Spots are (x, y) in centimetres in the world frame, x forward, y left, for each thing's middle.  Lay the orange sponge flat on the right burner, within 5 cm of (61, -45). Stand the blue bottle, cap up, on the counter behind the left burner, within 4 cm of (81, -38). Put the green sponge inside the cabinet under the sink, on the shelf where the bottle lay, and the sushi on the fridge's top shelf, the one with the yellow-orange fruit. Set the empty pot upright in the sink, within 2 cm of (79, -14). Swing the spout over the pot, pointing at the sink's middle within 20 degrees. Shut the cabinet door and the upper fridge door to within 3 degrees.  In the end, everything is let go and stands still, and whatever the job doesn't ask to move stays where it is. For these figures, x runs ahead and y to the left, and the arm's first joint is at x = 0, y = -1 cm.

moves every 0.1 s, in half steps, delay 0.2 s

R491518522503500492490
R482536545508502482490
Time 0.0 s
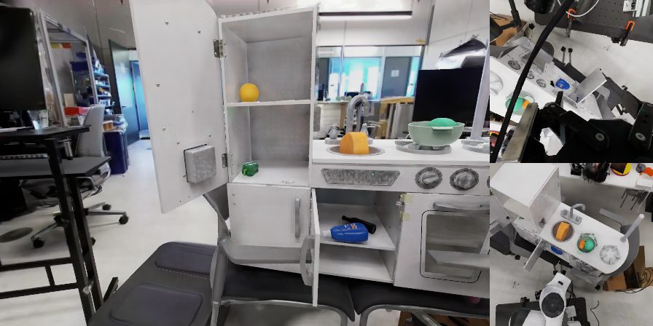C515 R596465333487598517413497451088e623399202

R473552564511502473492
R477548555508502476500
R479550559508504476490
R483548566511504473490
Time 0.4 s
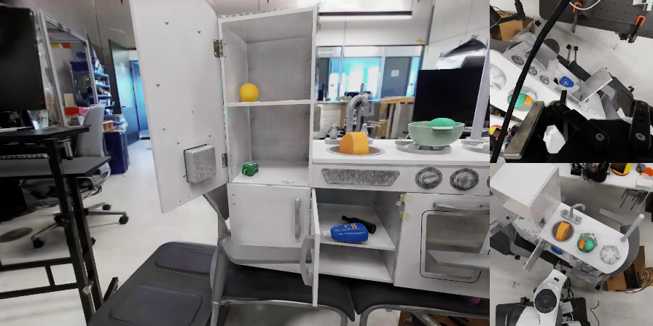C515 R593469338493598521413504451078e621397206

R482552574512506469493
R484542559509504475500
R481544562509504475490
R483544569511504473490
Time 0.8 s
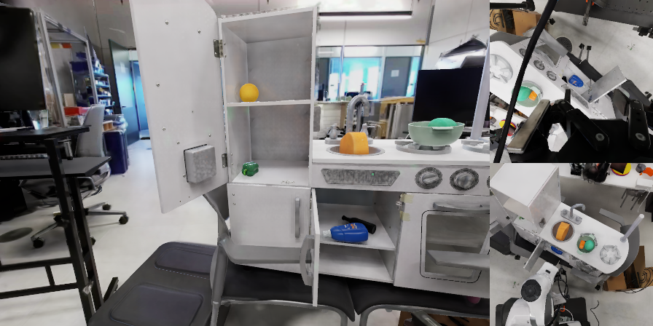C515 R589477346505597526414517452068e616393215

R479546580512506472491
R483536569509506478500
R480540572509504478491
R481544576511502476491
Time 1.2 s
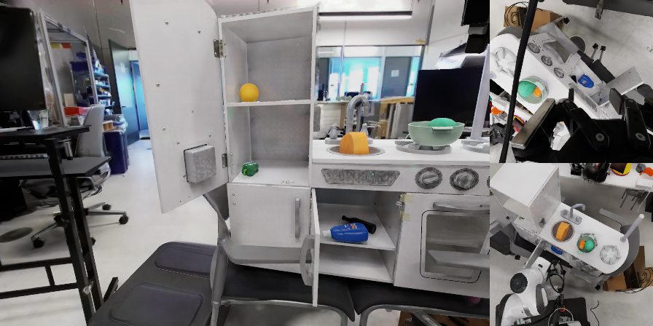C515 R585485354517594530416530454058e610390225

R476550583513500473492
R480542569510500479500
R478550570509498480491
R480554572510496479491
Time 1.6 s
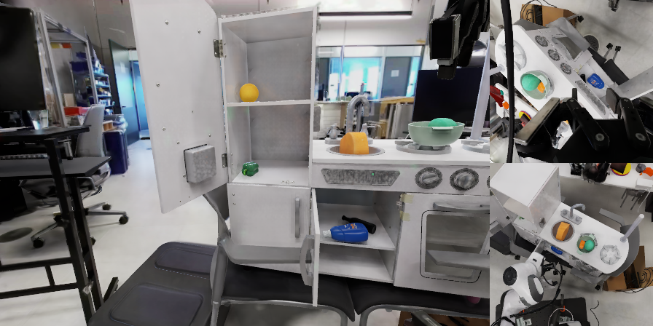C515 R582492362528590535421542456049e605389236

R478562576512496478494
R480550563509496483500
R478558562507494485493
R483562563509492483493
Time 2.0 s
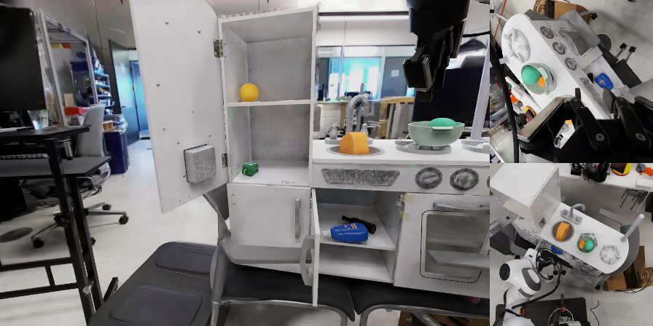C515 R580499368536585539426551456040e602390247

R483570566510488479493
R484558553507492485500
R483564549506490483494
R484568551506486483494
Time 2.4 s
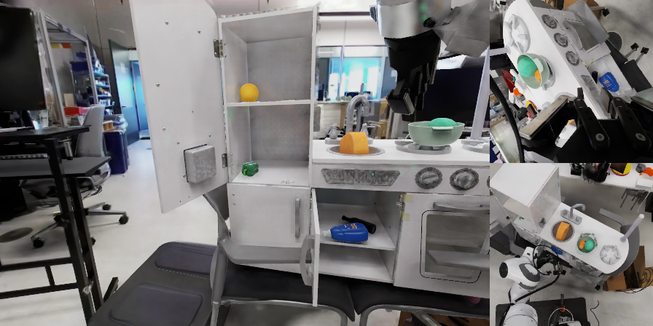C515 R578509375541580543434559454032e600393259

R483576552509484480495
R486562543507488485500
R488566542505486485494
R490570542506484483494
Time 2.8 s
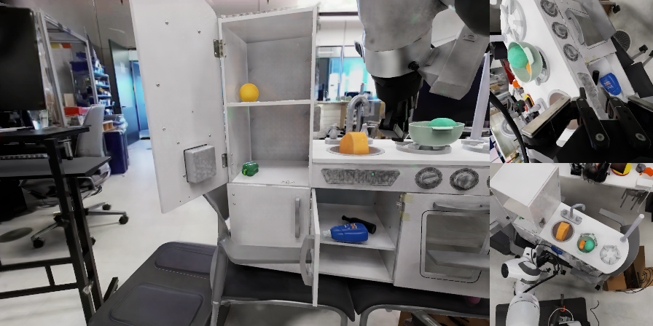C515 R577520380544576548442565451026e598397270

R495578544506482480495
R496564537507486485500
R496568537505484485496
R496572537505480485500
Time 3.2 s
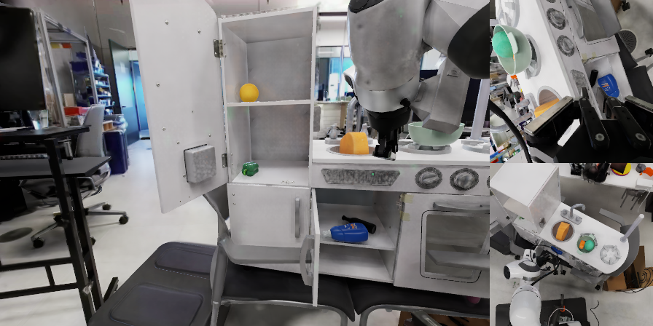C515 R575533383544572553452569446020e595403280

R496580537506478483500
R496566531505482487500
R495572530505482487500
R495576532505478487500
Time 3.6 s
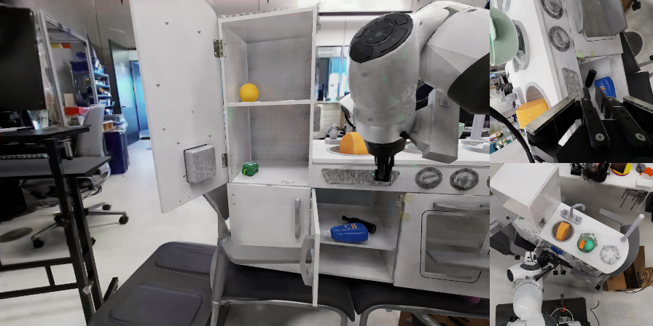C515 R575544386543569557463572441016e593409288

R495584532505474487500
R496570528505480490500
R495576527502480490492
R492578529502476490492
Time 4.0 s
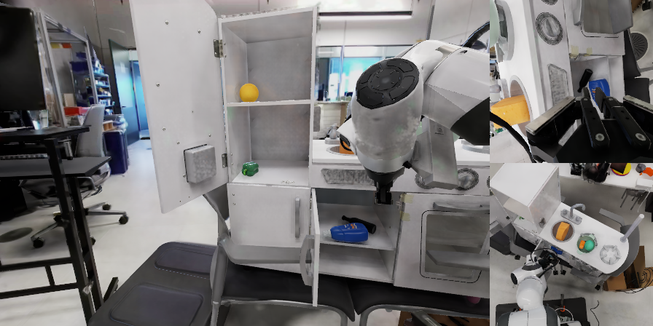C515 R576555388541567562474574438016e591416294

R492588529503472489494
R492572527503478492500
R494578525502478490500
R491582528502476490500
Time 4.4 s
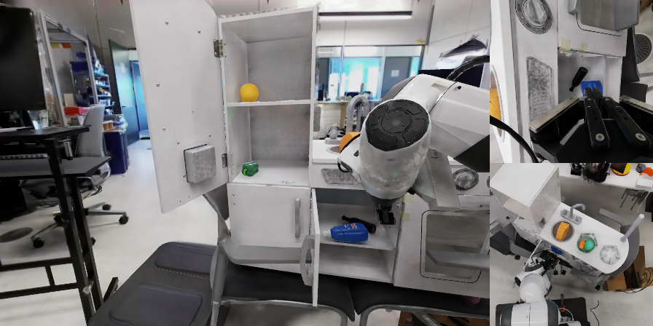C515 R576567389537565566486574435008e589424300

R491586528502474490500
R492574527503478492500
R492568524502480493492
R492558524503482494492
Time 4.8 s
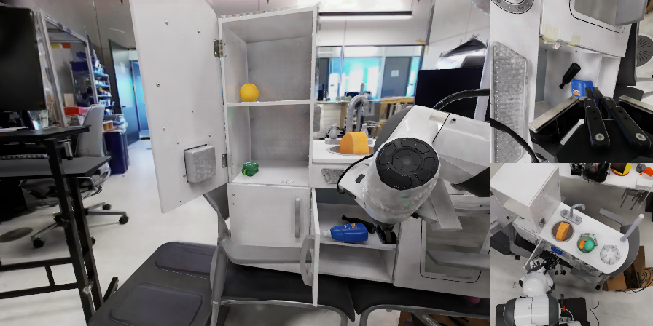C515 R576578391533564569497574433008e587432305

R491550525503484494494
R491544522504486496500
R491538520504488496500
R492532518503490497500
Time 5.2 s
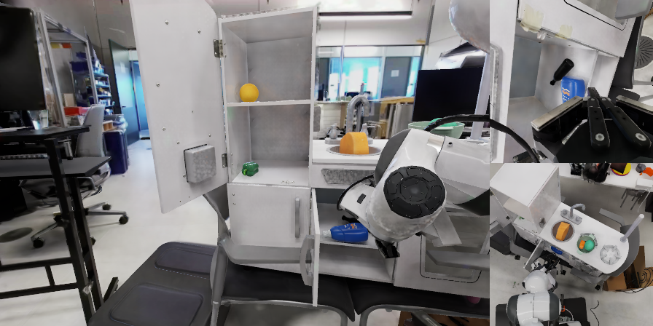C515 R576587392530564571506573432000e587439309

R492526518504490499500
R492522518504490499500
R494520517504492499500
R494522514503492497500
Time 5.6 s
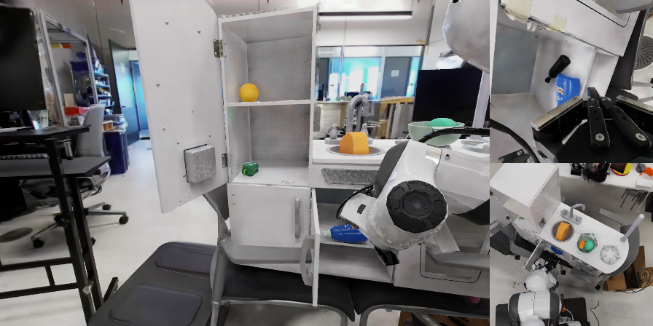C515 R576592393528563572510573432000e586443310

R494518514504494499500
R493512513504494499500
R493506513504496499500
R495502513
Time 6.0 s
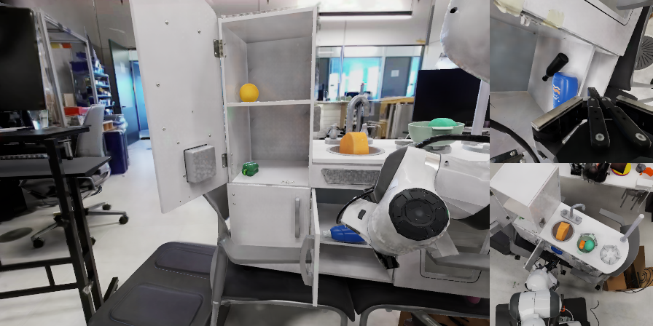C515 R576594393527563573512573432000e586446311

R495500513
R495500513
R495502510
R496502504
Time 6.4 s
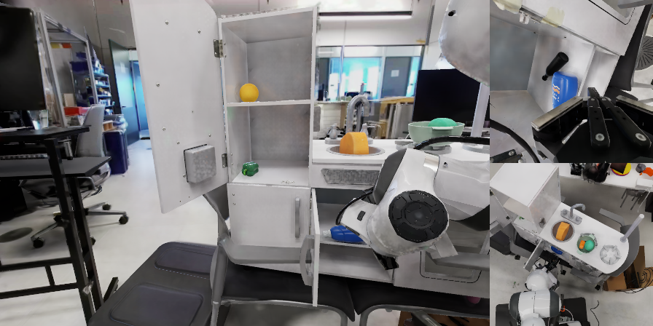C515 R576594394527563573513573433000e585446311

hold
hold
hold
hold
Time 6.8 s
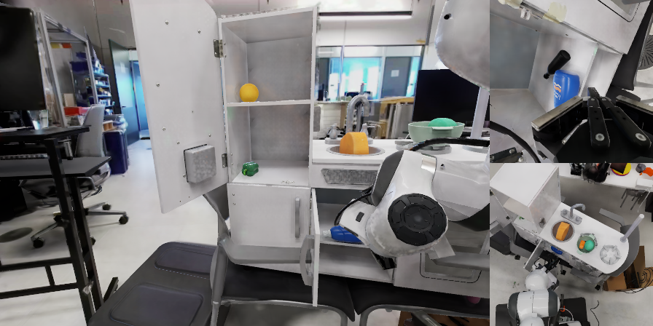C515 R575595394526562574514574434000e584447311

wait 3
R509514516504500499500
R519530532509500497500
R521540543511500497500
R523546547513500496500
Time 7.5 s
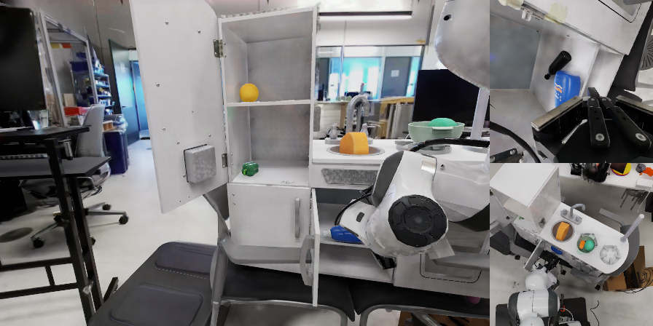C515 R576595395526561575514574435000e584447311

R518538549511500497500
R514526547510500496500
R516516546510502496500
R521508543510502496500
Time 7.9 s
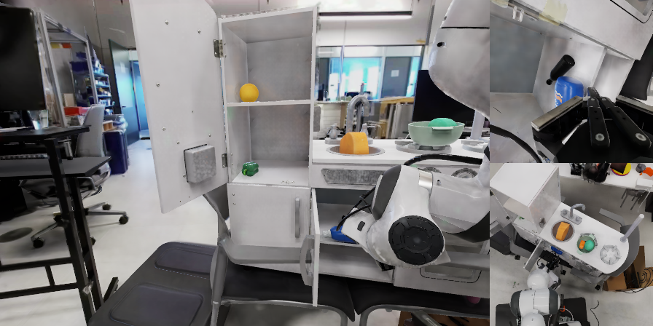C515 R579599401527555579516578440000e584455313

R523506542510500496500
R527506540510500496500
R524508540511502497500
R524510540511502497500
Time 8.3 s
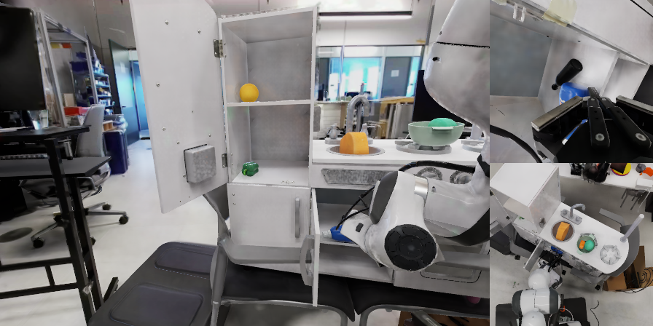C515 R581600408528549582518582445000e584460314

R513504529507502499500
R507498516
R500490506
R497484500
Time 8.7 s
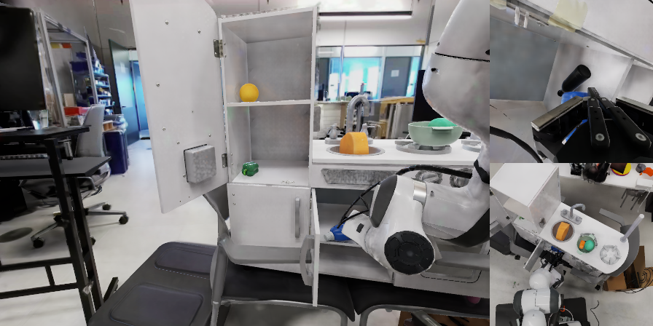C515 R584599413529544585519584450000e584463314

R495480489
R492474480
R488468464
R487464449
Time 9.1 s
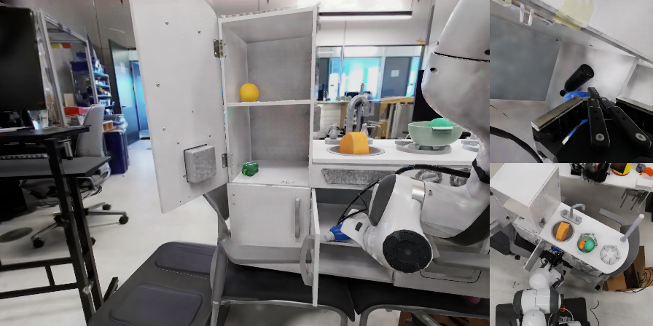C515 R583598414529543585519585451000e584463314

R476462440494502508500
R468462434492504518500
R456466445488504531500
R450470456485504542500
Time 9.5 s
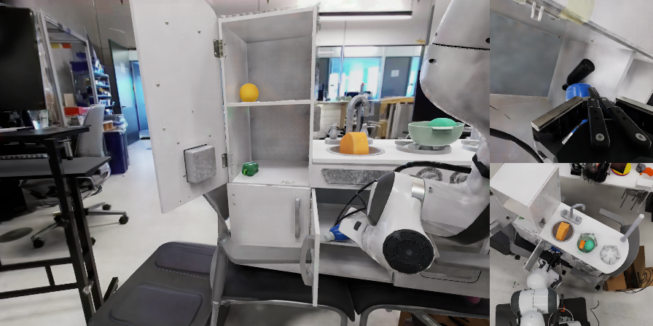C515 R579596410527544586518585451000e582459313

R446478466480504549500
R447482470477504552500
R471486475481502538500
R472488477482502536500
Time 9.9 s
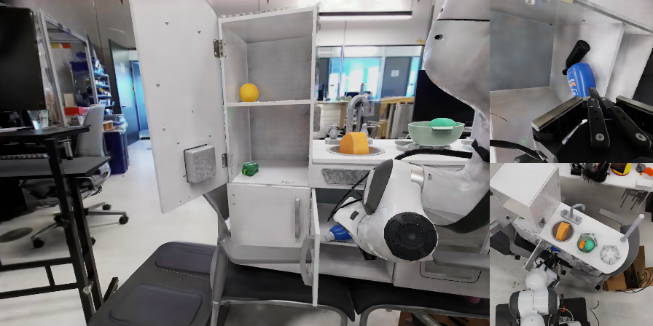C515 R570593406518552583500585447000e584453312

R470490477483502535500
R464490476483502535500
R474488481488502525500
R475488485488500522500
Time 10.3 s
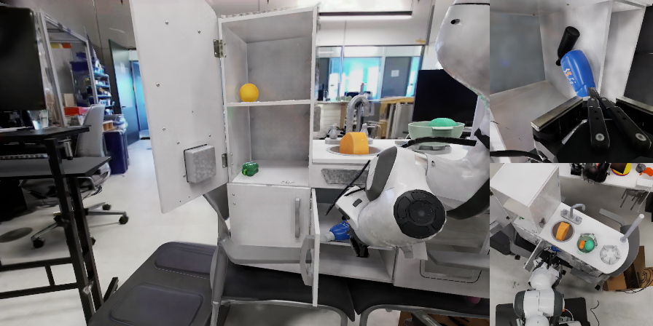C515 R565593405509560580484580442000e589451313

R476488487488500519500
R476488487488500519500
R478486491490500521500
R478486494491500520500
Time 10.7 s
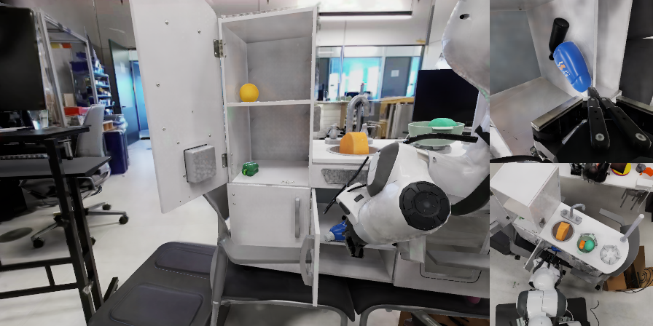C515 R561593403503563577476576439000e592450314

R478486494491498520500
R483488494490498515500
R487490495491498511500
R493490496493500507500
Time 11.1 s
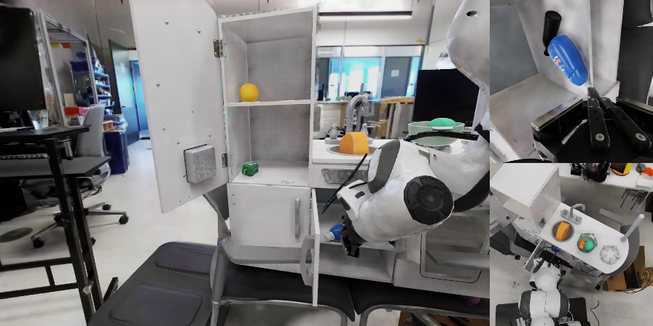C515 R558593402498565576469572438000e594450314

R493490496494498505500
R493490496496498504500
R493490496496498504500
R497490497
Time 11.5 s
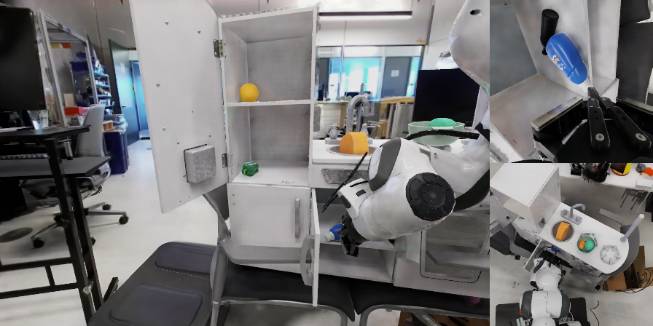C515 R558592402496566575468570437000e596450314

R500492500
R500494500
R500496500
hold
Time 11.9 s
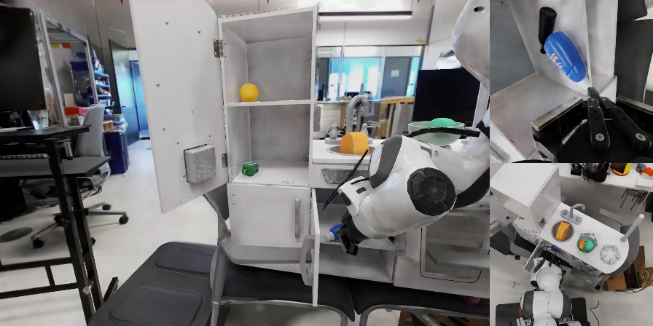C515 R557592402495567574466569436000e597449314

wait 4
R498502521
R493504545
R490506568
R488514580
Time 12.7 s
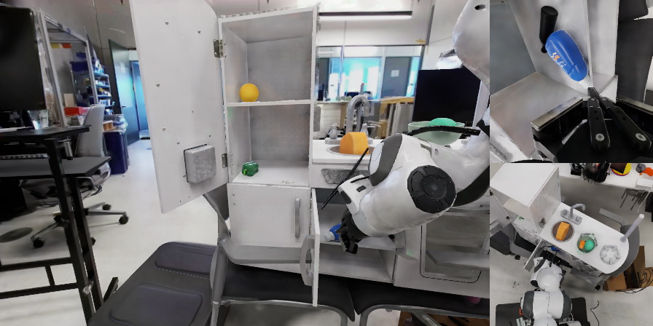C515 R557591403494567574467569436000e597450314

R489526582
R492536579
R494546566
R496552554
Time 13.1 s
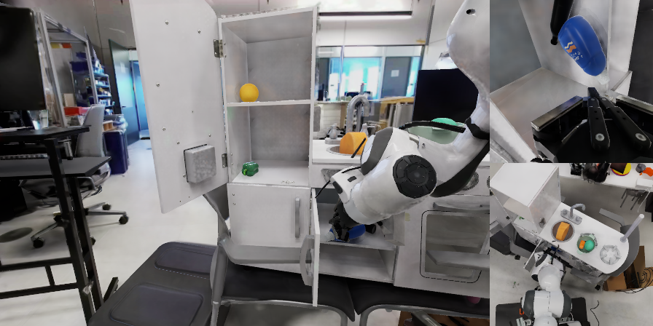C515 R555588411493566575467569436000e597452315

R495554544
R495552538
R495548535
R495544532
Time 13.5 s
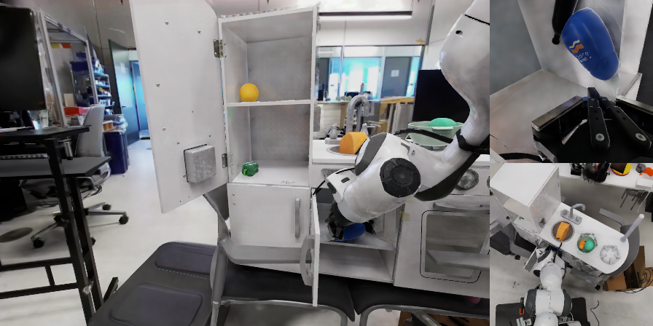C515 R555592419493567574467569435000e597462316

R497536514
R500530497
R503526480
R507520469
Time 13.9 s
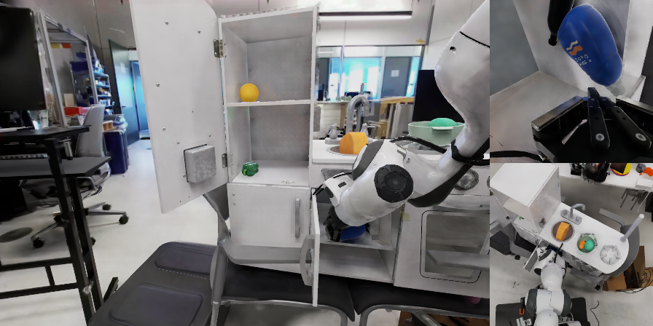C515 R555596422494567574467569435000e596467317

R512516464
R520510460
R518498467
R516490474500506500500
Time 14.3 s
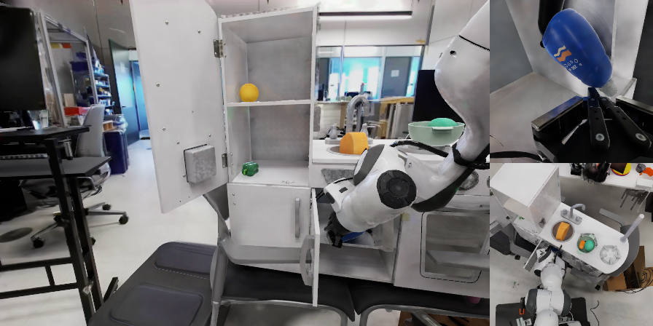C515 R555599418493568573469568434000e596467317

R512482483501506501500
R509476492503506500500
R507472487503506500500
R508470482503508500500
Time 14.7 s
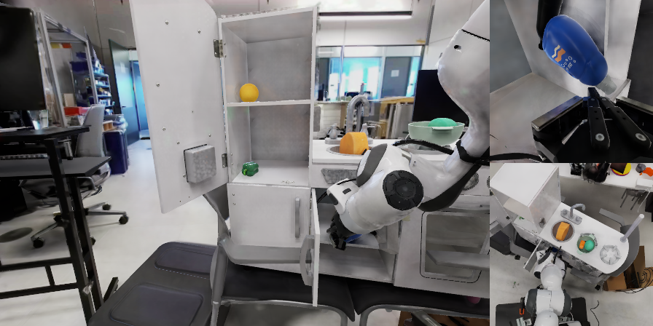C515 R555598416493568573469568433000e597464317

R509466475504504496500
R511462468505500490500e503442492
R511460459506490480500
R511456454507482469500
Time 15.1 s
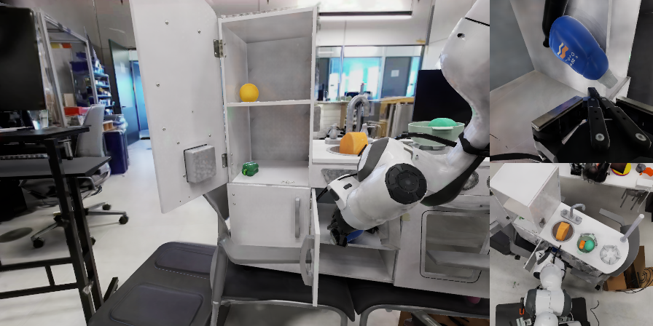C515 R555594414493568573470568433000e597460316

R513466455510474461514
R514474459511472456508
R517486465513470455514
R515492469511470454505
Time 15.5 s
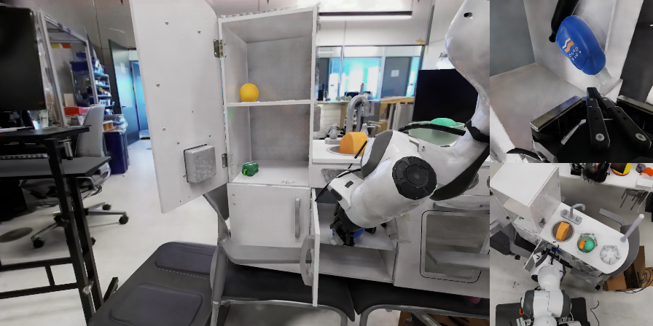C515 R555591409494568573483571432003e596453315

R515496472511468454515
R515496475511468454508
R516496476513468455515
R516496476513468455508
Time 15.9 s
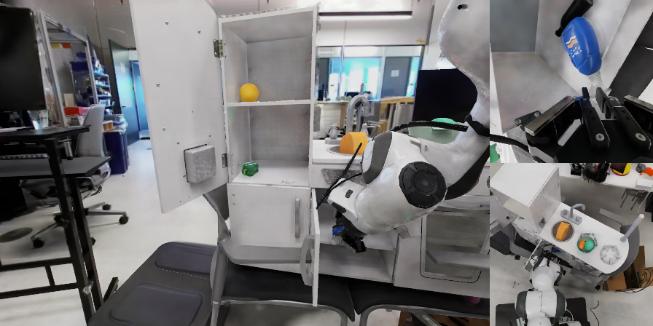C515 R556591403496567574514574434022e590449313

R515494483511478468506
R512492486511480471508
R512492486511480471508
R512492486509482472508e482486490
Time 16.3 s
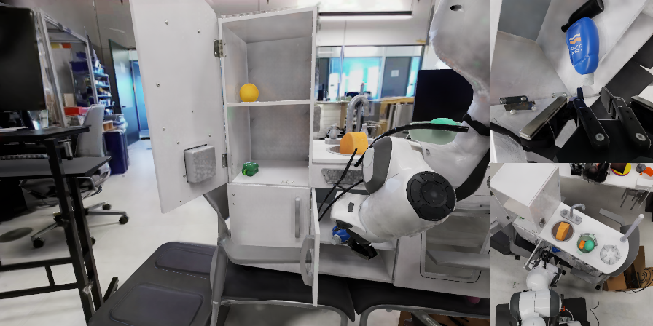C515 R557592400497566575536571439033e586448312

R510492485509480472509e479486490
R510494485509478469509
R512494486509480469506
R510492490509486478500
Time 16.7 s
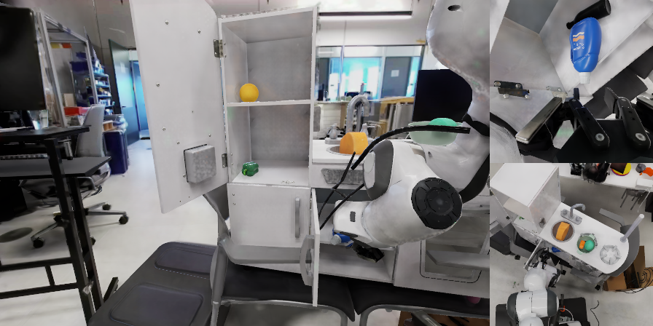C515 R558593397497565576552566446047e583447311

R507488496507492487500
R507488499507496493500
R508486503507500496500
R508488503507500496500
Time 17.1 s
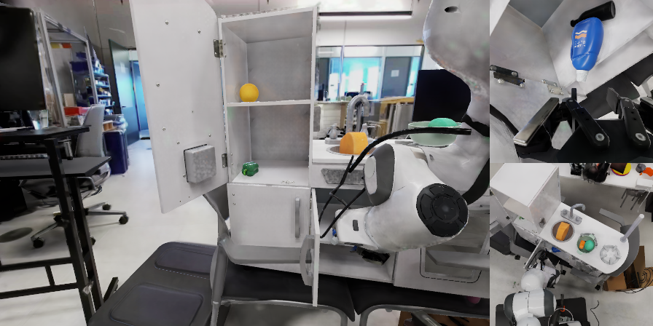C515 R558593396497564577562561451050e580446310

R508488503507500496500
R506492500
R503494500
R501496499
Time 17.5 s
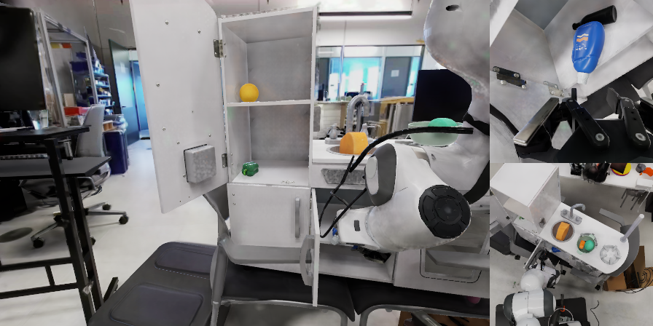C515 R559592396498563578563561453050e580446309

hold
hold
hold
hold
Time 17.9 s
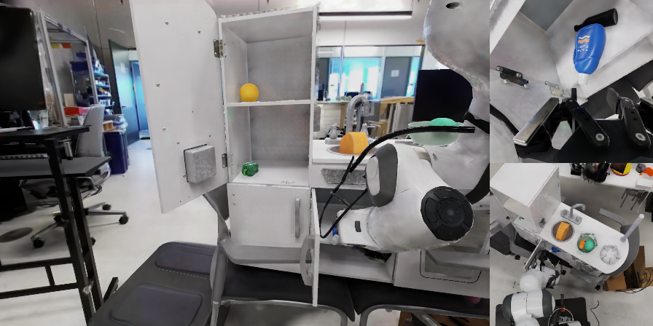C515 R559591396498561579564561454050e579445309

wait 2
R497514514505508514500
R494526528512514527500
R492542544512514527494
R492556549506508521494
R490556548502504514500
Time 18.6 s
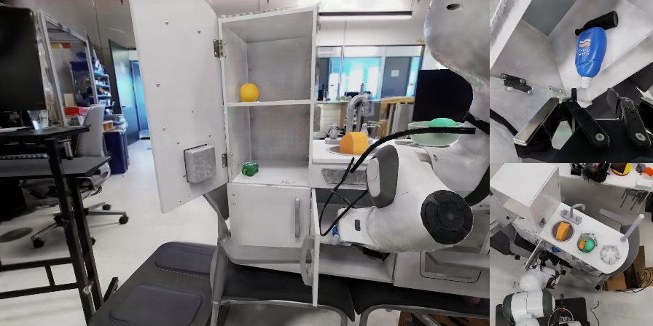C515 R559591398498558581559567454049e580446309

R489552549501502510500
R487546548500500508500
R486542541498498507500
R486542535498498507500e495556510
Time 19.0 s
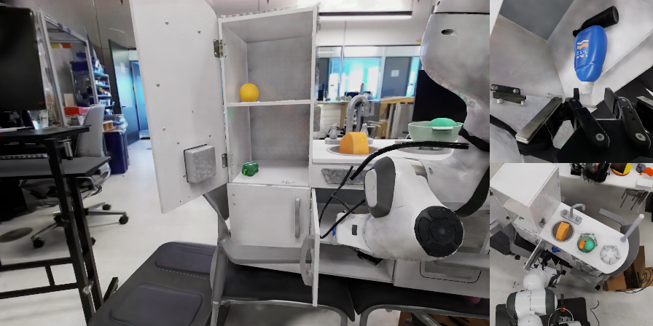C515 R560595403498555583554571454044e581452311

R486540529496498507500e494552508
R488540525494498505500
R488538525494498505500
R488536525496496504500
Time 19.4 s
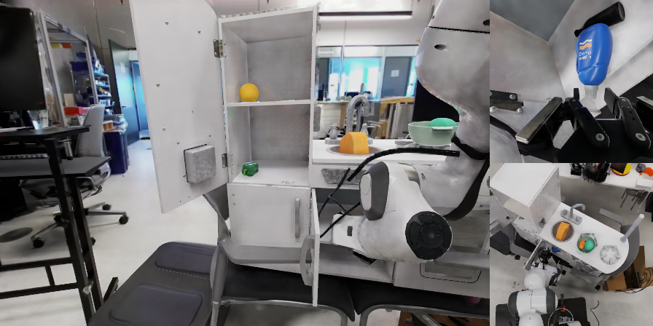C515 R559598407498554584552572455044e581457312

R489538524494496503500
R491536520494496503500
R491532514494498503500
R493530510494498503500e489532500
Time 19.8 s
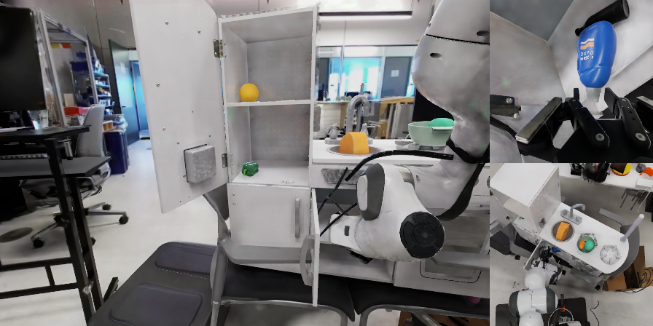C515 R559599410497554584552572455044e580460313

R493526507494498503500e489528500
R491524505494498503500
R491524505494498503500
R494520505
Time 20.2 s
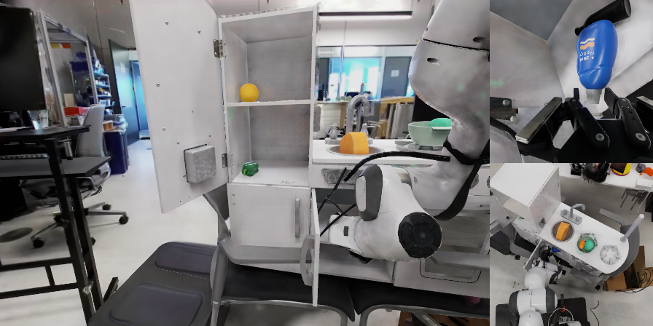C515 R559600411497555584552572455044e580461313

R497514506499498501460
R498508504499498501460
R498502504500498500460
R499498501501498501468
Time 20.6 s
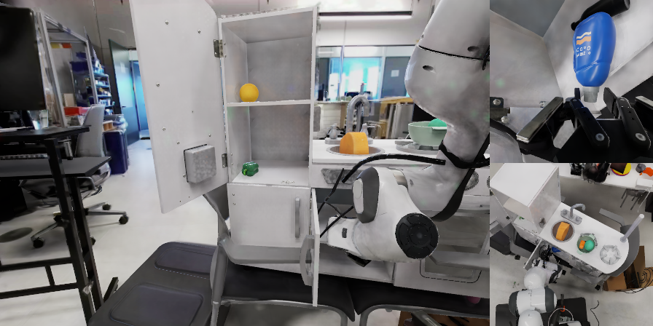C515 R558603411496556583552572453037e579464313

R500496500500500500475
R499496499500500500475
R501496499500500500475
R501496499
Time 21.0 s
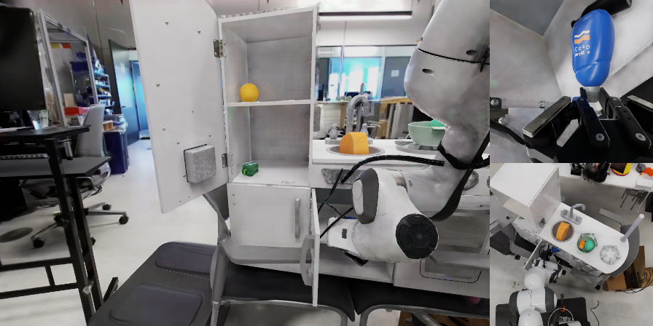C515 R558603412496556583552572454025e579465313

R501496499
R501496499
hold
hold
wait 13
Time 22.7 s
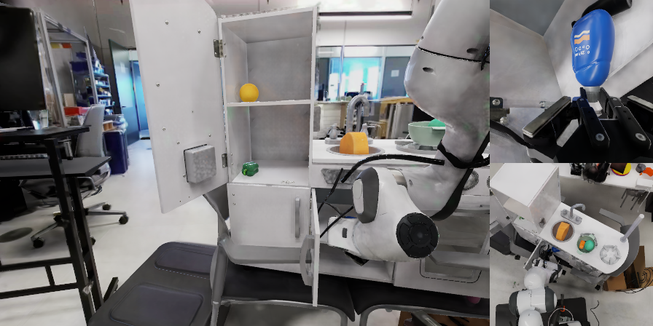C515 R558603411496556582552572454025e579464313

hold
R500490497
R500480494
R501468480
R502458468
R503458442
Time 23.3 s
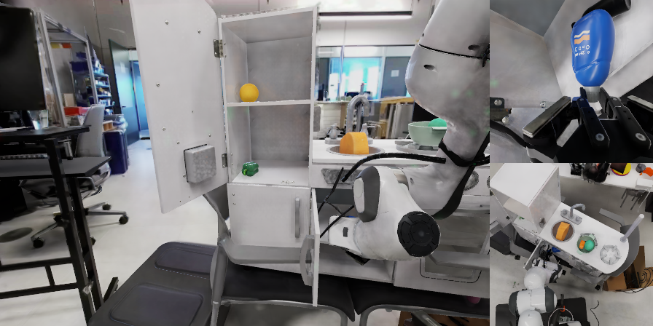C515 R558602411496557582552572453025e579462313

R504458422
R504448405498506504490
R501436397494512508490
R501412402487522515490e497380456
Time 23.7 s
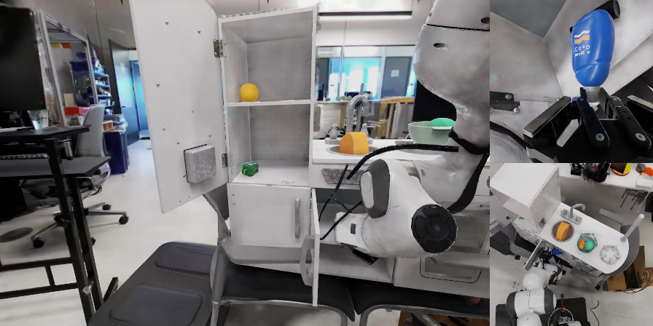C515 R560598404496558581551571452025e579454311

R502392412482532519490e510368449
R502380424477538522490
R501376431472540523490
R503372442471542525490
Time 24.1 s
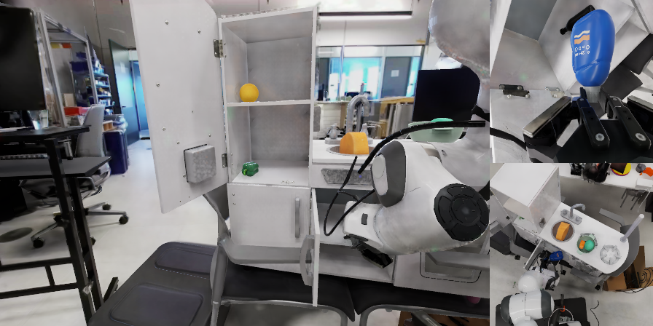C515 R560588390499564577541570442025e579440306

R507370449471542525490
R515364464472540523490
R520358475472538523490
R523354486474536522490
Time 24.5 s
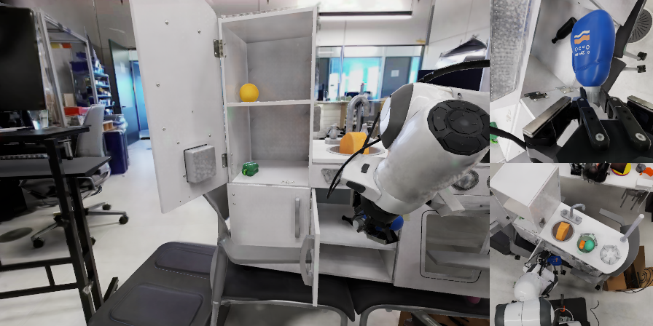C515 R560571381504576565516564425025e584423298

R514390495484524515490
R509400497487520512490e527442441
R506424497488514508490
R508422500487516510490
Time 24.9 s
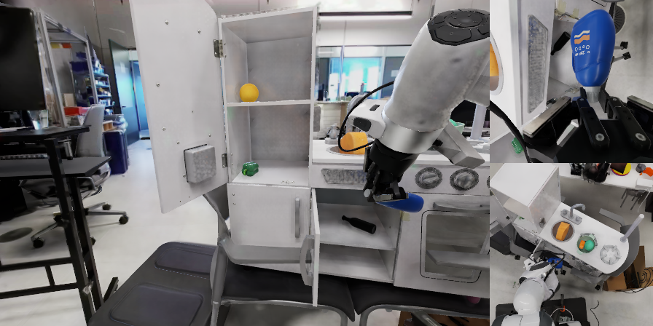C515 R563552379505584554494554416025e589411288

R514424503487514510490
R520410506487516512490
R520416503487512510490
R525404504486516511490
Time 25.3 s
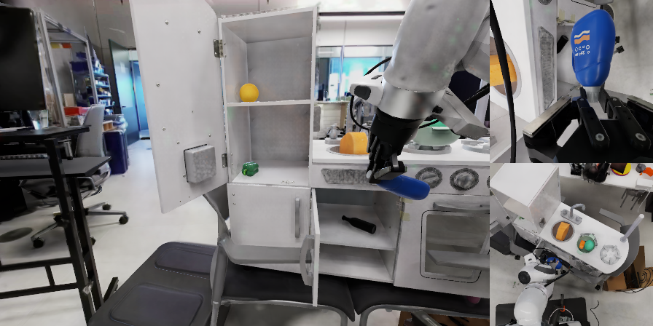C515 R564541379505588548482548414025e593404282

R526420498487514507490
R527402497483518508490
R521426494486512505490
R513450493489506503490
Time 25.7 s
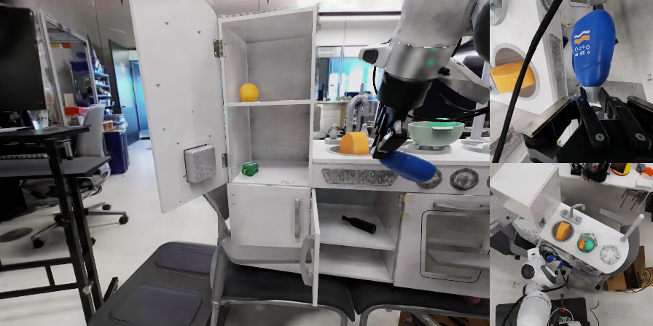C515 R566528381501590543469541414025e599399274

R507476493492500500490
R504496493493498498490
R503502497493498498490
R501500501494498497490
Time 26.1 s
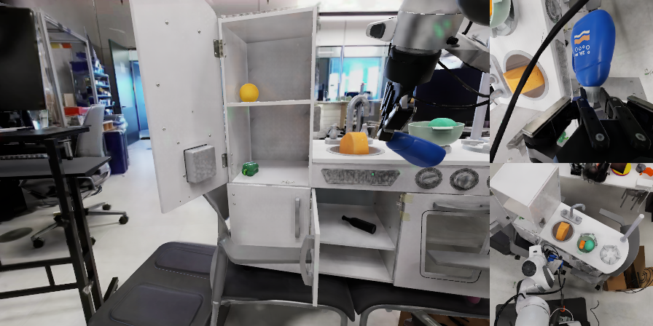C515 R568520380501592540464538414025e602396268

R500498503
R500496506
R500494508
R498494510
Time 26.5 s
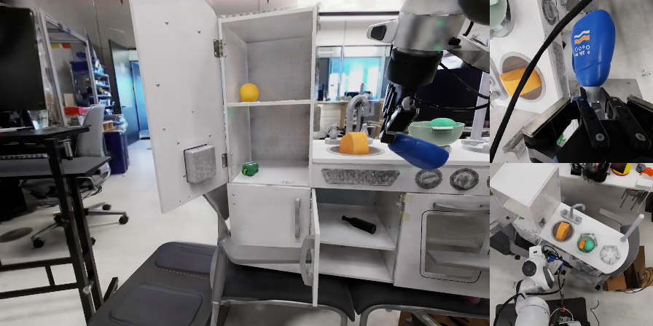C515 R568521379501592538465536414025e602396268

R500494508
R500498506
hold
hold
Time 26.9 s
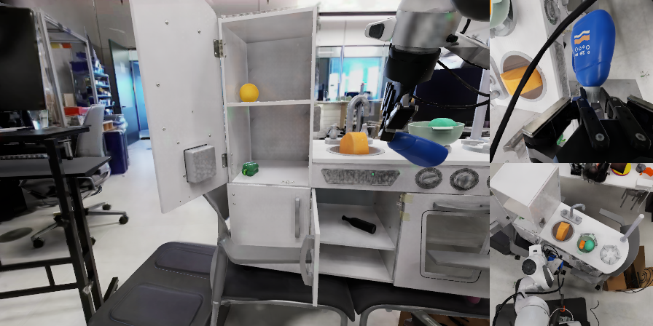C515 R568520380502593537466536413025e602396267

hold
R515466527508506509490
R532428555518512516490
R549392578528516521490
R557374586532518522490
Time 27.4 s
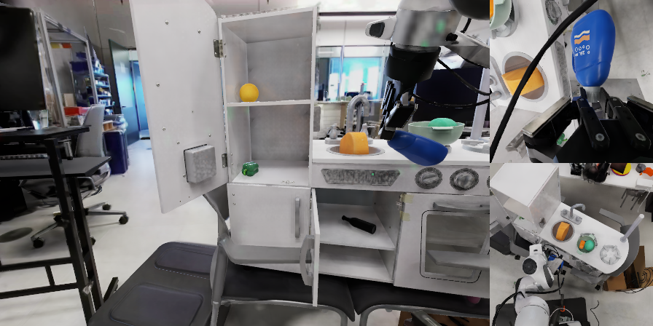C515 R569518381501592538463536414025e602395267

R558372588533518524490
R557376589533516526490
R562390595530514529490
R571400601529512531490
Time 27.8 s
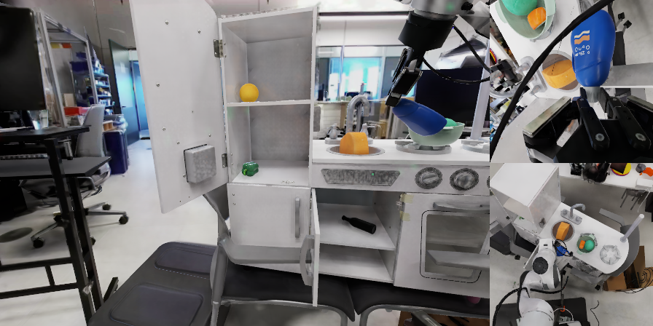C515 R578501395495586551451542424025e604394263

R571424595525510529490
R568446592520508527490
R565464590516506526490
R552482575512506519490
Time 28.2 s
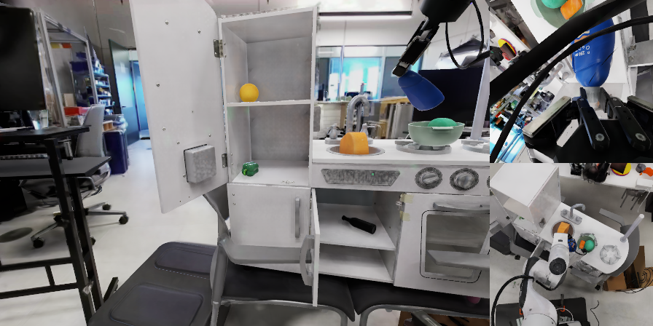C515 R588485407485577562439542433025e606394263

R555490575508504520490
R559494577508502523490
R568492584509502527490
R562494574506502521490
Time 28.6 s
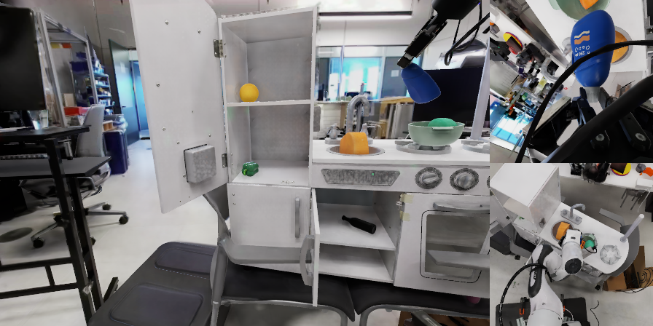C515 R595481416478571566433538437025e609396268

R567500577505502523490
R569506578505502526490
R574508584505502528490
R567510571504502524490
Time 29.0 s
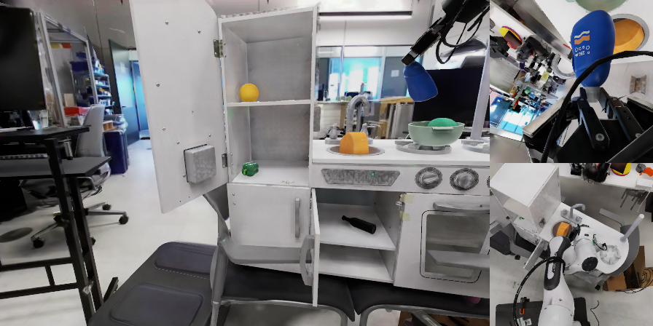C515 R603478425469566568428531437025e614399274

R571514576504502524490
R571516578503502527490
R576516583505500528490
R567518571504502524490
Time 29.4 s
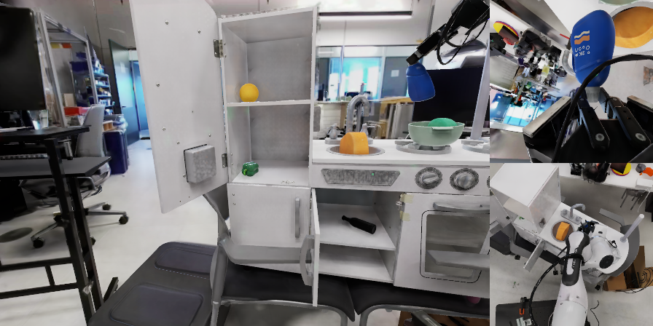C515 R611478433459560569426522437025e621404281

R570530574504502524490
R569540575502502526490
R569546578502502526490e545592573
R567566577501502524490e542602573
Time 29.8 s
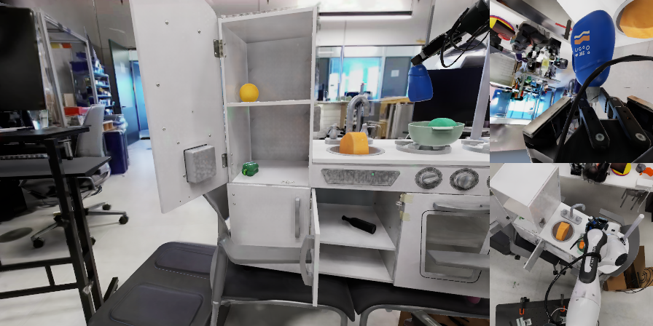C515 R620478442451553569424513436025e628412287

R563584572501502521490
R552584561500504514490
R541598552498504510490
R533606543498504507490
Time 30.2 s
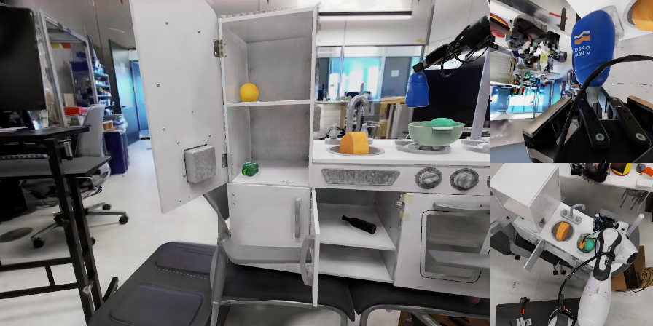C515 R626482449444547569424505435025e634421294

R525588535
R520588530
R516584529
R515580527497502500490
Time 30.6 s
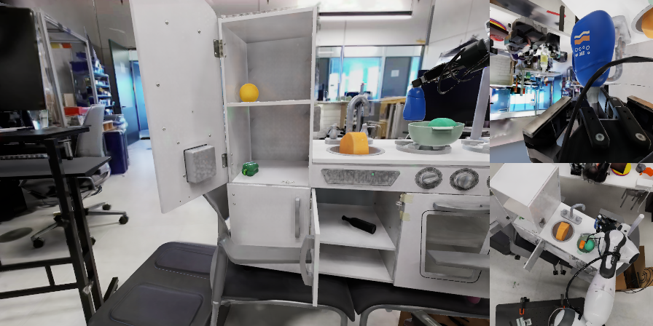C515 R630493454442543569424501435025e637432300

R514572523
R515570519
R514566515
R512562513496504496490
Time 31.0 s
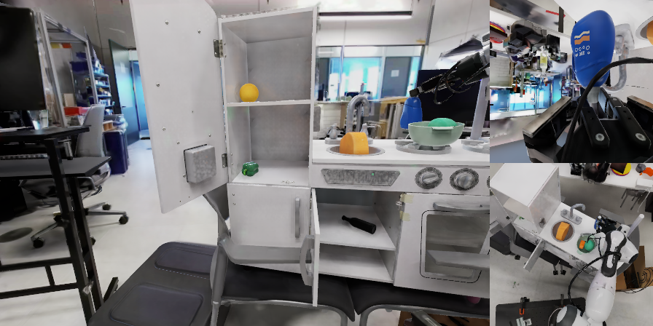C515 R630501457441542569424500435025e638439303

R511558512496504496490
R511550509496504496490
R510550507496504496490
R510552507496504496490
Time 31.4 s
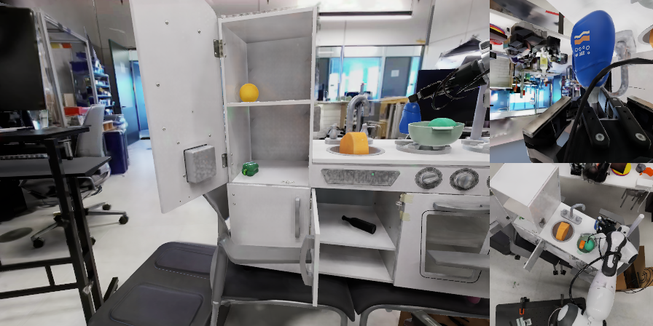C515 R631505457441541569424500435025e639442305

R510556507496504496490
R510554507494504497490
R510548507494504497490
R510542507496504496490
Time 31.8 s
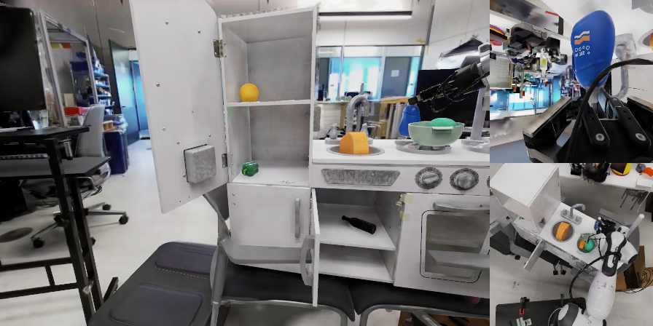C515 R631507457440541569424500435025e639443305

R510538507496504496490
R510538505496504496490
R510538505496504496533
R510536505496504496533
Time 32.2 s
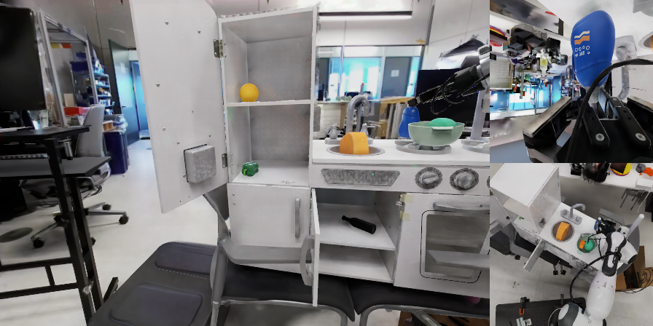C515 R631508458440541569424500435025e639444306

R510528505496504496533
R507516504497504497525
R506506503497502497517
R504498502499502499508
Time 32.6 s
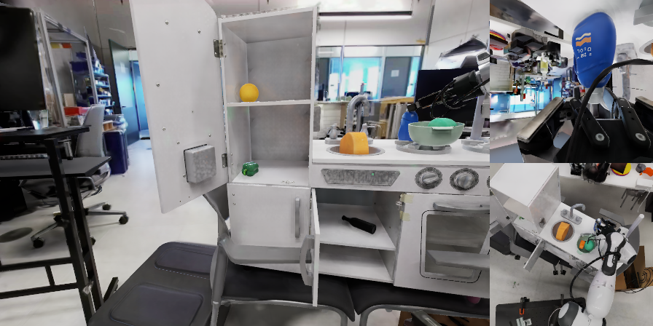C515 R631512458441542569424499435046e639446306

R503498500
hold
hold
hold
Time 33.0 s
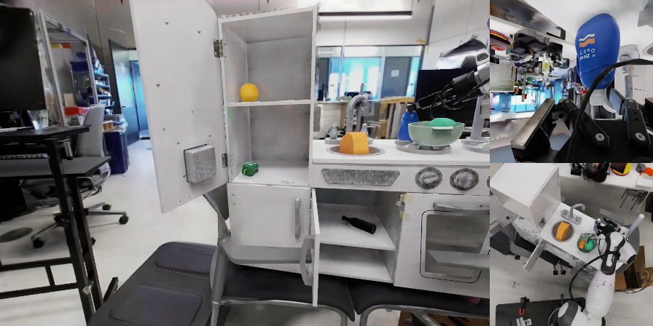C515 R632512459442543569423500436058e638447307

hold
hold
hold
hold
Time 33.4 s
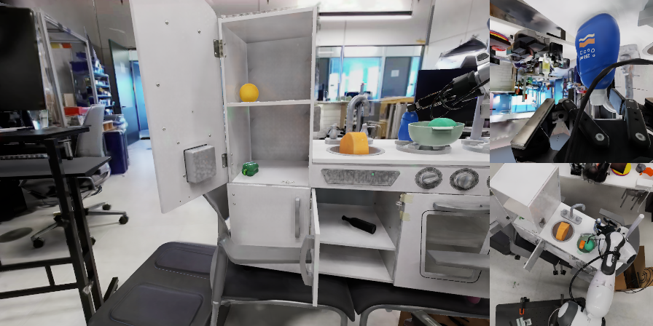C515 R632512459442543569423500436058e638447307

hold
hold
hold
hold
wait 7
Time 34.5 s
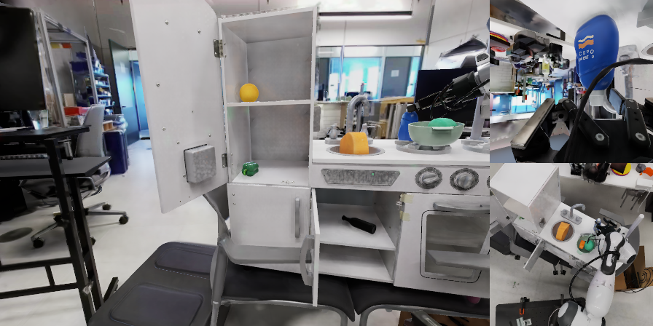C515 R632513459442543569423500436058e638446307

hold
R510486488
R520476475
R528466460500498497500
R531458449499494496500
R517460437495484483500
R502466426491472473500
R486478427487464466500
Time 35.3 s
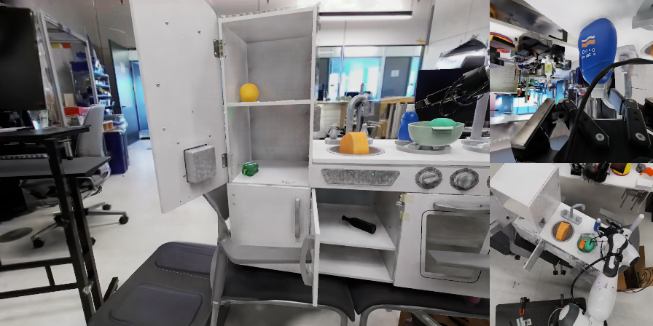C515 R637510456444545569422500437058e640443304

R476488431484462463500
R472496438483460461506
R469500444483460461506
R469502447483462461508
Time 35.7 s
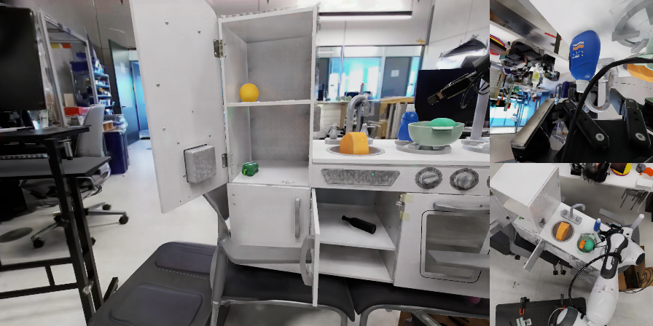C515 R638506446443559557435510425058e639434301

R470500448484462460500
R472498450484462460500
R472496450483462461500
R473496451483462461500
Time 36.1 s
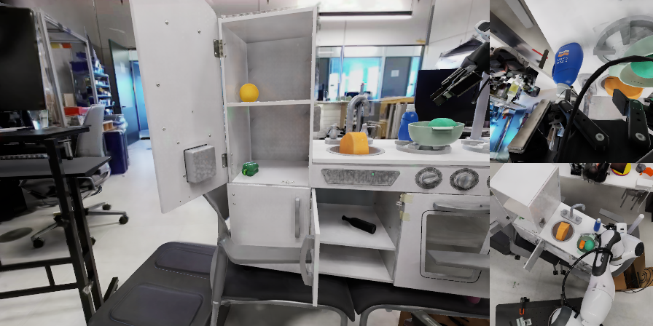C515 R635507438449575541453515413067e634429300

R473496451483460461500
R474496453484460463506
R474496453484460463506
R476496454484460463506
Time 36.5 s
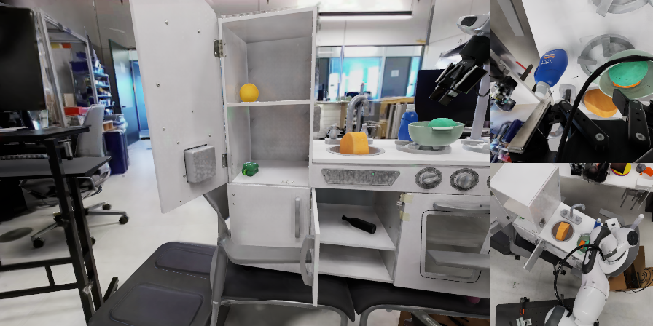C515 R632507431461588526473516405067e628426300

R474496453483460461500
R478496465487468474500
R480498467488470476500
R484500466488470478500
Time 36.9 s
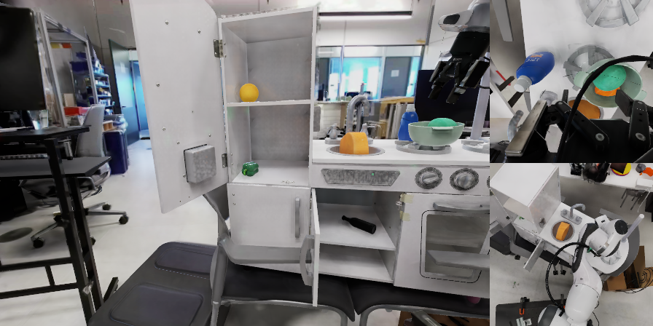C515 R630507425477596514492512401073e623423300

R485500464488470478500
R484500471490476487500
R482498473492478488505
R484498471490478487505
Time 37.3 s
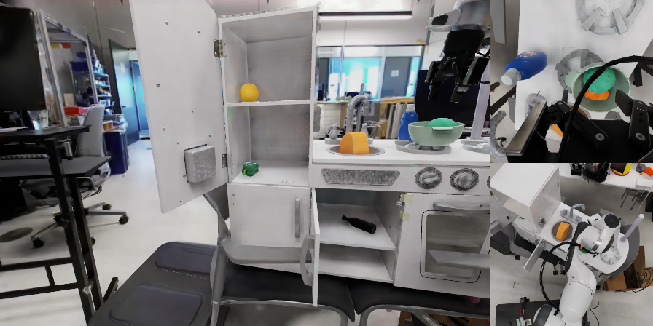C515 R629507422488599507503508400073e619422300

R482500470489476486500
R478498468489476486500
R478498471490476487500
R482498475492482491500
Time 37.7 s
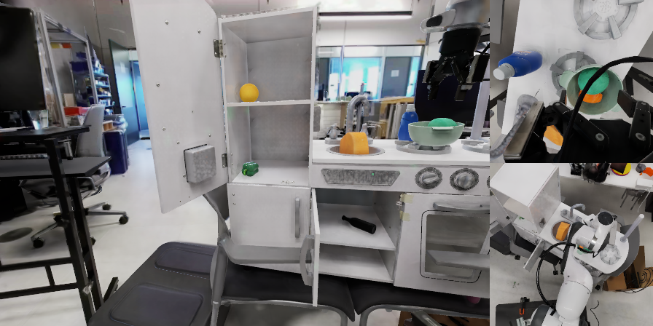C515 R628507420496600504511504401079e617421299

R484498480492486497500
R488500484494488500500
R489500486494490503500
R488500487494490503500
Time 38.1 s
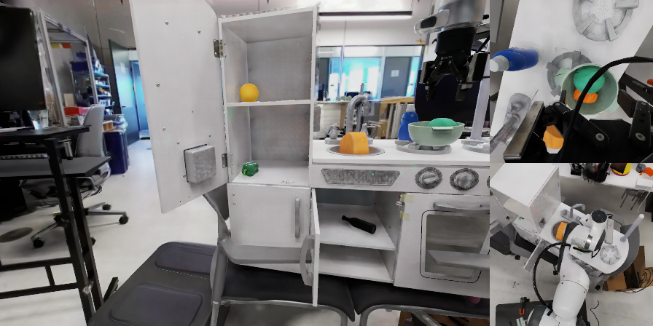C515 R627506418501600502515502401079e615420299

R486500488494490503500
R486500491497492503500
R487498495
R492500497
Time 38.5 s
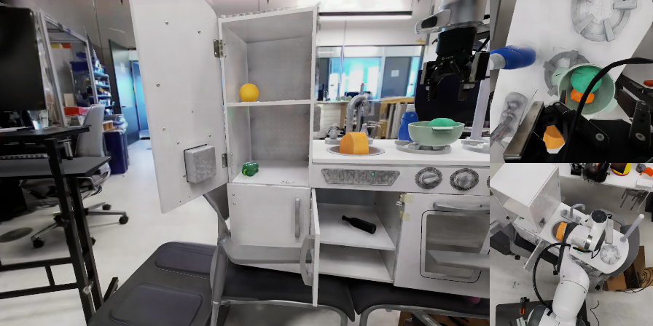C515 R627506417501600500518500402079e615419299

R496500498
hold
hold
R496500501
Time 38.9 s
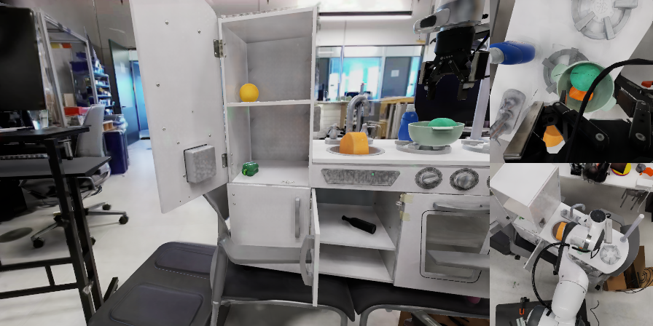C515 R626506416501600500520500402079e614419299

R496500501
hold
hold
hold
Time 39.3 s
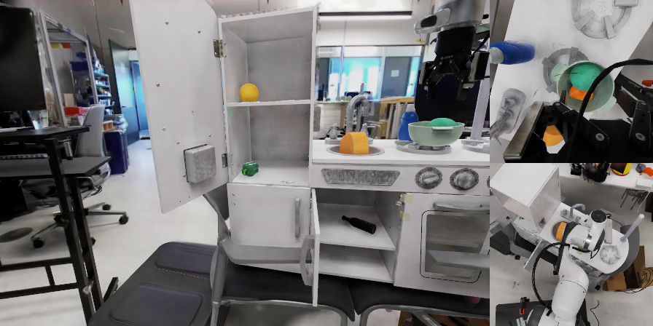C515 R626506416500600500520500402079e615419299

hold
R500522500500502500495
R500544500500504500495
R500564503500504500492
R501574510503506500495
R501562516504506499495
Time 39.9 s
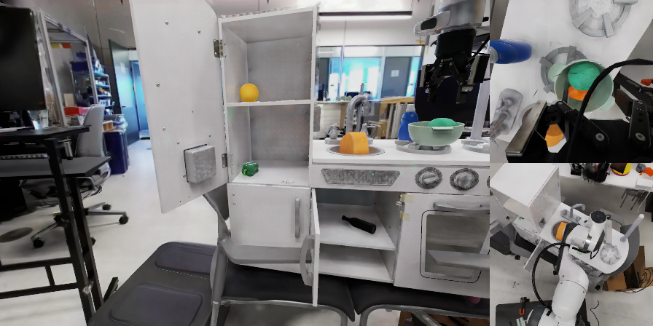C515 R625509415500600498520499402073e615419299

R501558518504506499500
R499548520504506499500
R499540520504506499500
R499536520504506499500
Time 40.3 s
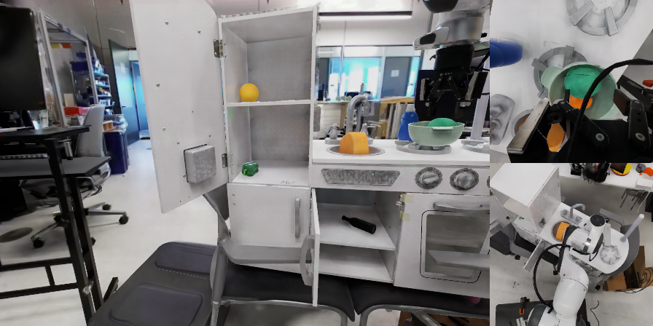C515 R626516414499600498520498402069e615421300

R501534521506506497500
R501532521507506499500
R499532520506506497500
R499532520504506499500
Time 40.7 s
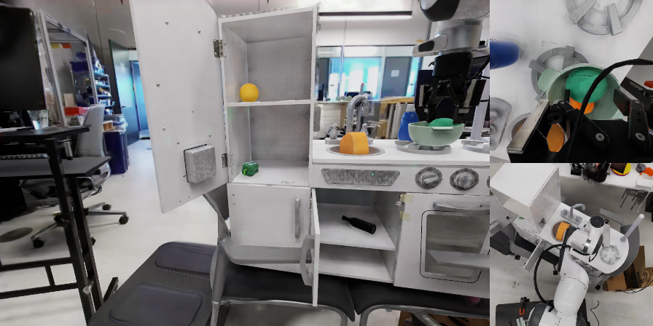C515 R626521414499600497520498402069e615422301

R499532520504506499500
R499530520504506499500
R499524520504506499500
R499518520506506497500
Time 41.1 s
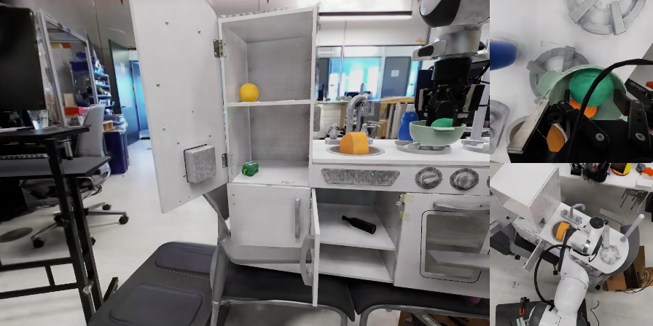C515 R625524414499600497519498402069e615423301

R499514520506506497500
R501512518506506497500
R501512518504506499460
R501512516504506499460
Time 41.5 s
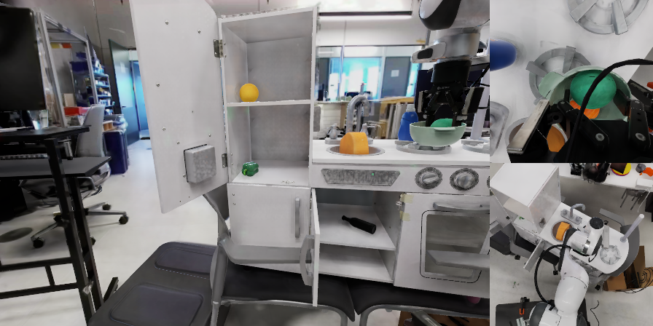C515 R625525414499600498519498402069e615423302

R501510513503504500460
R500506508501502499460
R501504507501500499460
R501504504500500500460
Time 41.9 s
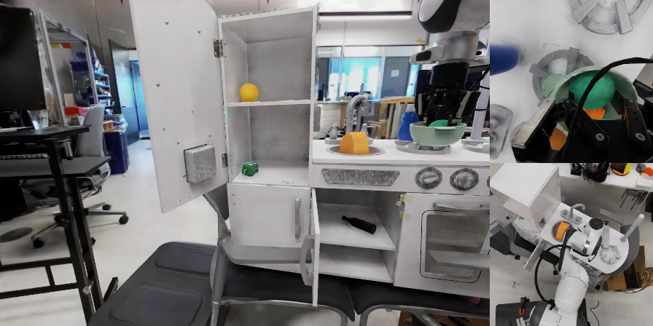C515 R625526416499600500517500401057e615424302

R501504504
R503504503
R503504503
R501504501
R501504501
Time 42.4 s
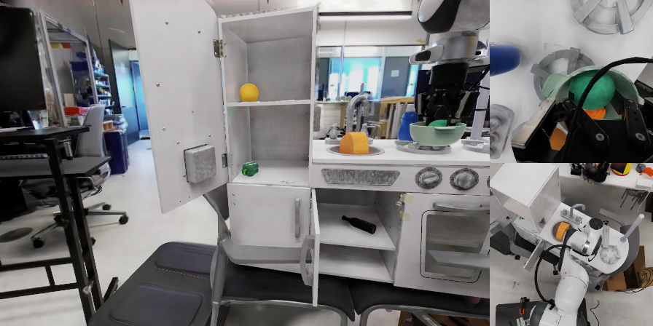C515 R625526416500600500516500401057e615424302

R501504499
R501504499
R502504496
R502504496
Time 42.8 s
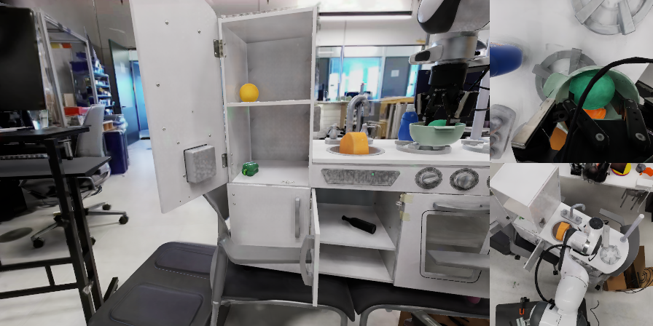C515 R625526417500600500516500401057e615424302

R502504496
R502504496
R502504496
R500504494
R500504494
R500504494
R500504494
R500504494
R500494494
R500484494
R499462493
R497440491
R493412487
R488388481
R482370475
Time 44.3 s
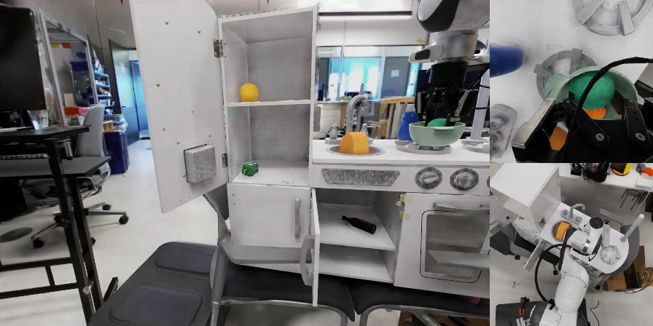C515 R626524417500600500516500401057e615424302

R478362471
R481392474
R485426476
R491458479
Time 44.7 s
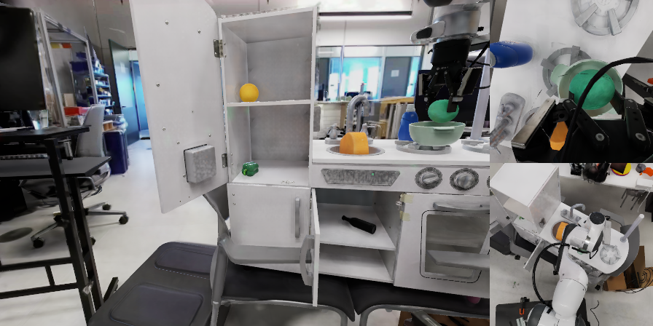C515 R625513417500600500516500401057e614421300

R492474480
R493476481
R493476481
R493476484
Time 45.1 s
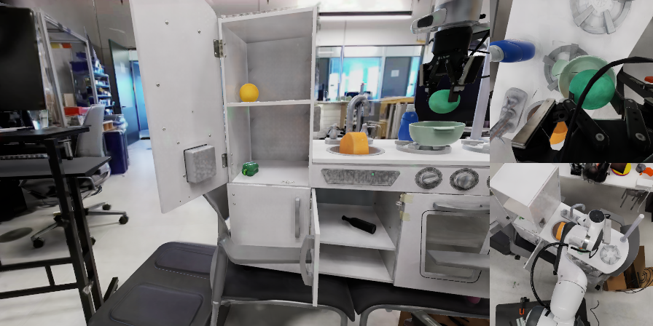C515 R624506416500600500517500401057e614418298

R493478487
R495484489
R495494491
R499502493
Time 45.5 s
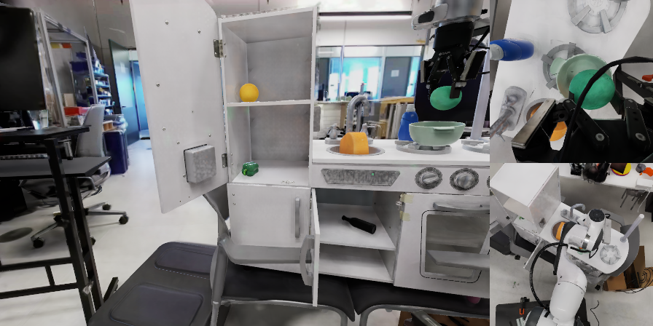C515 R623504415500600500516500401057e614418297

R499506496
R500506500
R503504503
R501500504
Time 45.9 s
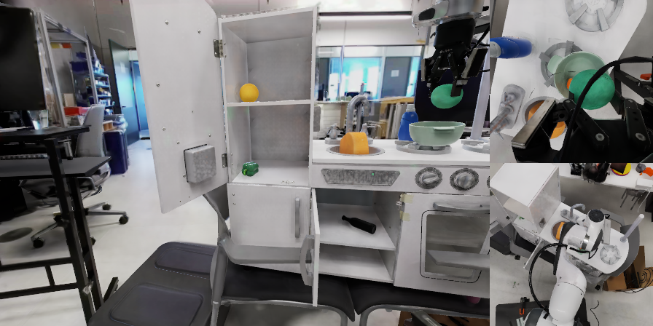C515 R623503413500600499516499401057e613416296

R503500506
R503500506
R503500506
R503500506
R501500507
R500500506
R498500504
hold
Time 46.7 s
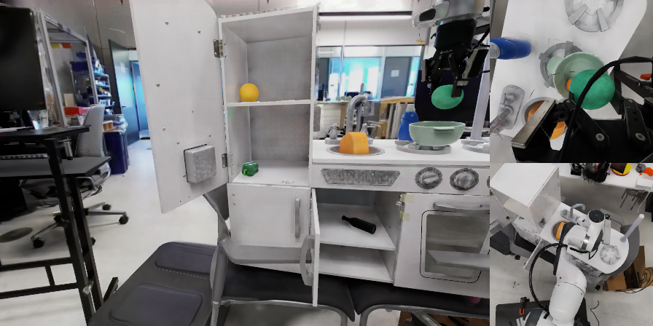C515 R623503413500600499516499401057e613416296

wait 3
R483502491504516499490
R467502479508530500490
R450504465510542502490
R439502450511548503490
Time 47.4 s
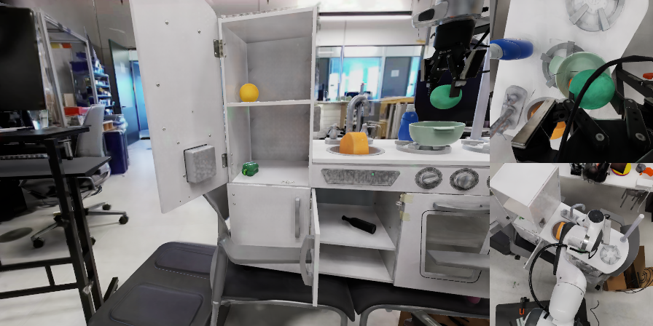C515 R623503414500600500515500401057e613416296

R435500443511552503490
R438498437511554503490
R441502438511554503490
R445508436511554503490
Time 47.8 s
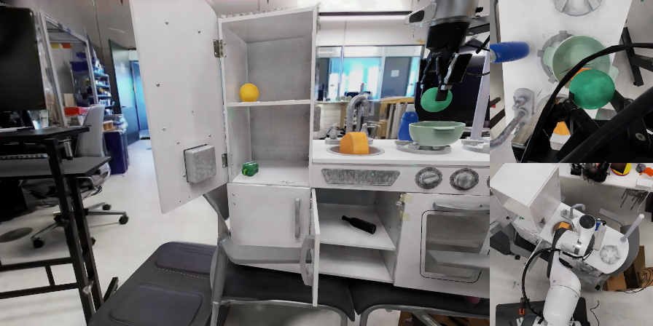C515 R613504412499600508488508401057e611410290

R447518438511554503490
R448526439511554503490
R446536441511554503490
R446542443511554503490
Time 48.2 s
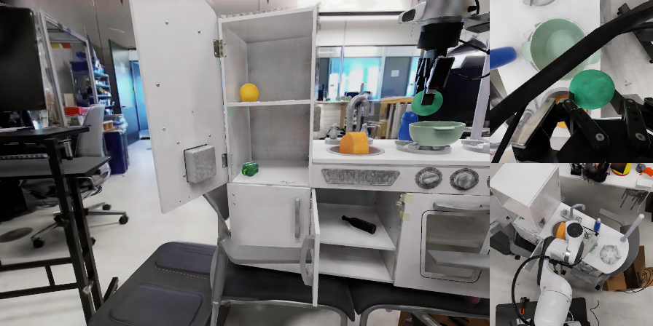C515 R603506405499599514461513409057e607404283

R449550446511550503490
R450556451511548500490
R467544459508536500490
R468546464508534500490
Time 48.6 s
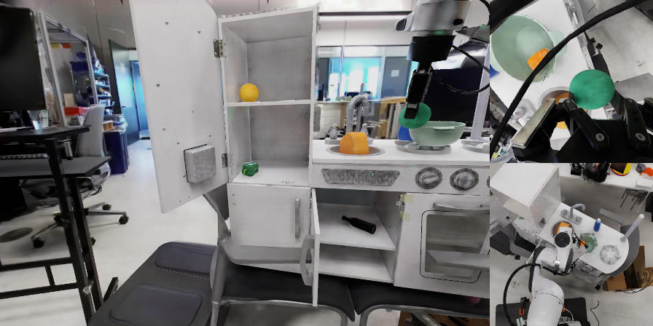C515 R593514399499598520437515424057e604401279

R470550468508534500490
R473548471508532500490
R467558471507532502490
R464568476508532503490
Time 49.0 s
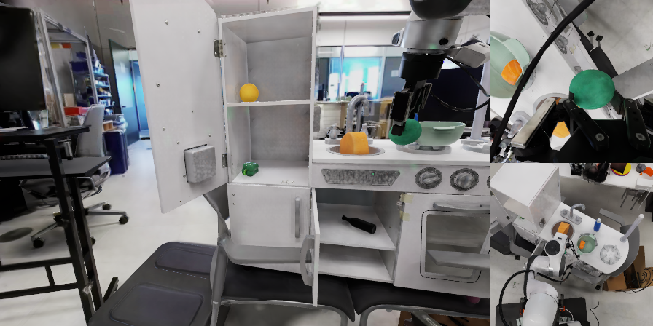C515 R585522394501597524423516438057e601401278

R464572479510532502490
R464580485510532502490
R464584488511532503490
R466582491511530503490
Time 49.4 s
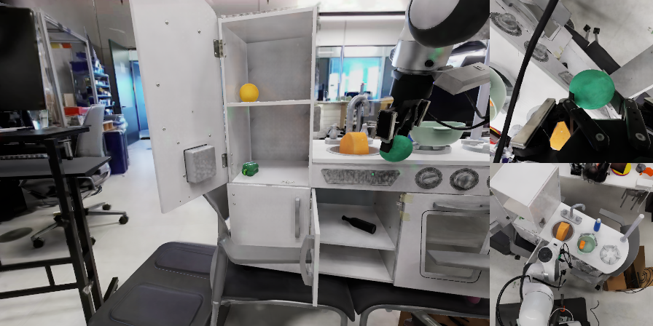C515 R579531390502596528413515453057e597402280

R469584496514530503490
R470588501517530503490
R473584506517528503490
R476588512520526503490
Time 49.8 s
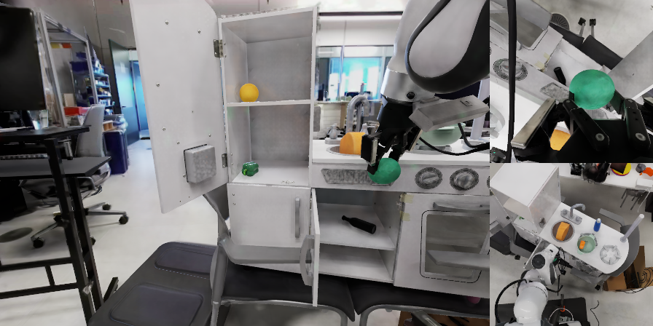C515 R572543387502594533405513470057e590407284

R480590519521526502490
R484588524523526501490
R488590534525524501490
R489590544530522502490
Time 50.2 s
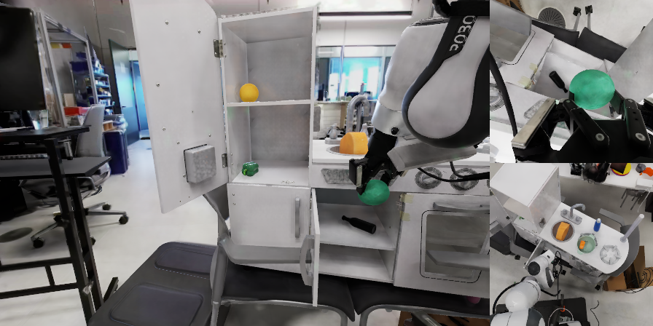C515 R568554387503592540402510484057e579414288

R491586552531520501490
R496588559533518499490
R497590566534518498490
R492586568534516498490
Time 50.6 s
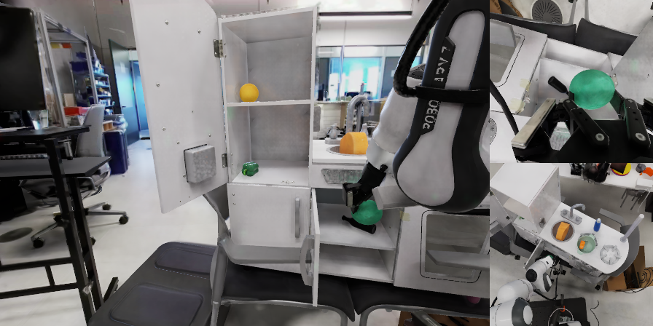C515 R566568388506586551400507500057e563431292

R492584576534514498490
R492582585533512499490
R491570583530508499490
R495560596527506499490e473654495
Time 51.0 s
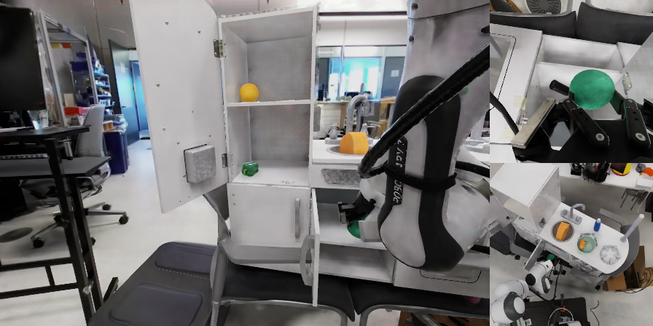C515 R566581394511578562401504513057e552450294

R497552605524504499490e487644498
R495534588517500498490
R493530589513498496490
R493528586510498496490
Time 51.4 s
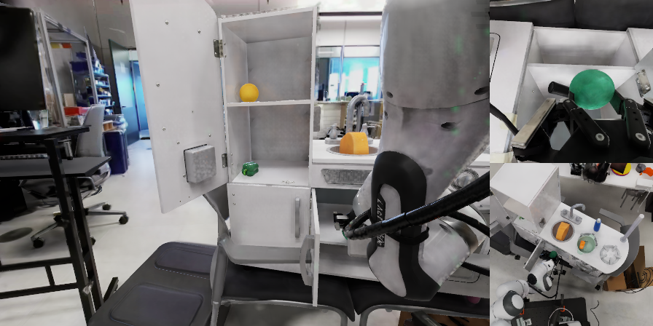C515 R568590404513571570402500519057e548468294

R494522578507500496490
R497526572
R497528566
R496526556
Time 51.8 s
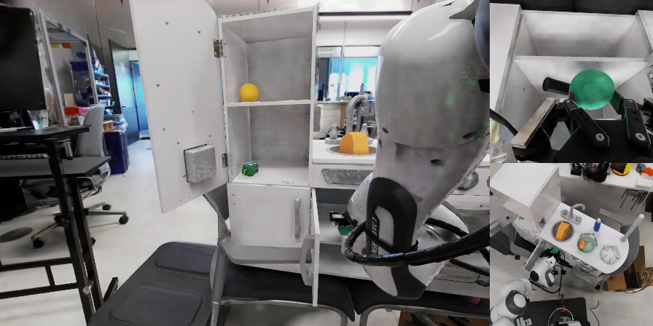C515 R568592412514567573402499519056e550477295

R497524552
R496524545
R495522541
R492518532
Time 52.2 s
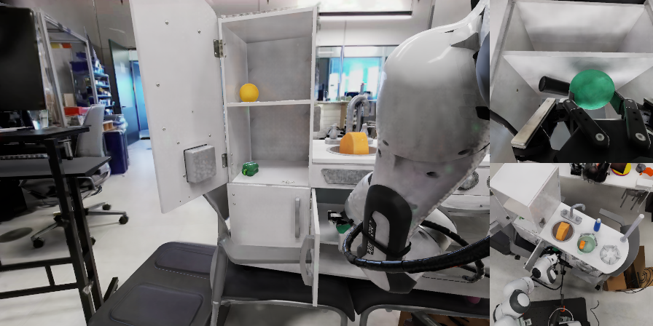C515 R570595419514566574402499520056e553483297

R492518529
R494518528
R495518530
R495518530
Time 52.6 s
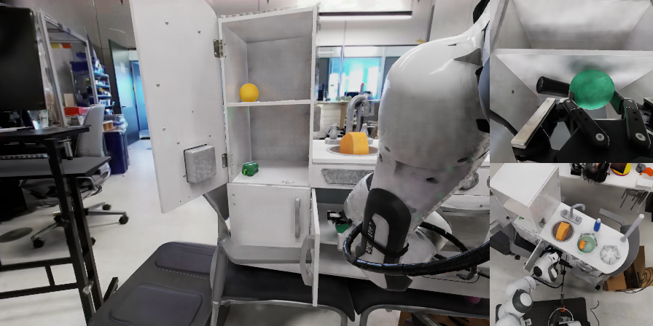C515 R570596422514566574402499520056e555486298

R494516525
R492514521
R491512517
R490510515
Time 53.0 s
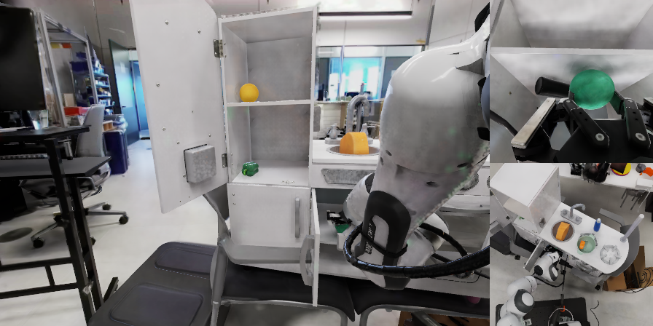C515 R571597424514566574402499520056e557488299

R491508514499498496526
R491508514499498496526
R491508511500498497526
R494506508500498497519
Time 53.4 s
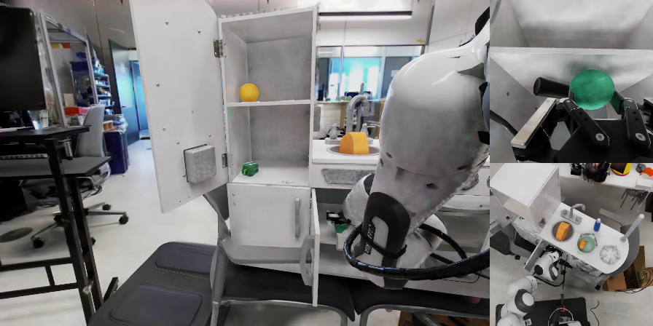C515 R570598425514566574402499520060e557489299

R497504503500500497511
hold
hold
R500498497
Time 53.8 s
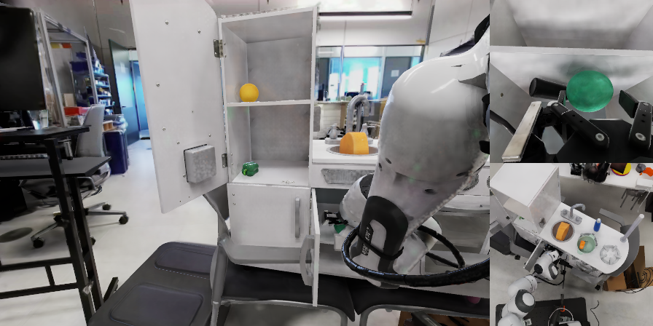C515 R570599427514566574402500519082e558491299

R500496497
R500498497
R503498497
R503498497
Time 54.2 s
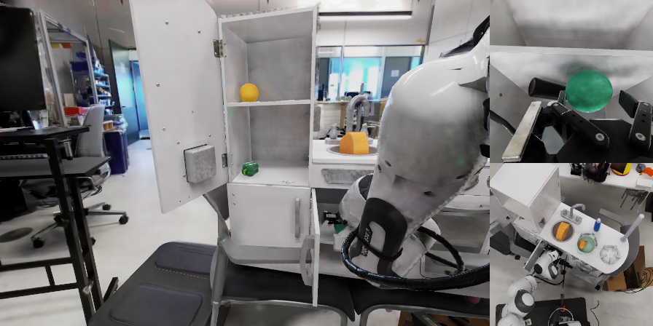C515 R570599427515566574402500519082e557491298

R503498497
R503498497
R503498497
R503500497
R503500497
R502498496
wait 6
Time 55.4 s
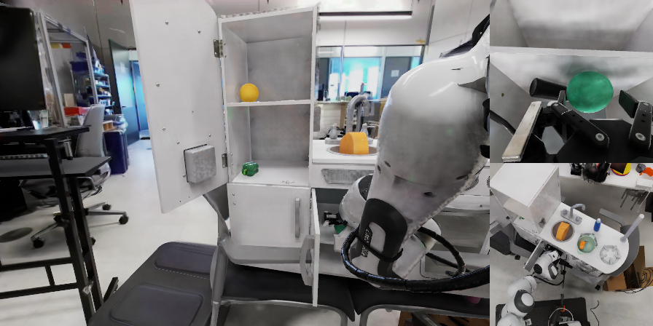C515 R570599426515566574402501519082e557491298

R498484486497500503500
R495470472494500503500
R490458457490498504500
R482452446487496504500
R476444434484496504500
R477434426483496505500
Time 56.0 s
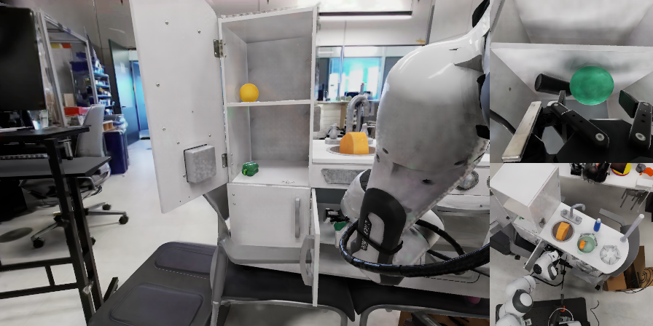C515 R570596424516567573402500521082e555485298

R474416412479496506482
R473400399474494508482
R471384390470496509468
R468374385469496510478
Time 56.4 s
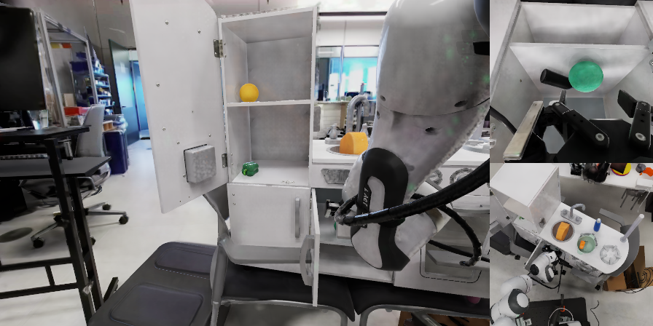C515 R568587416515572568402500522075e552468297

R457376381464502512470
R442380381461506512479
R429400396464510512470
R422418414467514512476
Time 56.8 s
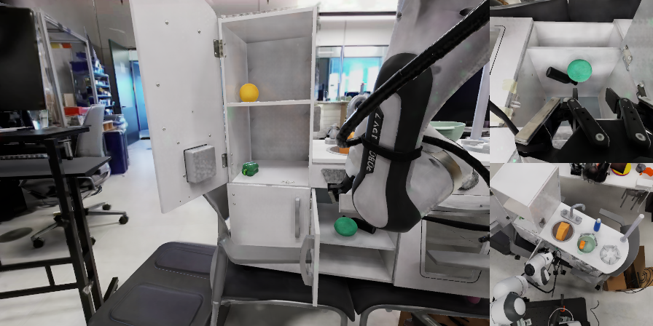C515 R563571403513581558403498523045e554443292

R425434433470518509485
R429448454474524508484
R427456470479528506490
R424462484481530507492
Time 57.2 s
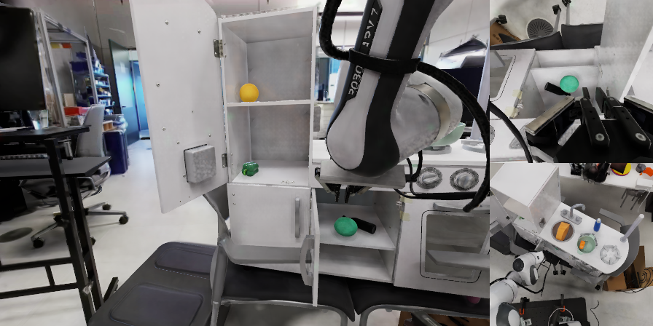C515 R550559389511590542404498530016e555426282

R415470498486528505493
R411478507487526504493
R408484513490526504493
R436490522494520503500
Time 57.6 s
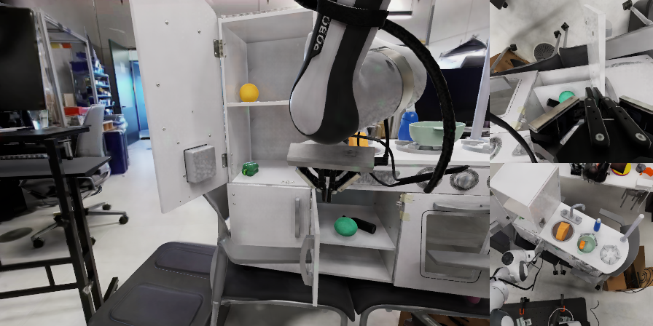C515 R538555381513595529409500541004e554422276

R447516531500514500500
R457538536503508497500
R458550537504506499500
R461548537504506499500
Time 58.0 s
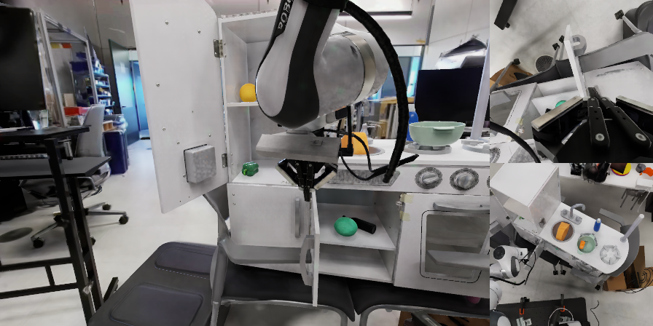C515 R528554379512597523412500547000e551423274

R472544537504506499500
R483538538506506500500
R490532537504506502500
R493528537504506502500
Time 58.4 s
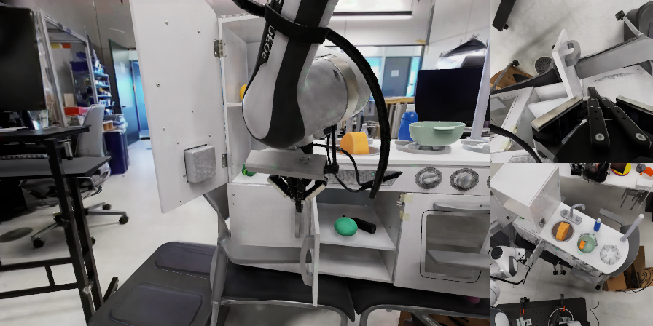C515 R524561379514596522412502548000e547429275

R493524537506504503500
R492524538506504503500
R492524538506504503500
R490524539507504504500
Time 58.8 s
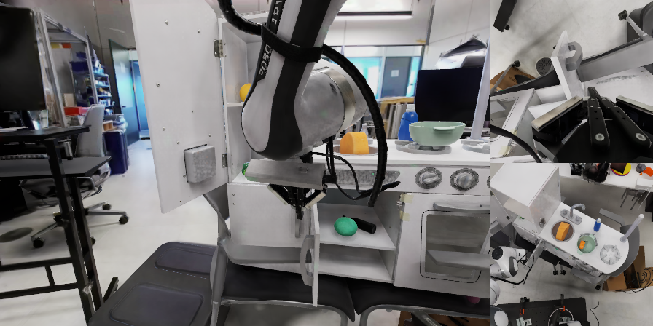C515 R524565378515596522412503548000e546432276

R490520539507504504500
R488514539507504504500
R488508539507504504500
R488506539507504504500
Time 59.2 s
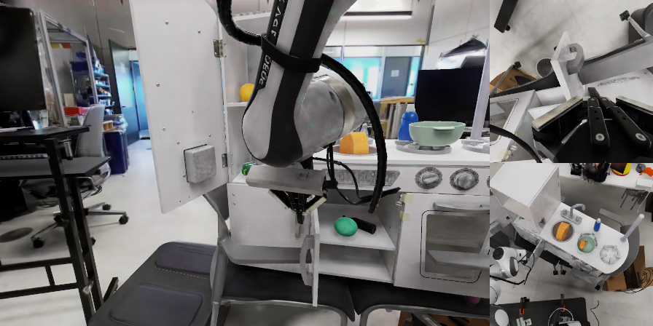C515 R525567378516596521413504548000e546433277

R489504538507504504500
R489504538507504504500
R492506532507502504500
R494506522
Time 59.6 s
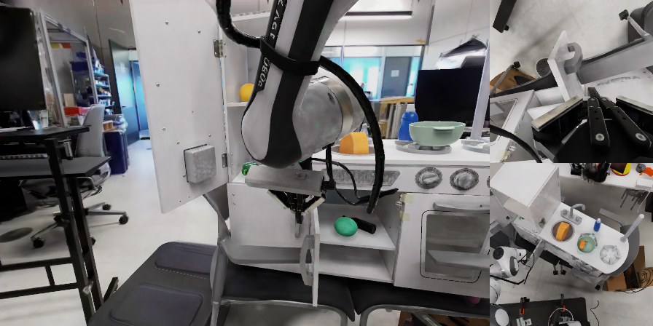C515 R524567380515596522413503549000e546434278

R497504511
R497502503
hold
R497496497
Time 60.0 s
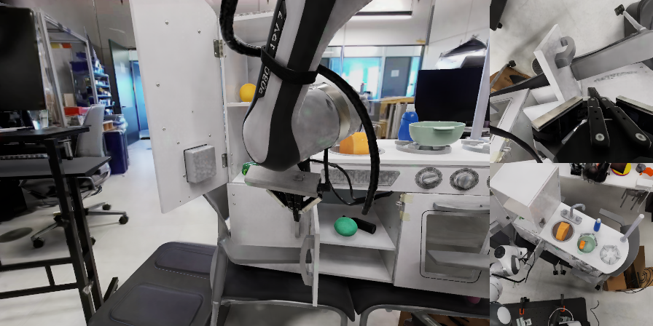C515 R523569383514596524413500550000e546436279

R500496497
R503496497
R503496497
R503496497
R503496497
R503496497
R503496497
R520496492
R539494486
R561494480501498499500
R578492475503496497500
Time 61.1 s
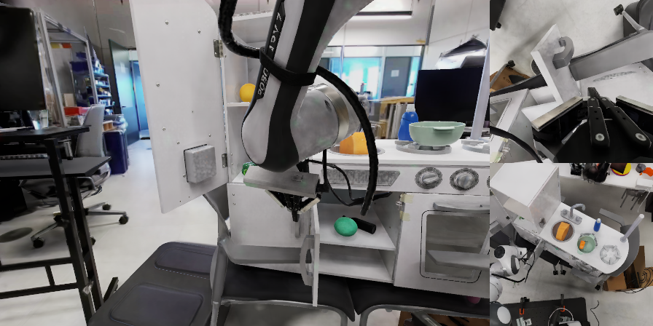C515 R523569383514596524413500550000e546436280

R594490474504490496500
R601488473506486495500
R607488479507484493500
R609488485509482492500
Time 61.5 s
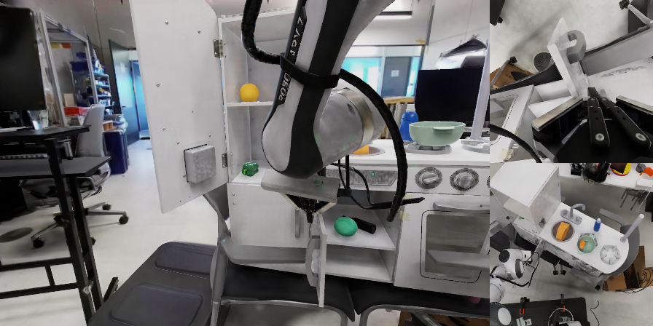C515 R533569382515595528413499549000e547434279

R585488488506486495500
R582488499506484495500
R582488508507484493500
R565488507506486495500
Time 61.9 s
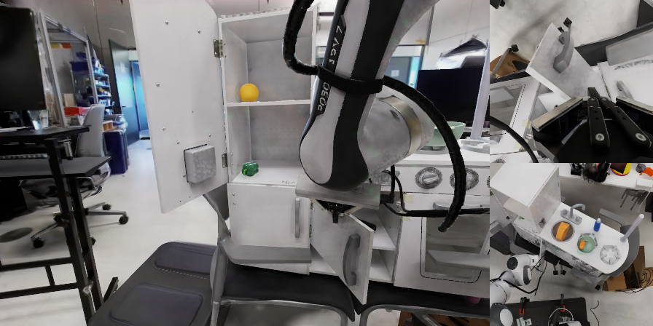C515 R547569382516593533411499545000e550431280

R570492516506484495500
R574492526506482495500
R557494523504484496500
R559498530504484496500
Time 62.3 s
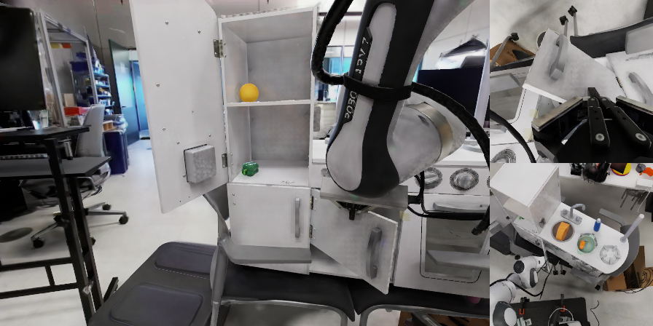C515 R557569385517591539409500540000e552431283

R557500540507484496500
R554502548507482496500
R551506551507484496500
R536508541506486497500
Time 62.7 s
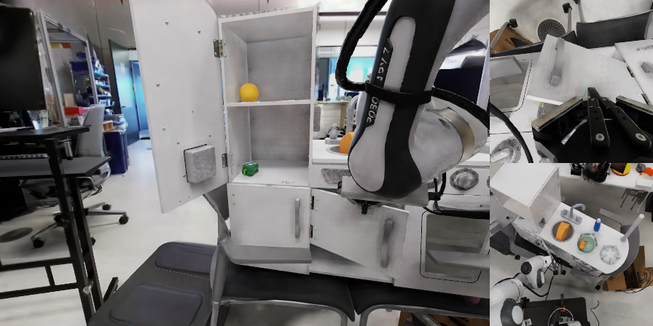C515 R567568390516589543407500536000e557431288

R523510542504488496500
R513510540504488496500
R509512538504488496500
R507512537504488496500
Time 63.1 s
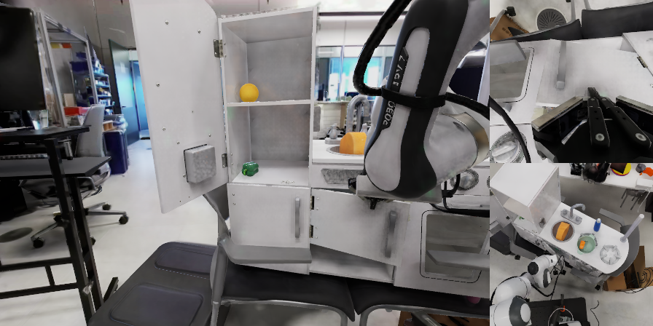C515 R574568395515587547406499533000e562432293

R510512534504488496500
R509510533503488497500
R505510526502490496500
R505508526502490496500
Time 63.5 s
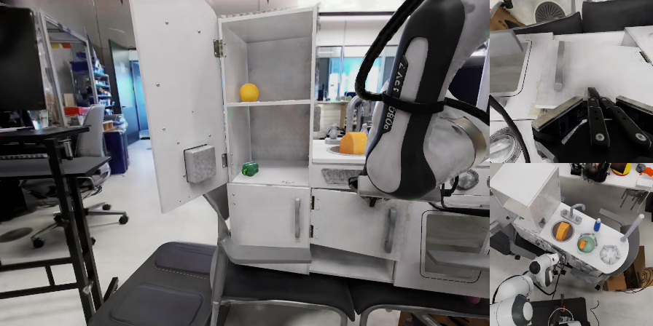C515 R575568399515586549405499531000e563434295

R505508526502490496500
R506508527503490497500
R505508523503492497500
R504510518500492497500
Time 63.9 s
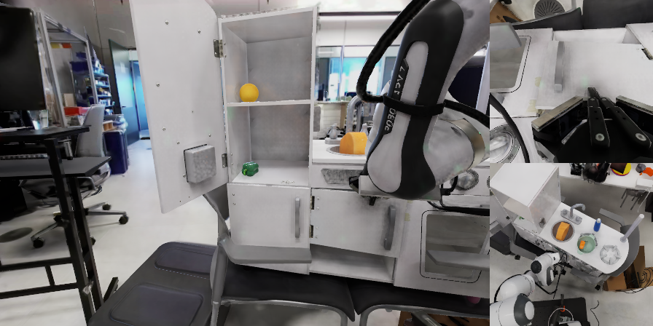C515 R576568401515585550404499529000e564435296

R501510516500492497500
R498510513500492497500
R500510511500492497500
R498508510500492497500
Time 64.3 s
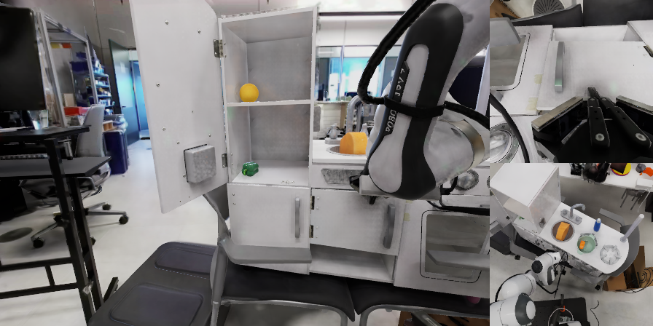C515 R577568402514585551404499529000e564435297

R501508510500494497500
R501506507
R501502504
hold
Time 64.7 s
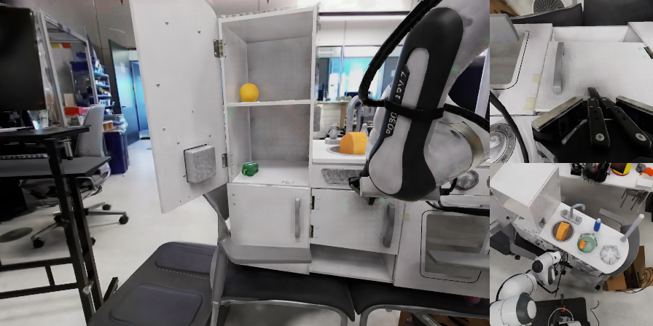C515 R577569403514585551404500526000e565436298

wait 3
R494494476
R487488452
R481474427499502501514
R479458407496504501505
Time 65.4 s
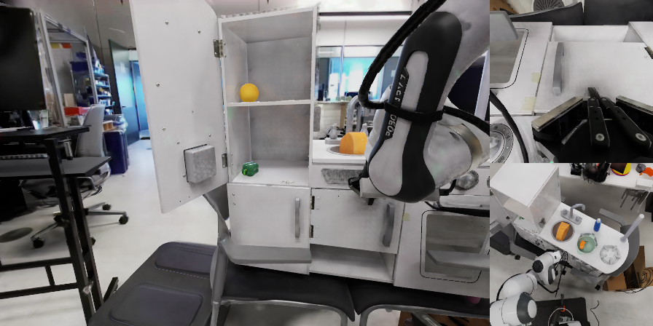C515 R576569404514585552403500525000e565436298

R484420413490510504523
R492386425486516505515
R499366435481520507538
R502358438477520508529
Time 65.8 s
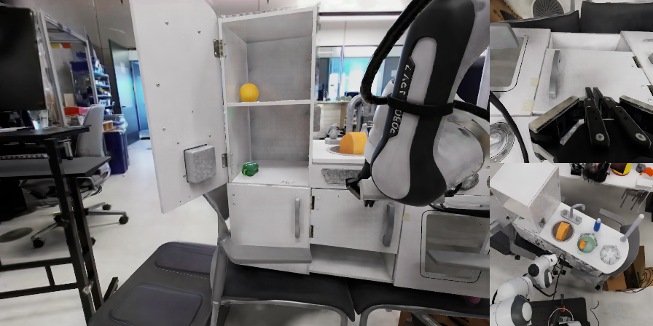C515 R572565397513585552403501523013e562431293

R502360443474518511540
R500364448473516509532
R504368475473508509539
R506372500471498508531
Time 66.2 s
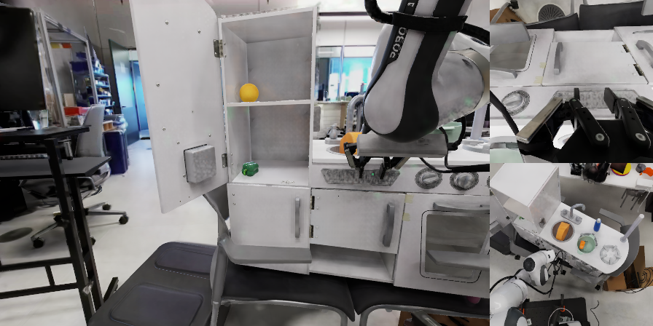C515 R571545395514588545404501529047e566417282

R509396530476492506527
R514418550480486505518
R515440560484484504510
R507470537486490502500
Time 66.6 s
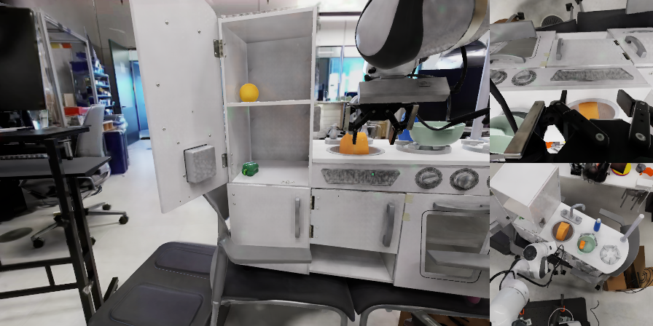C515 R571527399511592536404501527081e574408277

R500480541487490504500
R494486552486486505500
R494486563486484505500
R496492554489488505500
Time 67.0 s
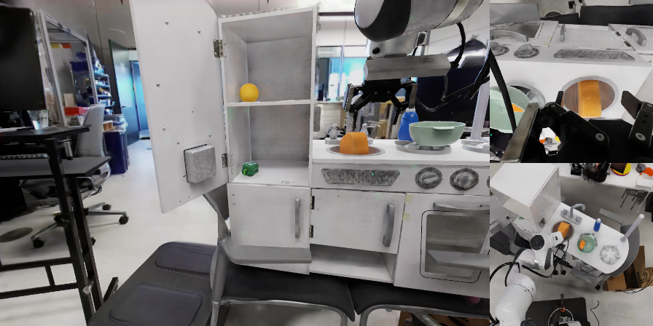C515 R575519407509594534402502521087e579407280

R494496549490490504500
R489500541490492504500
R485502536490492504500
R485502531491494505500
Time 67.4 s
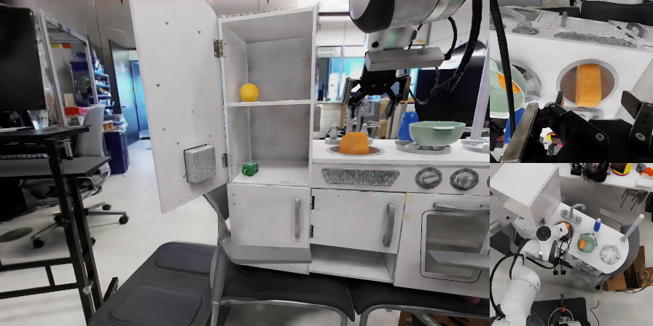C515 R577515417506594532401502512087e581411286

R487502527491494505500
R487504518490496507500
R485504514490496507500
R484504512491496505500
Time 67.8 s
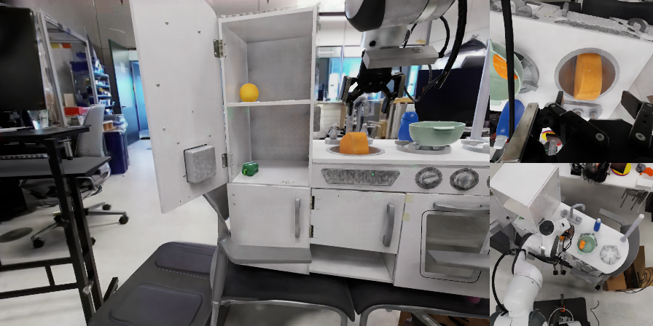C515 R578514422505595531400503508087e582414290

R484504512491496505500
R483506511491498505500
R482508504491498505500
R480510499493500507500
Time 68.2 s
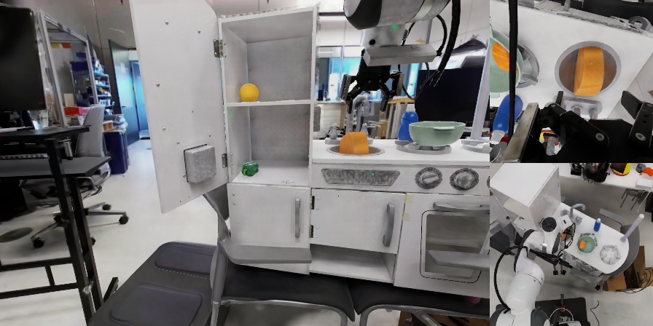C515 R579513426504595531400503505087e583416292

R479510495493500507500
R479510492493502507500
R480510491493502507500
R482510490493502507500
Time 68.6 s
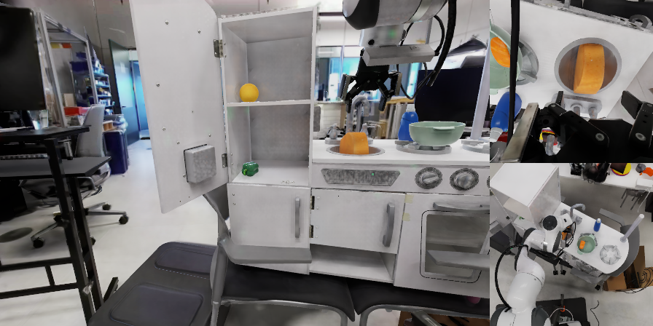C515 R579513427504595531400503505087e583417293

R485508493493500504500
R490506495
R496502498
hold
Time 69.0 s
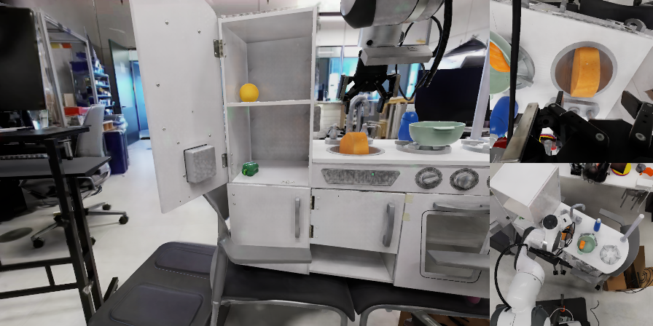C515 R577514426502596528400500505087e582418293

hold
hold
hold
R503522506
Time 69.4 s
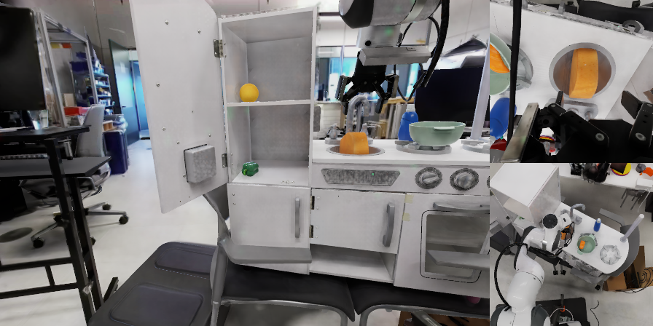C515 R576514426501596527400500505087e582418294

R502546514500502500500
R502566520501504499500
R502572526
R501560530
R499548531506502500500
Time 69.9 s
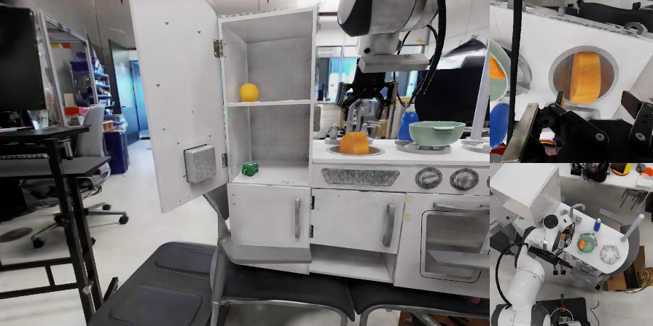C515 R577520426502597525400500506087e581421296

R498536530507502502500
R498528527507502502500
R499520523507502502500
R498518521507502502500
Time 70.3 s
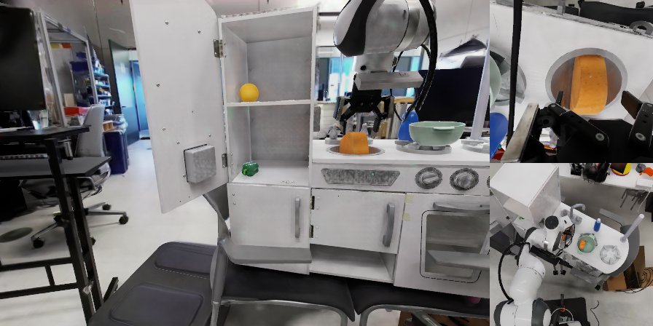C515 R577528428503597524400501506087e580426299

R499516520507502502500
R499516520507500502500
R499518520507500502500
R499518520507500502500
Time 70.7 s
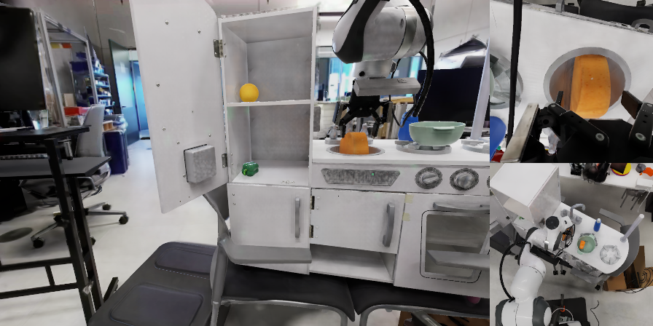C515 R577531429502597524400501507087e580428301

R498512518507500502500
R498508516506500500500
R498502516506500500460
R498500513506500500460
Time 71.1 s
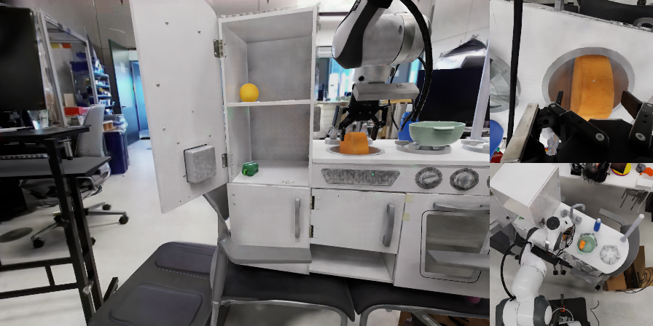C515 R577534430502597524400500507087e580430302

R500498511506500500460
R501500510506500500460
R500500508506500500460
R500500506504500502460
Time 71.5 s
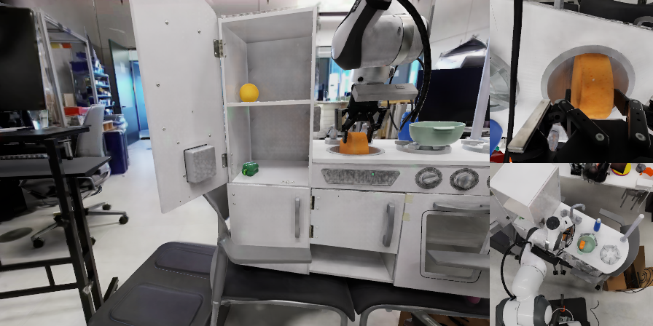C515 R577534431502597525400501507066e580431302

R500502503503500500460
R501502499500500500461
R501502499500500500461
R501502499500500500461
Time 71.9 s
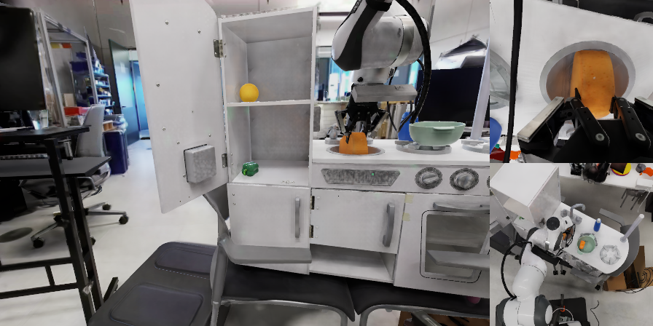C515 R576534432502596527400500507040e580431302

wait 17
R500488503
R500478508
R500464511
R500448514
R498428513
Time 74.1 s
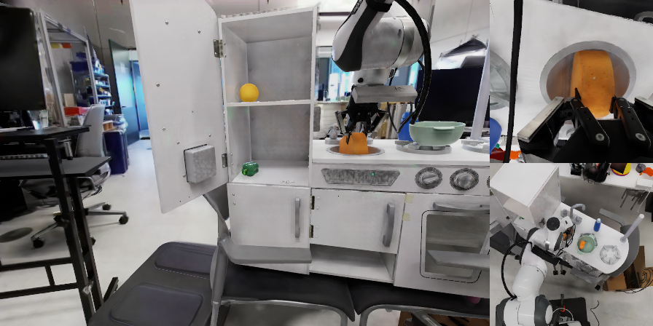C515 R577534432502596527400500507040e581431302

R500414508
R503396497
R507382487
R512370475496500496490
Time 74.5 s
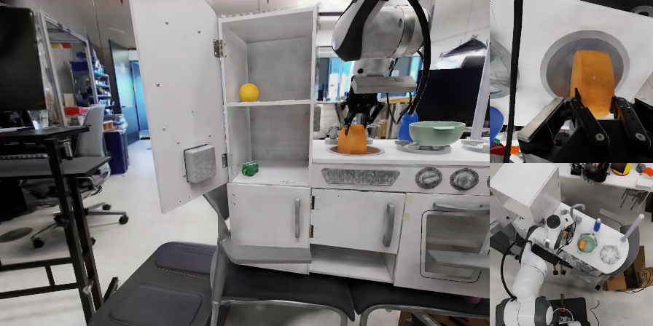C515 R576527434500596529400498507040e582429301

R515360466496502496490
R509396466496502496490
R507436469493502496490
R505474473493502496490
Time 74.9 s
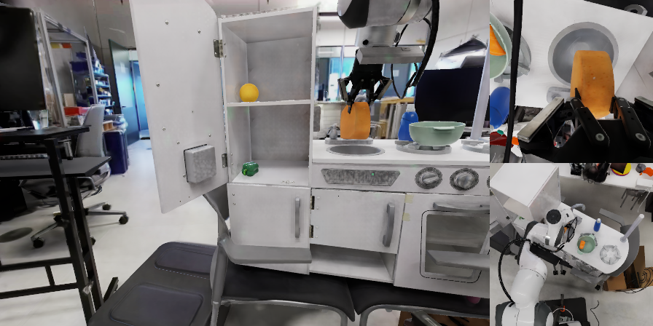C515 R578509434500595530400498506040e583422298

R505494479495504494490
R505498482495504494490
R505492485496504493490
R502488487496504496490
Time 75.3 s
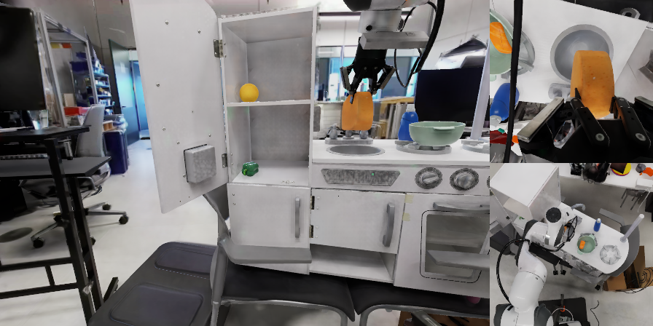C515 R578505432499596529400498506040e584419296

R500488492
R502490496
R501494499
hold
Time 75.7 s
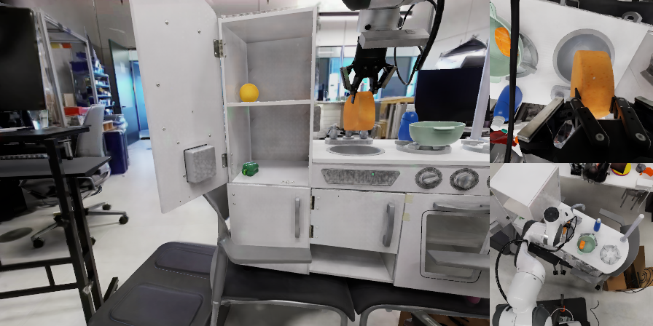C515 R578504430502596527400500507040e583419295

hold
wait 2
R526490495504502510490
R553478489505504520490
R574468482508506529490
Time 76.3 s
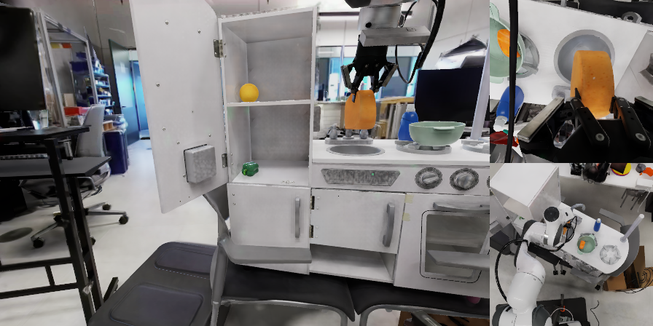C515 R578504430502596527400500508040e584418294

R564468483508504529490
R560466482510502531490
R554466482512502536490
R559464480513502537490
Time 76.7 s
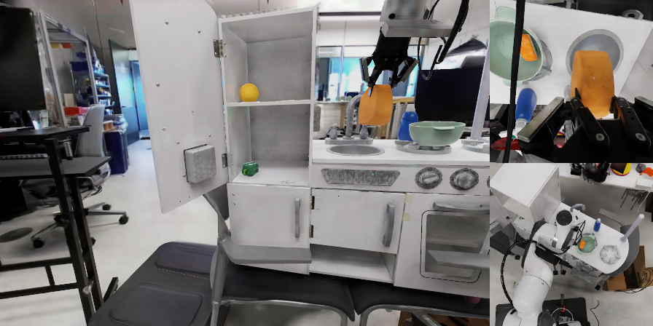C515 R589501428497596527401493513040e588415293

R549472484513500531490
R554470485515502530490
R556470483515502533490
R564468483515504536490
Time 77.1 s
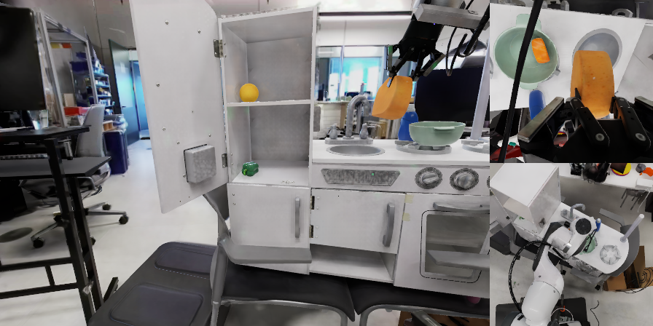C515 R600495425483594530404477516040e597409289

R553474486513502529490
R558476483512502530490
R560478482513504534490
R566478482513504537490
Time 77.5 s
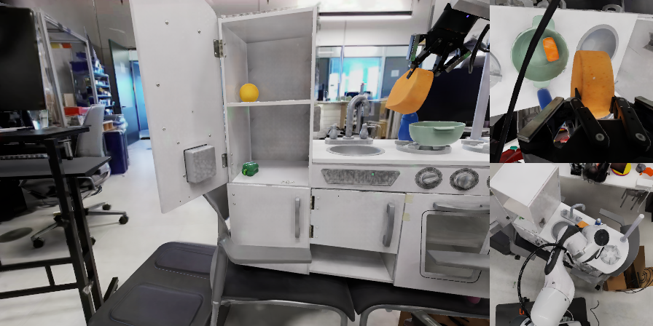C515 R611492423471589535409463518040e603407286

R578484481514506539490
R584488481516506540490
R578490484517508539490
R580500485517508539490
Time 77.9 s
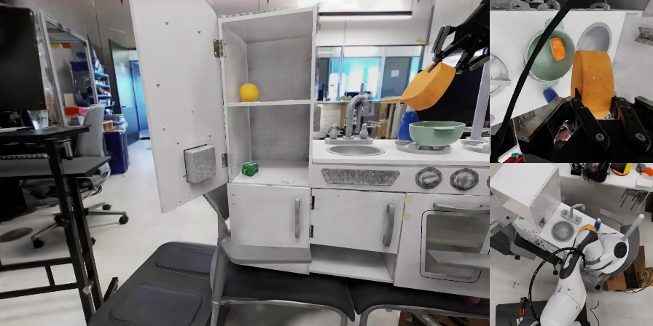C515 R620490420460583538416450520040e609405285

R580506488516508540490
R575512492516508537490
R582522497515510536490
R583532501516512537490
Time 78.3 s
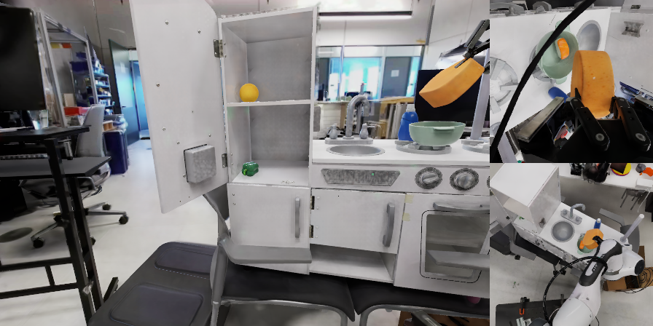C515 R634489414444570544430432521040e617406284

R582534505516510534490
R586538507516512534490
R592538510517512536490
R590536514517512533490
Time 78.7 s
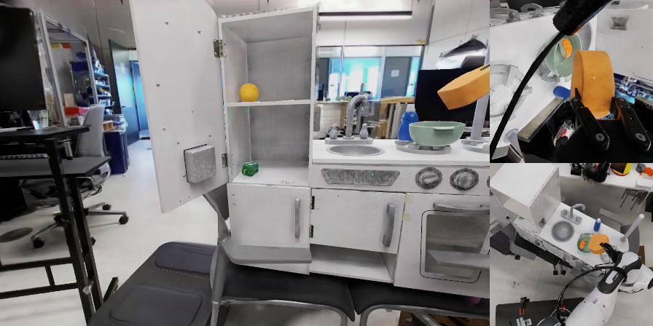C515 R645493410434557549446419522040e624410286

R593542517517512533490
R594550518517512533490
R590550519516512532490
R581566525516512529490
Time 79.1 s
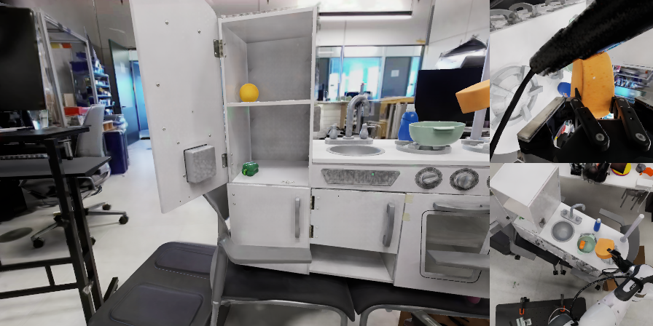C515 R656498407428543554462410521040e633416290

R571578529515510524490
R554566531514508517490
R540566534512508510490
R529560536511506506490
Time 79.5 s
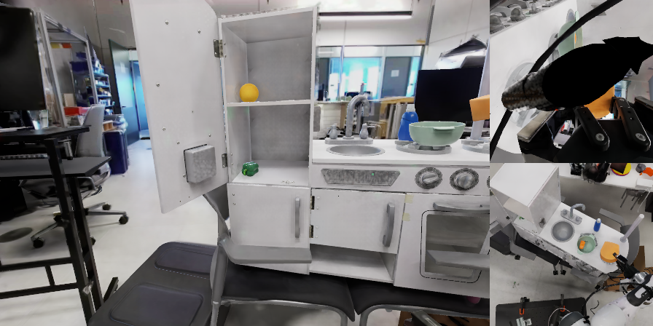C515 R664505406425531558476405519040e641424293

R525554535510506505490
R525542532511506503490
R527538529511508503490
R529534525511508500490
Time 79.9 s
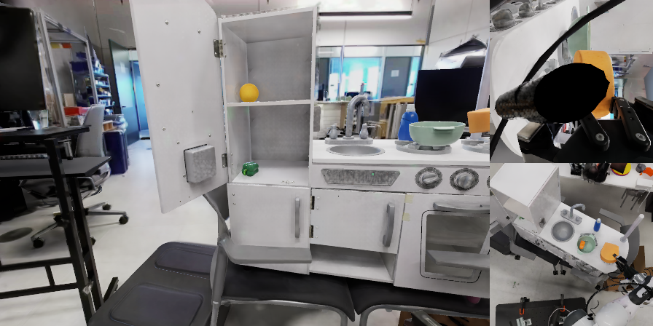C515 R665515407423526559481404519040e645433296

R529532522511508500490
R529528522511508500490e527536502
R529526522510508502490
R531528521508508500490
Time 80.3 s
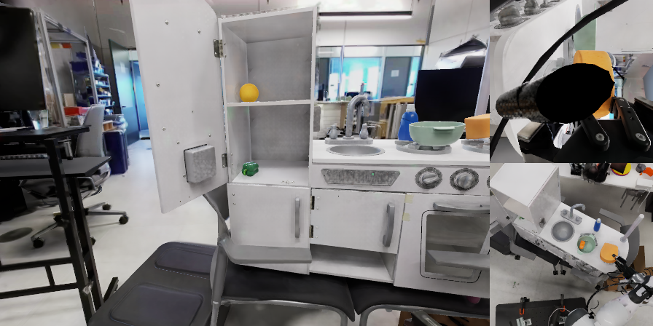C515 R665519408423525559482403518040e646436298

R532532519509508497490
R531532518507506496490
R529528519507506496490
R528526518507508496490
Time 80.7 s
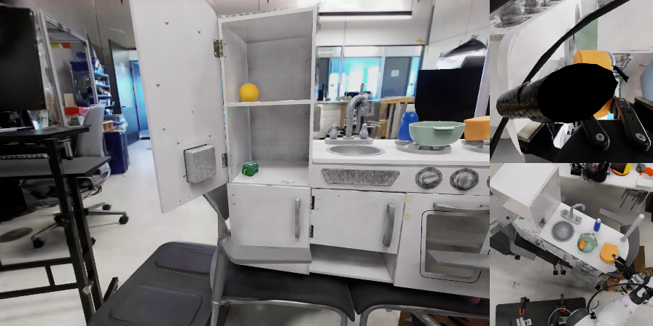C515 R665521408423523559484403517040e647438298

R529526516507508496490
R528524515506508497490
R528524515506508497540
R528524515506508497540
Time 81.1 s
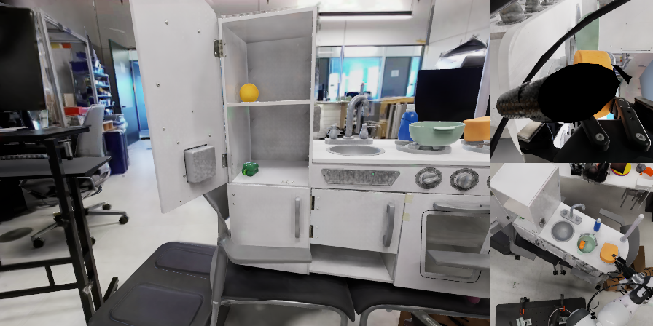C515 R665521409423523559484403517040e648438298

R528524515506508497540
R521518513504506499533
R511504512504504499525
R504494510501502499516
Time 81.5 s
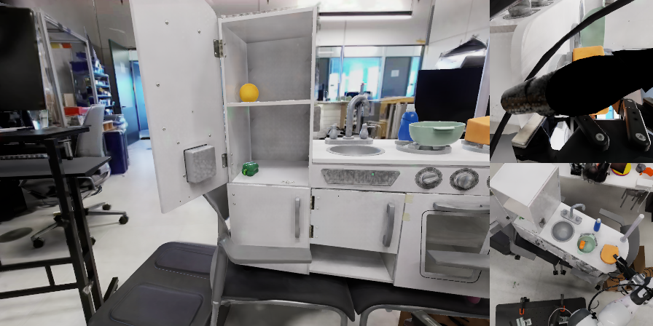C515 R668524409424523561483403515060e649440298

R500496506500500497508
hold
R494502497
R494502497
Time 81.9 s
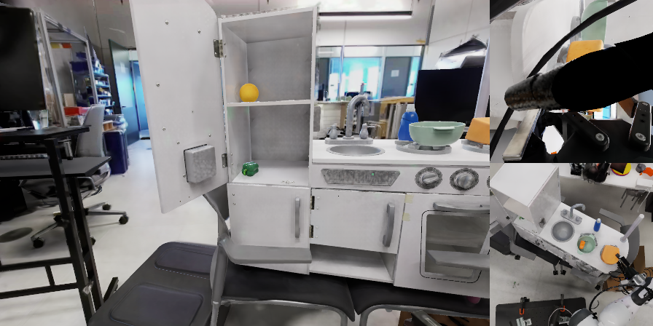C515 R669524411425521563483402514080e650442298

R494502497
R494502497
R494502497
R496502496
R497502494
R499502496
R500502494
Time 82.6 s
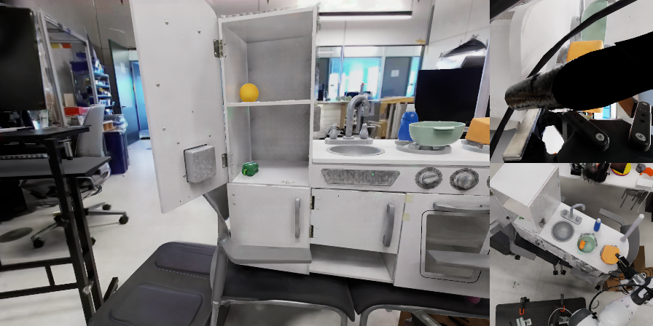C515 R669524411425522563483402514080e650442298

R500502494
R500502494
R500502494
R500502494
R500502494
R500502494
R500502494
R500502494
R499502496
R499502496
R499502496
R513502485
R525500474
R538500464
R548498457
R542480460497496489500
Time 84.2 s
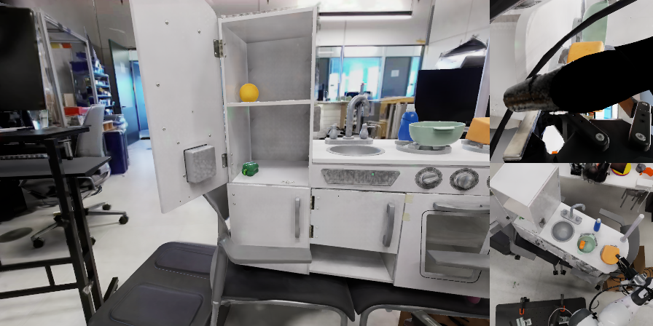C515 R671524409425523562482403515080e650441298

R532454470501492477500
R512426489502488462493
R494412503503486453493
R483410511501486446491
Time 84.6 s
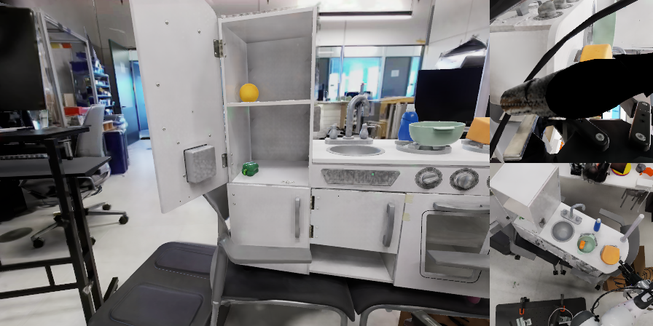C515 R677527402426530561477405519080e651440296

R476414512501486446500
R471422511501486446494
R471428508501488446500
R464436506501486446494
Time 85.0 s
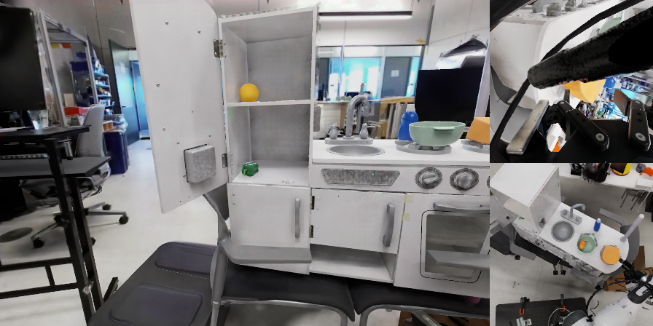C515 R678515402433552552449416518069e642428294

R455440504501486446500
R433448508503486448494
R415454509503484448500
R399468510503486456500
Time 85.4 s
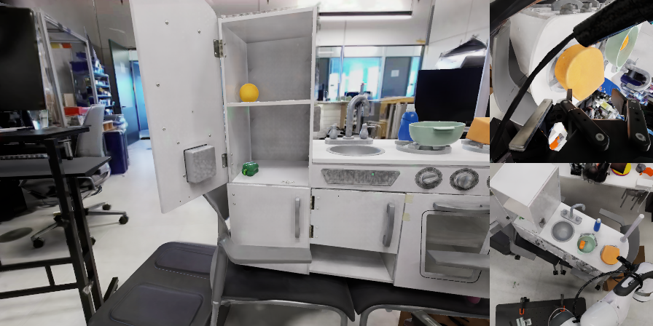C515 R674508402448572546426435517062e631417291

R391480510502488462500
R392488508502490470500
R421490503501494480500
R422492505500496483500
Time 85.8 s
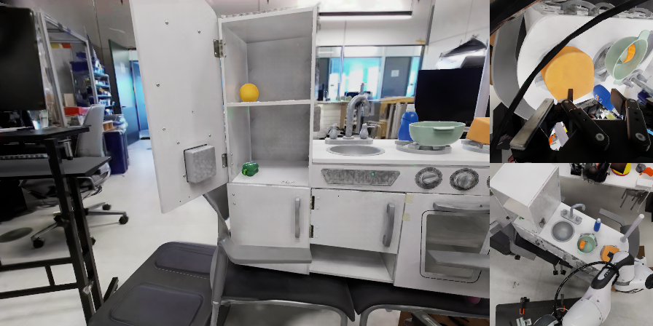C515 R661505404464583542411456511060e620408286

R422492508502498482500
R409492512502498482500
R418490512503498486500
R411490513502498484500
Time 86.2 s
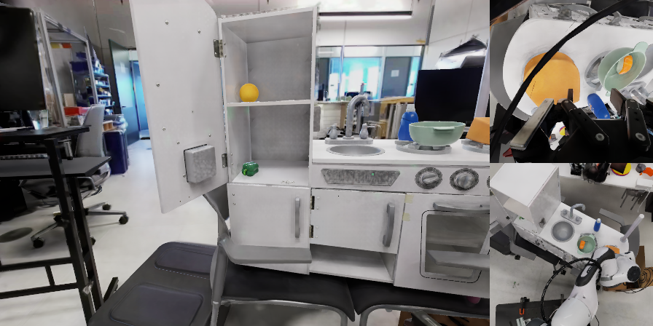C515 R650507404473588539406467508060e613405283

R411490513500498483500
R406490514502496482500
R418488515503498486500
R426490512502498487500
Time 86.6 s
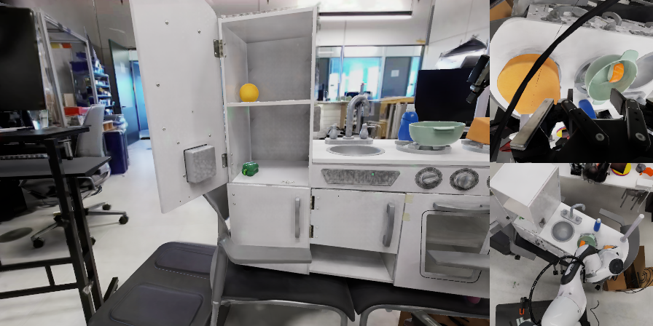C515 R640508405480590538403476506060e609403281

R439490511502500490500
R447488511502500490500
R453486511502500493500
R459486512503500494500
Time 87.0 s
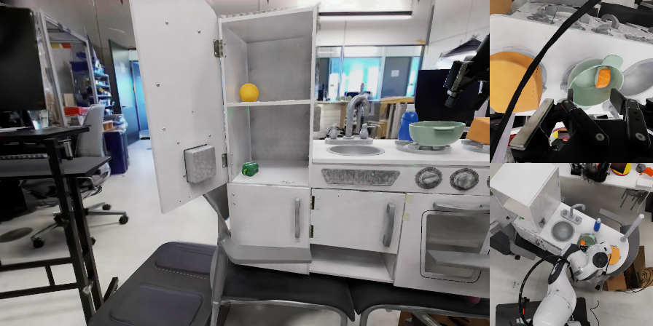C515 R628510407488592537401486503060e604402280

R464484512
R469486510503502497500
R471486511
R470486512503502497500
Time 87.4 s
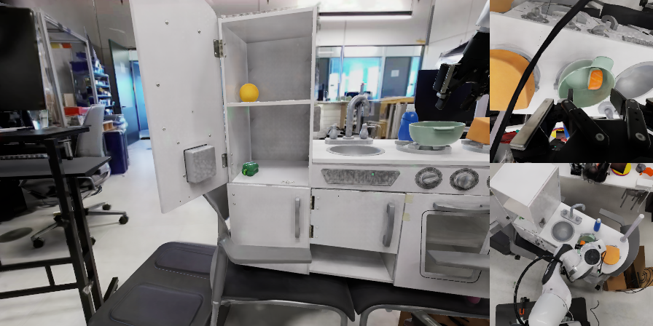C515 R623510407492593536400491502060e601402280

R470486512
R473486512503502497500
R478486512
R483486511
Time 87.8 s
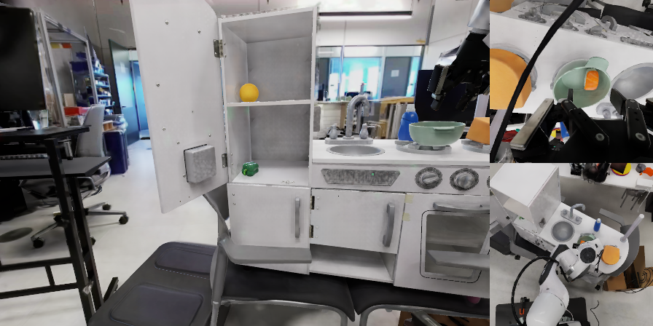C515 R620510407494593536400493502060e600402279

R488486511
R488486511
R488486511
R487486512
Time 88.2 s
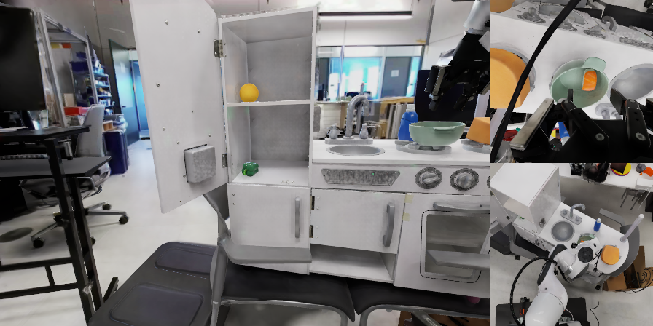C515 R619510407496593536400495502060e599402279

R488486511
R490488510
R494490508
R498494507
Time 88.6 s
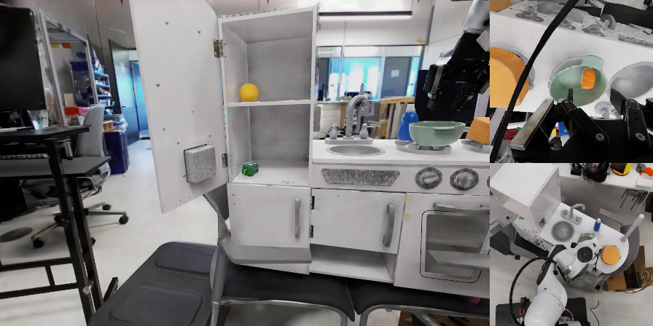C515 R618510407496593537400494503060e599402279

R498498504
hold
hold
hold
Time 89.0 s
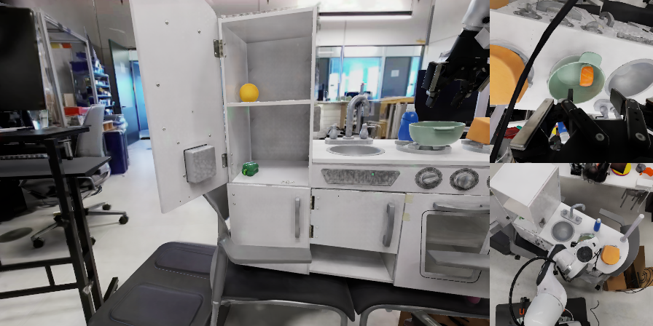C515 R618508408495592538400494503060e599402279

R498522510499498501490
R497542517499496501491
R498562524499496501488
R501574533500494500495
R505560531
R506554533
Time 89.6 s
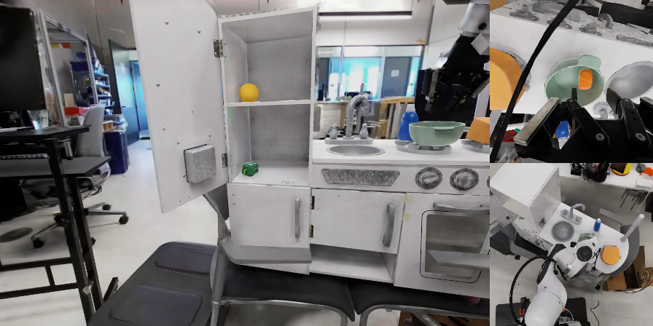C515 R617512409494593536400493502048e599403281

R505548531503496500500
R502538528504496502500
R503534527504496502500
R504532524504496502500
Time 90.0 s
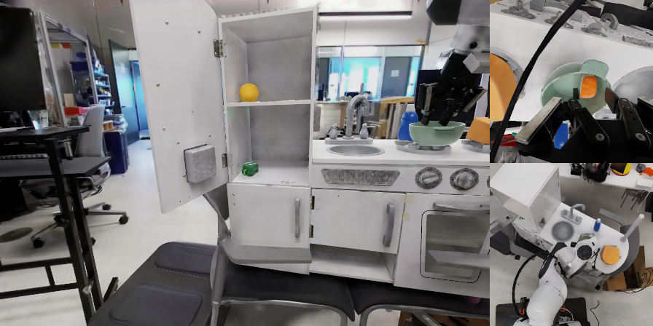C515 R616520411494593535400493502045e598407286

R505524520
R507524519
R508524520
R507524519
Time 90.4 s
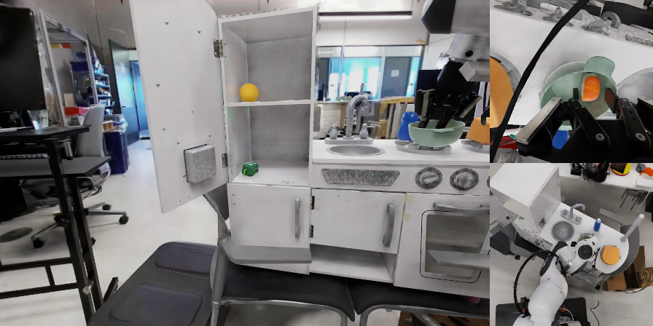C515 R616523413494593535400493501045e598409289

R509526519
R509526519
R509524519
R508520517
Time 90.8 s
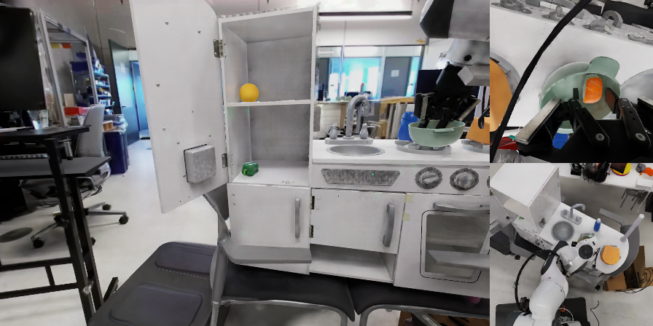C515 R617525414493593535400492501045e598410290

R507516516
R507512513
R505510511
R505510509
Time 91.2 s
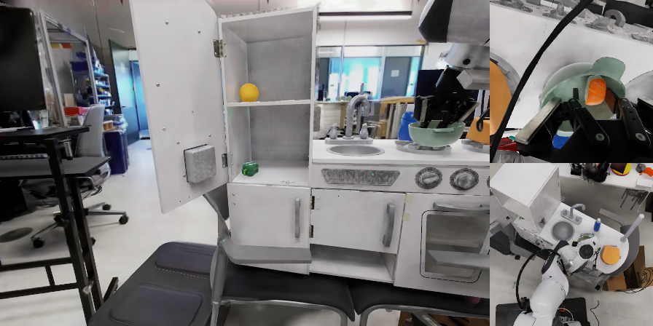C515 R617527415493593536400492501045e598412292

R503508506
R501504504501498499460
R499500501501500499460
R499498499500500500460
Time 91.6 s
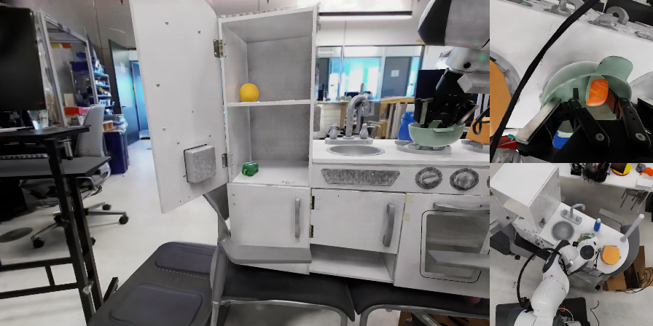C515 R618528416493593537400492500044e598413293

R499498499500500500467
R500498497500500500472
R500498497500500500472
R500498497500500500472
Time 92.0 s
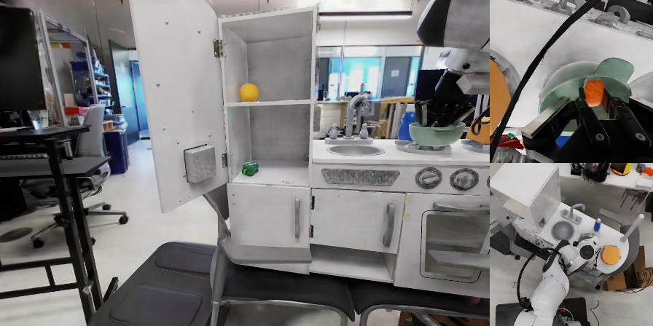C515 R618528416493593537400493500028e598413293

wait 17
R499492496
R499482496
R496458496
R490438493
R485416487
R478402480
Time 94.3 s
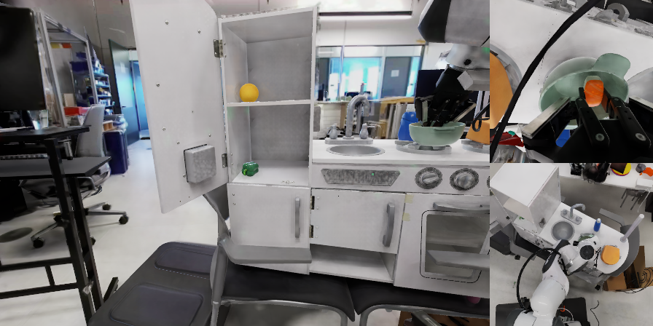C515 R618526417493592538400493500028e598412292

R477394472493502501490
R477392470492502500490
R484428471492502500490
R492462477492504500490
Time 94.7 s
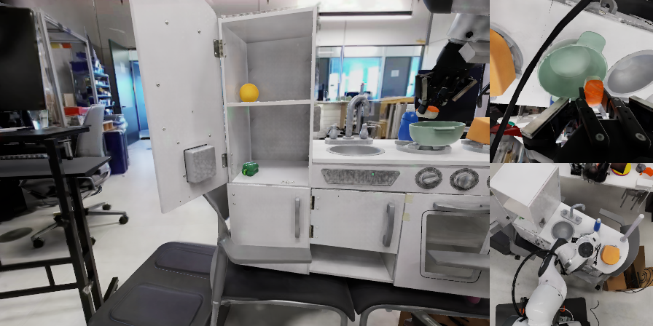C515 R615510417493591540400493498028e597406285

R501492480492504500490
R505508485492504497490
R506510489492504497490
R503506492493504496490
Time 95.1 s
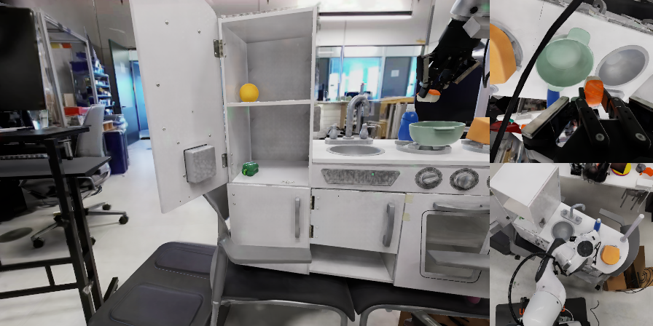C515 R613502415491591540400491498028e598403280

R502502496494502497490
hold
hold
R503498503
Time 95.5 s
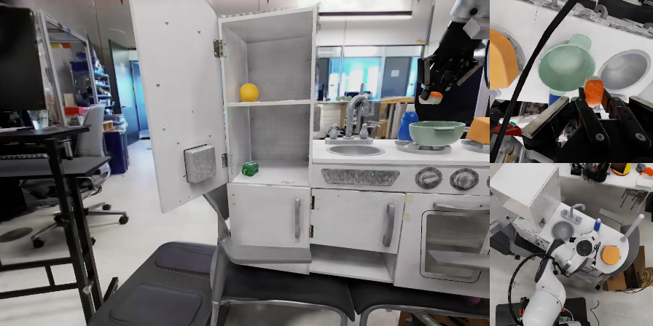C515 R613503413493592538400493499028e598402280

R501496504
R500496506
R500496506
R500498506
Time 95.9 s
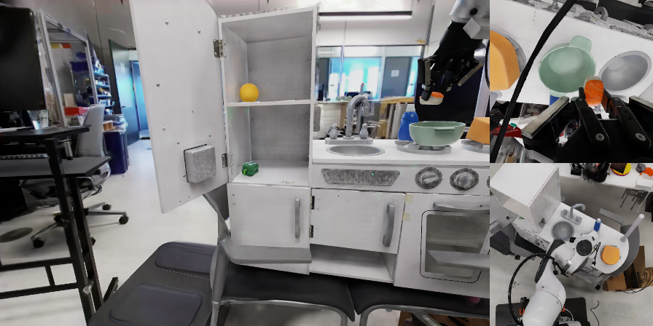C515 R614503413493593537400493500028e598402280

hold
hold
hold
hold
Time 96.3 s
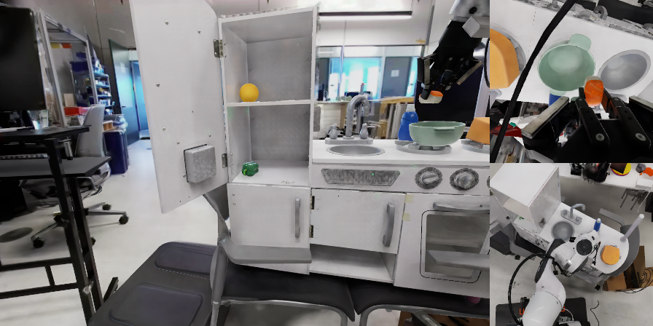C515 R614503413493593537400493499028e598402280

R473496495503502500490
R445490486504502499490
R419484478509502497490
R430484475510502499490
R429482468511502500490
R430480461513502499490
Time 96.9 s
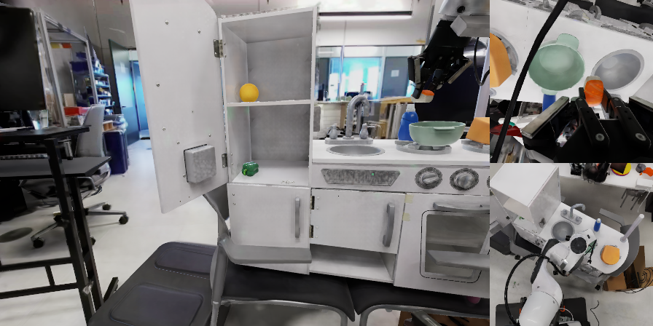C515 R606502413494592538400494500028e596402279

R425476458513502499490
R436480461511502500490
R432482460513502502490
R430480461513502502490
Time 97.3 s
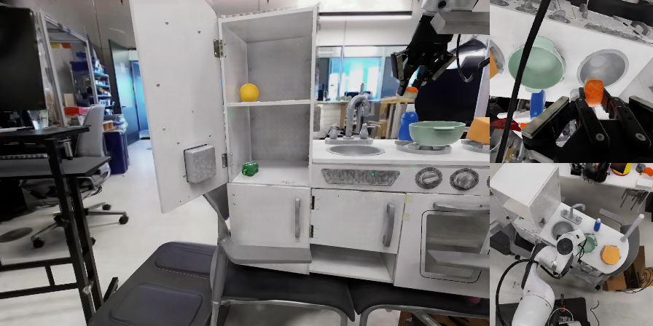C515 R595499411496591541400496500028e594400274

R420480460514502500490
R435482463513500502490
R427482464511500503490
R426482465511500503490
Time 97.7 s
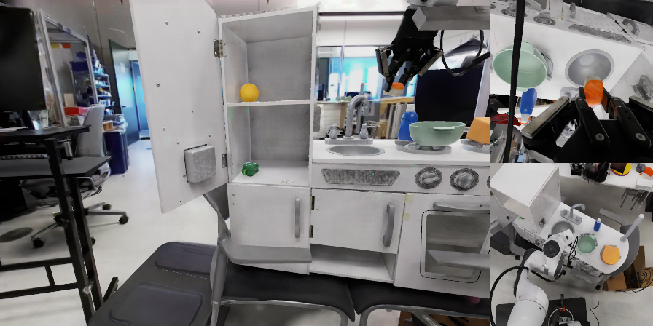C515 R584496407498589545400497502028e593397270

R415478465514500503490
R430482470513500505490
R426484471513498505490
R421484475513498505490
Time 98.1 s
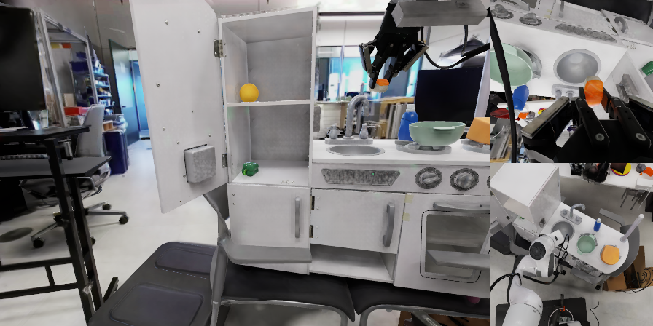C515 R573494405500587549400499503028e592396266

R410482475514498503490
R424486478511498503490
R420486482510498505490
R417486491513498505490
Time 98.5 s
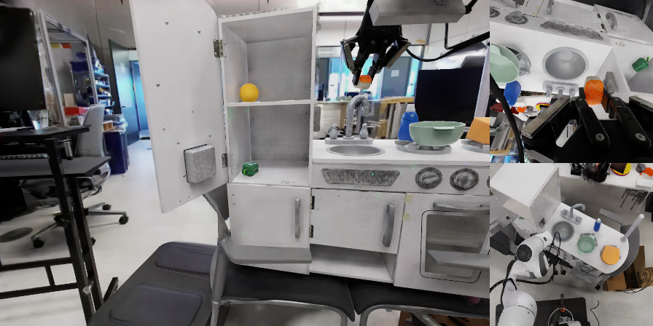C515 R563491403501585553400500503028e591396264

R408484496514500503490
R424486501513498502490
R419488513513498502490
R414490523514500500490
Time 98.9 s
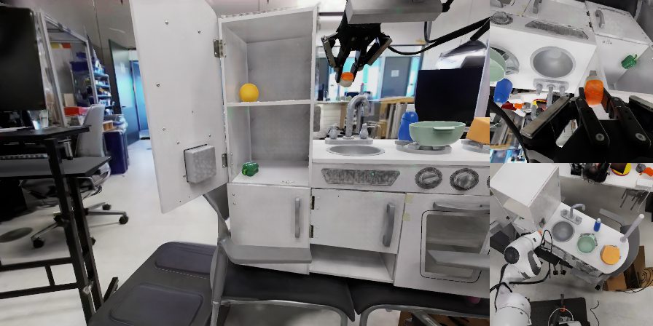C515 R553490401501583556400499504028e589396263

R406490531516500499490
R420492526514498498490
R418496533514498498490
R417496540514500498490
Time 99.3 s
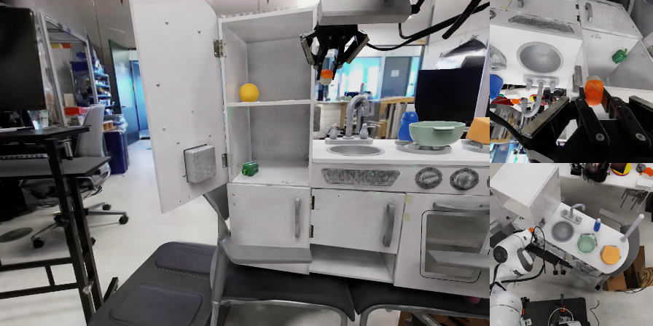C515 R542488402501580560400498505028e583397263

R411494546514500498490
R409498558514500498490e431550535
R409502567513500499490
R422508566510500499490
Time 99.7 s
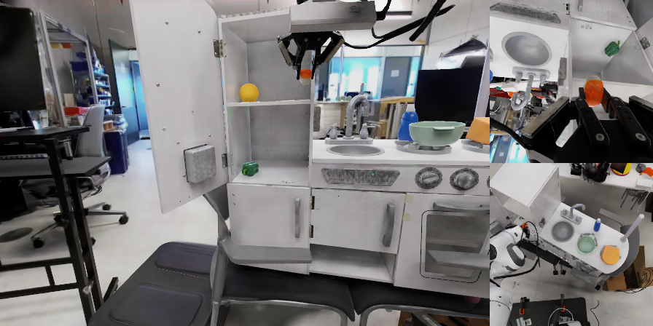C515 R530486407503576565400500505028e574402265

R440514579507500499490
R452520589
R463520577
R469522581
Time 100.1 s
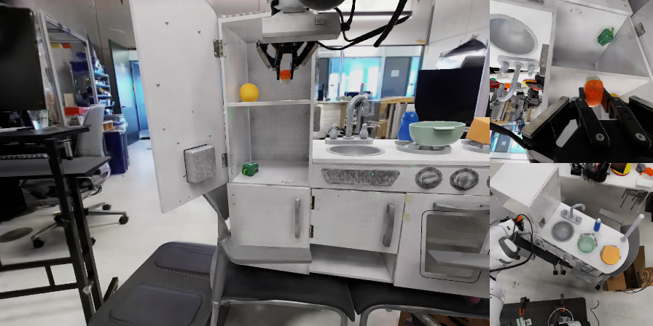C515 R521486414504572569400501505028e567408270

R474522580
R474520571496496501490
R477526566496494501490
R477528555496494501490
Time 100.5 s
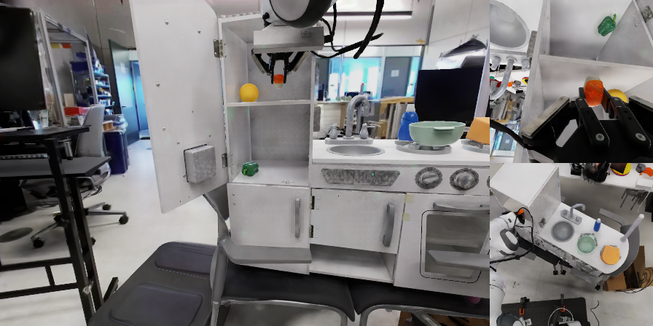C515 R518487427506571570400501508028e563416279

R479530545496494501490
R479530536497494503490
R481530529497494503490
R481528524497494503490
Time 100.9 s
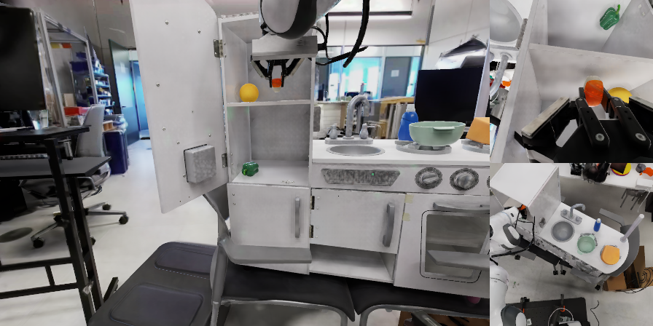C515 R518489434506571570400501508028e562422285

R483524516496494501490
R483522514496494501490
R485522514494494503490
R484524515496494504490
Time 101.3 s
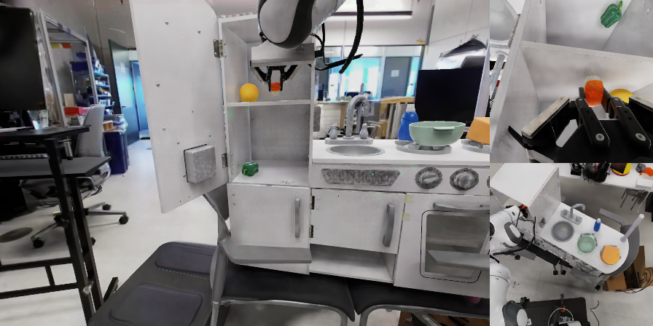C515 R518492438507571570400501508028e561426288

R487524515496494504490
R486522511496494504490
R484520507496492504490
R484516504496492504490
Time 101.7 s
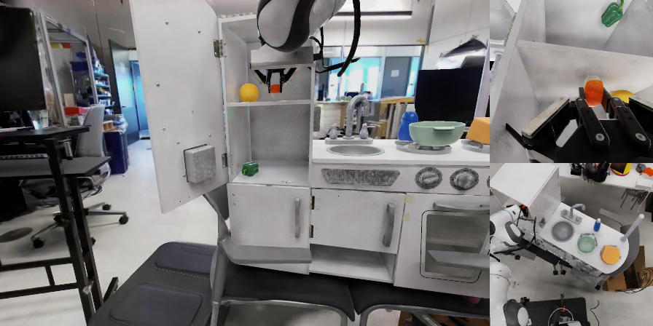C515 R518493439507571570400501508028e561427289

R484514504496492504490
R486512502497494503528
R486512502497494503528
R487512501497494503528
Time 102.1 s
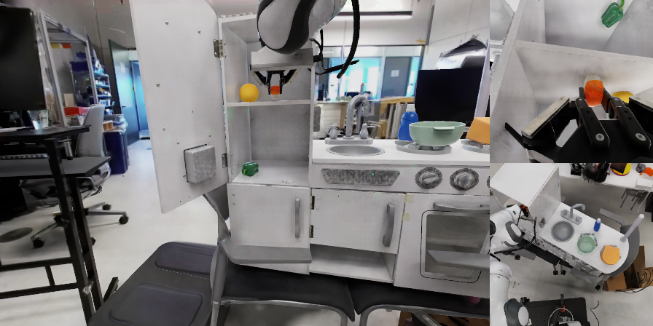C515 R517494440506571570400501508028e561428290

R491508503499496501520
R496504504500496500512
hold
hold
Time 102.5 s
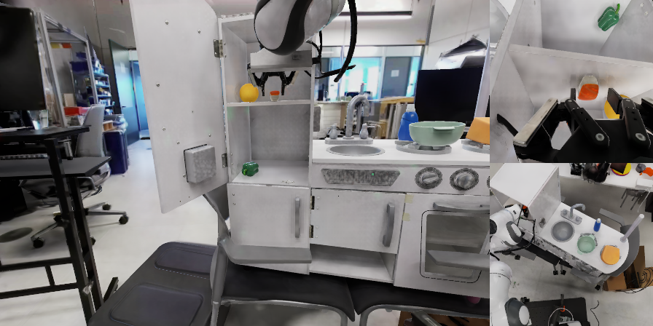C515 R516495440504572569400500506054e561429290

hold
hold
hold
hold
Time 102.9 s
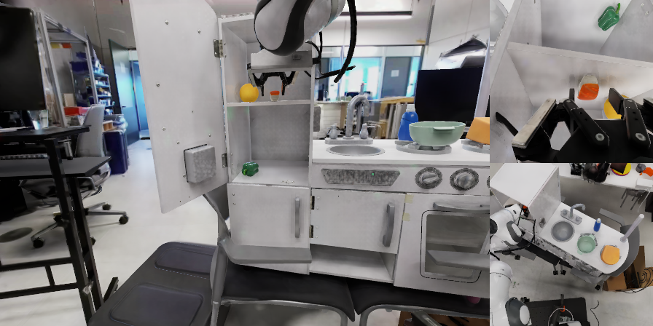C515 R516495440504572569400500505056e562429291

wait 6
R500482483
R499462470
R496444452
R495430433
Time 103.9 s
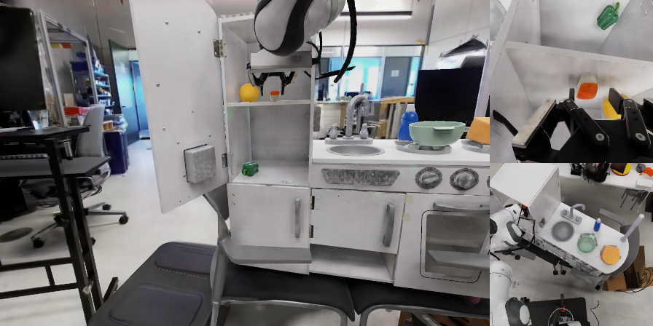C515 R515495440503572570400500504056e561429290

R485436415500504497506
R479448405502506496506
R475462397503508497505
R472474397503508497507
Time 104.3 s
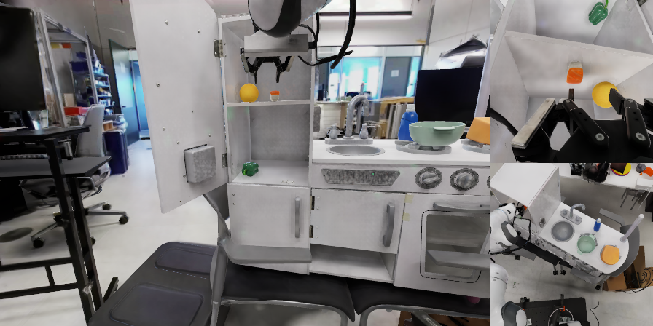C515 R510485435501570572400499502060e561424285

R472478400503508497507
R470478404506508497505
R488482426504508499500
R489482428504510499506
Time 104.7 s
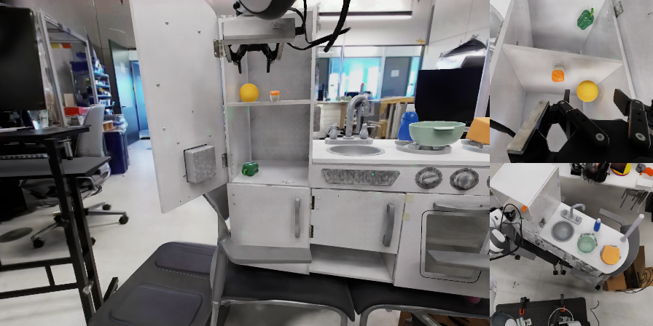C515 R501481423502567574400500502069e557418276

R488480426504510499506
R480476420506510497506
R488480432503508497500
R486480427504510499505
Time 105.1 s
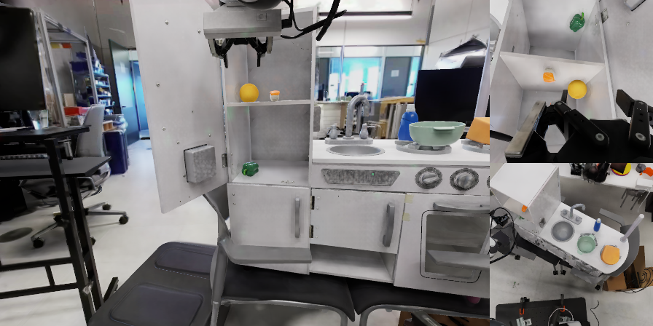C515 R495478415502565576400500503075e555416269

R485478426506510497505
R480474420509510497500
R489480433506510497500
R486480433507510499505
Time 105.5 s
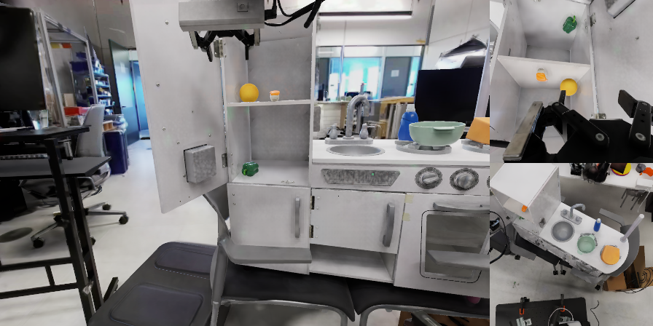C515 R487476406502562578400500503080e552415262

R486480433510510499505
R479476429513510499500
R489482442511510497500
R483482442513512496500
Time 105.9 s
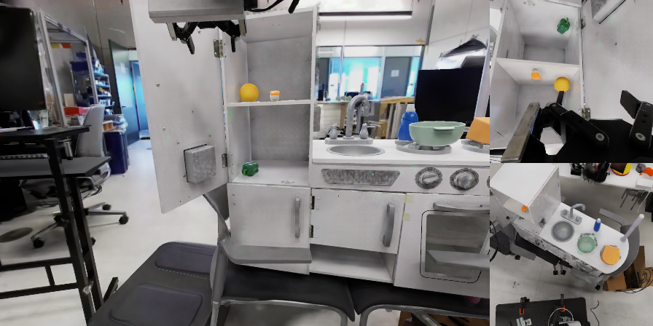C515 R478473396503558581400500504085e550414255

R479484443517512498500
R469480438521512496500
R480484453518510496500
R476482451523512498500
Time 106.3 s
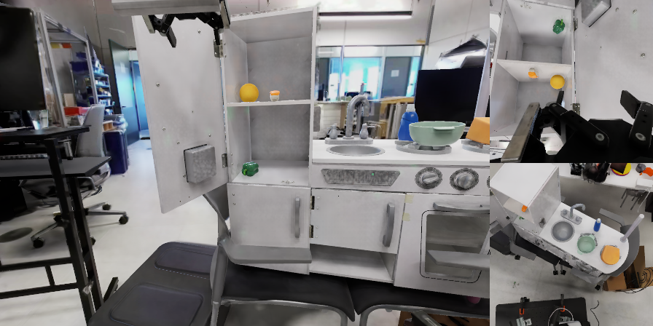C515 R471471386504554584400500505085e548414248

R470478454527512497500
R462474451531512498500
R470472462527512497500
R455470482526510498500
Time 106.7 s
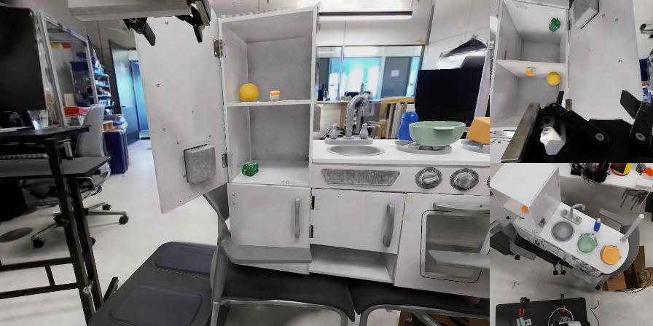C515 R464471377506548588400500506085e544417241

R445468503527510499500
R432466515527510499500
R431472541523510501500
R433482563516510502500
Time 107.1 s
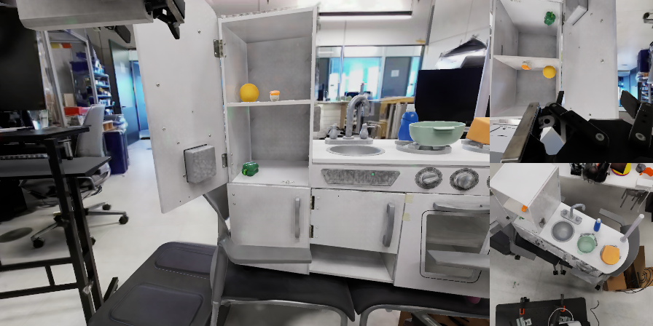C515 R455470372508539592400501508085e539423237

R440486579508508503500
R466486587507508502500
R488484580506506500500
R504482565503506500500
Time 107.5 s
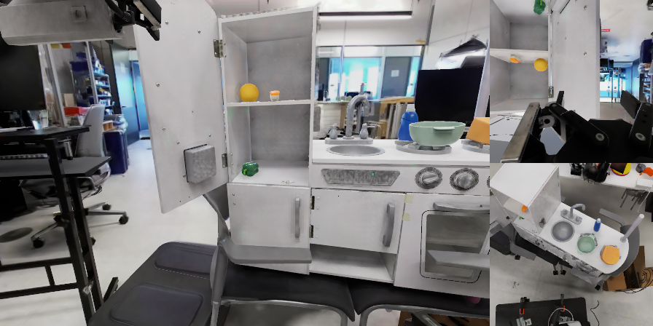C515 R446469377509533594400501510085e534432243

R506484541
R508484529
R511484520
R512486519
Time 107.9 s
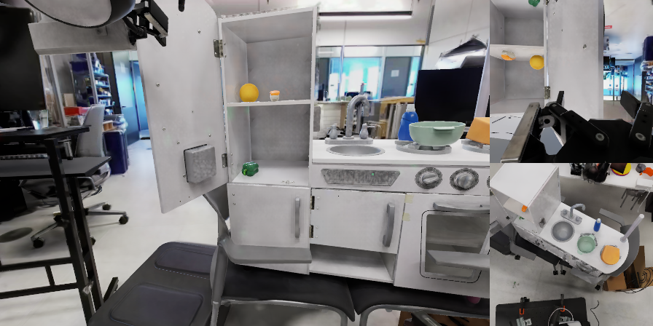C515 R446469389510532594401500511085e532439253

R514488517
R514488517
R512488519
R512488519
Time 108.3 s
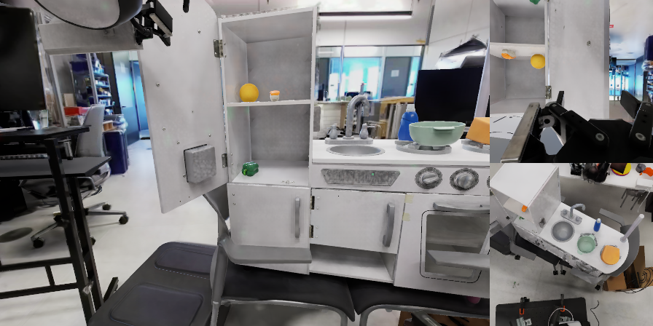C515 R447469391511532594401500512085e533439255

R509488516
R505488511
R501488507
R500488506
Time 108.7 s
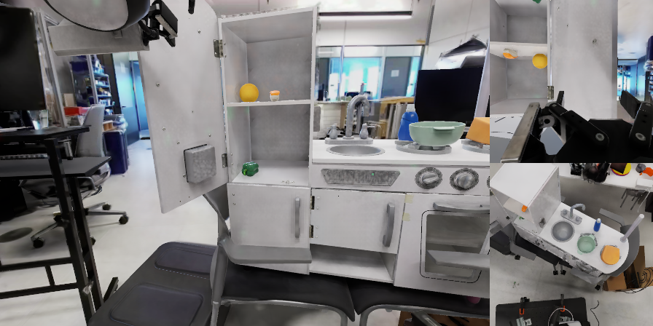C515 R449469393512532594401501513085e533439255

R498488504
R500488506
R501490504
R500494503
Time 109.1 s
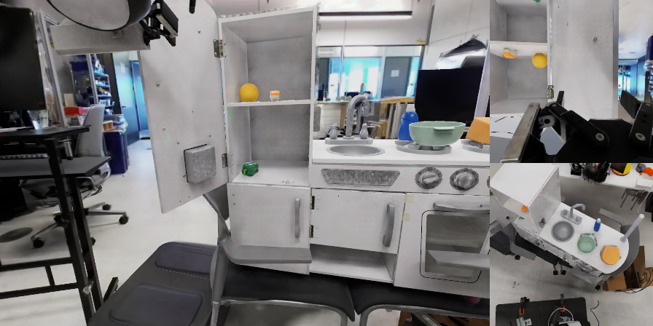C515 R449468394512531594401500513085e533439256

hold
hold
R502502496
R502502496
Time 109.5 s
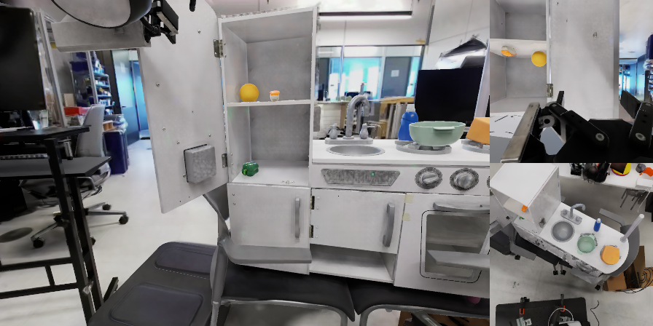C515 R449467394512531594401500512085e533439257

hold
R504500499
R504500499
R504502499
R504502499
R504502499
R522504488
R537504478
R556504463497500500500
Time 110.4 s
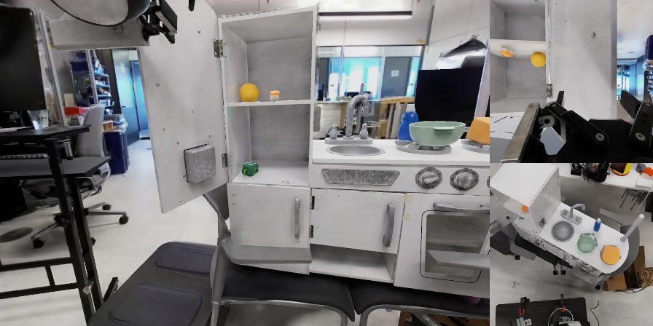C515 R449467394511532594401500512085e533439257

R571496452
R586494446497500503500
R598496443494500503500
R592498452493502504500
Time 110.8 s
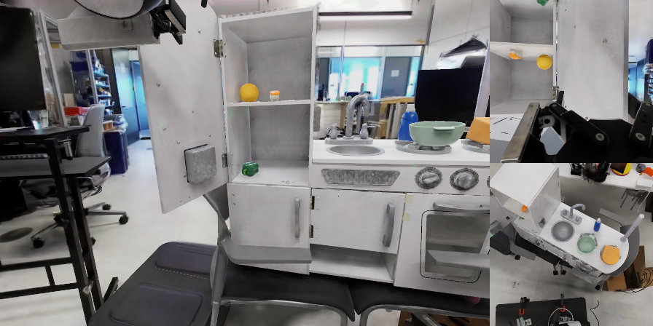C515 R455468391512534593401502512085e535433251

R596498456491502505500
R600496460491500505500
R590494467494500505500
R597494472493500507500
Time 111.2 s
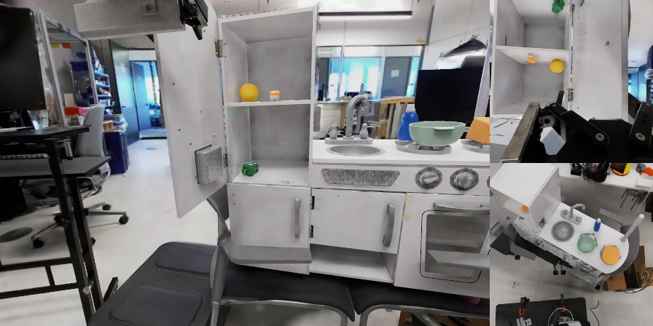C515 R466468384513538592401503513085e540423242

R601494476491500508500
R591492480494502508500
R595492487491502508500
R599490491491502508500
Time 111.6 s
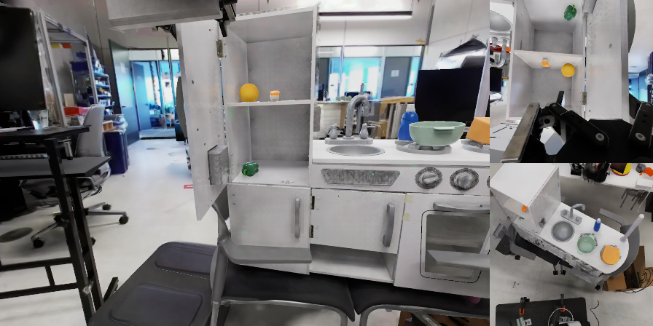C515 R478469381513542590401503513085e546415237

R588488494494500508500
R593488503491500508500
R596488508491500508500
R586486509491500508500
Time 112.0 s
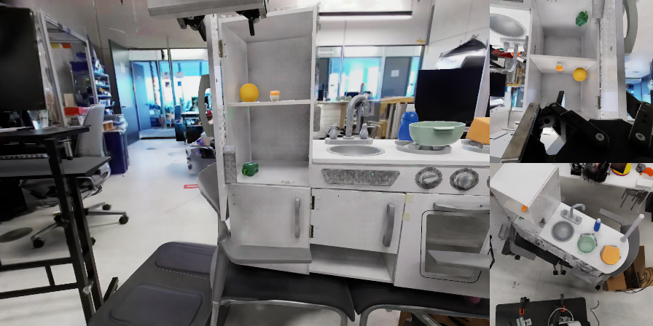C515 R491469380513547587401503513085e553408236

R589486518490500507500
R590486522490498507500
R580484523491498505500
R581484531491498505500
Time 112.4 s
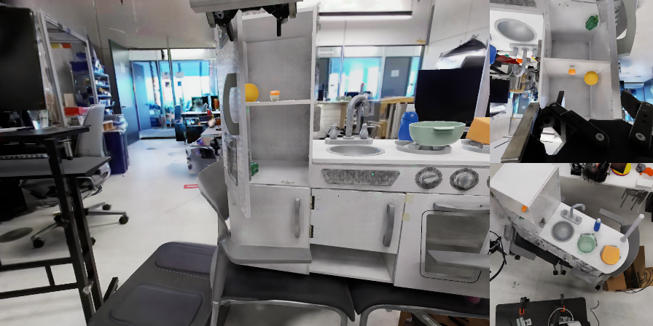C515 R503470382514551585401502515085e560403237

R582484538490498507500
R572482539491498505500
R575482550491500505500
R578482559490500507500
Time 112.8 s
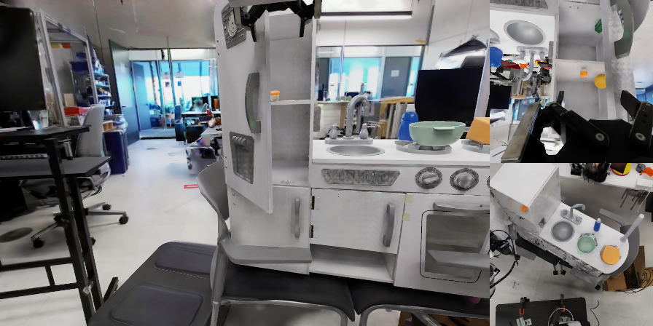C515 R514470386513556582401502515085e567399241

R566484556491500505500e554482548
R565482563490500507500
R560476570491500508500
R546472561494500508500
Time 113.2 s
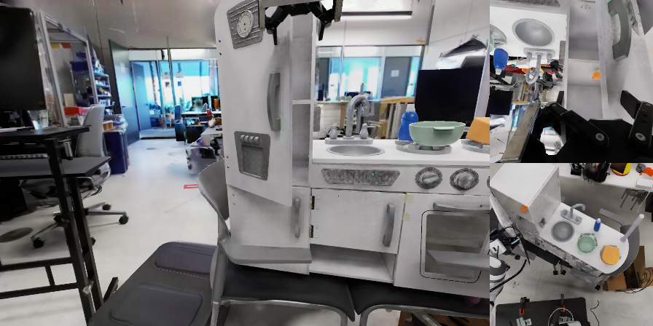C515 R525471393514561578401503515085e572397247

R545472565493502507500
R542476568494502505500
R542480570494502505500
R541480569496502504500
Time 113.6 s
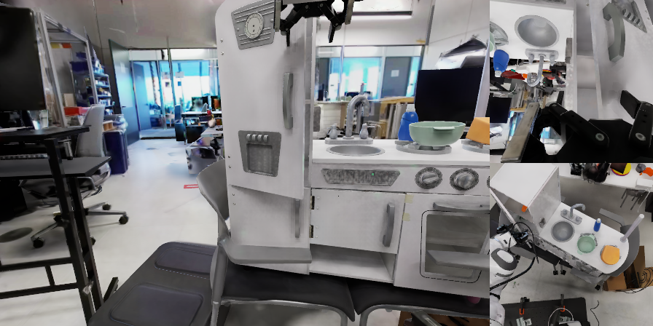C515 R532471401511566574401501514085e577397254

R532482555
R527484552500504500500
R523490547
R519492543
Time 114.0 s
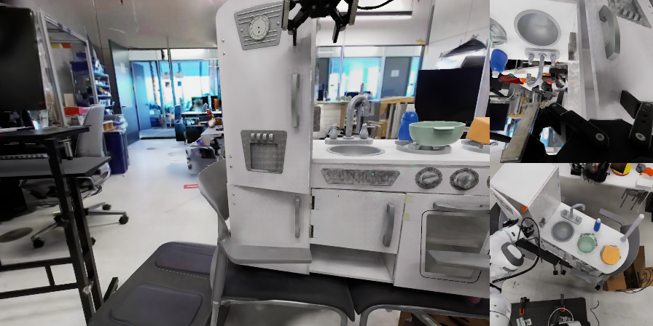C515 R537469408509569571401500513085e578398259

R521494543500506497500
R520496542500506497500
R522496540500506497500
R524496540500508497500
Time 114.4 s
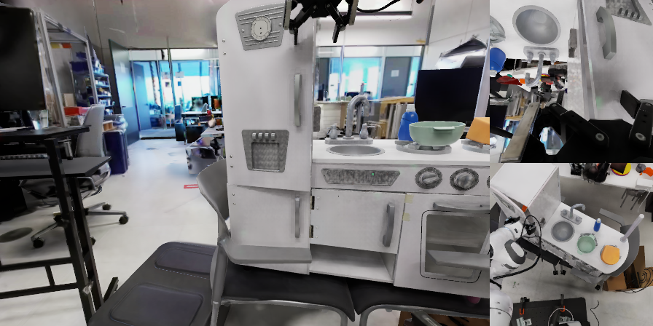C515 R538469411508571570401499512085e578398262

R524498540500508497500
R523498539500508497500
R522500535500508494500
R519500529500508494500
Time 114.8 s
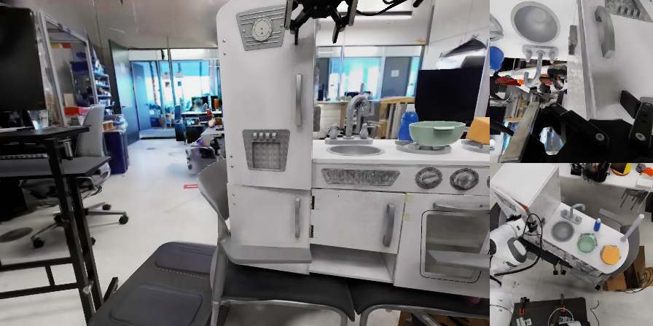C515 R539468414507571570401498512085e577399264

R519500523502508496500
R518502519502508496500
R518502519502508496500
R518502519502508496500
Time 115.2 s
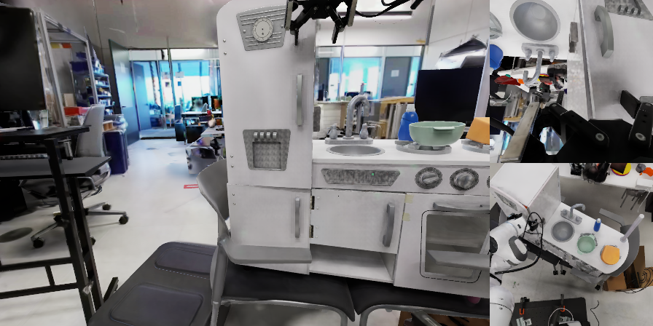C515 R539468416507571570401498512085e577400265

R518500516500508497500
R512500513500508497500
R508498509
R504498504
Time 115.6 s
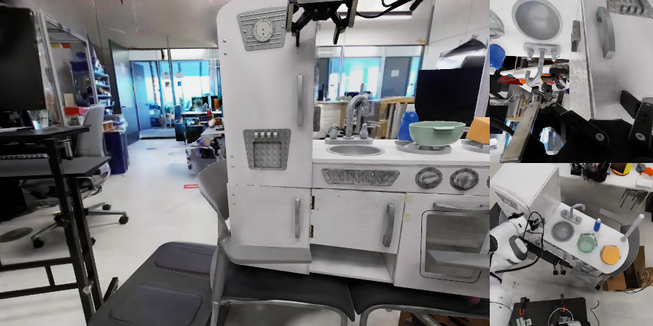C515 R541469418509571570401500514085e576401266

R504496502
R504496502
R504496502
R504496502
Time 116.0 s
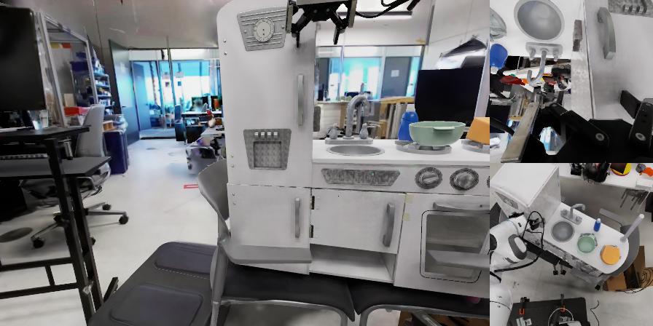C515 R541469418511571569401501515085e575401266

R504496502
R504496502
R504496502
R506498503
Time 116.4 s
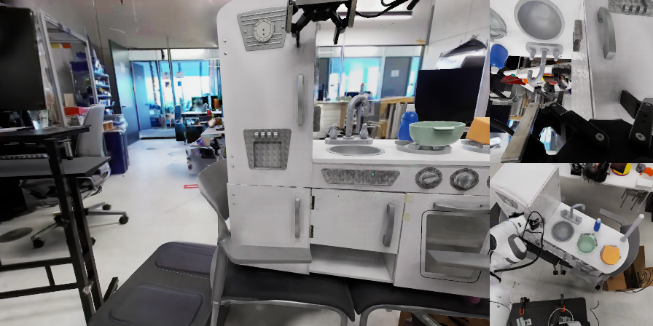C515 R541469418511571569401501515085e574401266

R506498503
R498492477
R491484453
R513496432493504504500
R531516413483508511500
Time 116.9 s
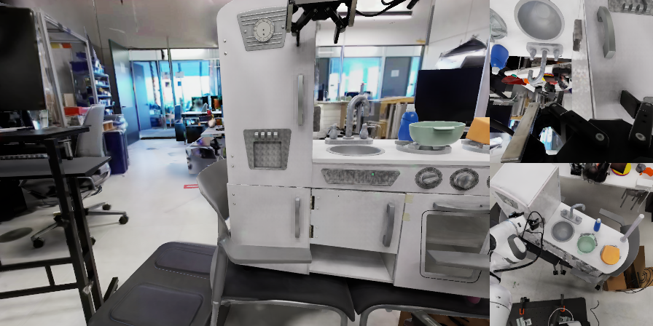C515 R541468418512571570401500517085e575401265

R533530416478506512500
R546542421476508515500
R554550424473508518500
R559556428471510519500
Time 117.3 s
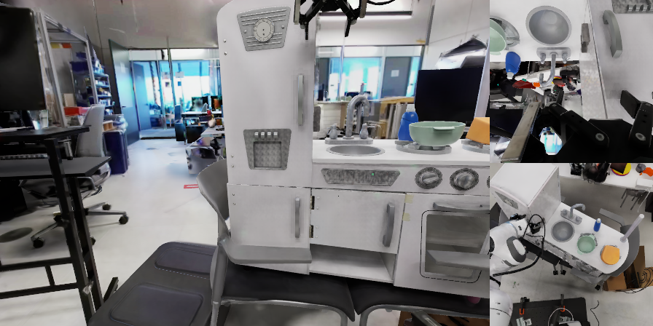C515 R545466413515572567403498524085e577399262

R560558432471510522500
R560558438471510522500
R561556439471508522500
R538546447477500519500
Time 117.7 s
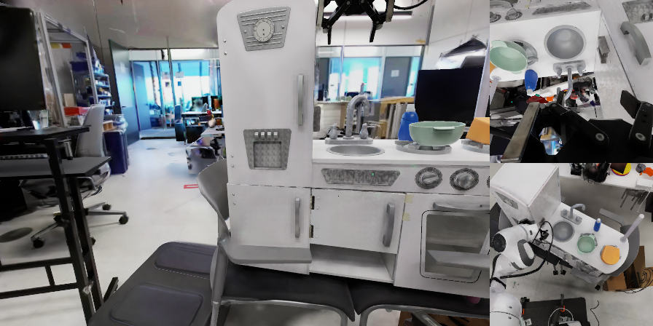C515 R559471407517581557407494536085e585396261

R538544453480498516495
R544546456480498516495
R555550456480498516500
R541544462483496514500
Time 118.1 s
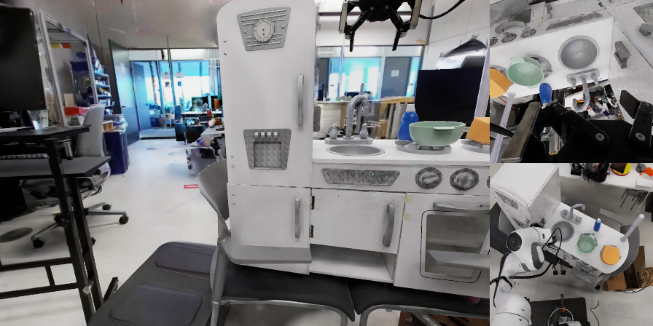C515 R571477404515586548411491545082e589395261

R543544464484494512494
R545544466484494512494
R553548469484494512500
R540540470487494510500
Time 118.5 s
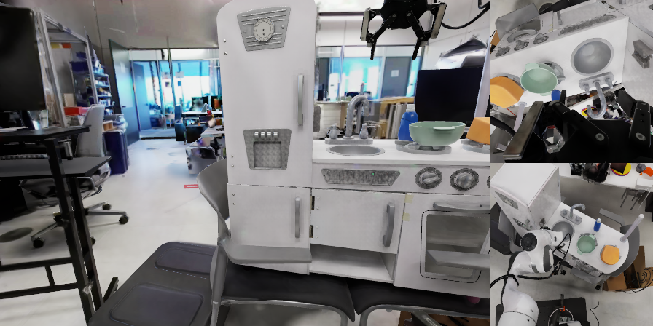C515 R582481403514590542414490550076e592395262

R543542476490492510493
R546544479490492510493
R556548483490494510494
R544542486491494505500
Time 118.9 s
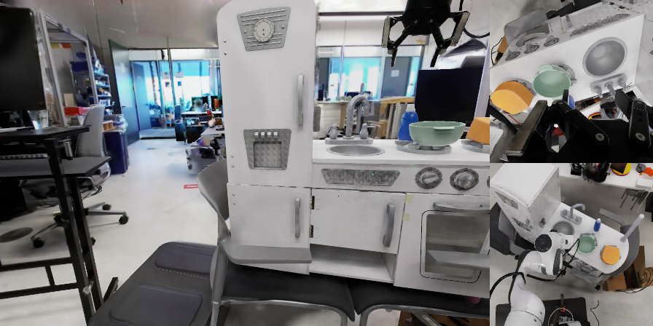C515 R593486402511592537416489552070e594395263

R544544488493492504493
R544546491493492504493
R554550493493494507493
R541542494494492505500e514506520
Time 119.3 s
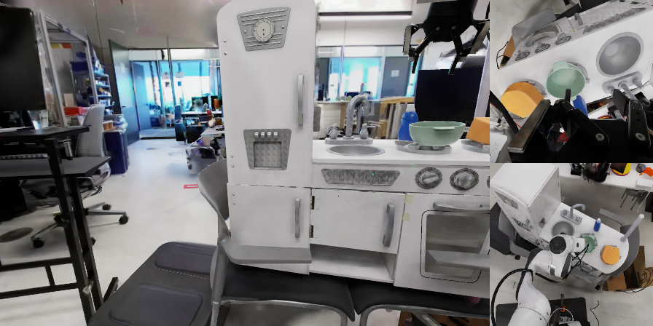C515 R604490402510594534417489555063e594396265

R547540497494494505492
R548538501494494505492
R554538504496494507494
R542534504496492504500
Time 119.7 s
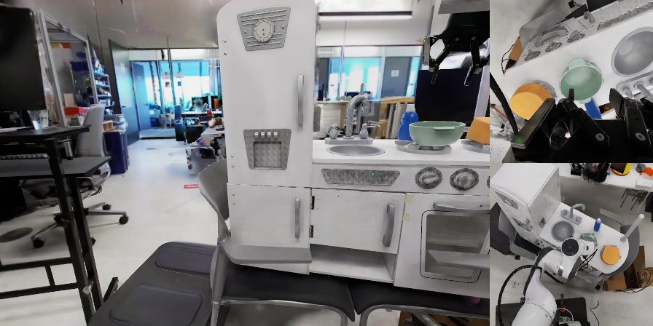C515 R614495401509595531418489557058e594397269

R537532504496492504493
R525528504496492504493
R520526503496492504493
R514524500496492504500
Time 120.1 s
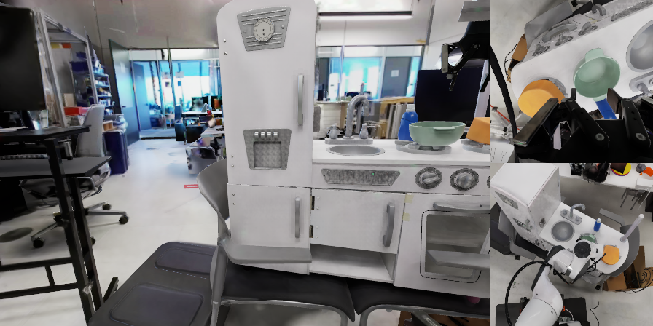C515 R626499402507595529420488558048e595399273

R508520500496492504500
R503518500496492504500
R499516499496492504500
R497516500496492504500
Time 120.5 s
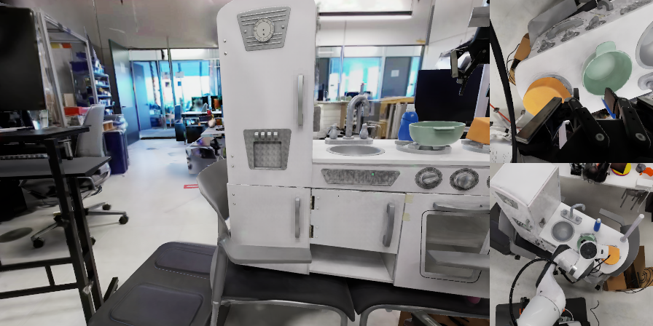C515 R632502402507596528420488559044e595401276

R496516498496492504500
R499516499497492506500
R494514497498492504500
R489512497498492504500
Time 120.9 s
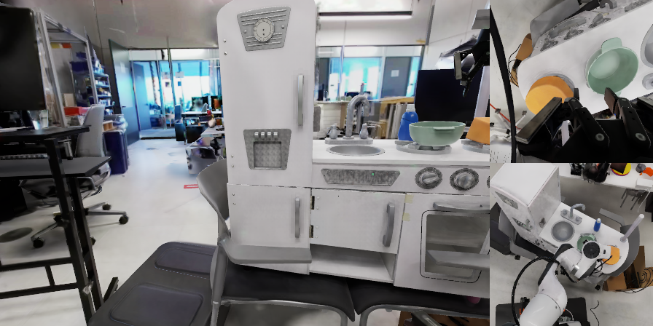C515 R634503403507596527420489560044e595402278

R483510497498492504500
R480508497498492504500
R480508497498490504500
R480508497498492504500
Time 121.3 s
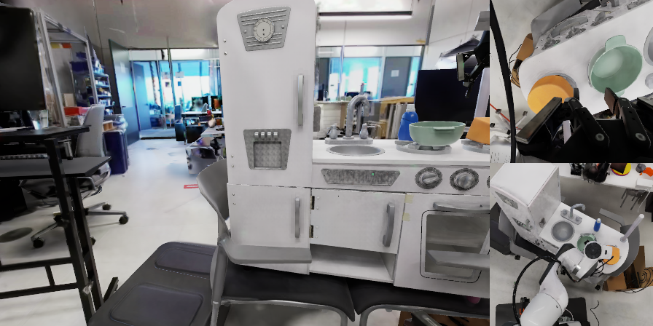C515 R636504403507596527421489560044e595402279

R485506495498492504500
R490502495
R494498497
R497496497
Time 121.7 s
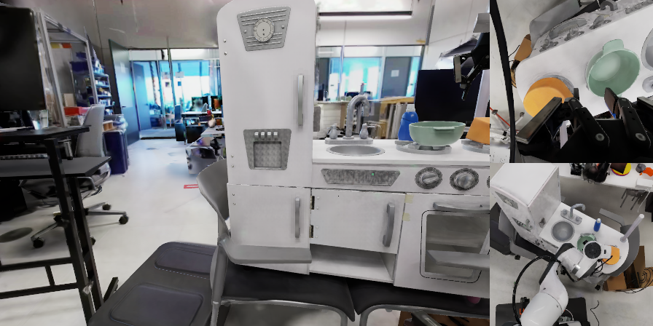C515 R634505403505596527419488558044e595402279

R497496497
R497496497
R497498497
hold
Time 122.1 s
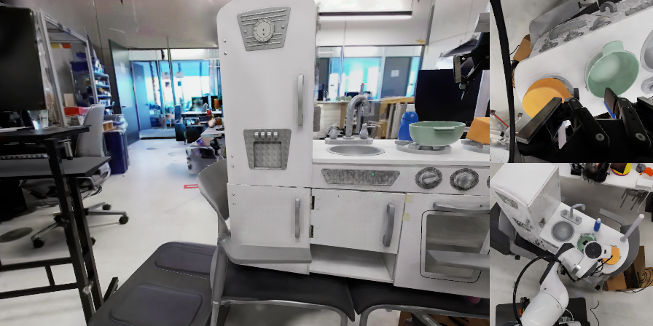C515 R634505403504596526418488557044e596402279

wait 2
R500502497
R500502497
R500502497
R500524503500502500493
R500544508500502500493
R502564517499500499488
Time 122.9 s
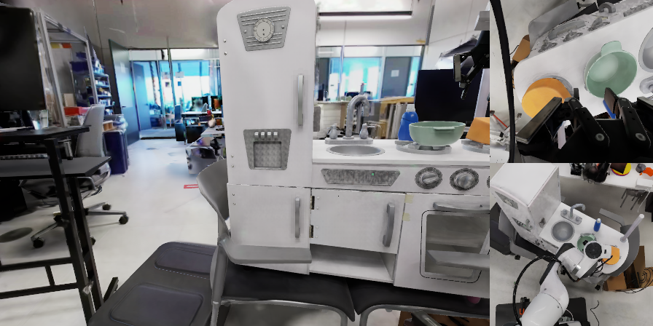C515 R633504403504596527418487556044e596402279

R509570524500500494493
R513558526502500493495
R516552532503502492500
R515542533504502493500
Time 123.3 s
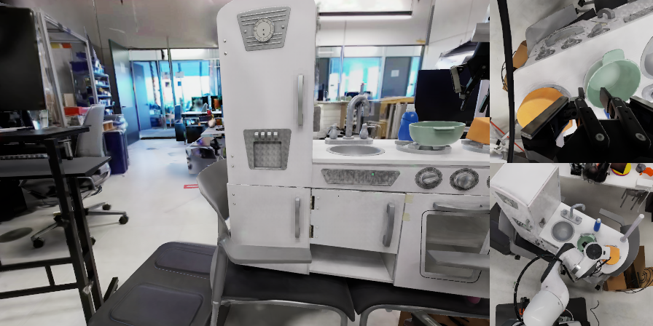C515 R632512402501597525419486557030e596404282

R516532534504502493500
R517528533504500493500
R516526532506500492500
R516524532506500492500
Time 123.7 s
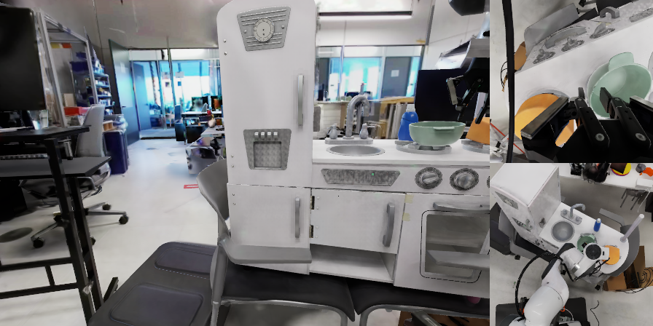C515 R632518403501597524419487557030e595406285

R515524530504502493500
R515524530504502493500
R515526530504502493500
R516522529504500493500
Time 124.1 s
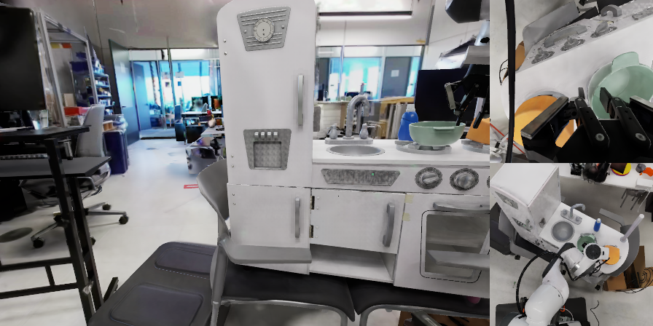C515 R632520404501597524419487557030e594408287

R516516526504500493500
R516512526504500493500
R515508524504500493500
R514506523504500493500
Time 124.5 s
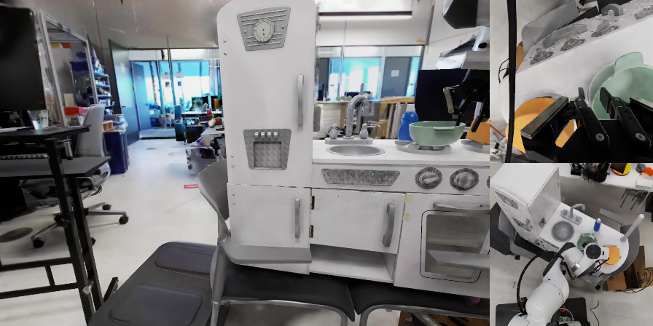C515 R632523405501597524419487557030e594409288

R514508523504502493470
R512508519504502493470
R508508514503502494473
R505504509500500497482
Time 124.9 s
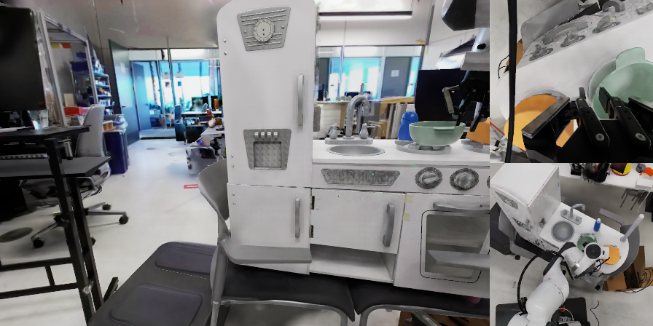C515 R633523406502597526419487557023e594410289

R503500503500500500491
R500498500500500500495
R500498497
R499498496
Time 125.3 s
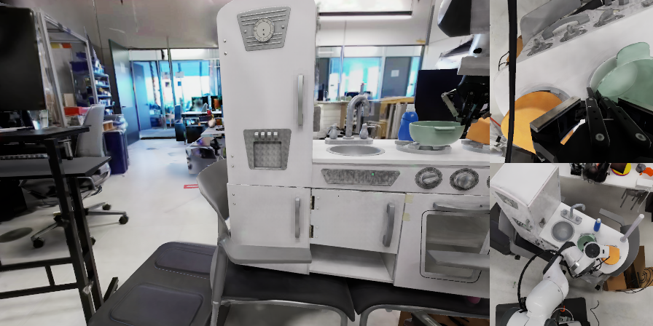C515 R634524408504596526418488557005e593412291

R499498496
R499498496
R499498496
R499498496
R499498496
R499498496
R499498496
R499498496
R499498496
R499498496
R499498496
R499498496
R499498496
R499498496
R499498496
R499498496
R499498496
hold
R499494499
R499486499
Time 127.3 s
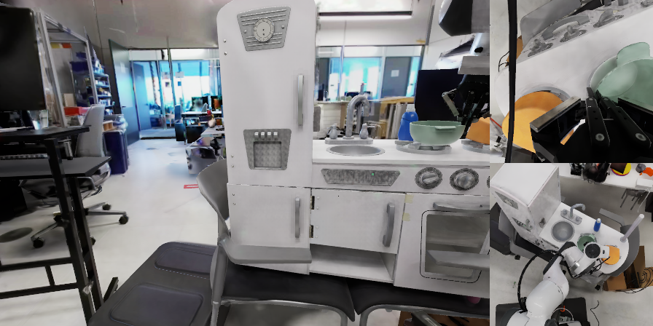C515 R634523408504596527419488557005e593411290

R499474499
R499462499
R493446498
R489434500
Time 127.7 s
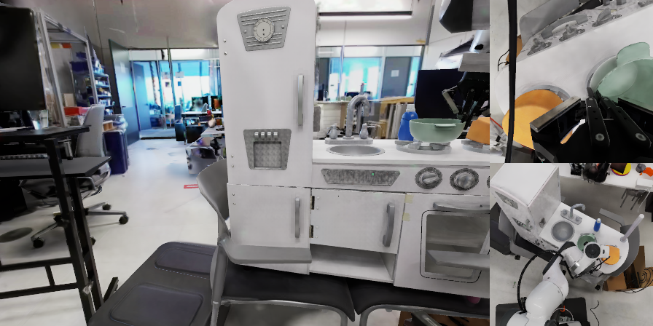C515 R634521408504596527418487556005e593410289

R484426501
R483422502
R489444505
R494466505
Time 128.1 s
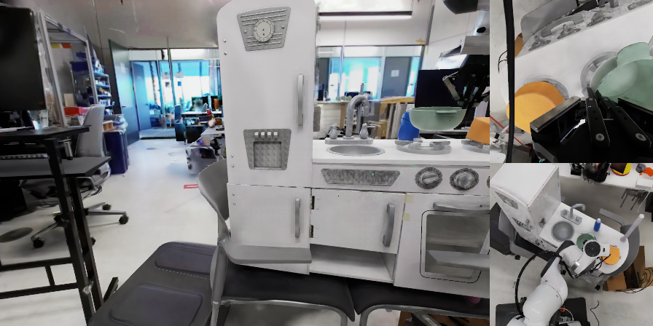C515 R632512408503596527418487555005e594407286

R503486506
R505496506497504497496
R504498507497504497496
R504498507497504497496
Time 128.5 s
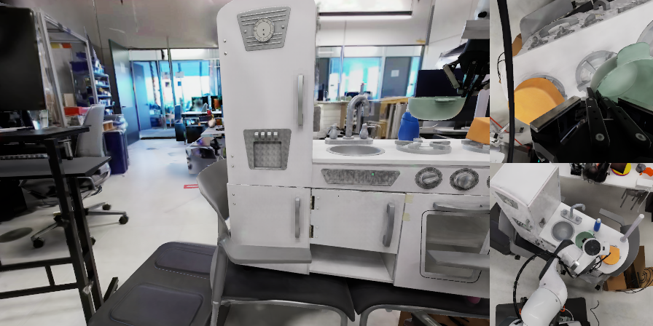C515 R630507408502596528418486555005e594405283

R504498507
R504498510
R504500510
R504502507
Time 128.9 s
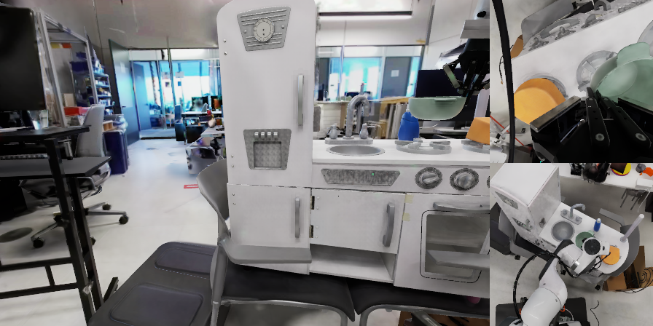C515 R630507407503596527418487556005e594405283

R504504504
R503504503
hold
hold
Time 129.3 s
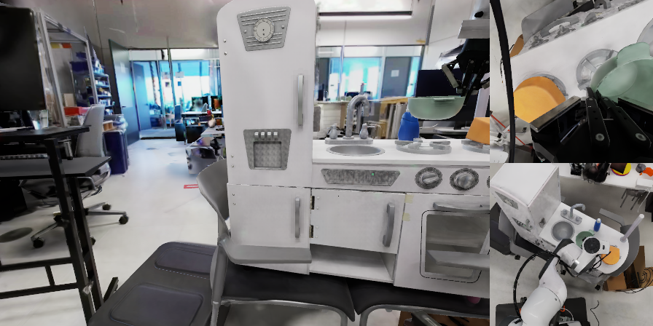C515 R631507408504596527419488557005e594405283

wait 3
R473498512
R446498524
R421498536
R427500533
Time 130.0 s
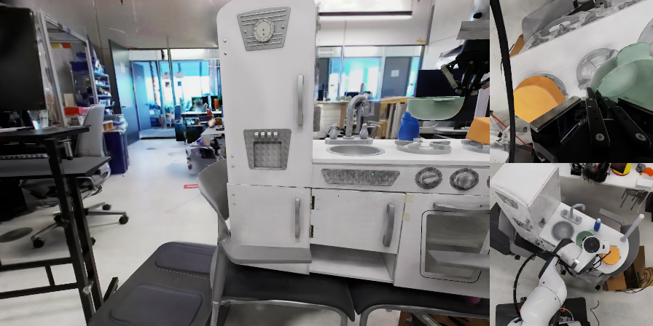C515 R631507409504596526419488557005e594406284

R424504536
R425504538
R418502542
R434502535
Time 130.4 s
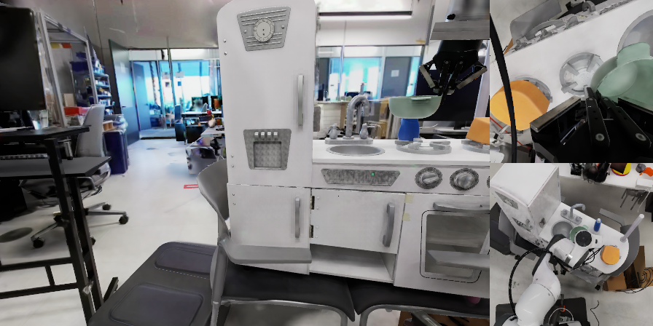C515 R619506414503596527419487557005e590408285

R432506536
R428510538
R421512542499500501496
R418530542
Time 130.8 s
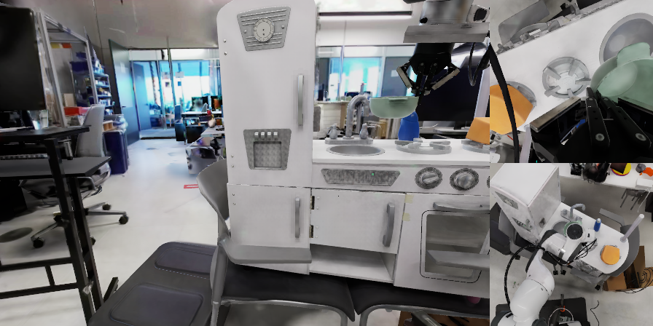C515 R609506418504596527419487557005e586410287

R421546542
R437550535
R450568528
R457578524
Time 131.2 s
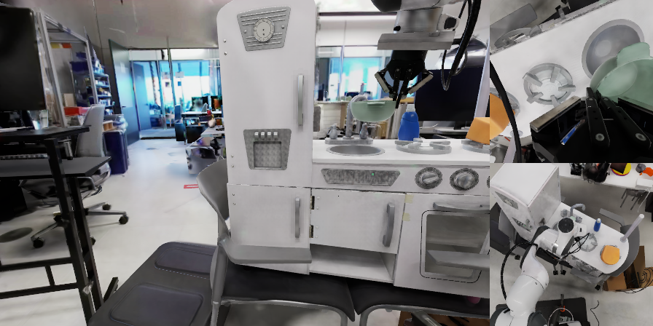C515 R597509423504597526418488556005e582416291

R468564522504502504496
R472570523505502506496
R474576525507502507496
R478580523507502507496
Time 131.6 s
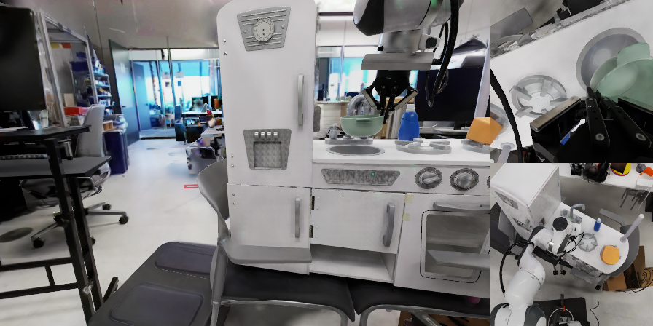C515 R592518424505597523418491557005e579421294

R484578524508500506496
R488558522507500504496
R491548520508500506496
R491538520508500506496
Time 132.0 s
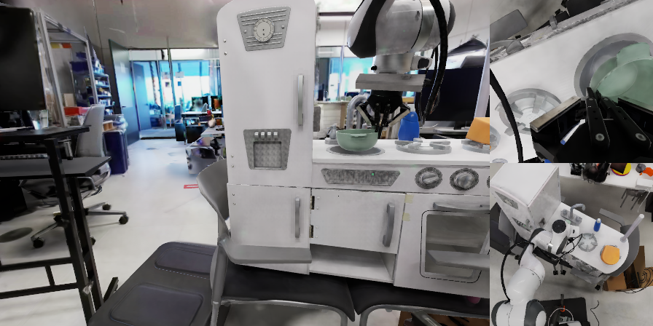C515 R589530425505597523418491557005e577426298

R491536517507500507496
R491526517507500507496
R491524517507498507496
R492522518508498506496
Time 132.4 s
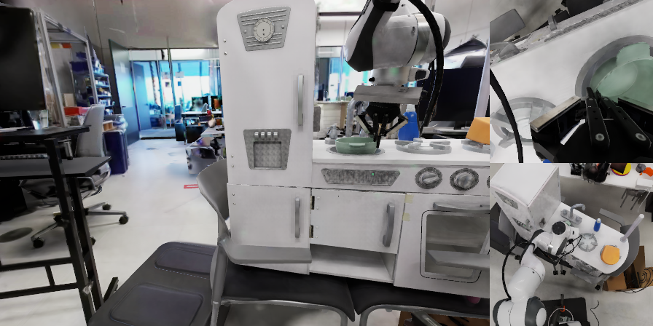C515 R589536425506597523419491558005e576429300

R493524515508498506496
R493522515508498506496
R493522515508498506496
R493522515507498507496
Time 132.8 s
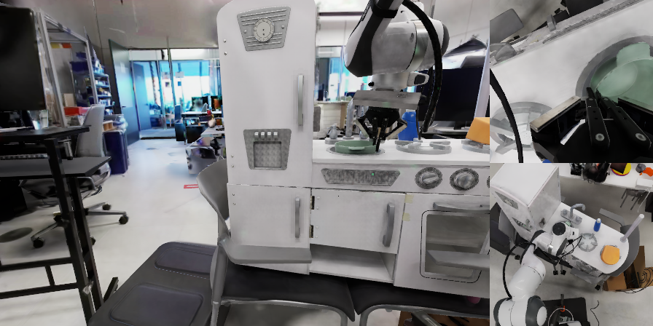C515 R589538426506597523419491558005e576430300

R494522511505498506496
R495520513505498506496
R497516511505498506496
R498514510505498506496
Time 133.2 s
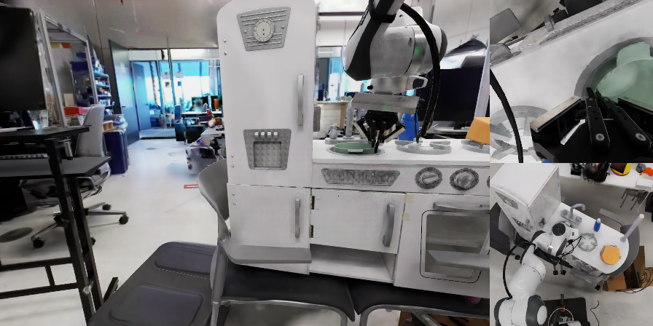C515 R588540426505597524419490558005e576432301

R498514510505498506496
R498512510505498506514
R500512508505498506509
R500508508506498503508
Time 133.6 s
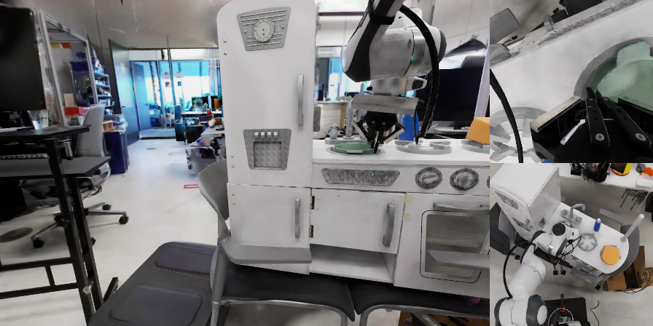C515 R588541426505597524419490558005e576432301

R506508500
R504506499
R502504496e508494500
R502502496e508494500
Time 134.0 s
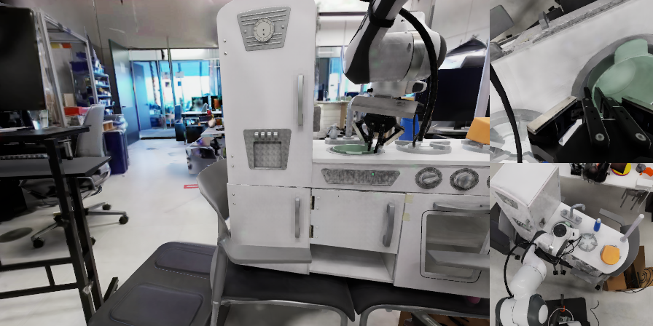C515 R588542428503596526419487557013e576433302

R502498496
R502496493
R502494493
R502494493
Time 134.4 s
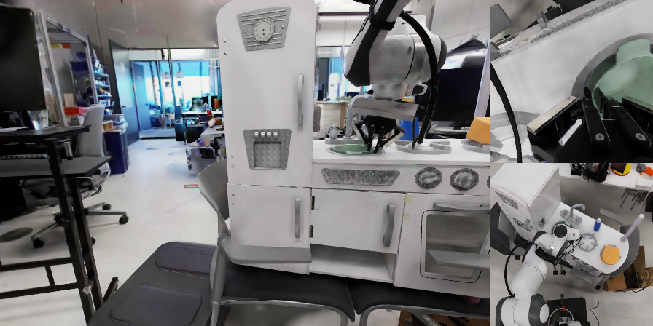C515 R588543428502596527419486557013e577433303

R502494493
R502494493
R502494493
R502496493
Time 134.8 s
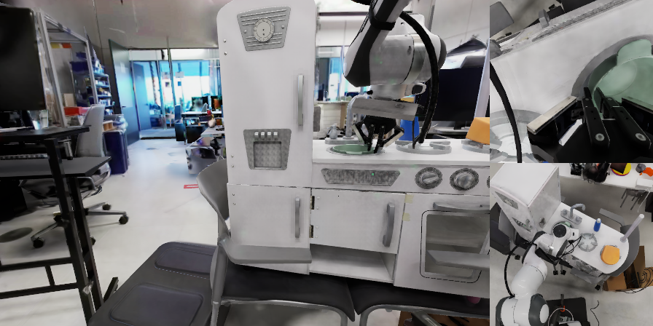C515 R588543428503596527418487556013e577433302

R500498494
R502502496
R502504496
R502504496
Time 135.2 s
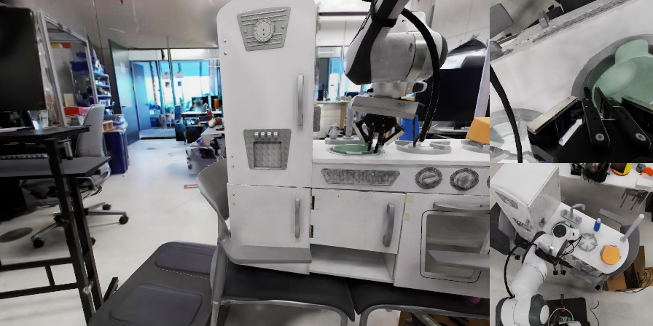C515 R588542428503596527419487557013e577432302

R502504496
R502504496
R502504496
R502504496
R502504496
R502490493
R500476489
R502456487500498500500
R502436487501496499500
R507406502510486493500
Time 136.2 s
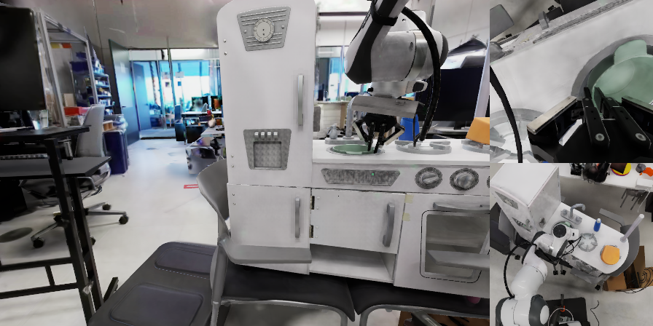C515 R588541427503596527419487557013e578431301

R505380520520478489500
R499360537529468484494
R497352549536464483494
R496352554537460481492
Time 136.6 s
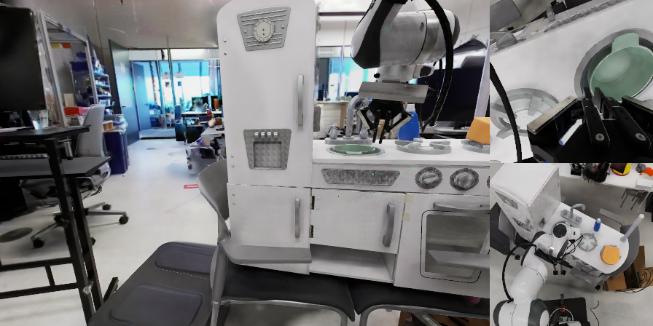C515 R590532427505596529417487554013e579426299

R498356557539460480500
R498362568539460480495
R496368578540458478500
R490390589536462480500
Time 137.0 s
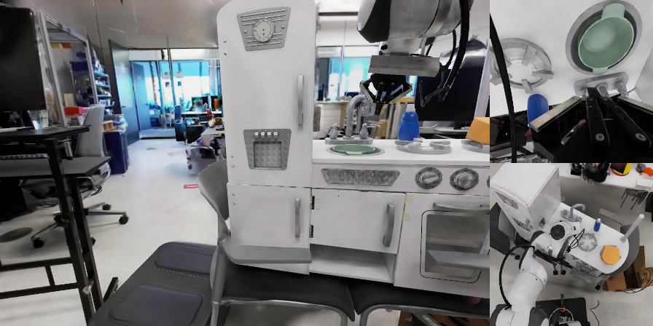C515 R592510434506588547407488534003e582418293

R486410599533466483500
R483424607530470482500
R480440618529472484500
R478454631527474485499
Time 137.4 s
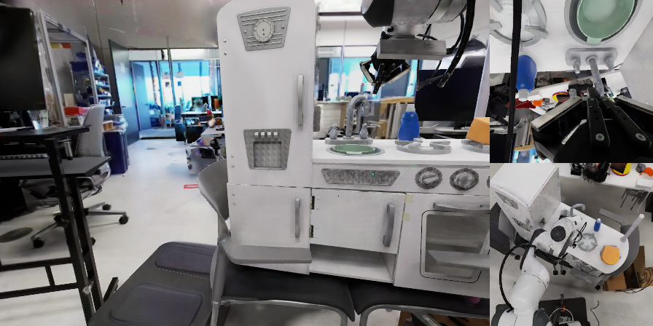C515 R592496443503580560402492517001e585416293

R475468639527476485499
R480486645526480487499
R486498645523484489499
R487504626520488492499
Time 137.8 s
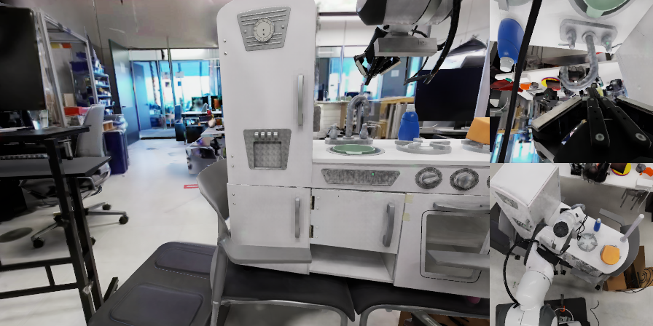C515 R591490455500574567400496505001e588421298

R490516611516490493499
R486520596510492496499
R485518583509492497499
R480520569507492499499
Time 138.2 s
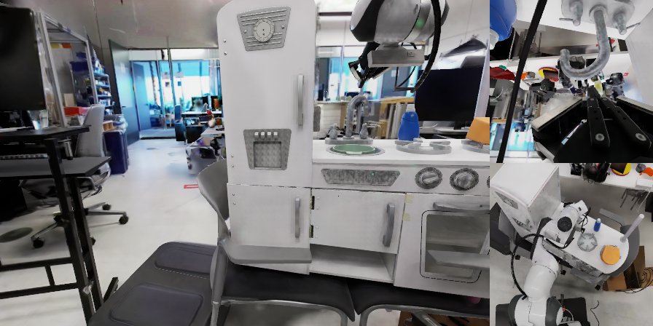C515 R592492468501570572400499502001e590434307

R476520553508494500499
R472520543507494502499
R469514535507494502499
R471512530507494502499
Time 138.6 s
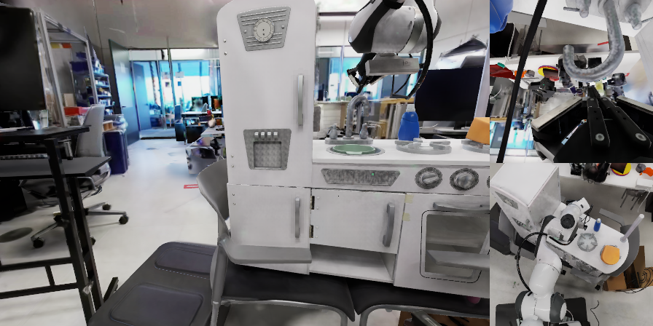C515 R594497474501569572400501501001e592443312

R472510526506496503499
R472512523506496503499
R472512523506496503499
R474512522506496503499
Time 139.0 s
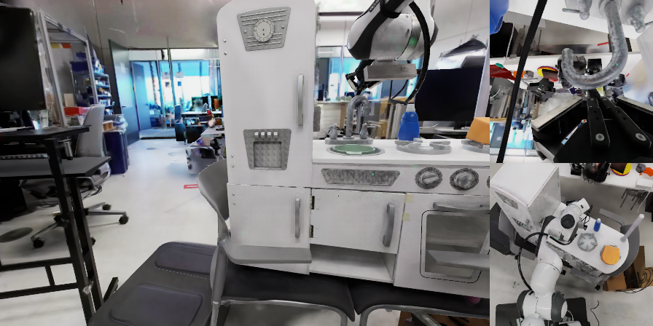C515 R594500475501569572400501500001e592446313

R474508522507496502499
R474502522507496502499
R474498522507496502499
R474496522507496502499
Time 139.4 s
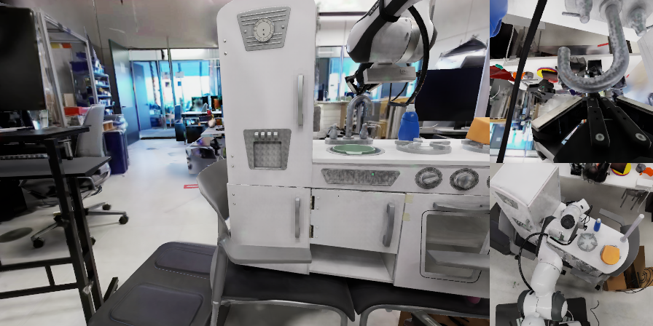C515 R594502475501570572400501500001e593448313

R474496522507496502499
R475494521507496502499
R480488519508496503499
R483480516506498503499
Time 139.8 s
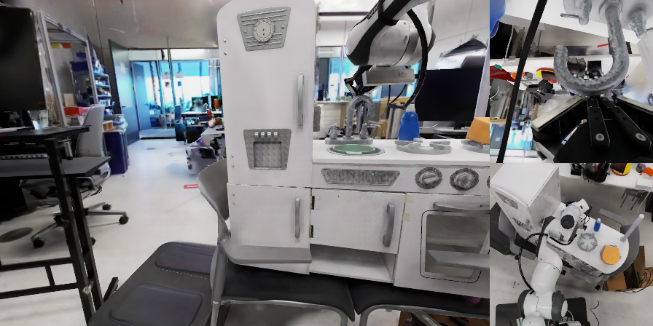C515 R593503475501570572400501500001e592449313

R483480511
R487482507
R493484501
R499488499
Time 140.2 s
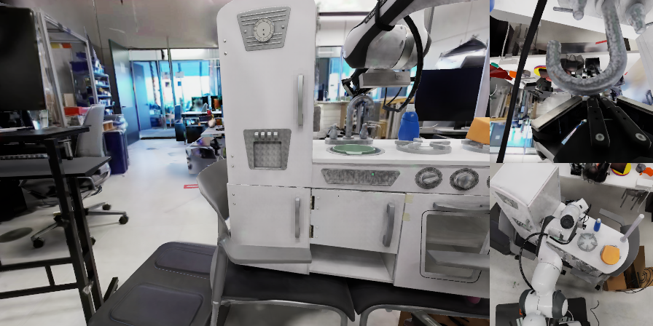C515 R591503477499568574400500499001e593453314

R502492496
R504496496
R504498496
R504498496
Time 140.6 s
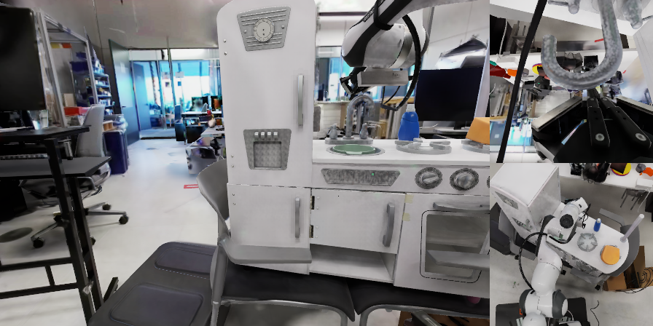C515 R590502478498567574400499499001e593453315

R504498496
R502498496
R499498496
R499498496
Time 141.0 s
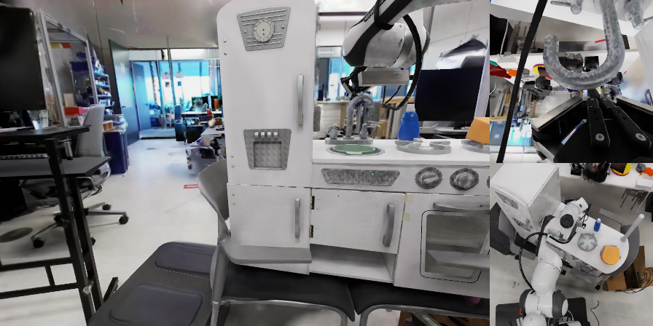C515 R590502478499567574400500499001e593453315

R499498496
hold
R502502496
R502504496
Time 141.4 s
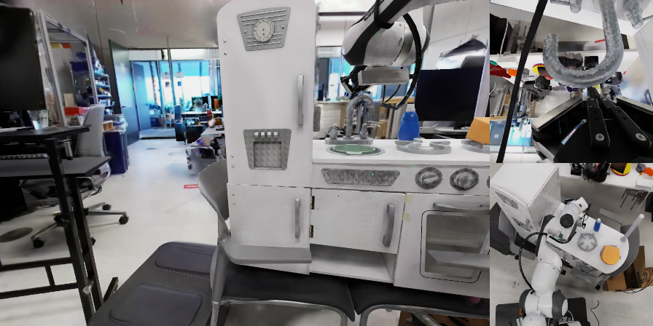C515 R590501478499567574400500498001e593453315

R503504497
hold
hold
hold
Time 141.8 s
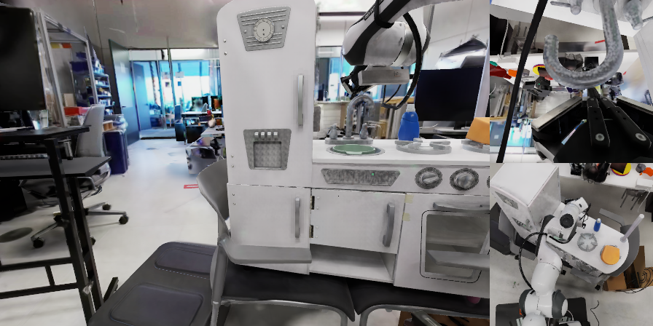C515 R590501478499568574400500498001e592453314

hold
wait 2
R505500490
R510502479
R521500469497500500499
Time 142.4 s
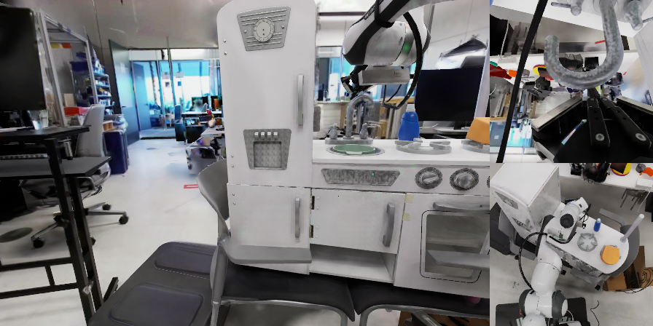C515 R590501477499568573400500499001e592452314

R525500462496500501499
R530500456493500501499
R528500451490498501499
R523504445490498501499
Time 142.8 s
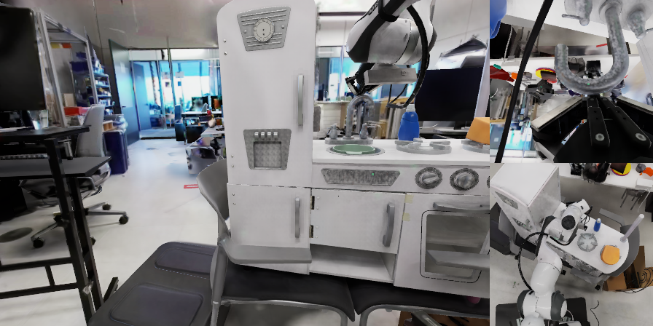C515 R594502474500570572400501499001e592446313

R516506441489498503499
R506510437489498503499
R496510435489498503499
R483510433489498503499
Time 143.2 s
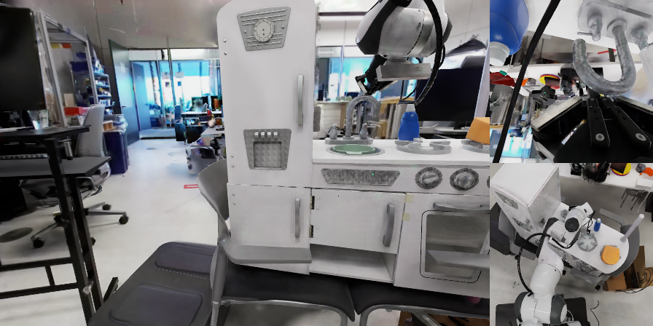C515 R600503467500574568400501499001e593438309

R476508434491498503499
R469508438491498503499
R466506444493498501499
R466504452494500500499
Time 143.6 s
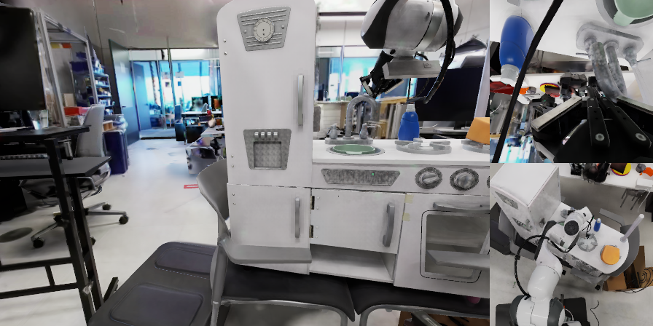C515 R599505458499578563400500499001e592430305

R466502461496500498499
R475500474
R476498484499502499499
R480496491499504499499
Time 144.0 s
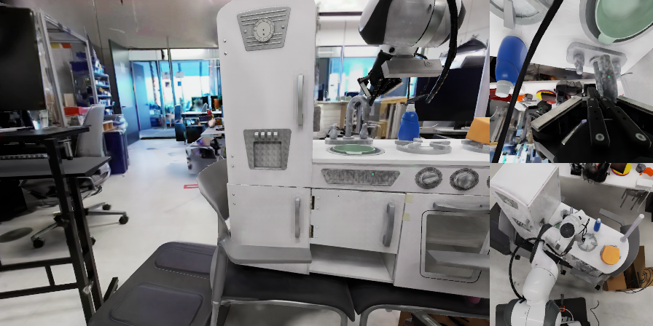C515 R593507451498581559400499497001e590425301

R483494497
R486494500
R484494501499504499499
R484494501
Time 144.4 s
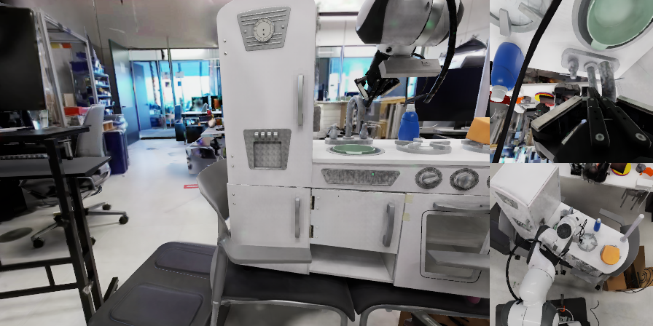C515 R591507448498582558400500497001e588423300

R482494501496502498499
R483496500
R489494503
R494492505
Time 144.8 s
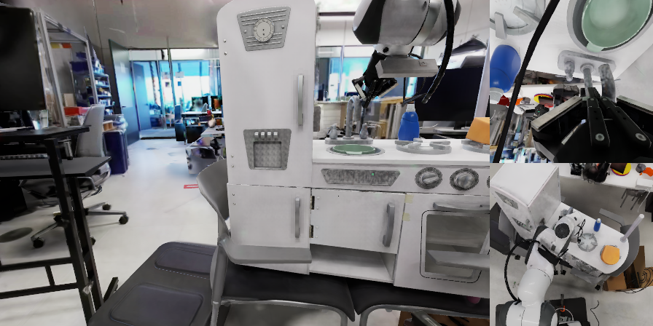C515 R588508447497582557400499497001e587423299

R498492507
R498492507
R498492507
R498492507
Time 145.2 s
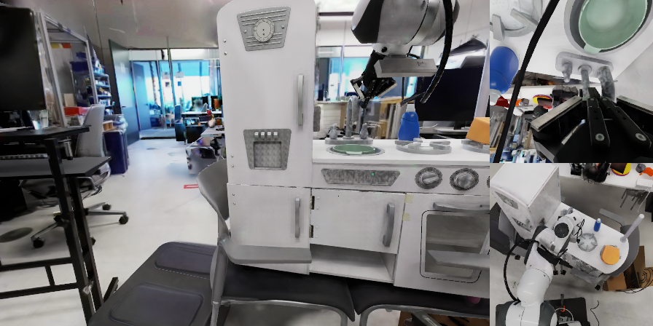C515 R587508447497583556400499497001e586423299

R498494507
R500496508
R500498508
R500498508
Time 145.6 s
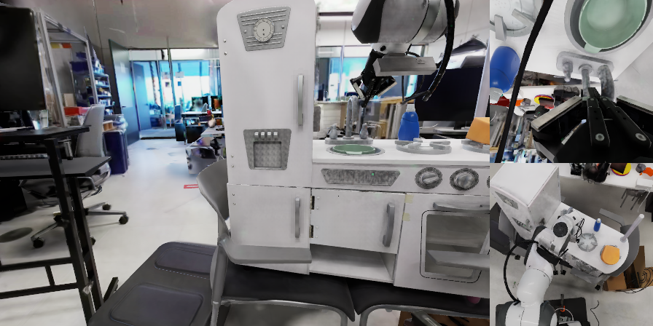C515 R587507447499583556400500498001e587423299

R498500507
R500502506
R500504506
R501506504
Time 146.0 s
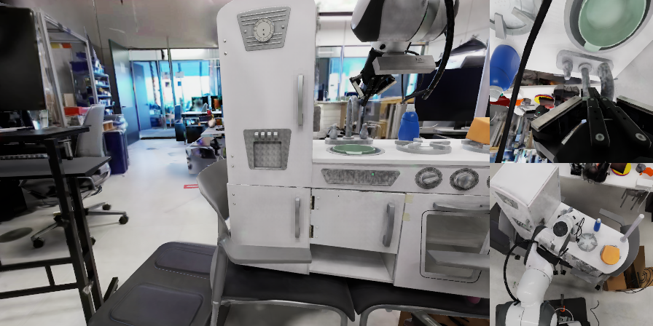C515 R587506447499583556400500498001e587423299

R501506504
R501504504
R501502504
R501500504
hold
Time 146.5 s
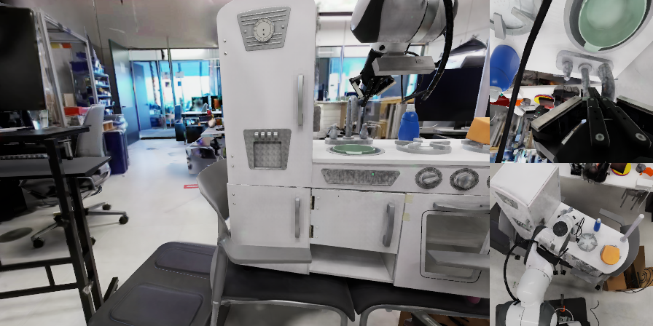C515 R587507447499583556400500498001e586423299

hold
R514490492
R526480484
R531452463500500500520
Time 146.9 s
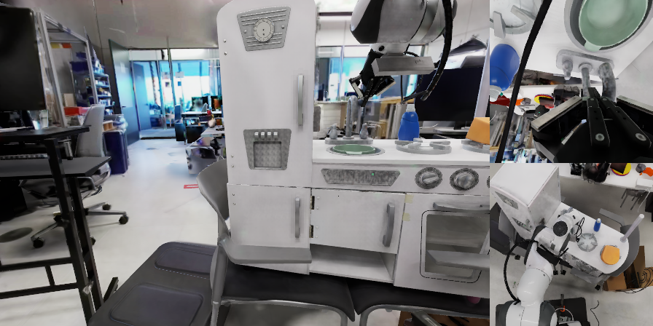C515 R587507448499583556400500498001e586423300

R531426443499500501520
R520408426496502501539
R510402411491502503530
R500402407484506504540
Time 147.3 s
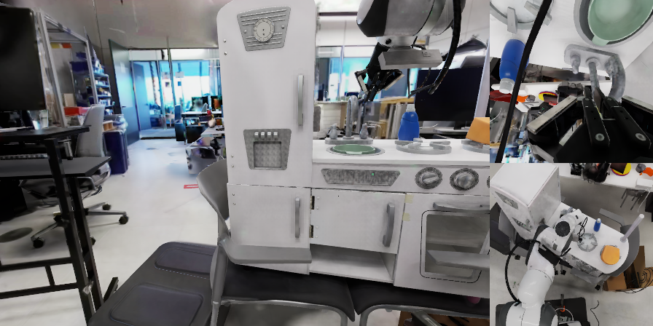C515 R592501448501582557400501500017e588420297

R494408409482510504535
R494412415480512505540
R494416423480514505540
R495446439486510505531
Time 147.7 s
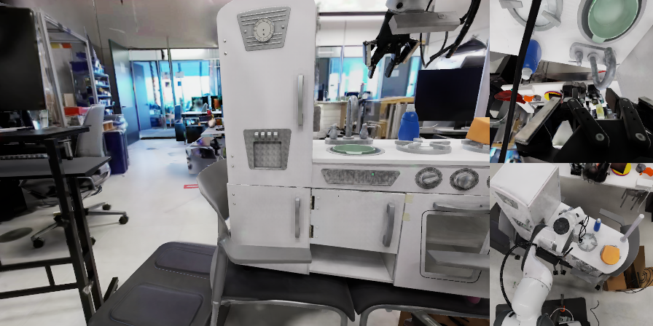C515 R594485440503585553400502504051e589411289

R494472459491504503523
R494494473494502503514
R494508479496500501506
R492508480
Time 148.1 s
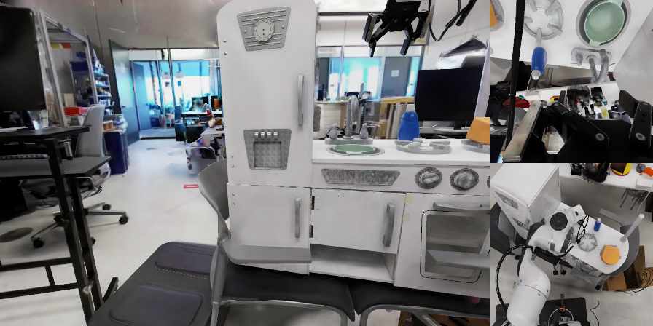C515 R594475434505588548400500509084e589407284

R492508483
R492506483
R495502486
R497500489
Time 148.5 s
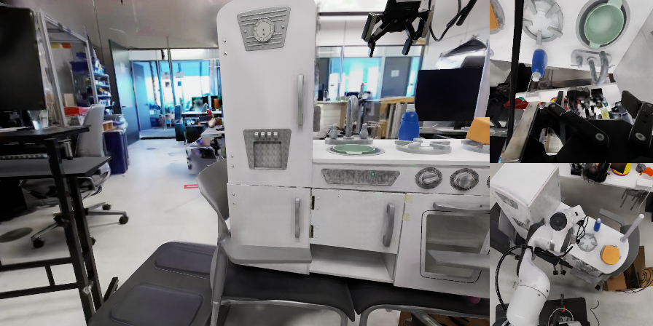C515 R594476433505588547400501509087e589407284

R499496490
R502496493
R500496497
hold
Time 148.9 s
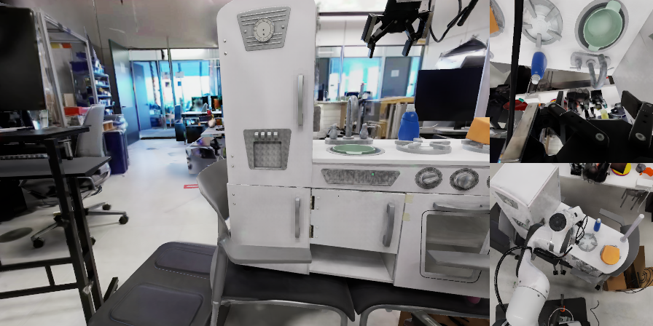C515 R593477432504589546400500509087e589406283

hold
hold
hold
hold
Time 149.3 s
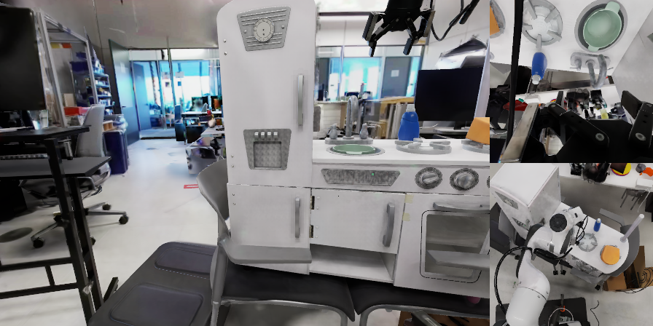C515 R593476431504589546400500509087e590405282

hold
hold
hold
hold
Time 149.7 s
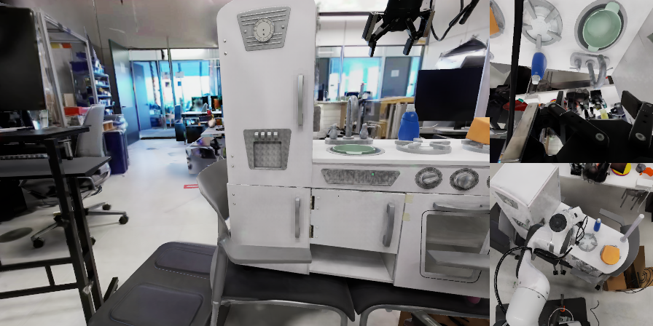C515 R593476431504589546400500509087e590405282

hold
hold
hold
hold
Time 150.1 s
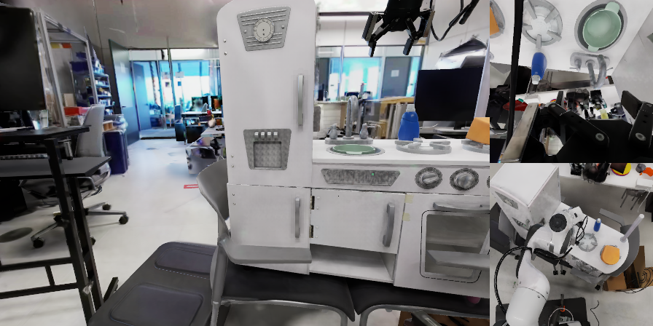C515 R593476431504589546400500509087e590405282

hold
hold
hold
hold
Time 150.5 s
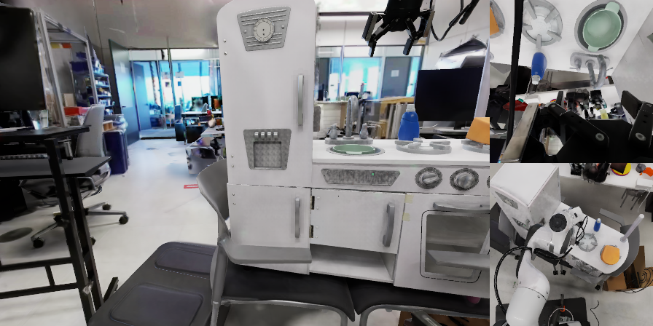C515 R593476431504589546400500509087e590405282

hold
hold
R500498503
done
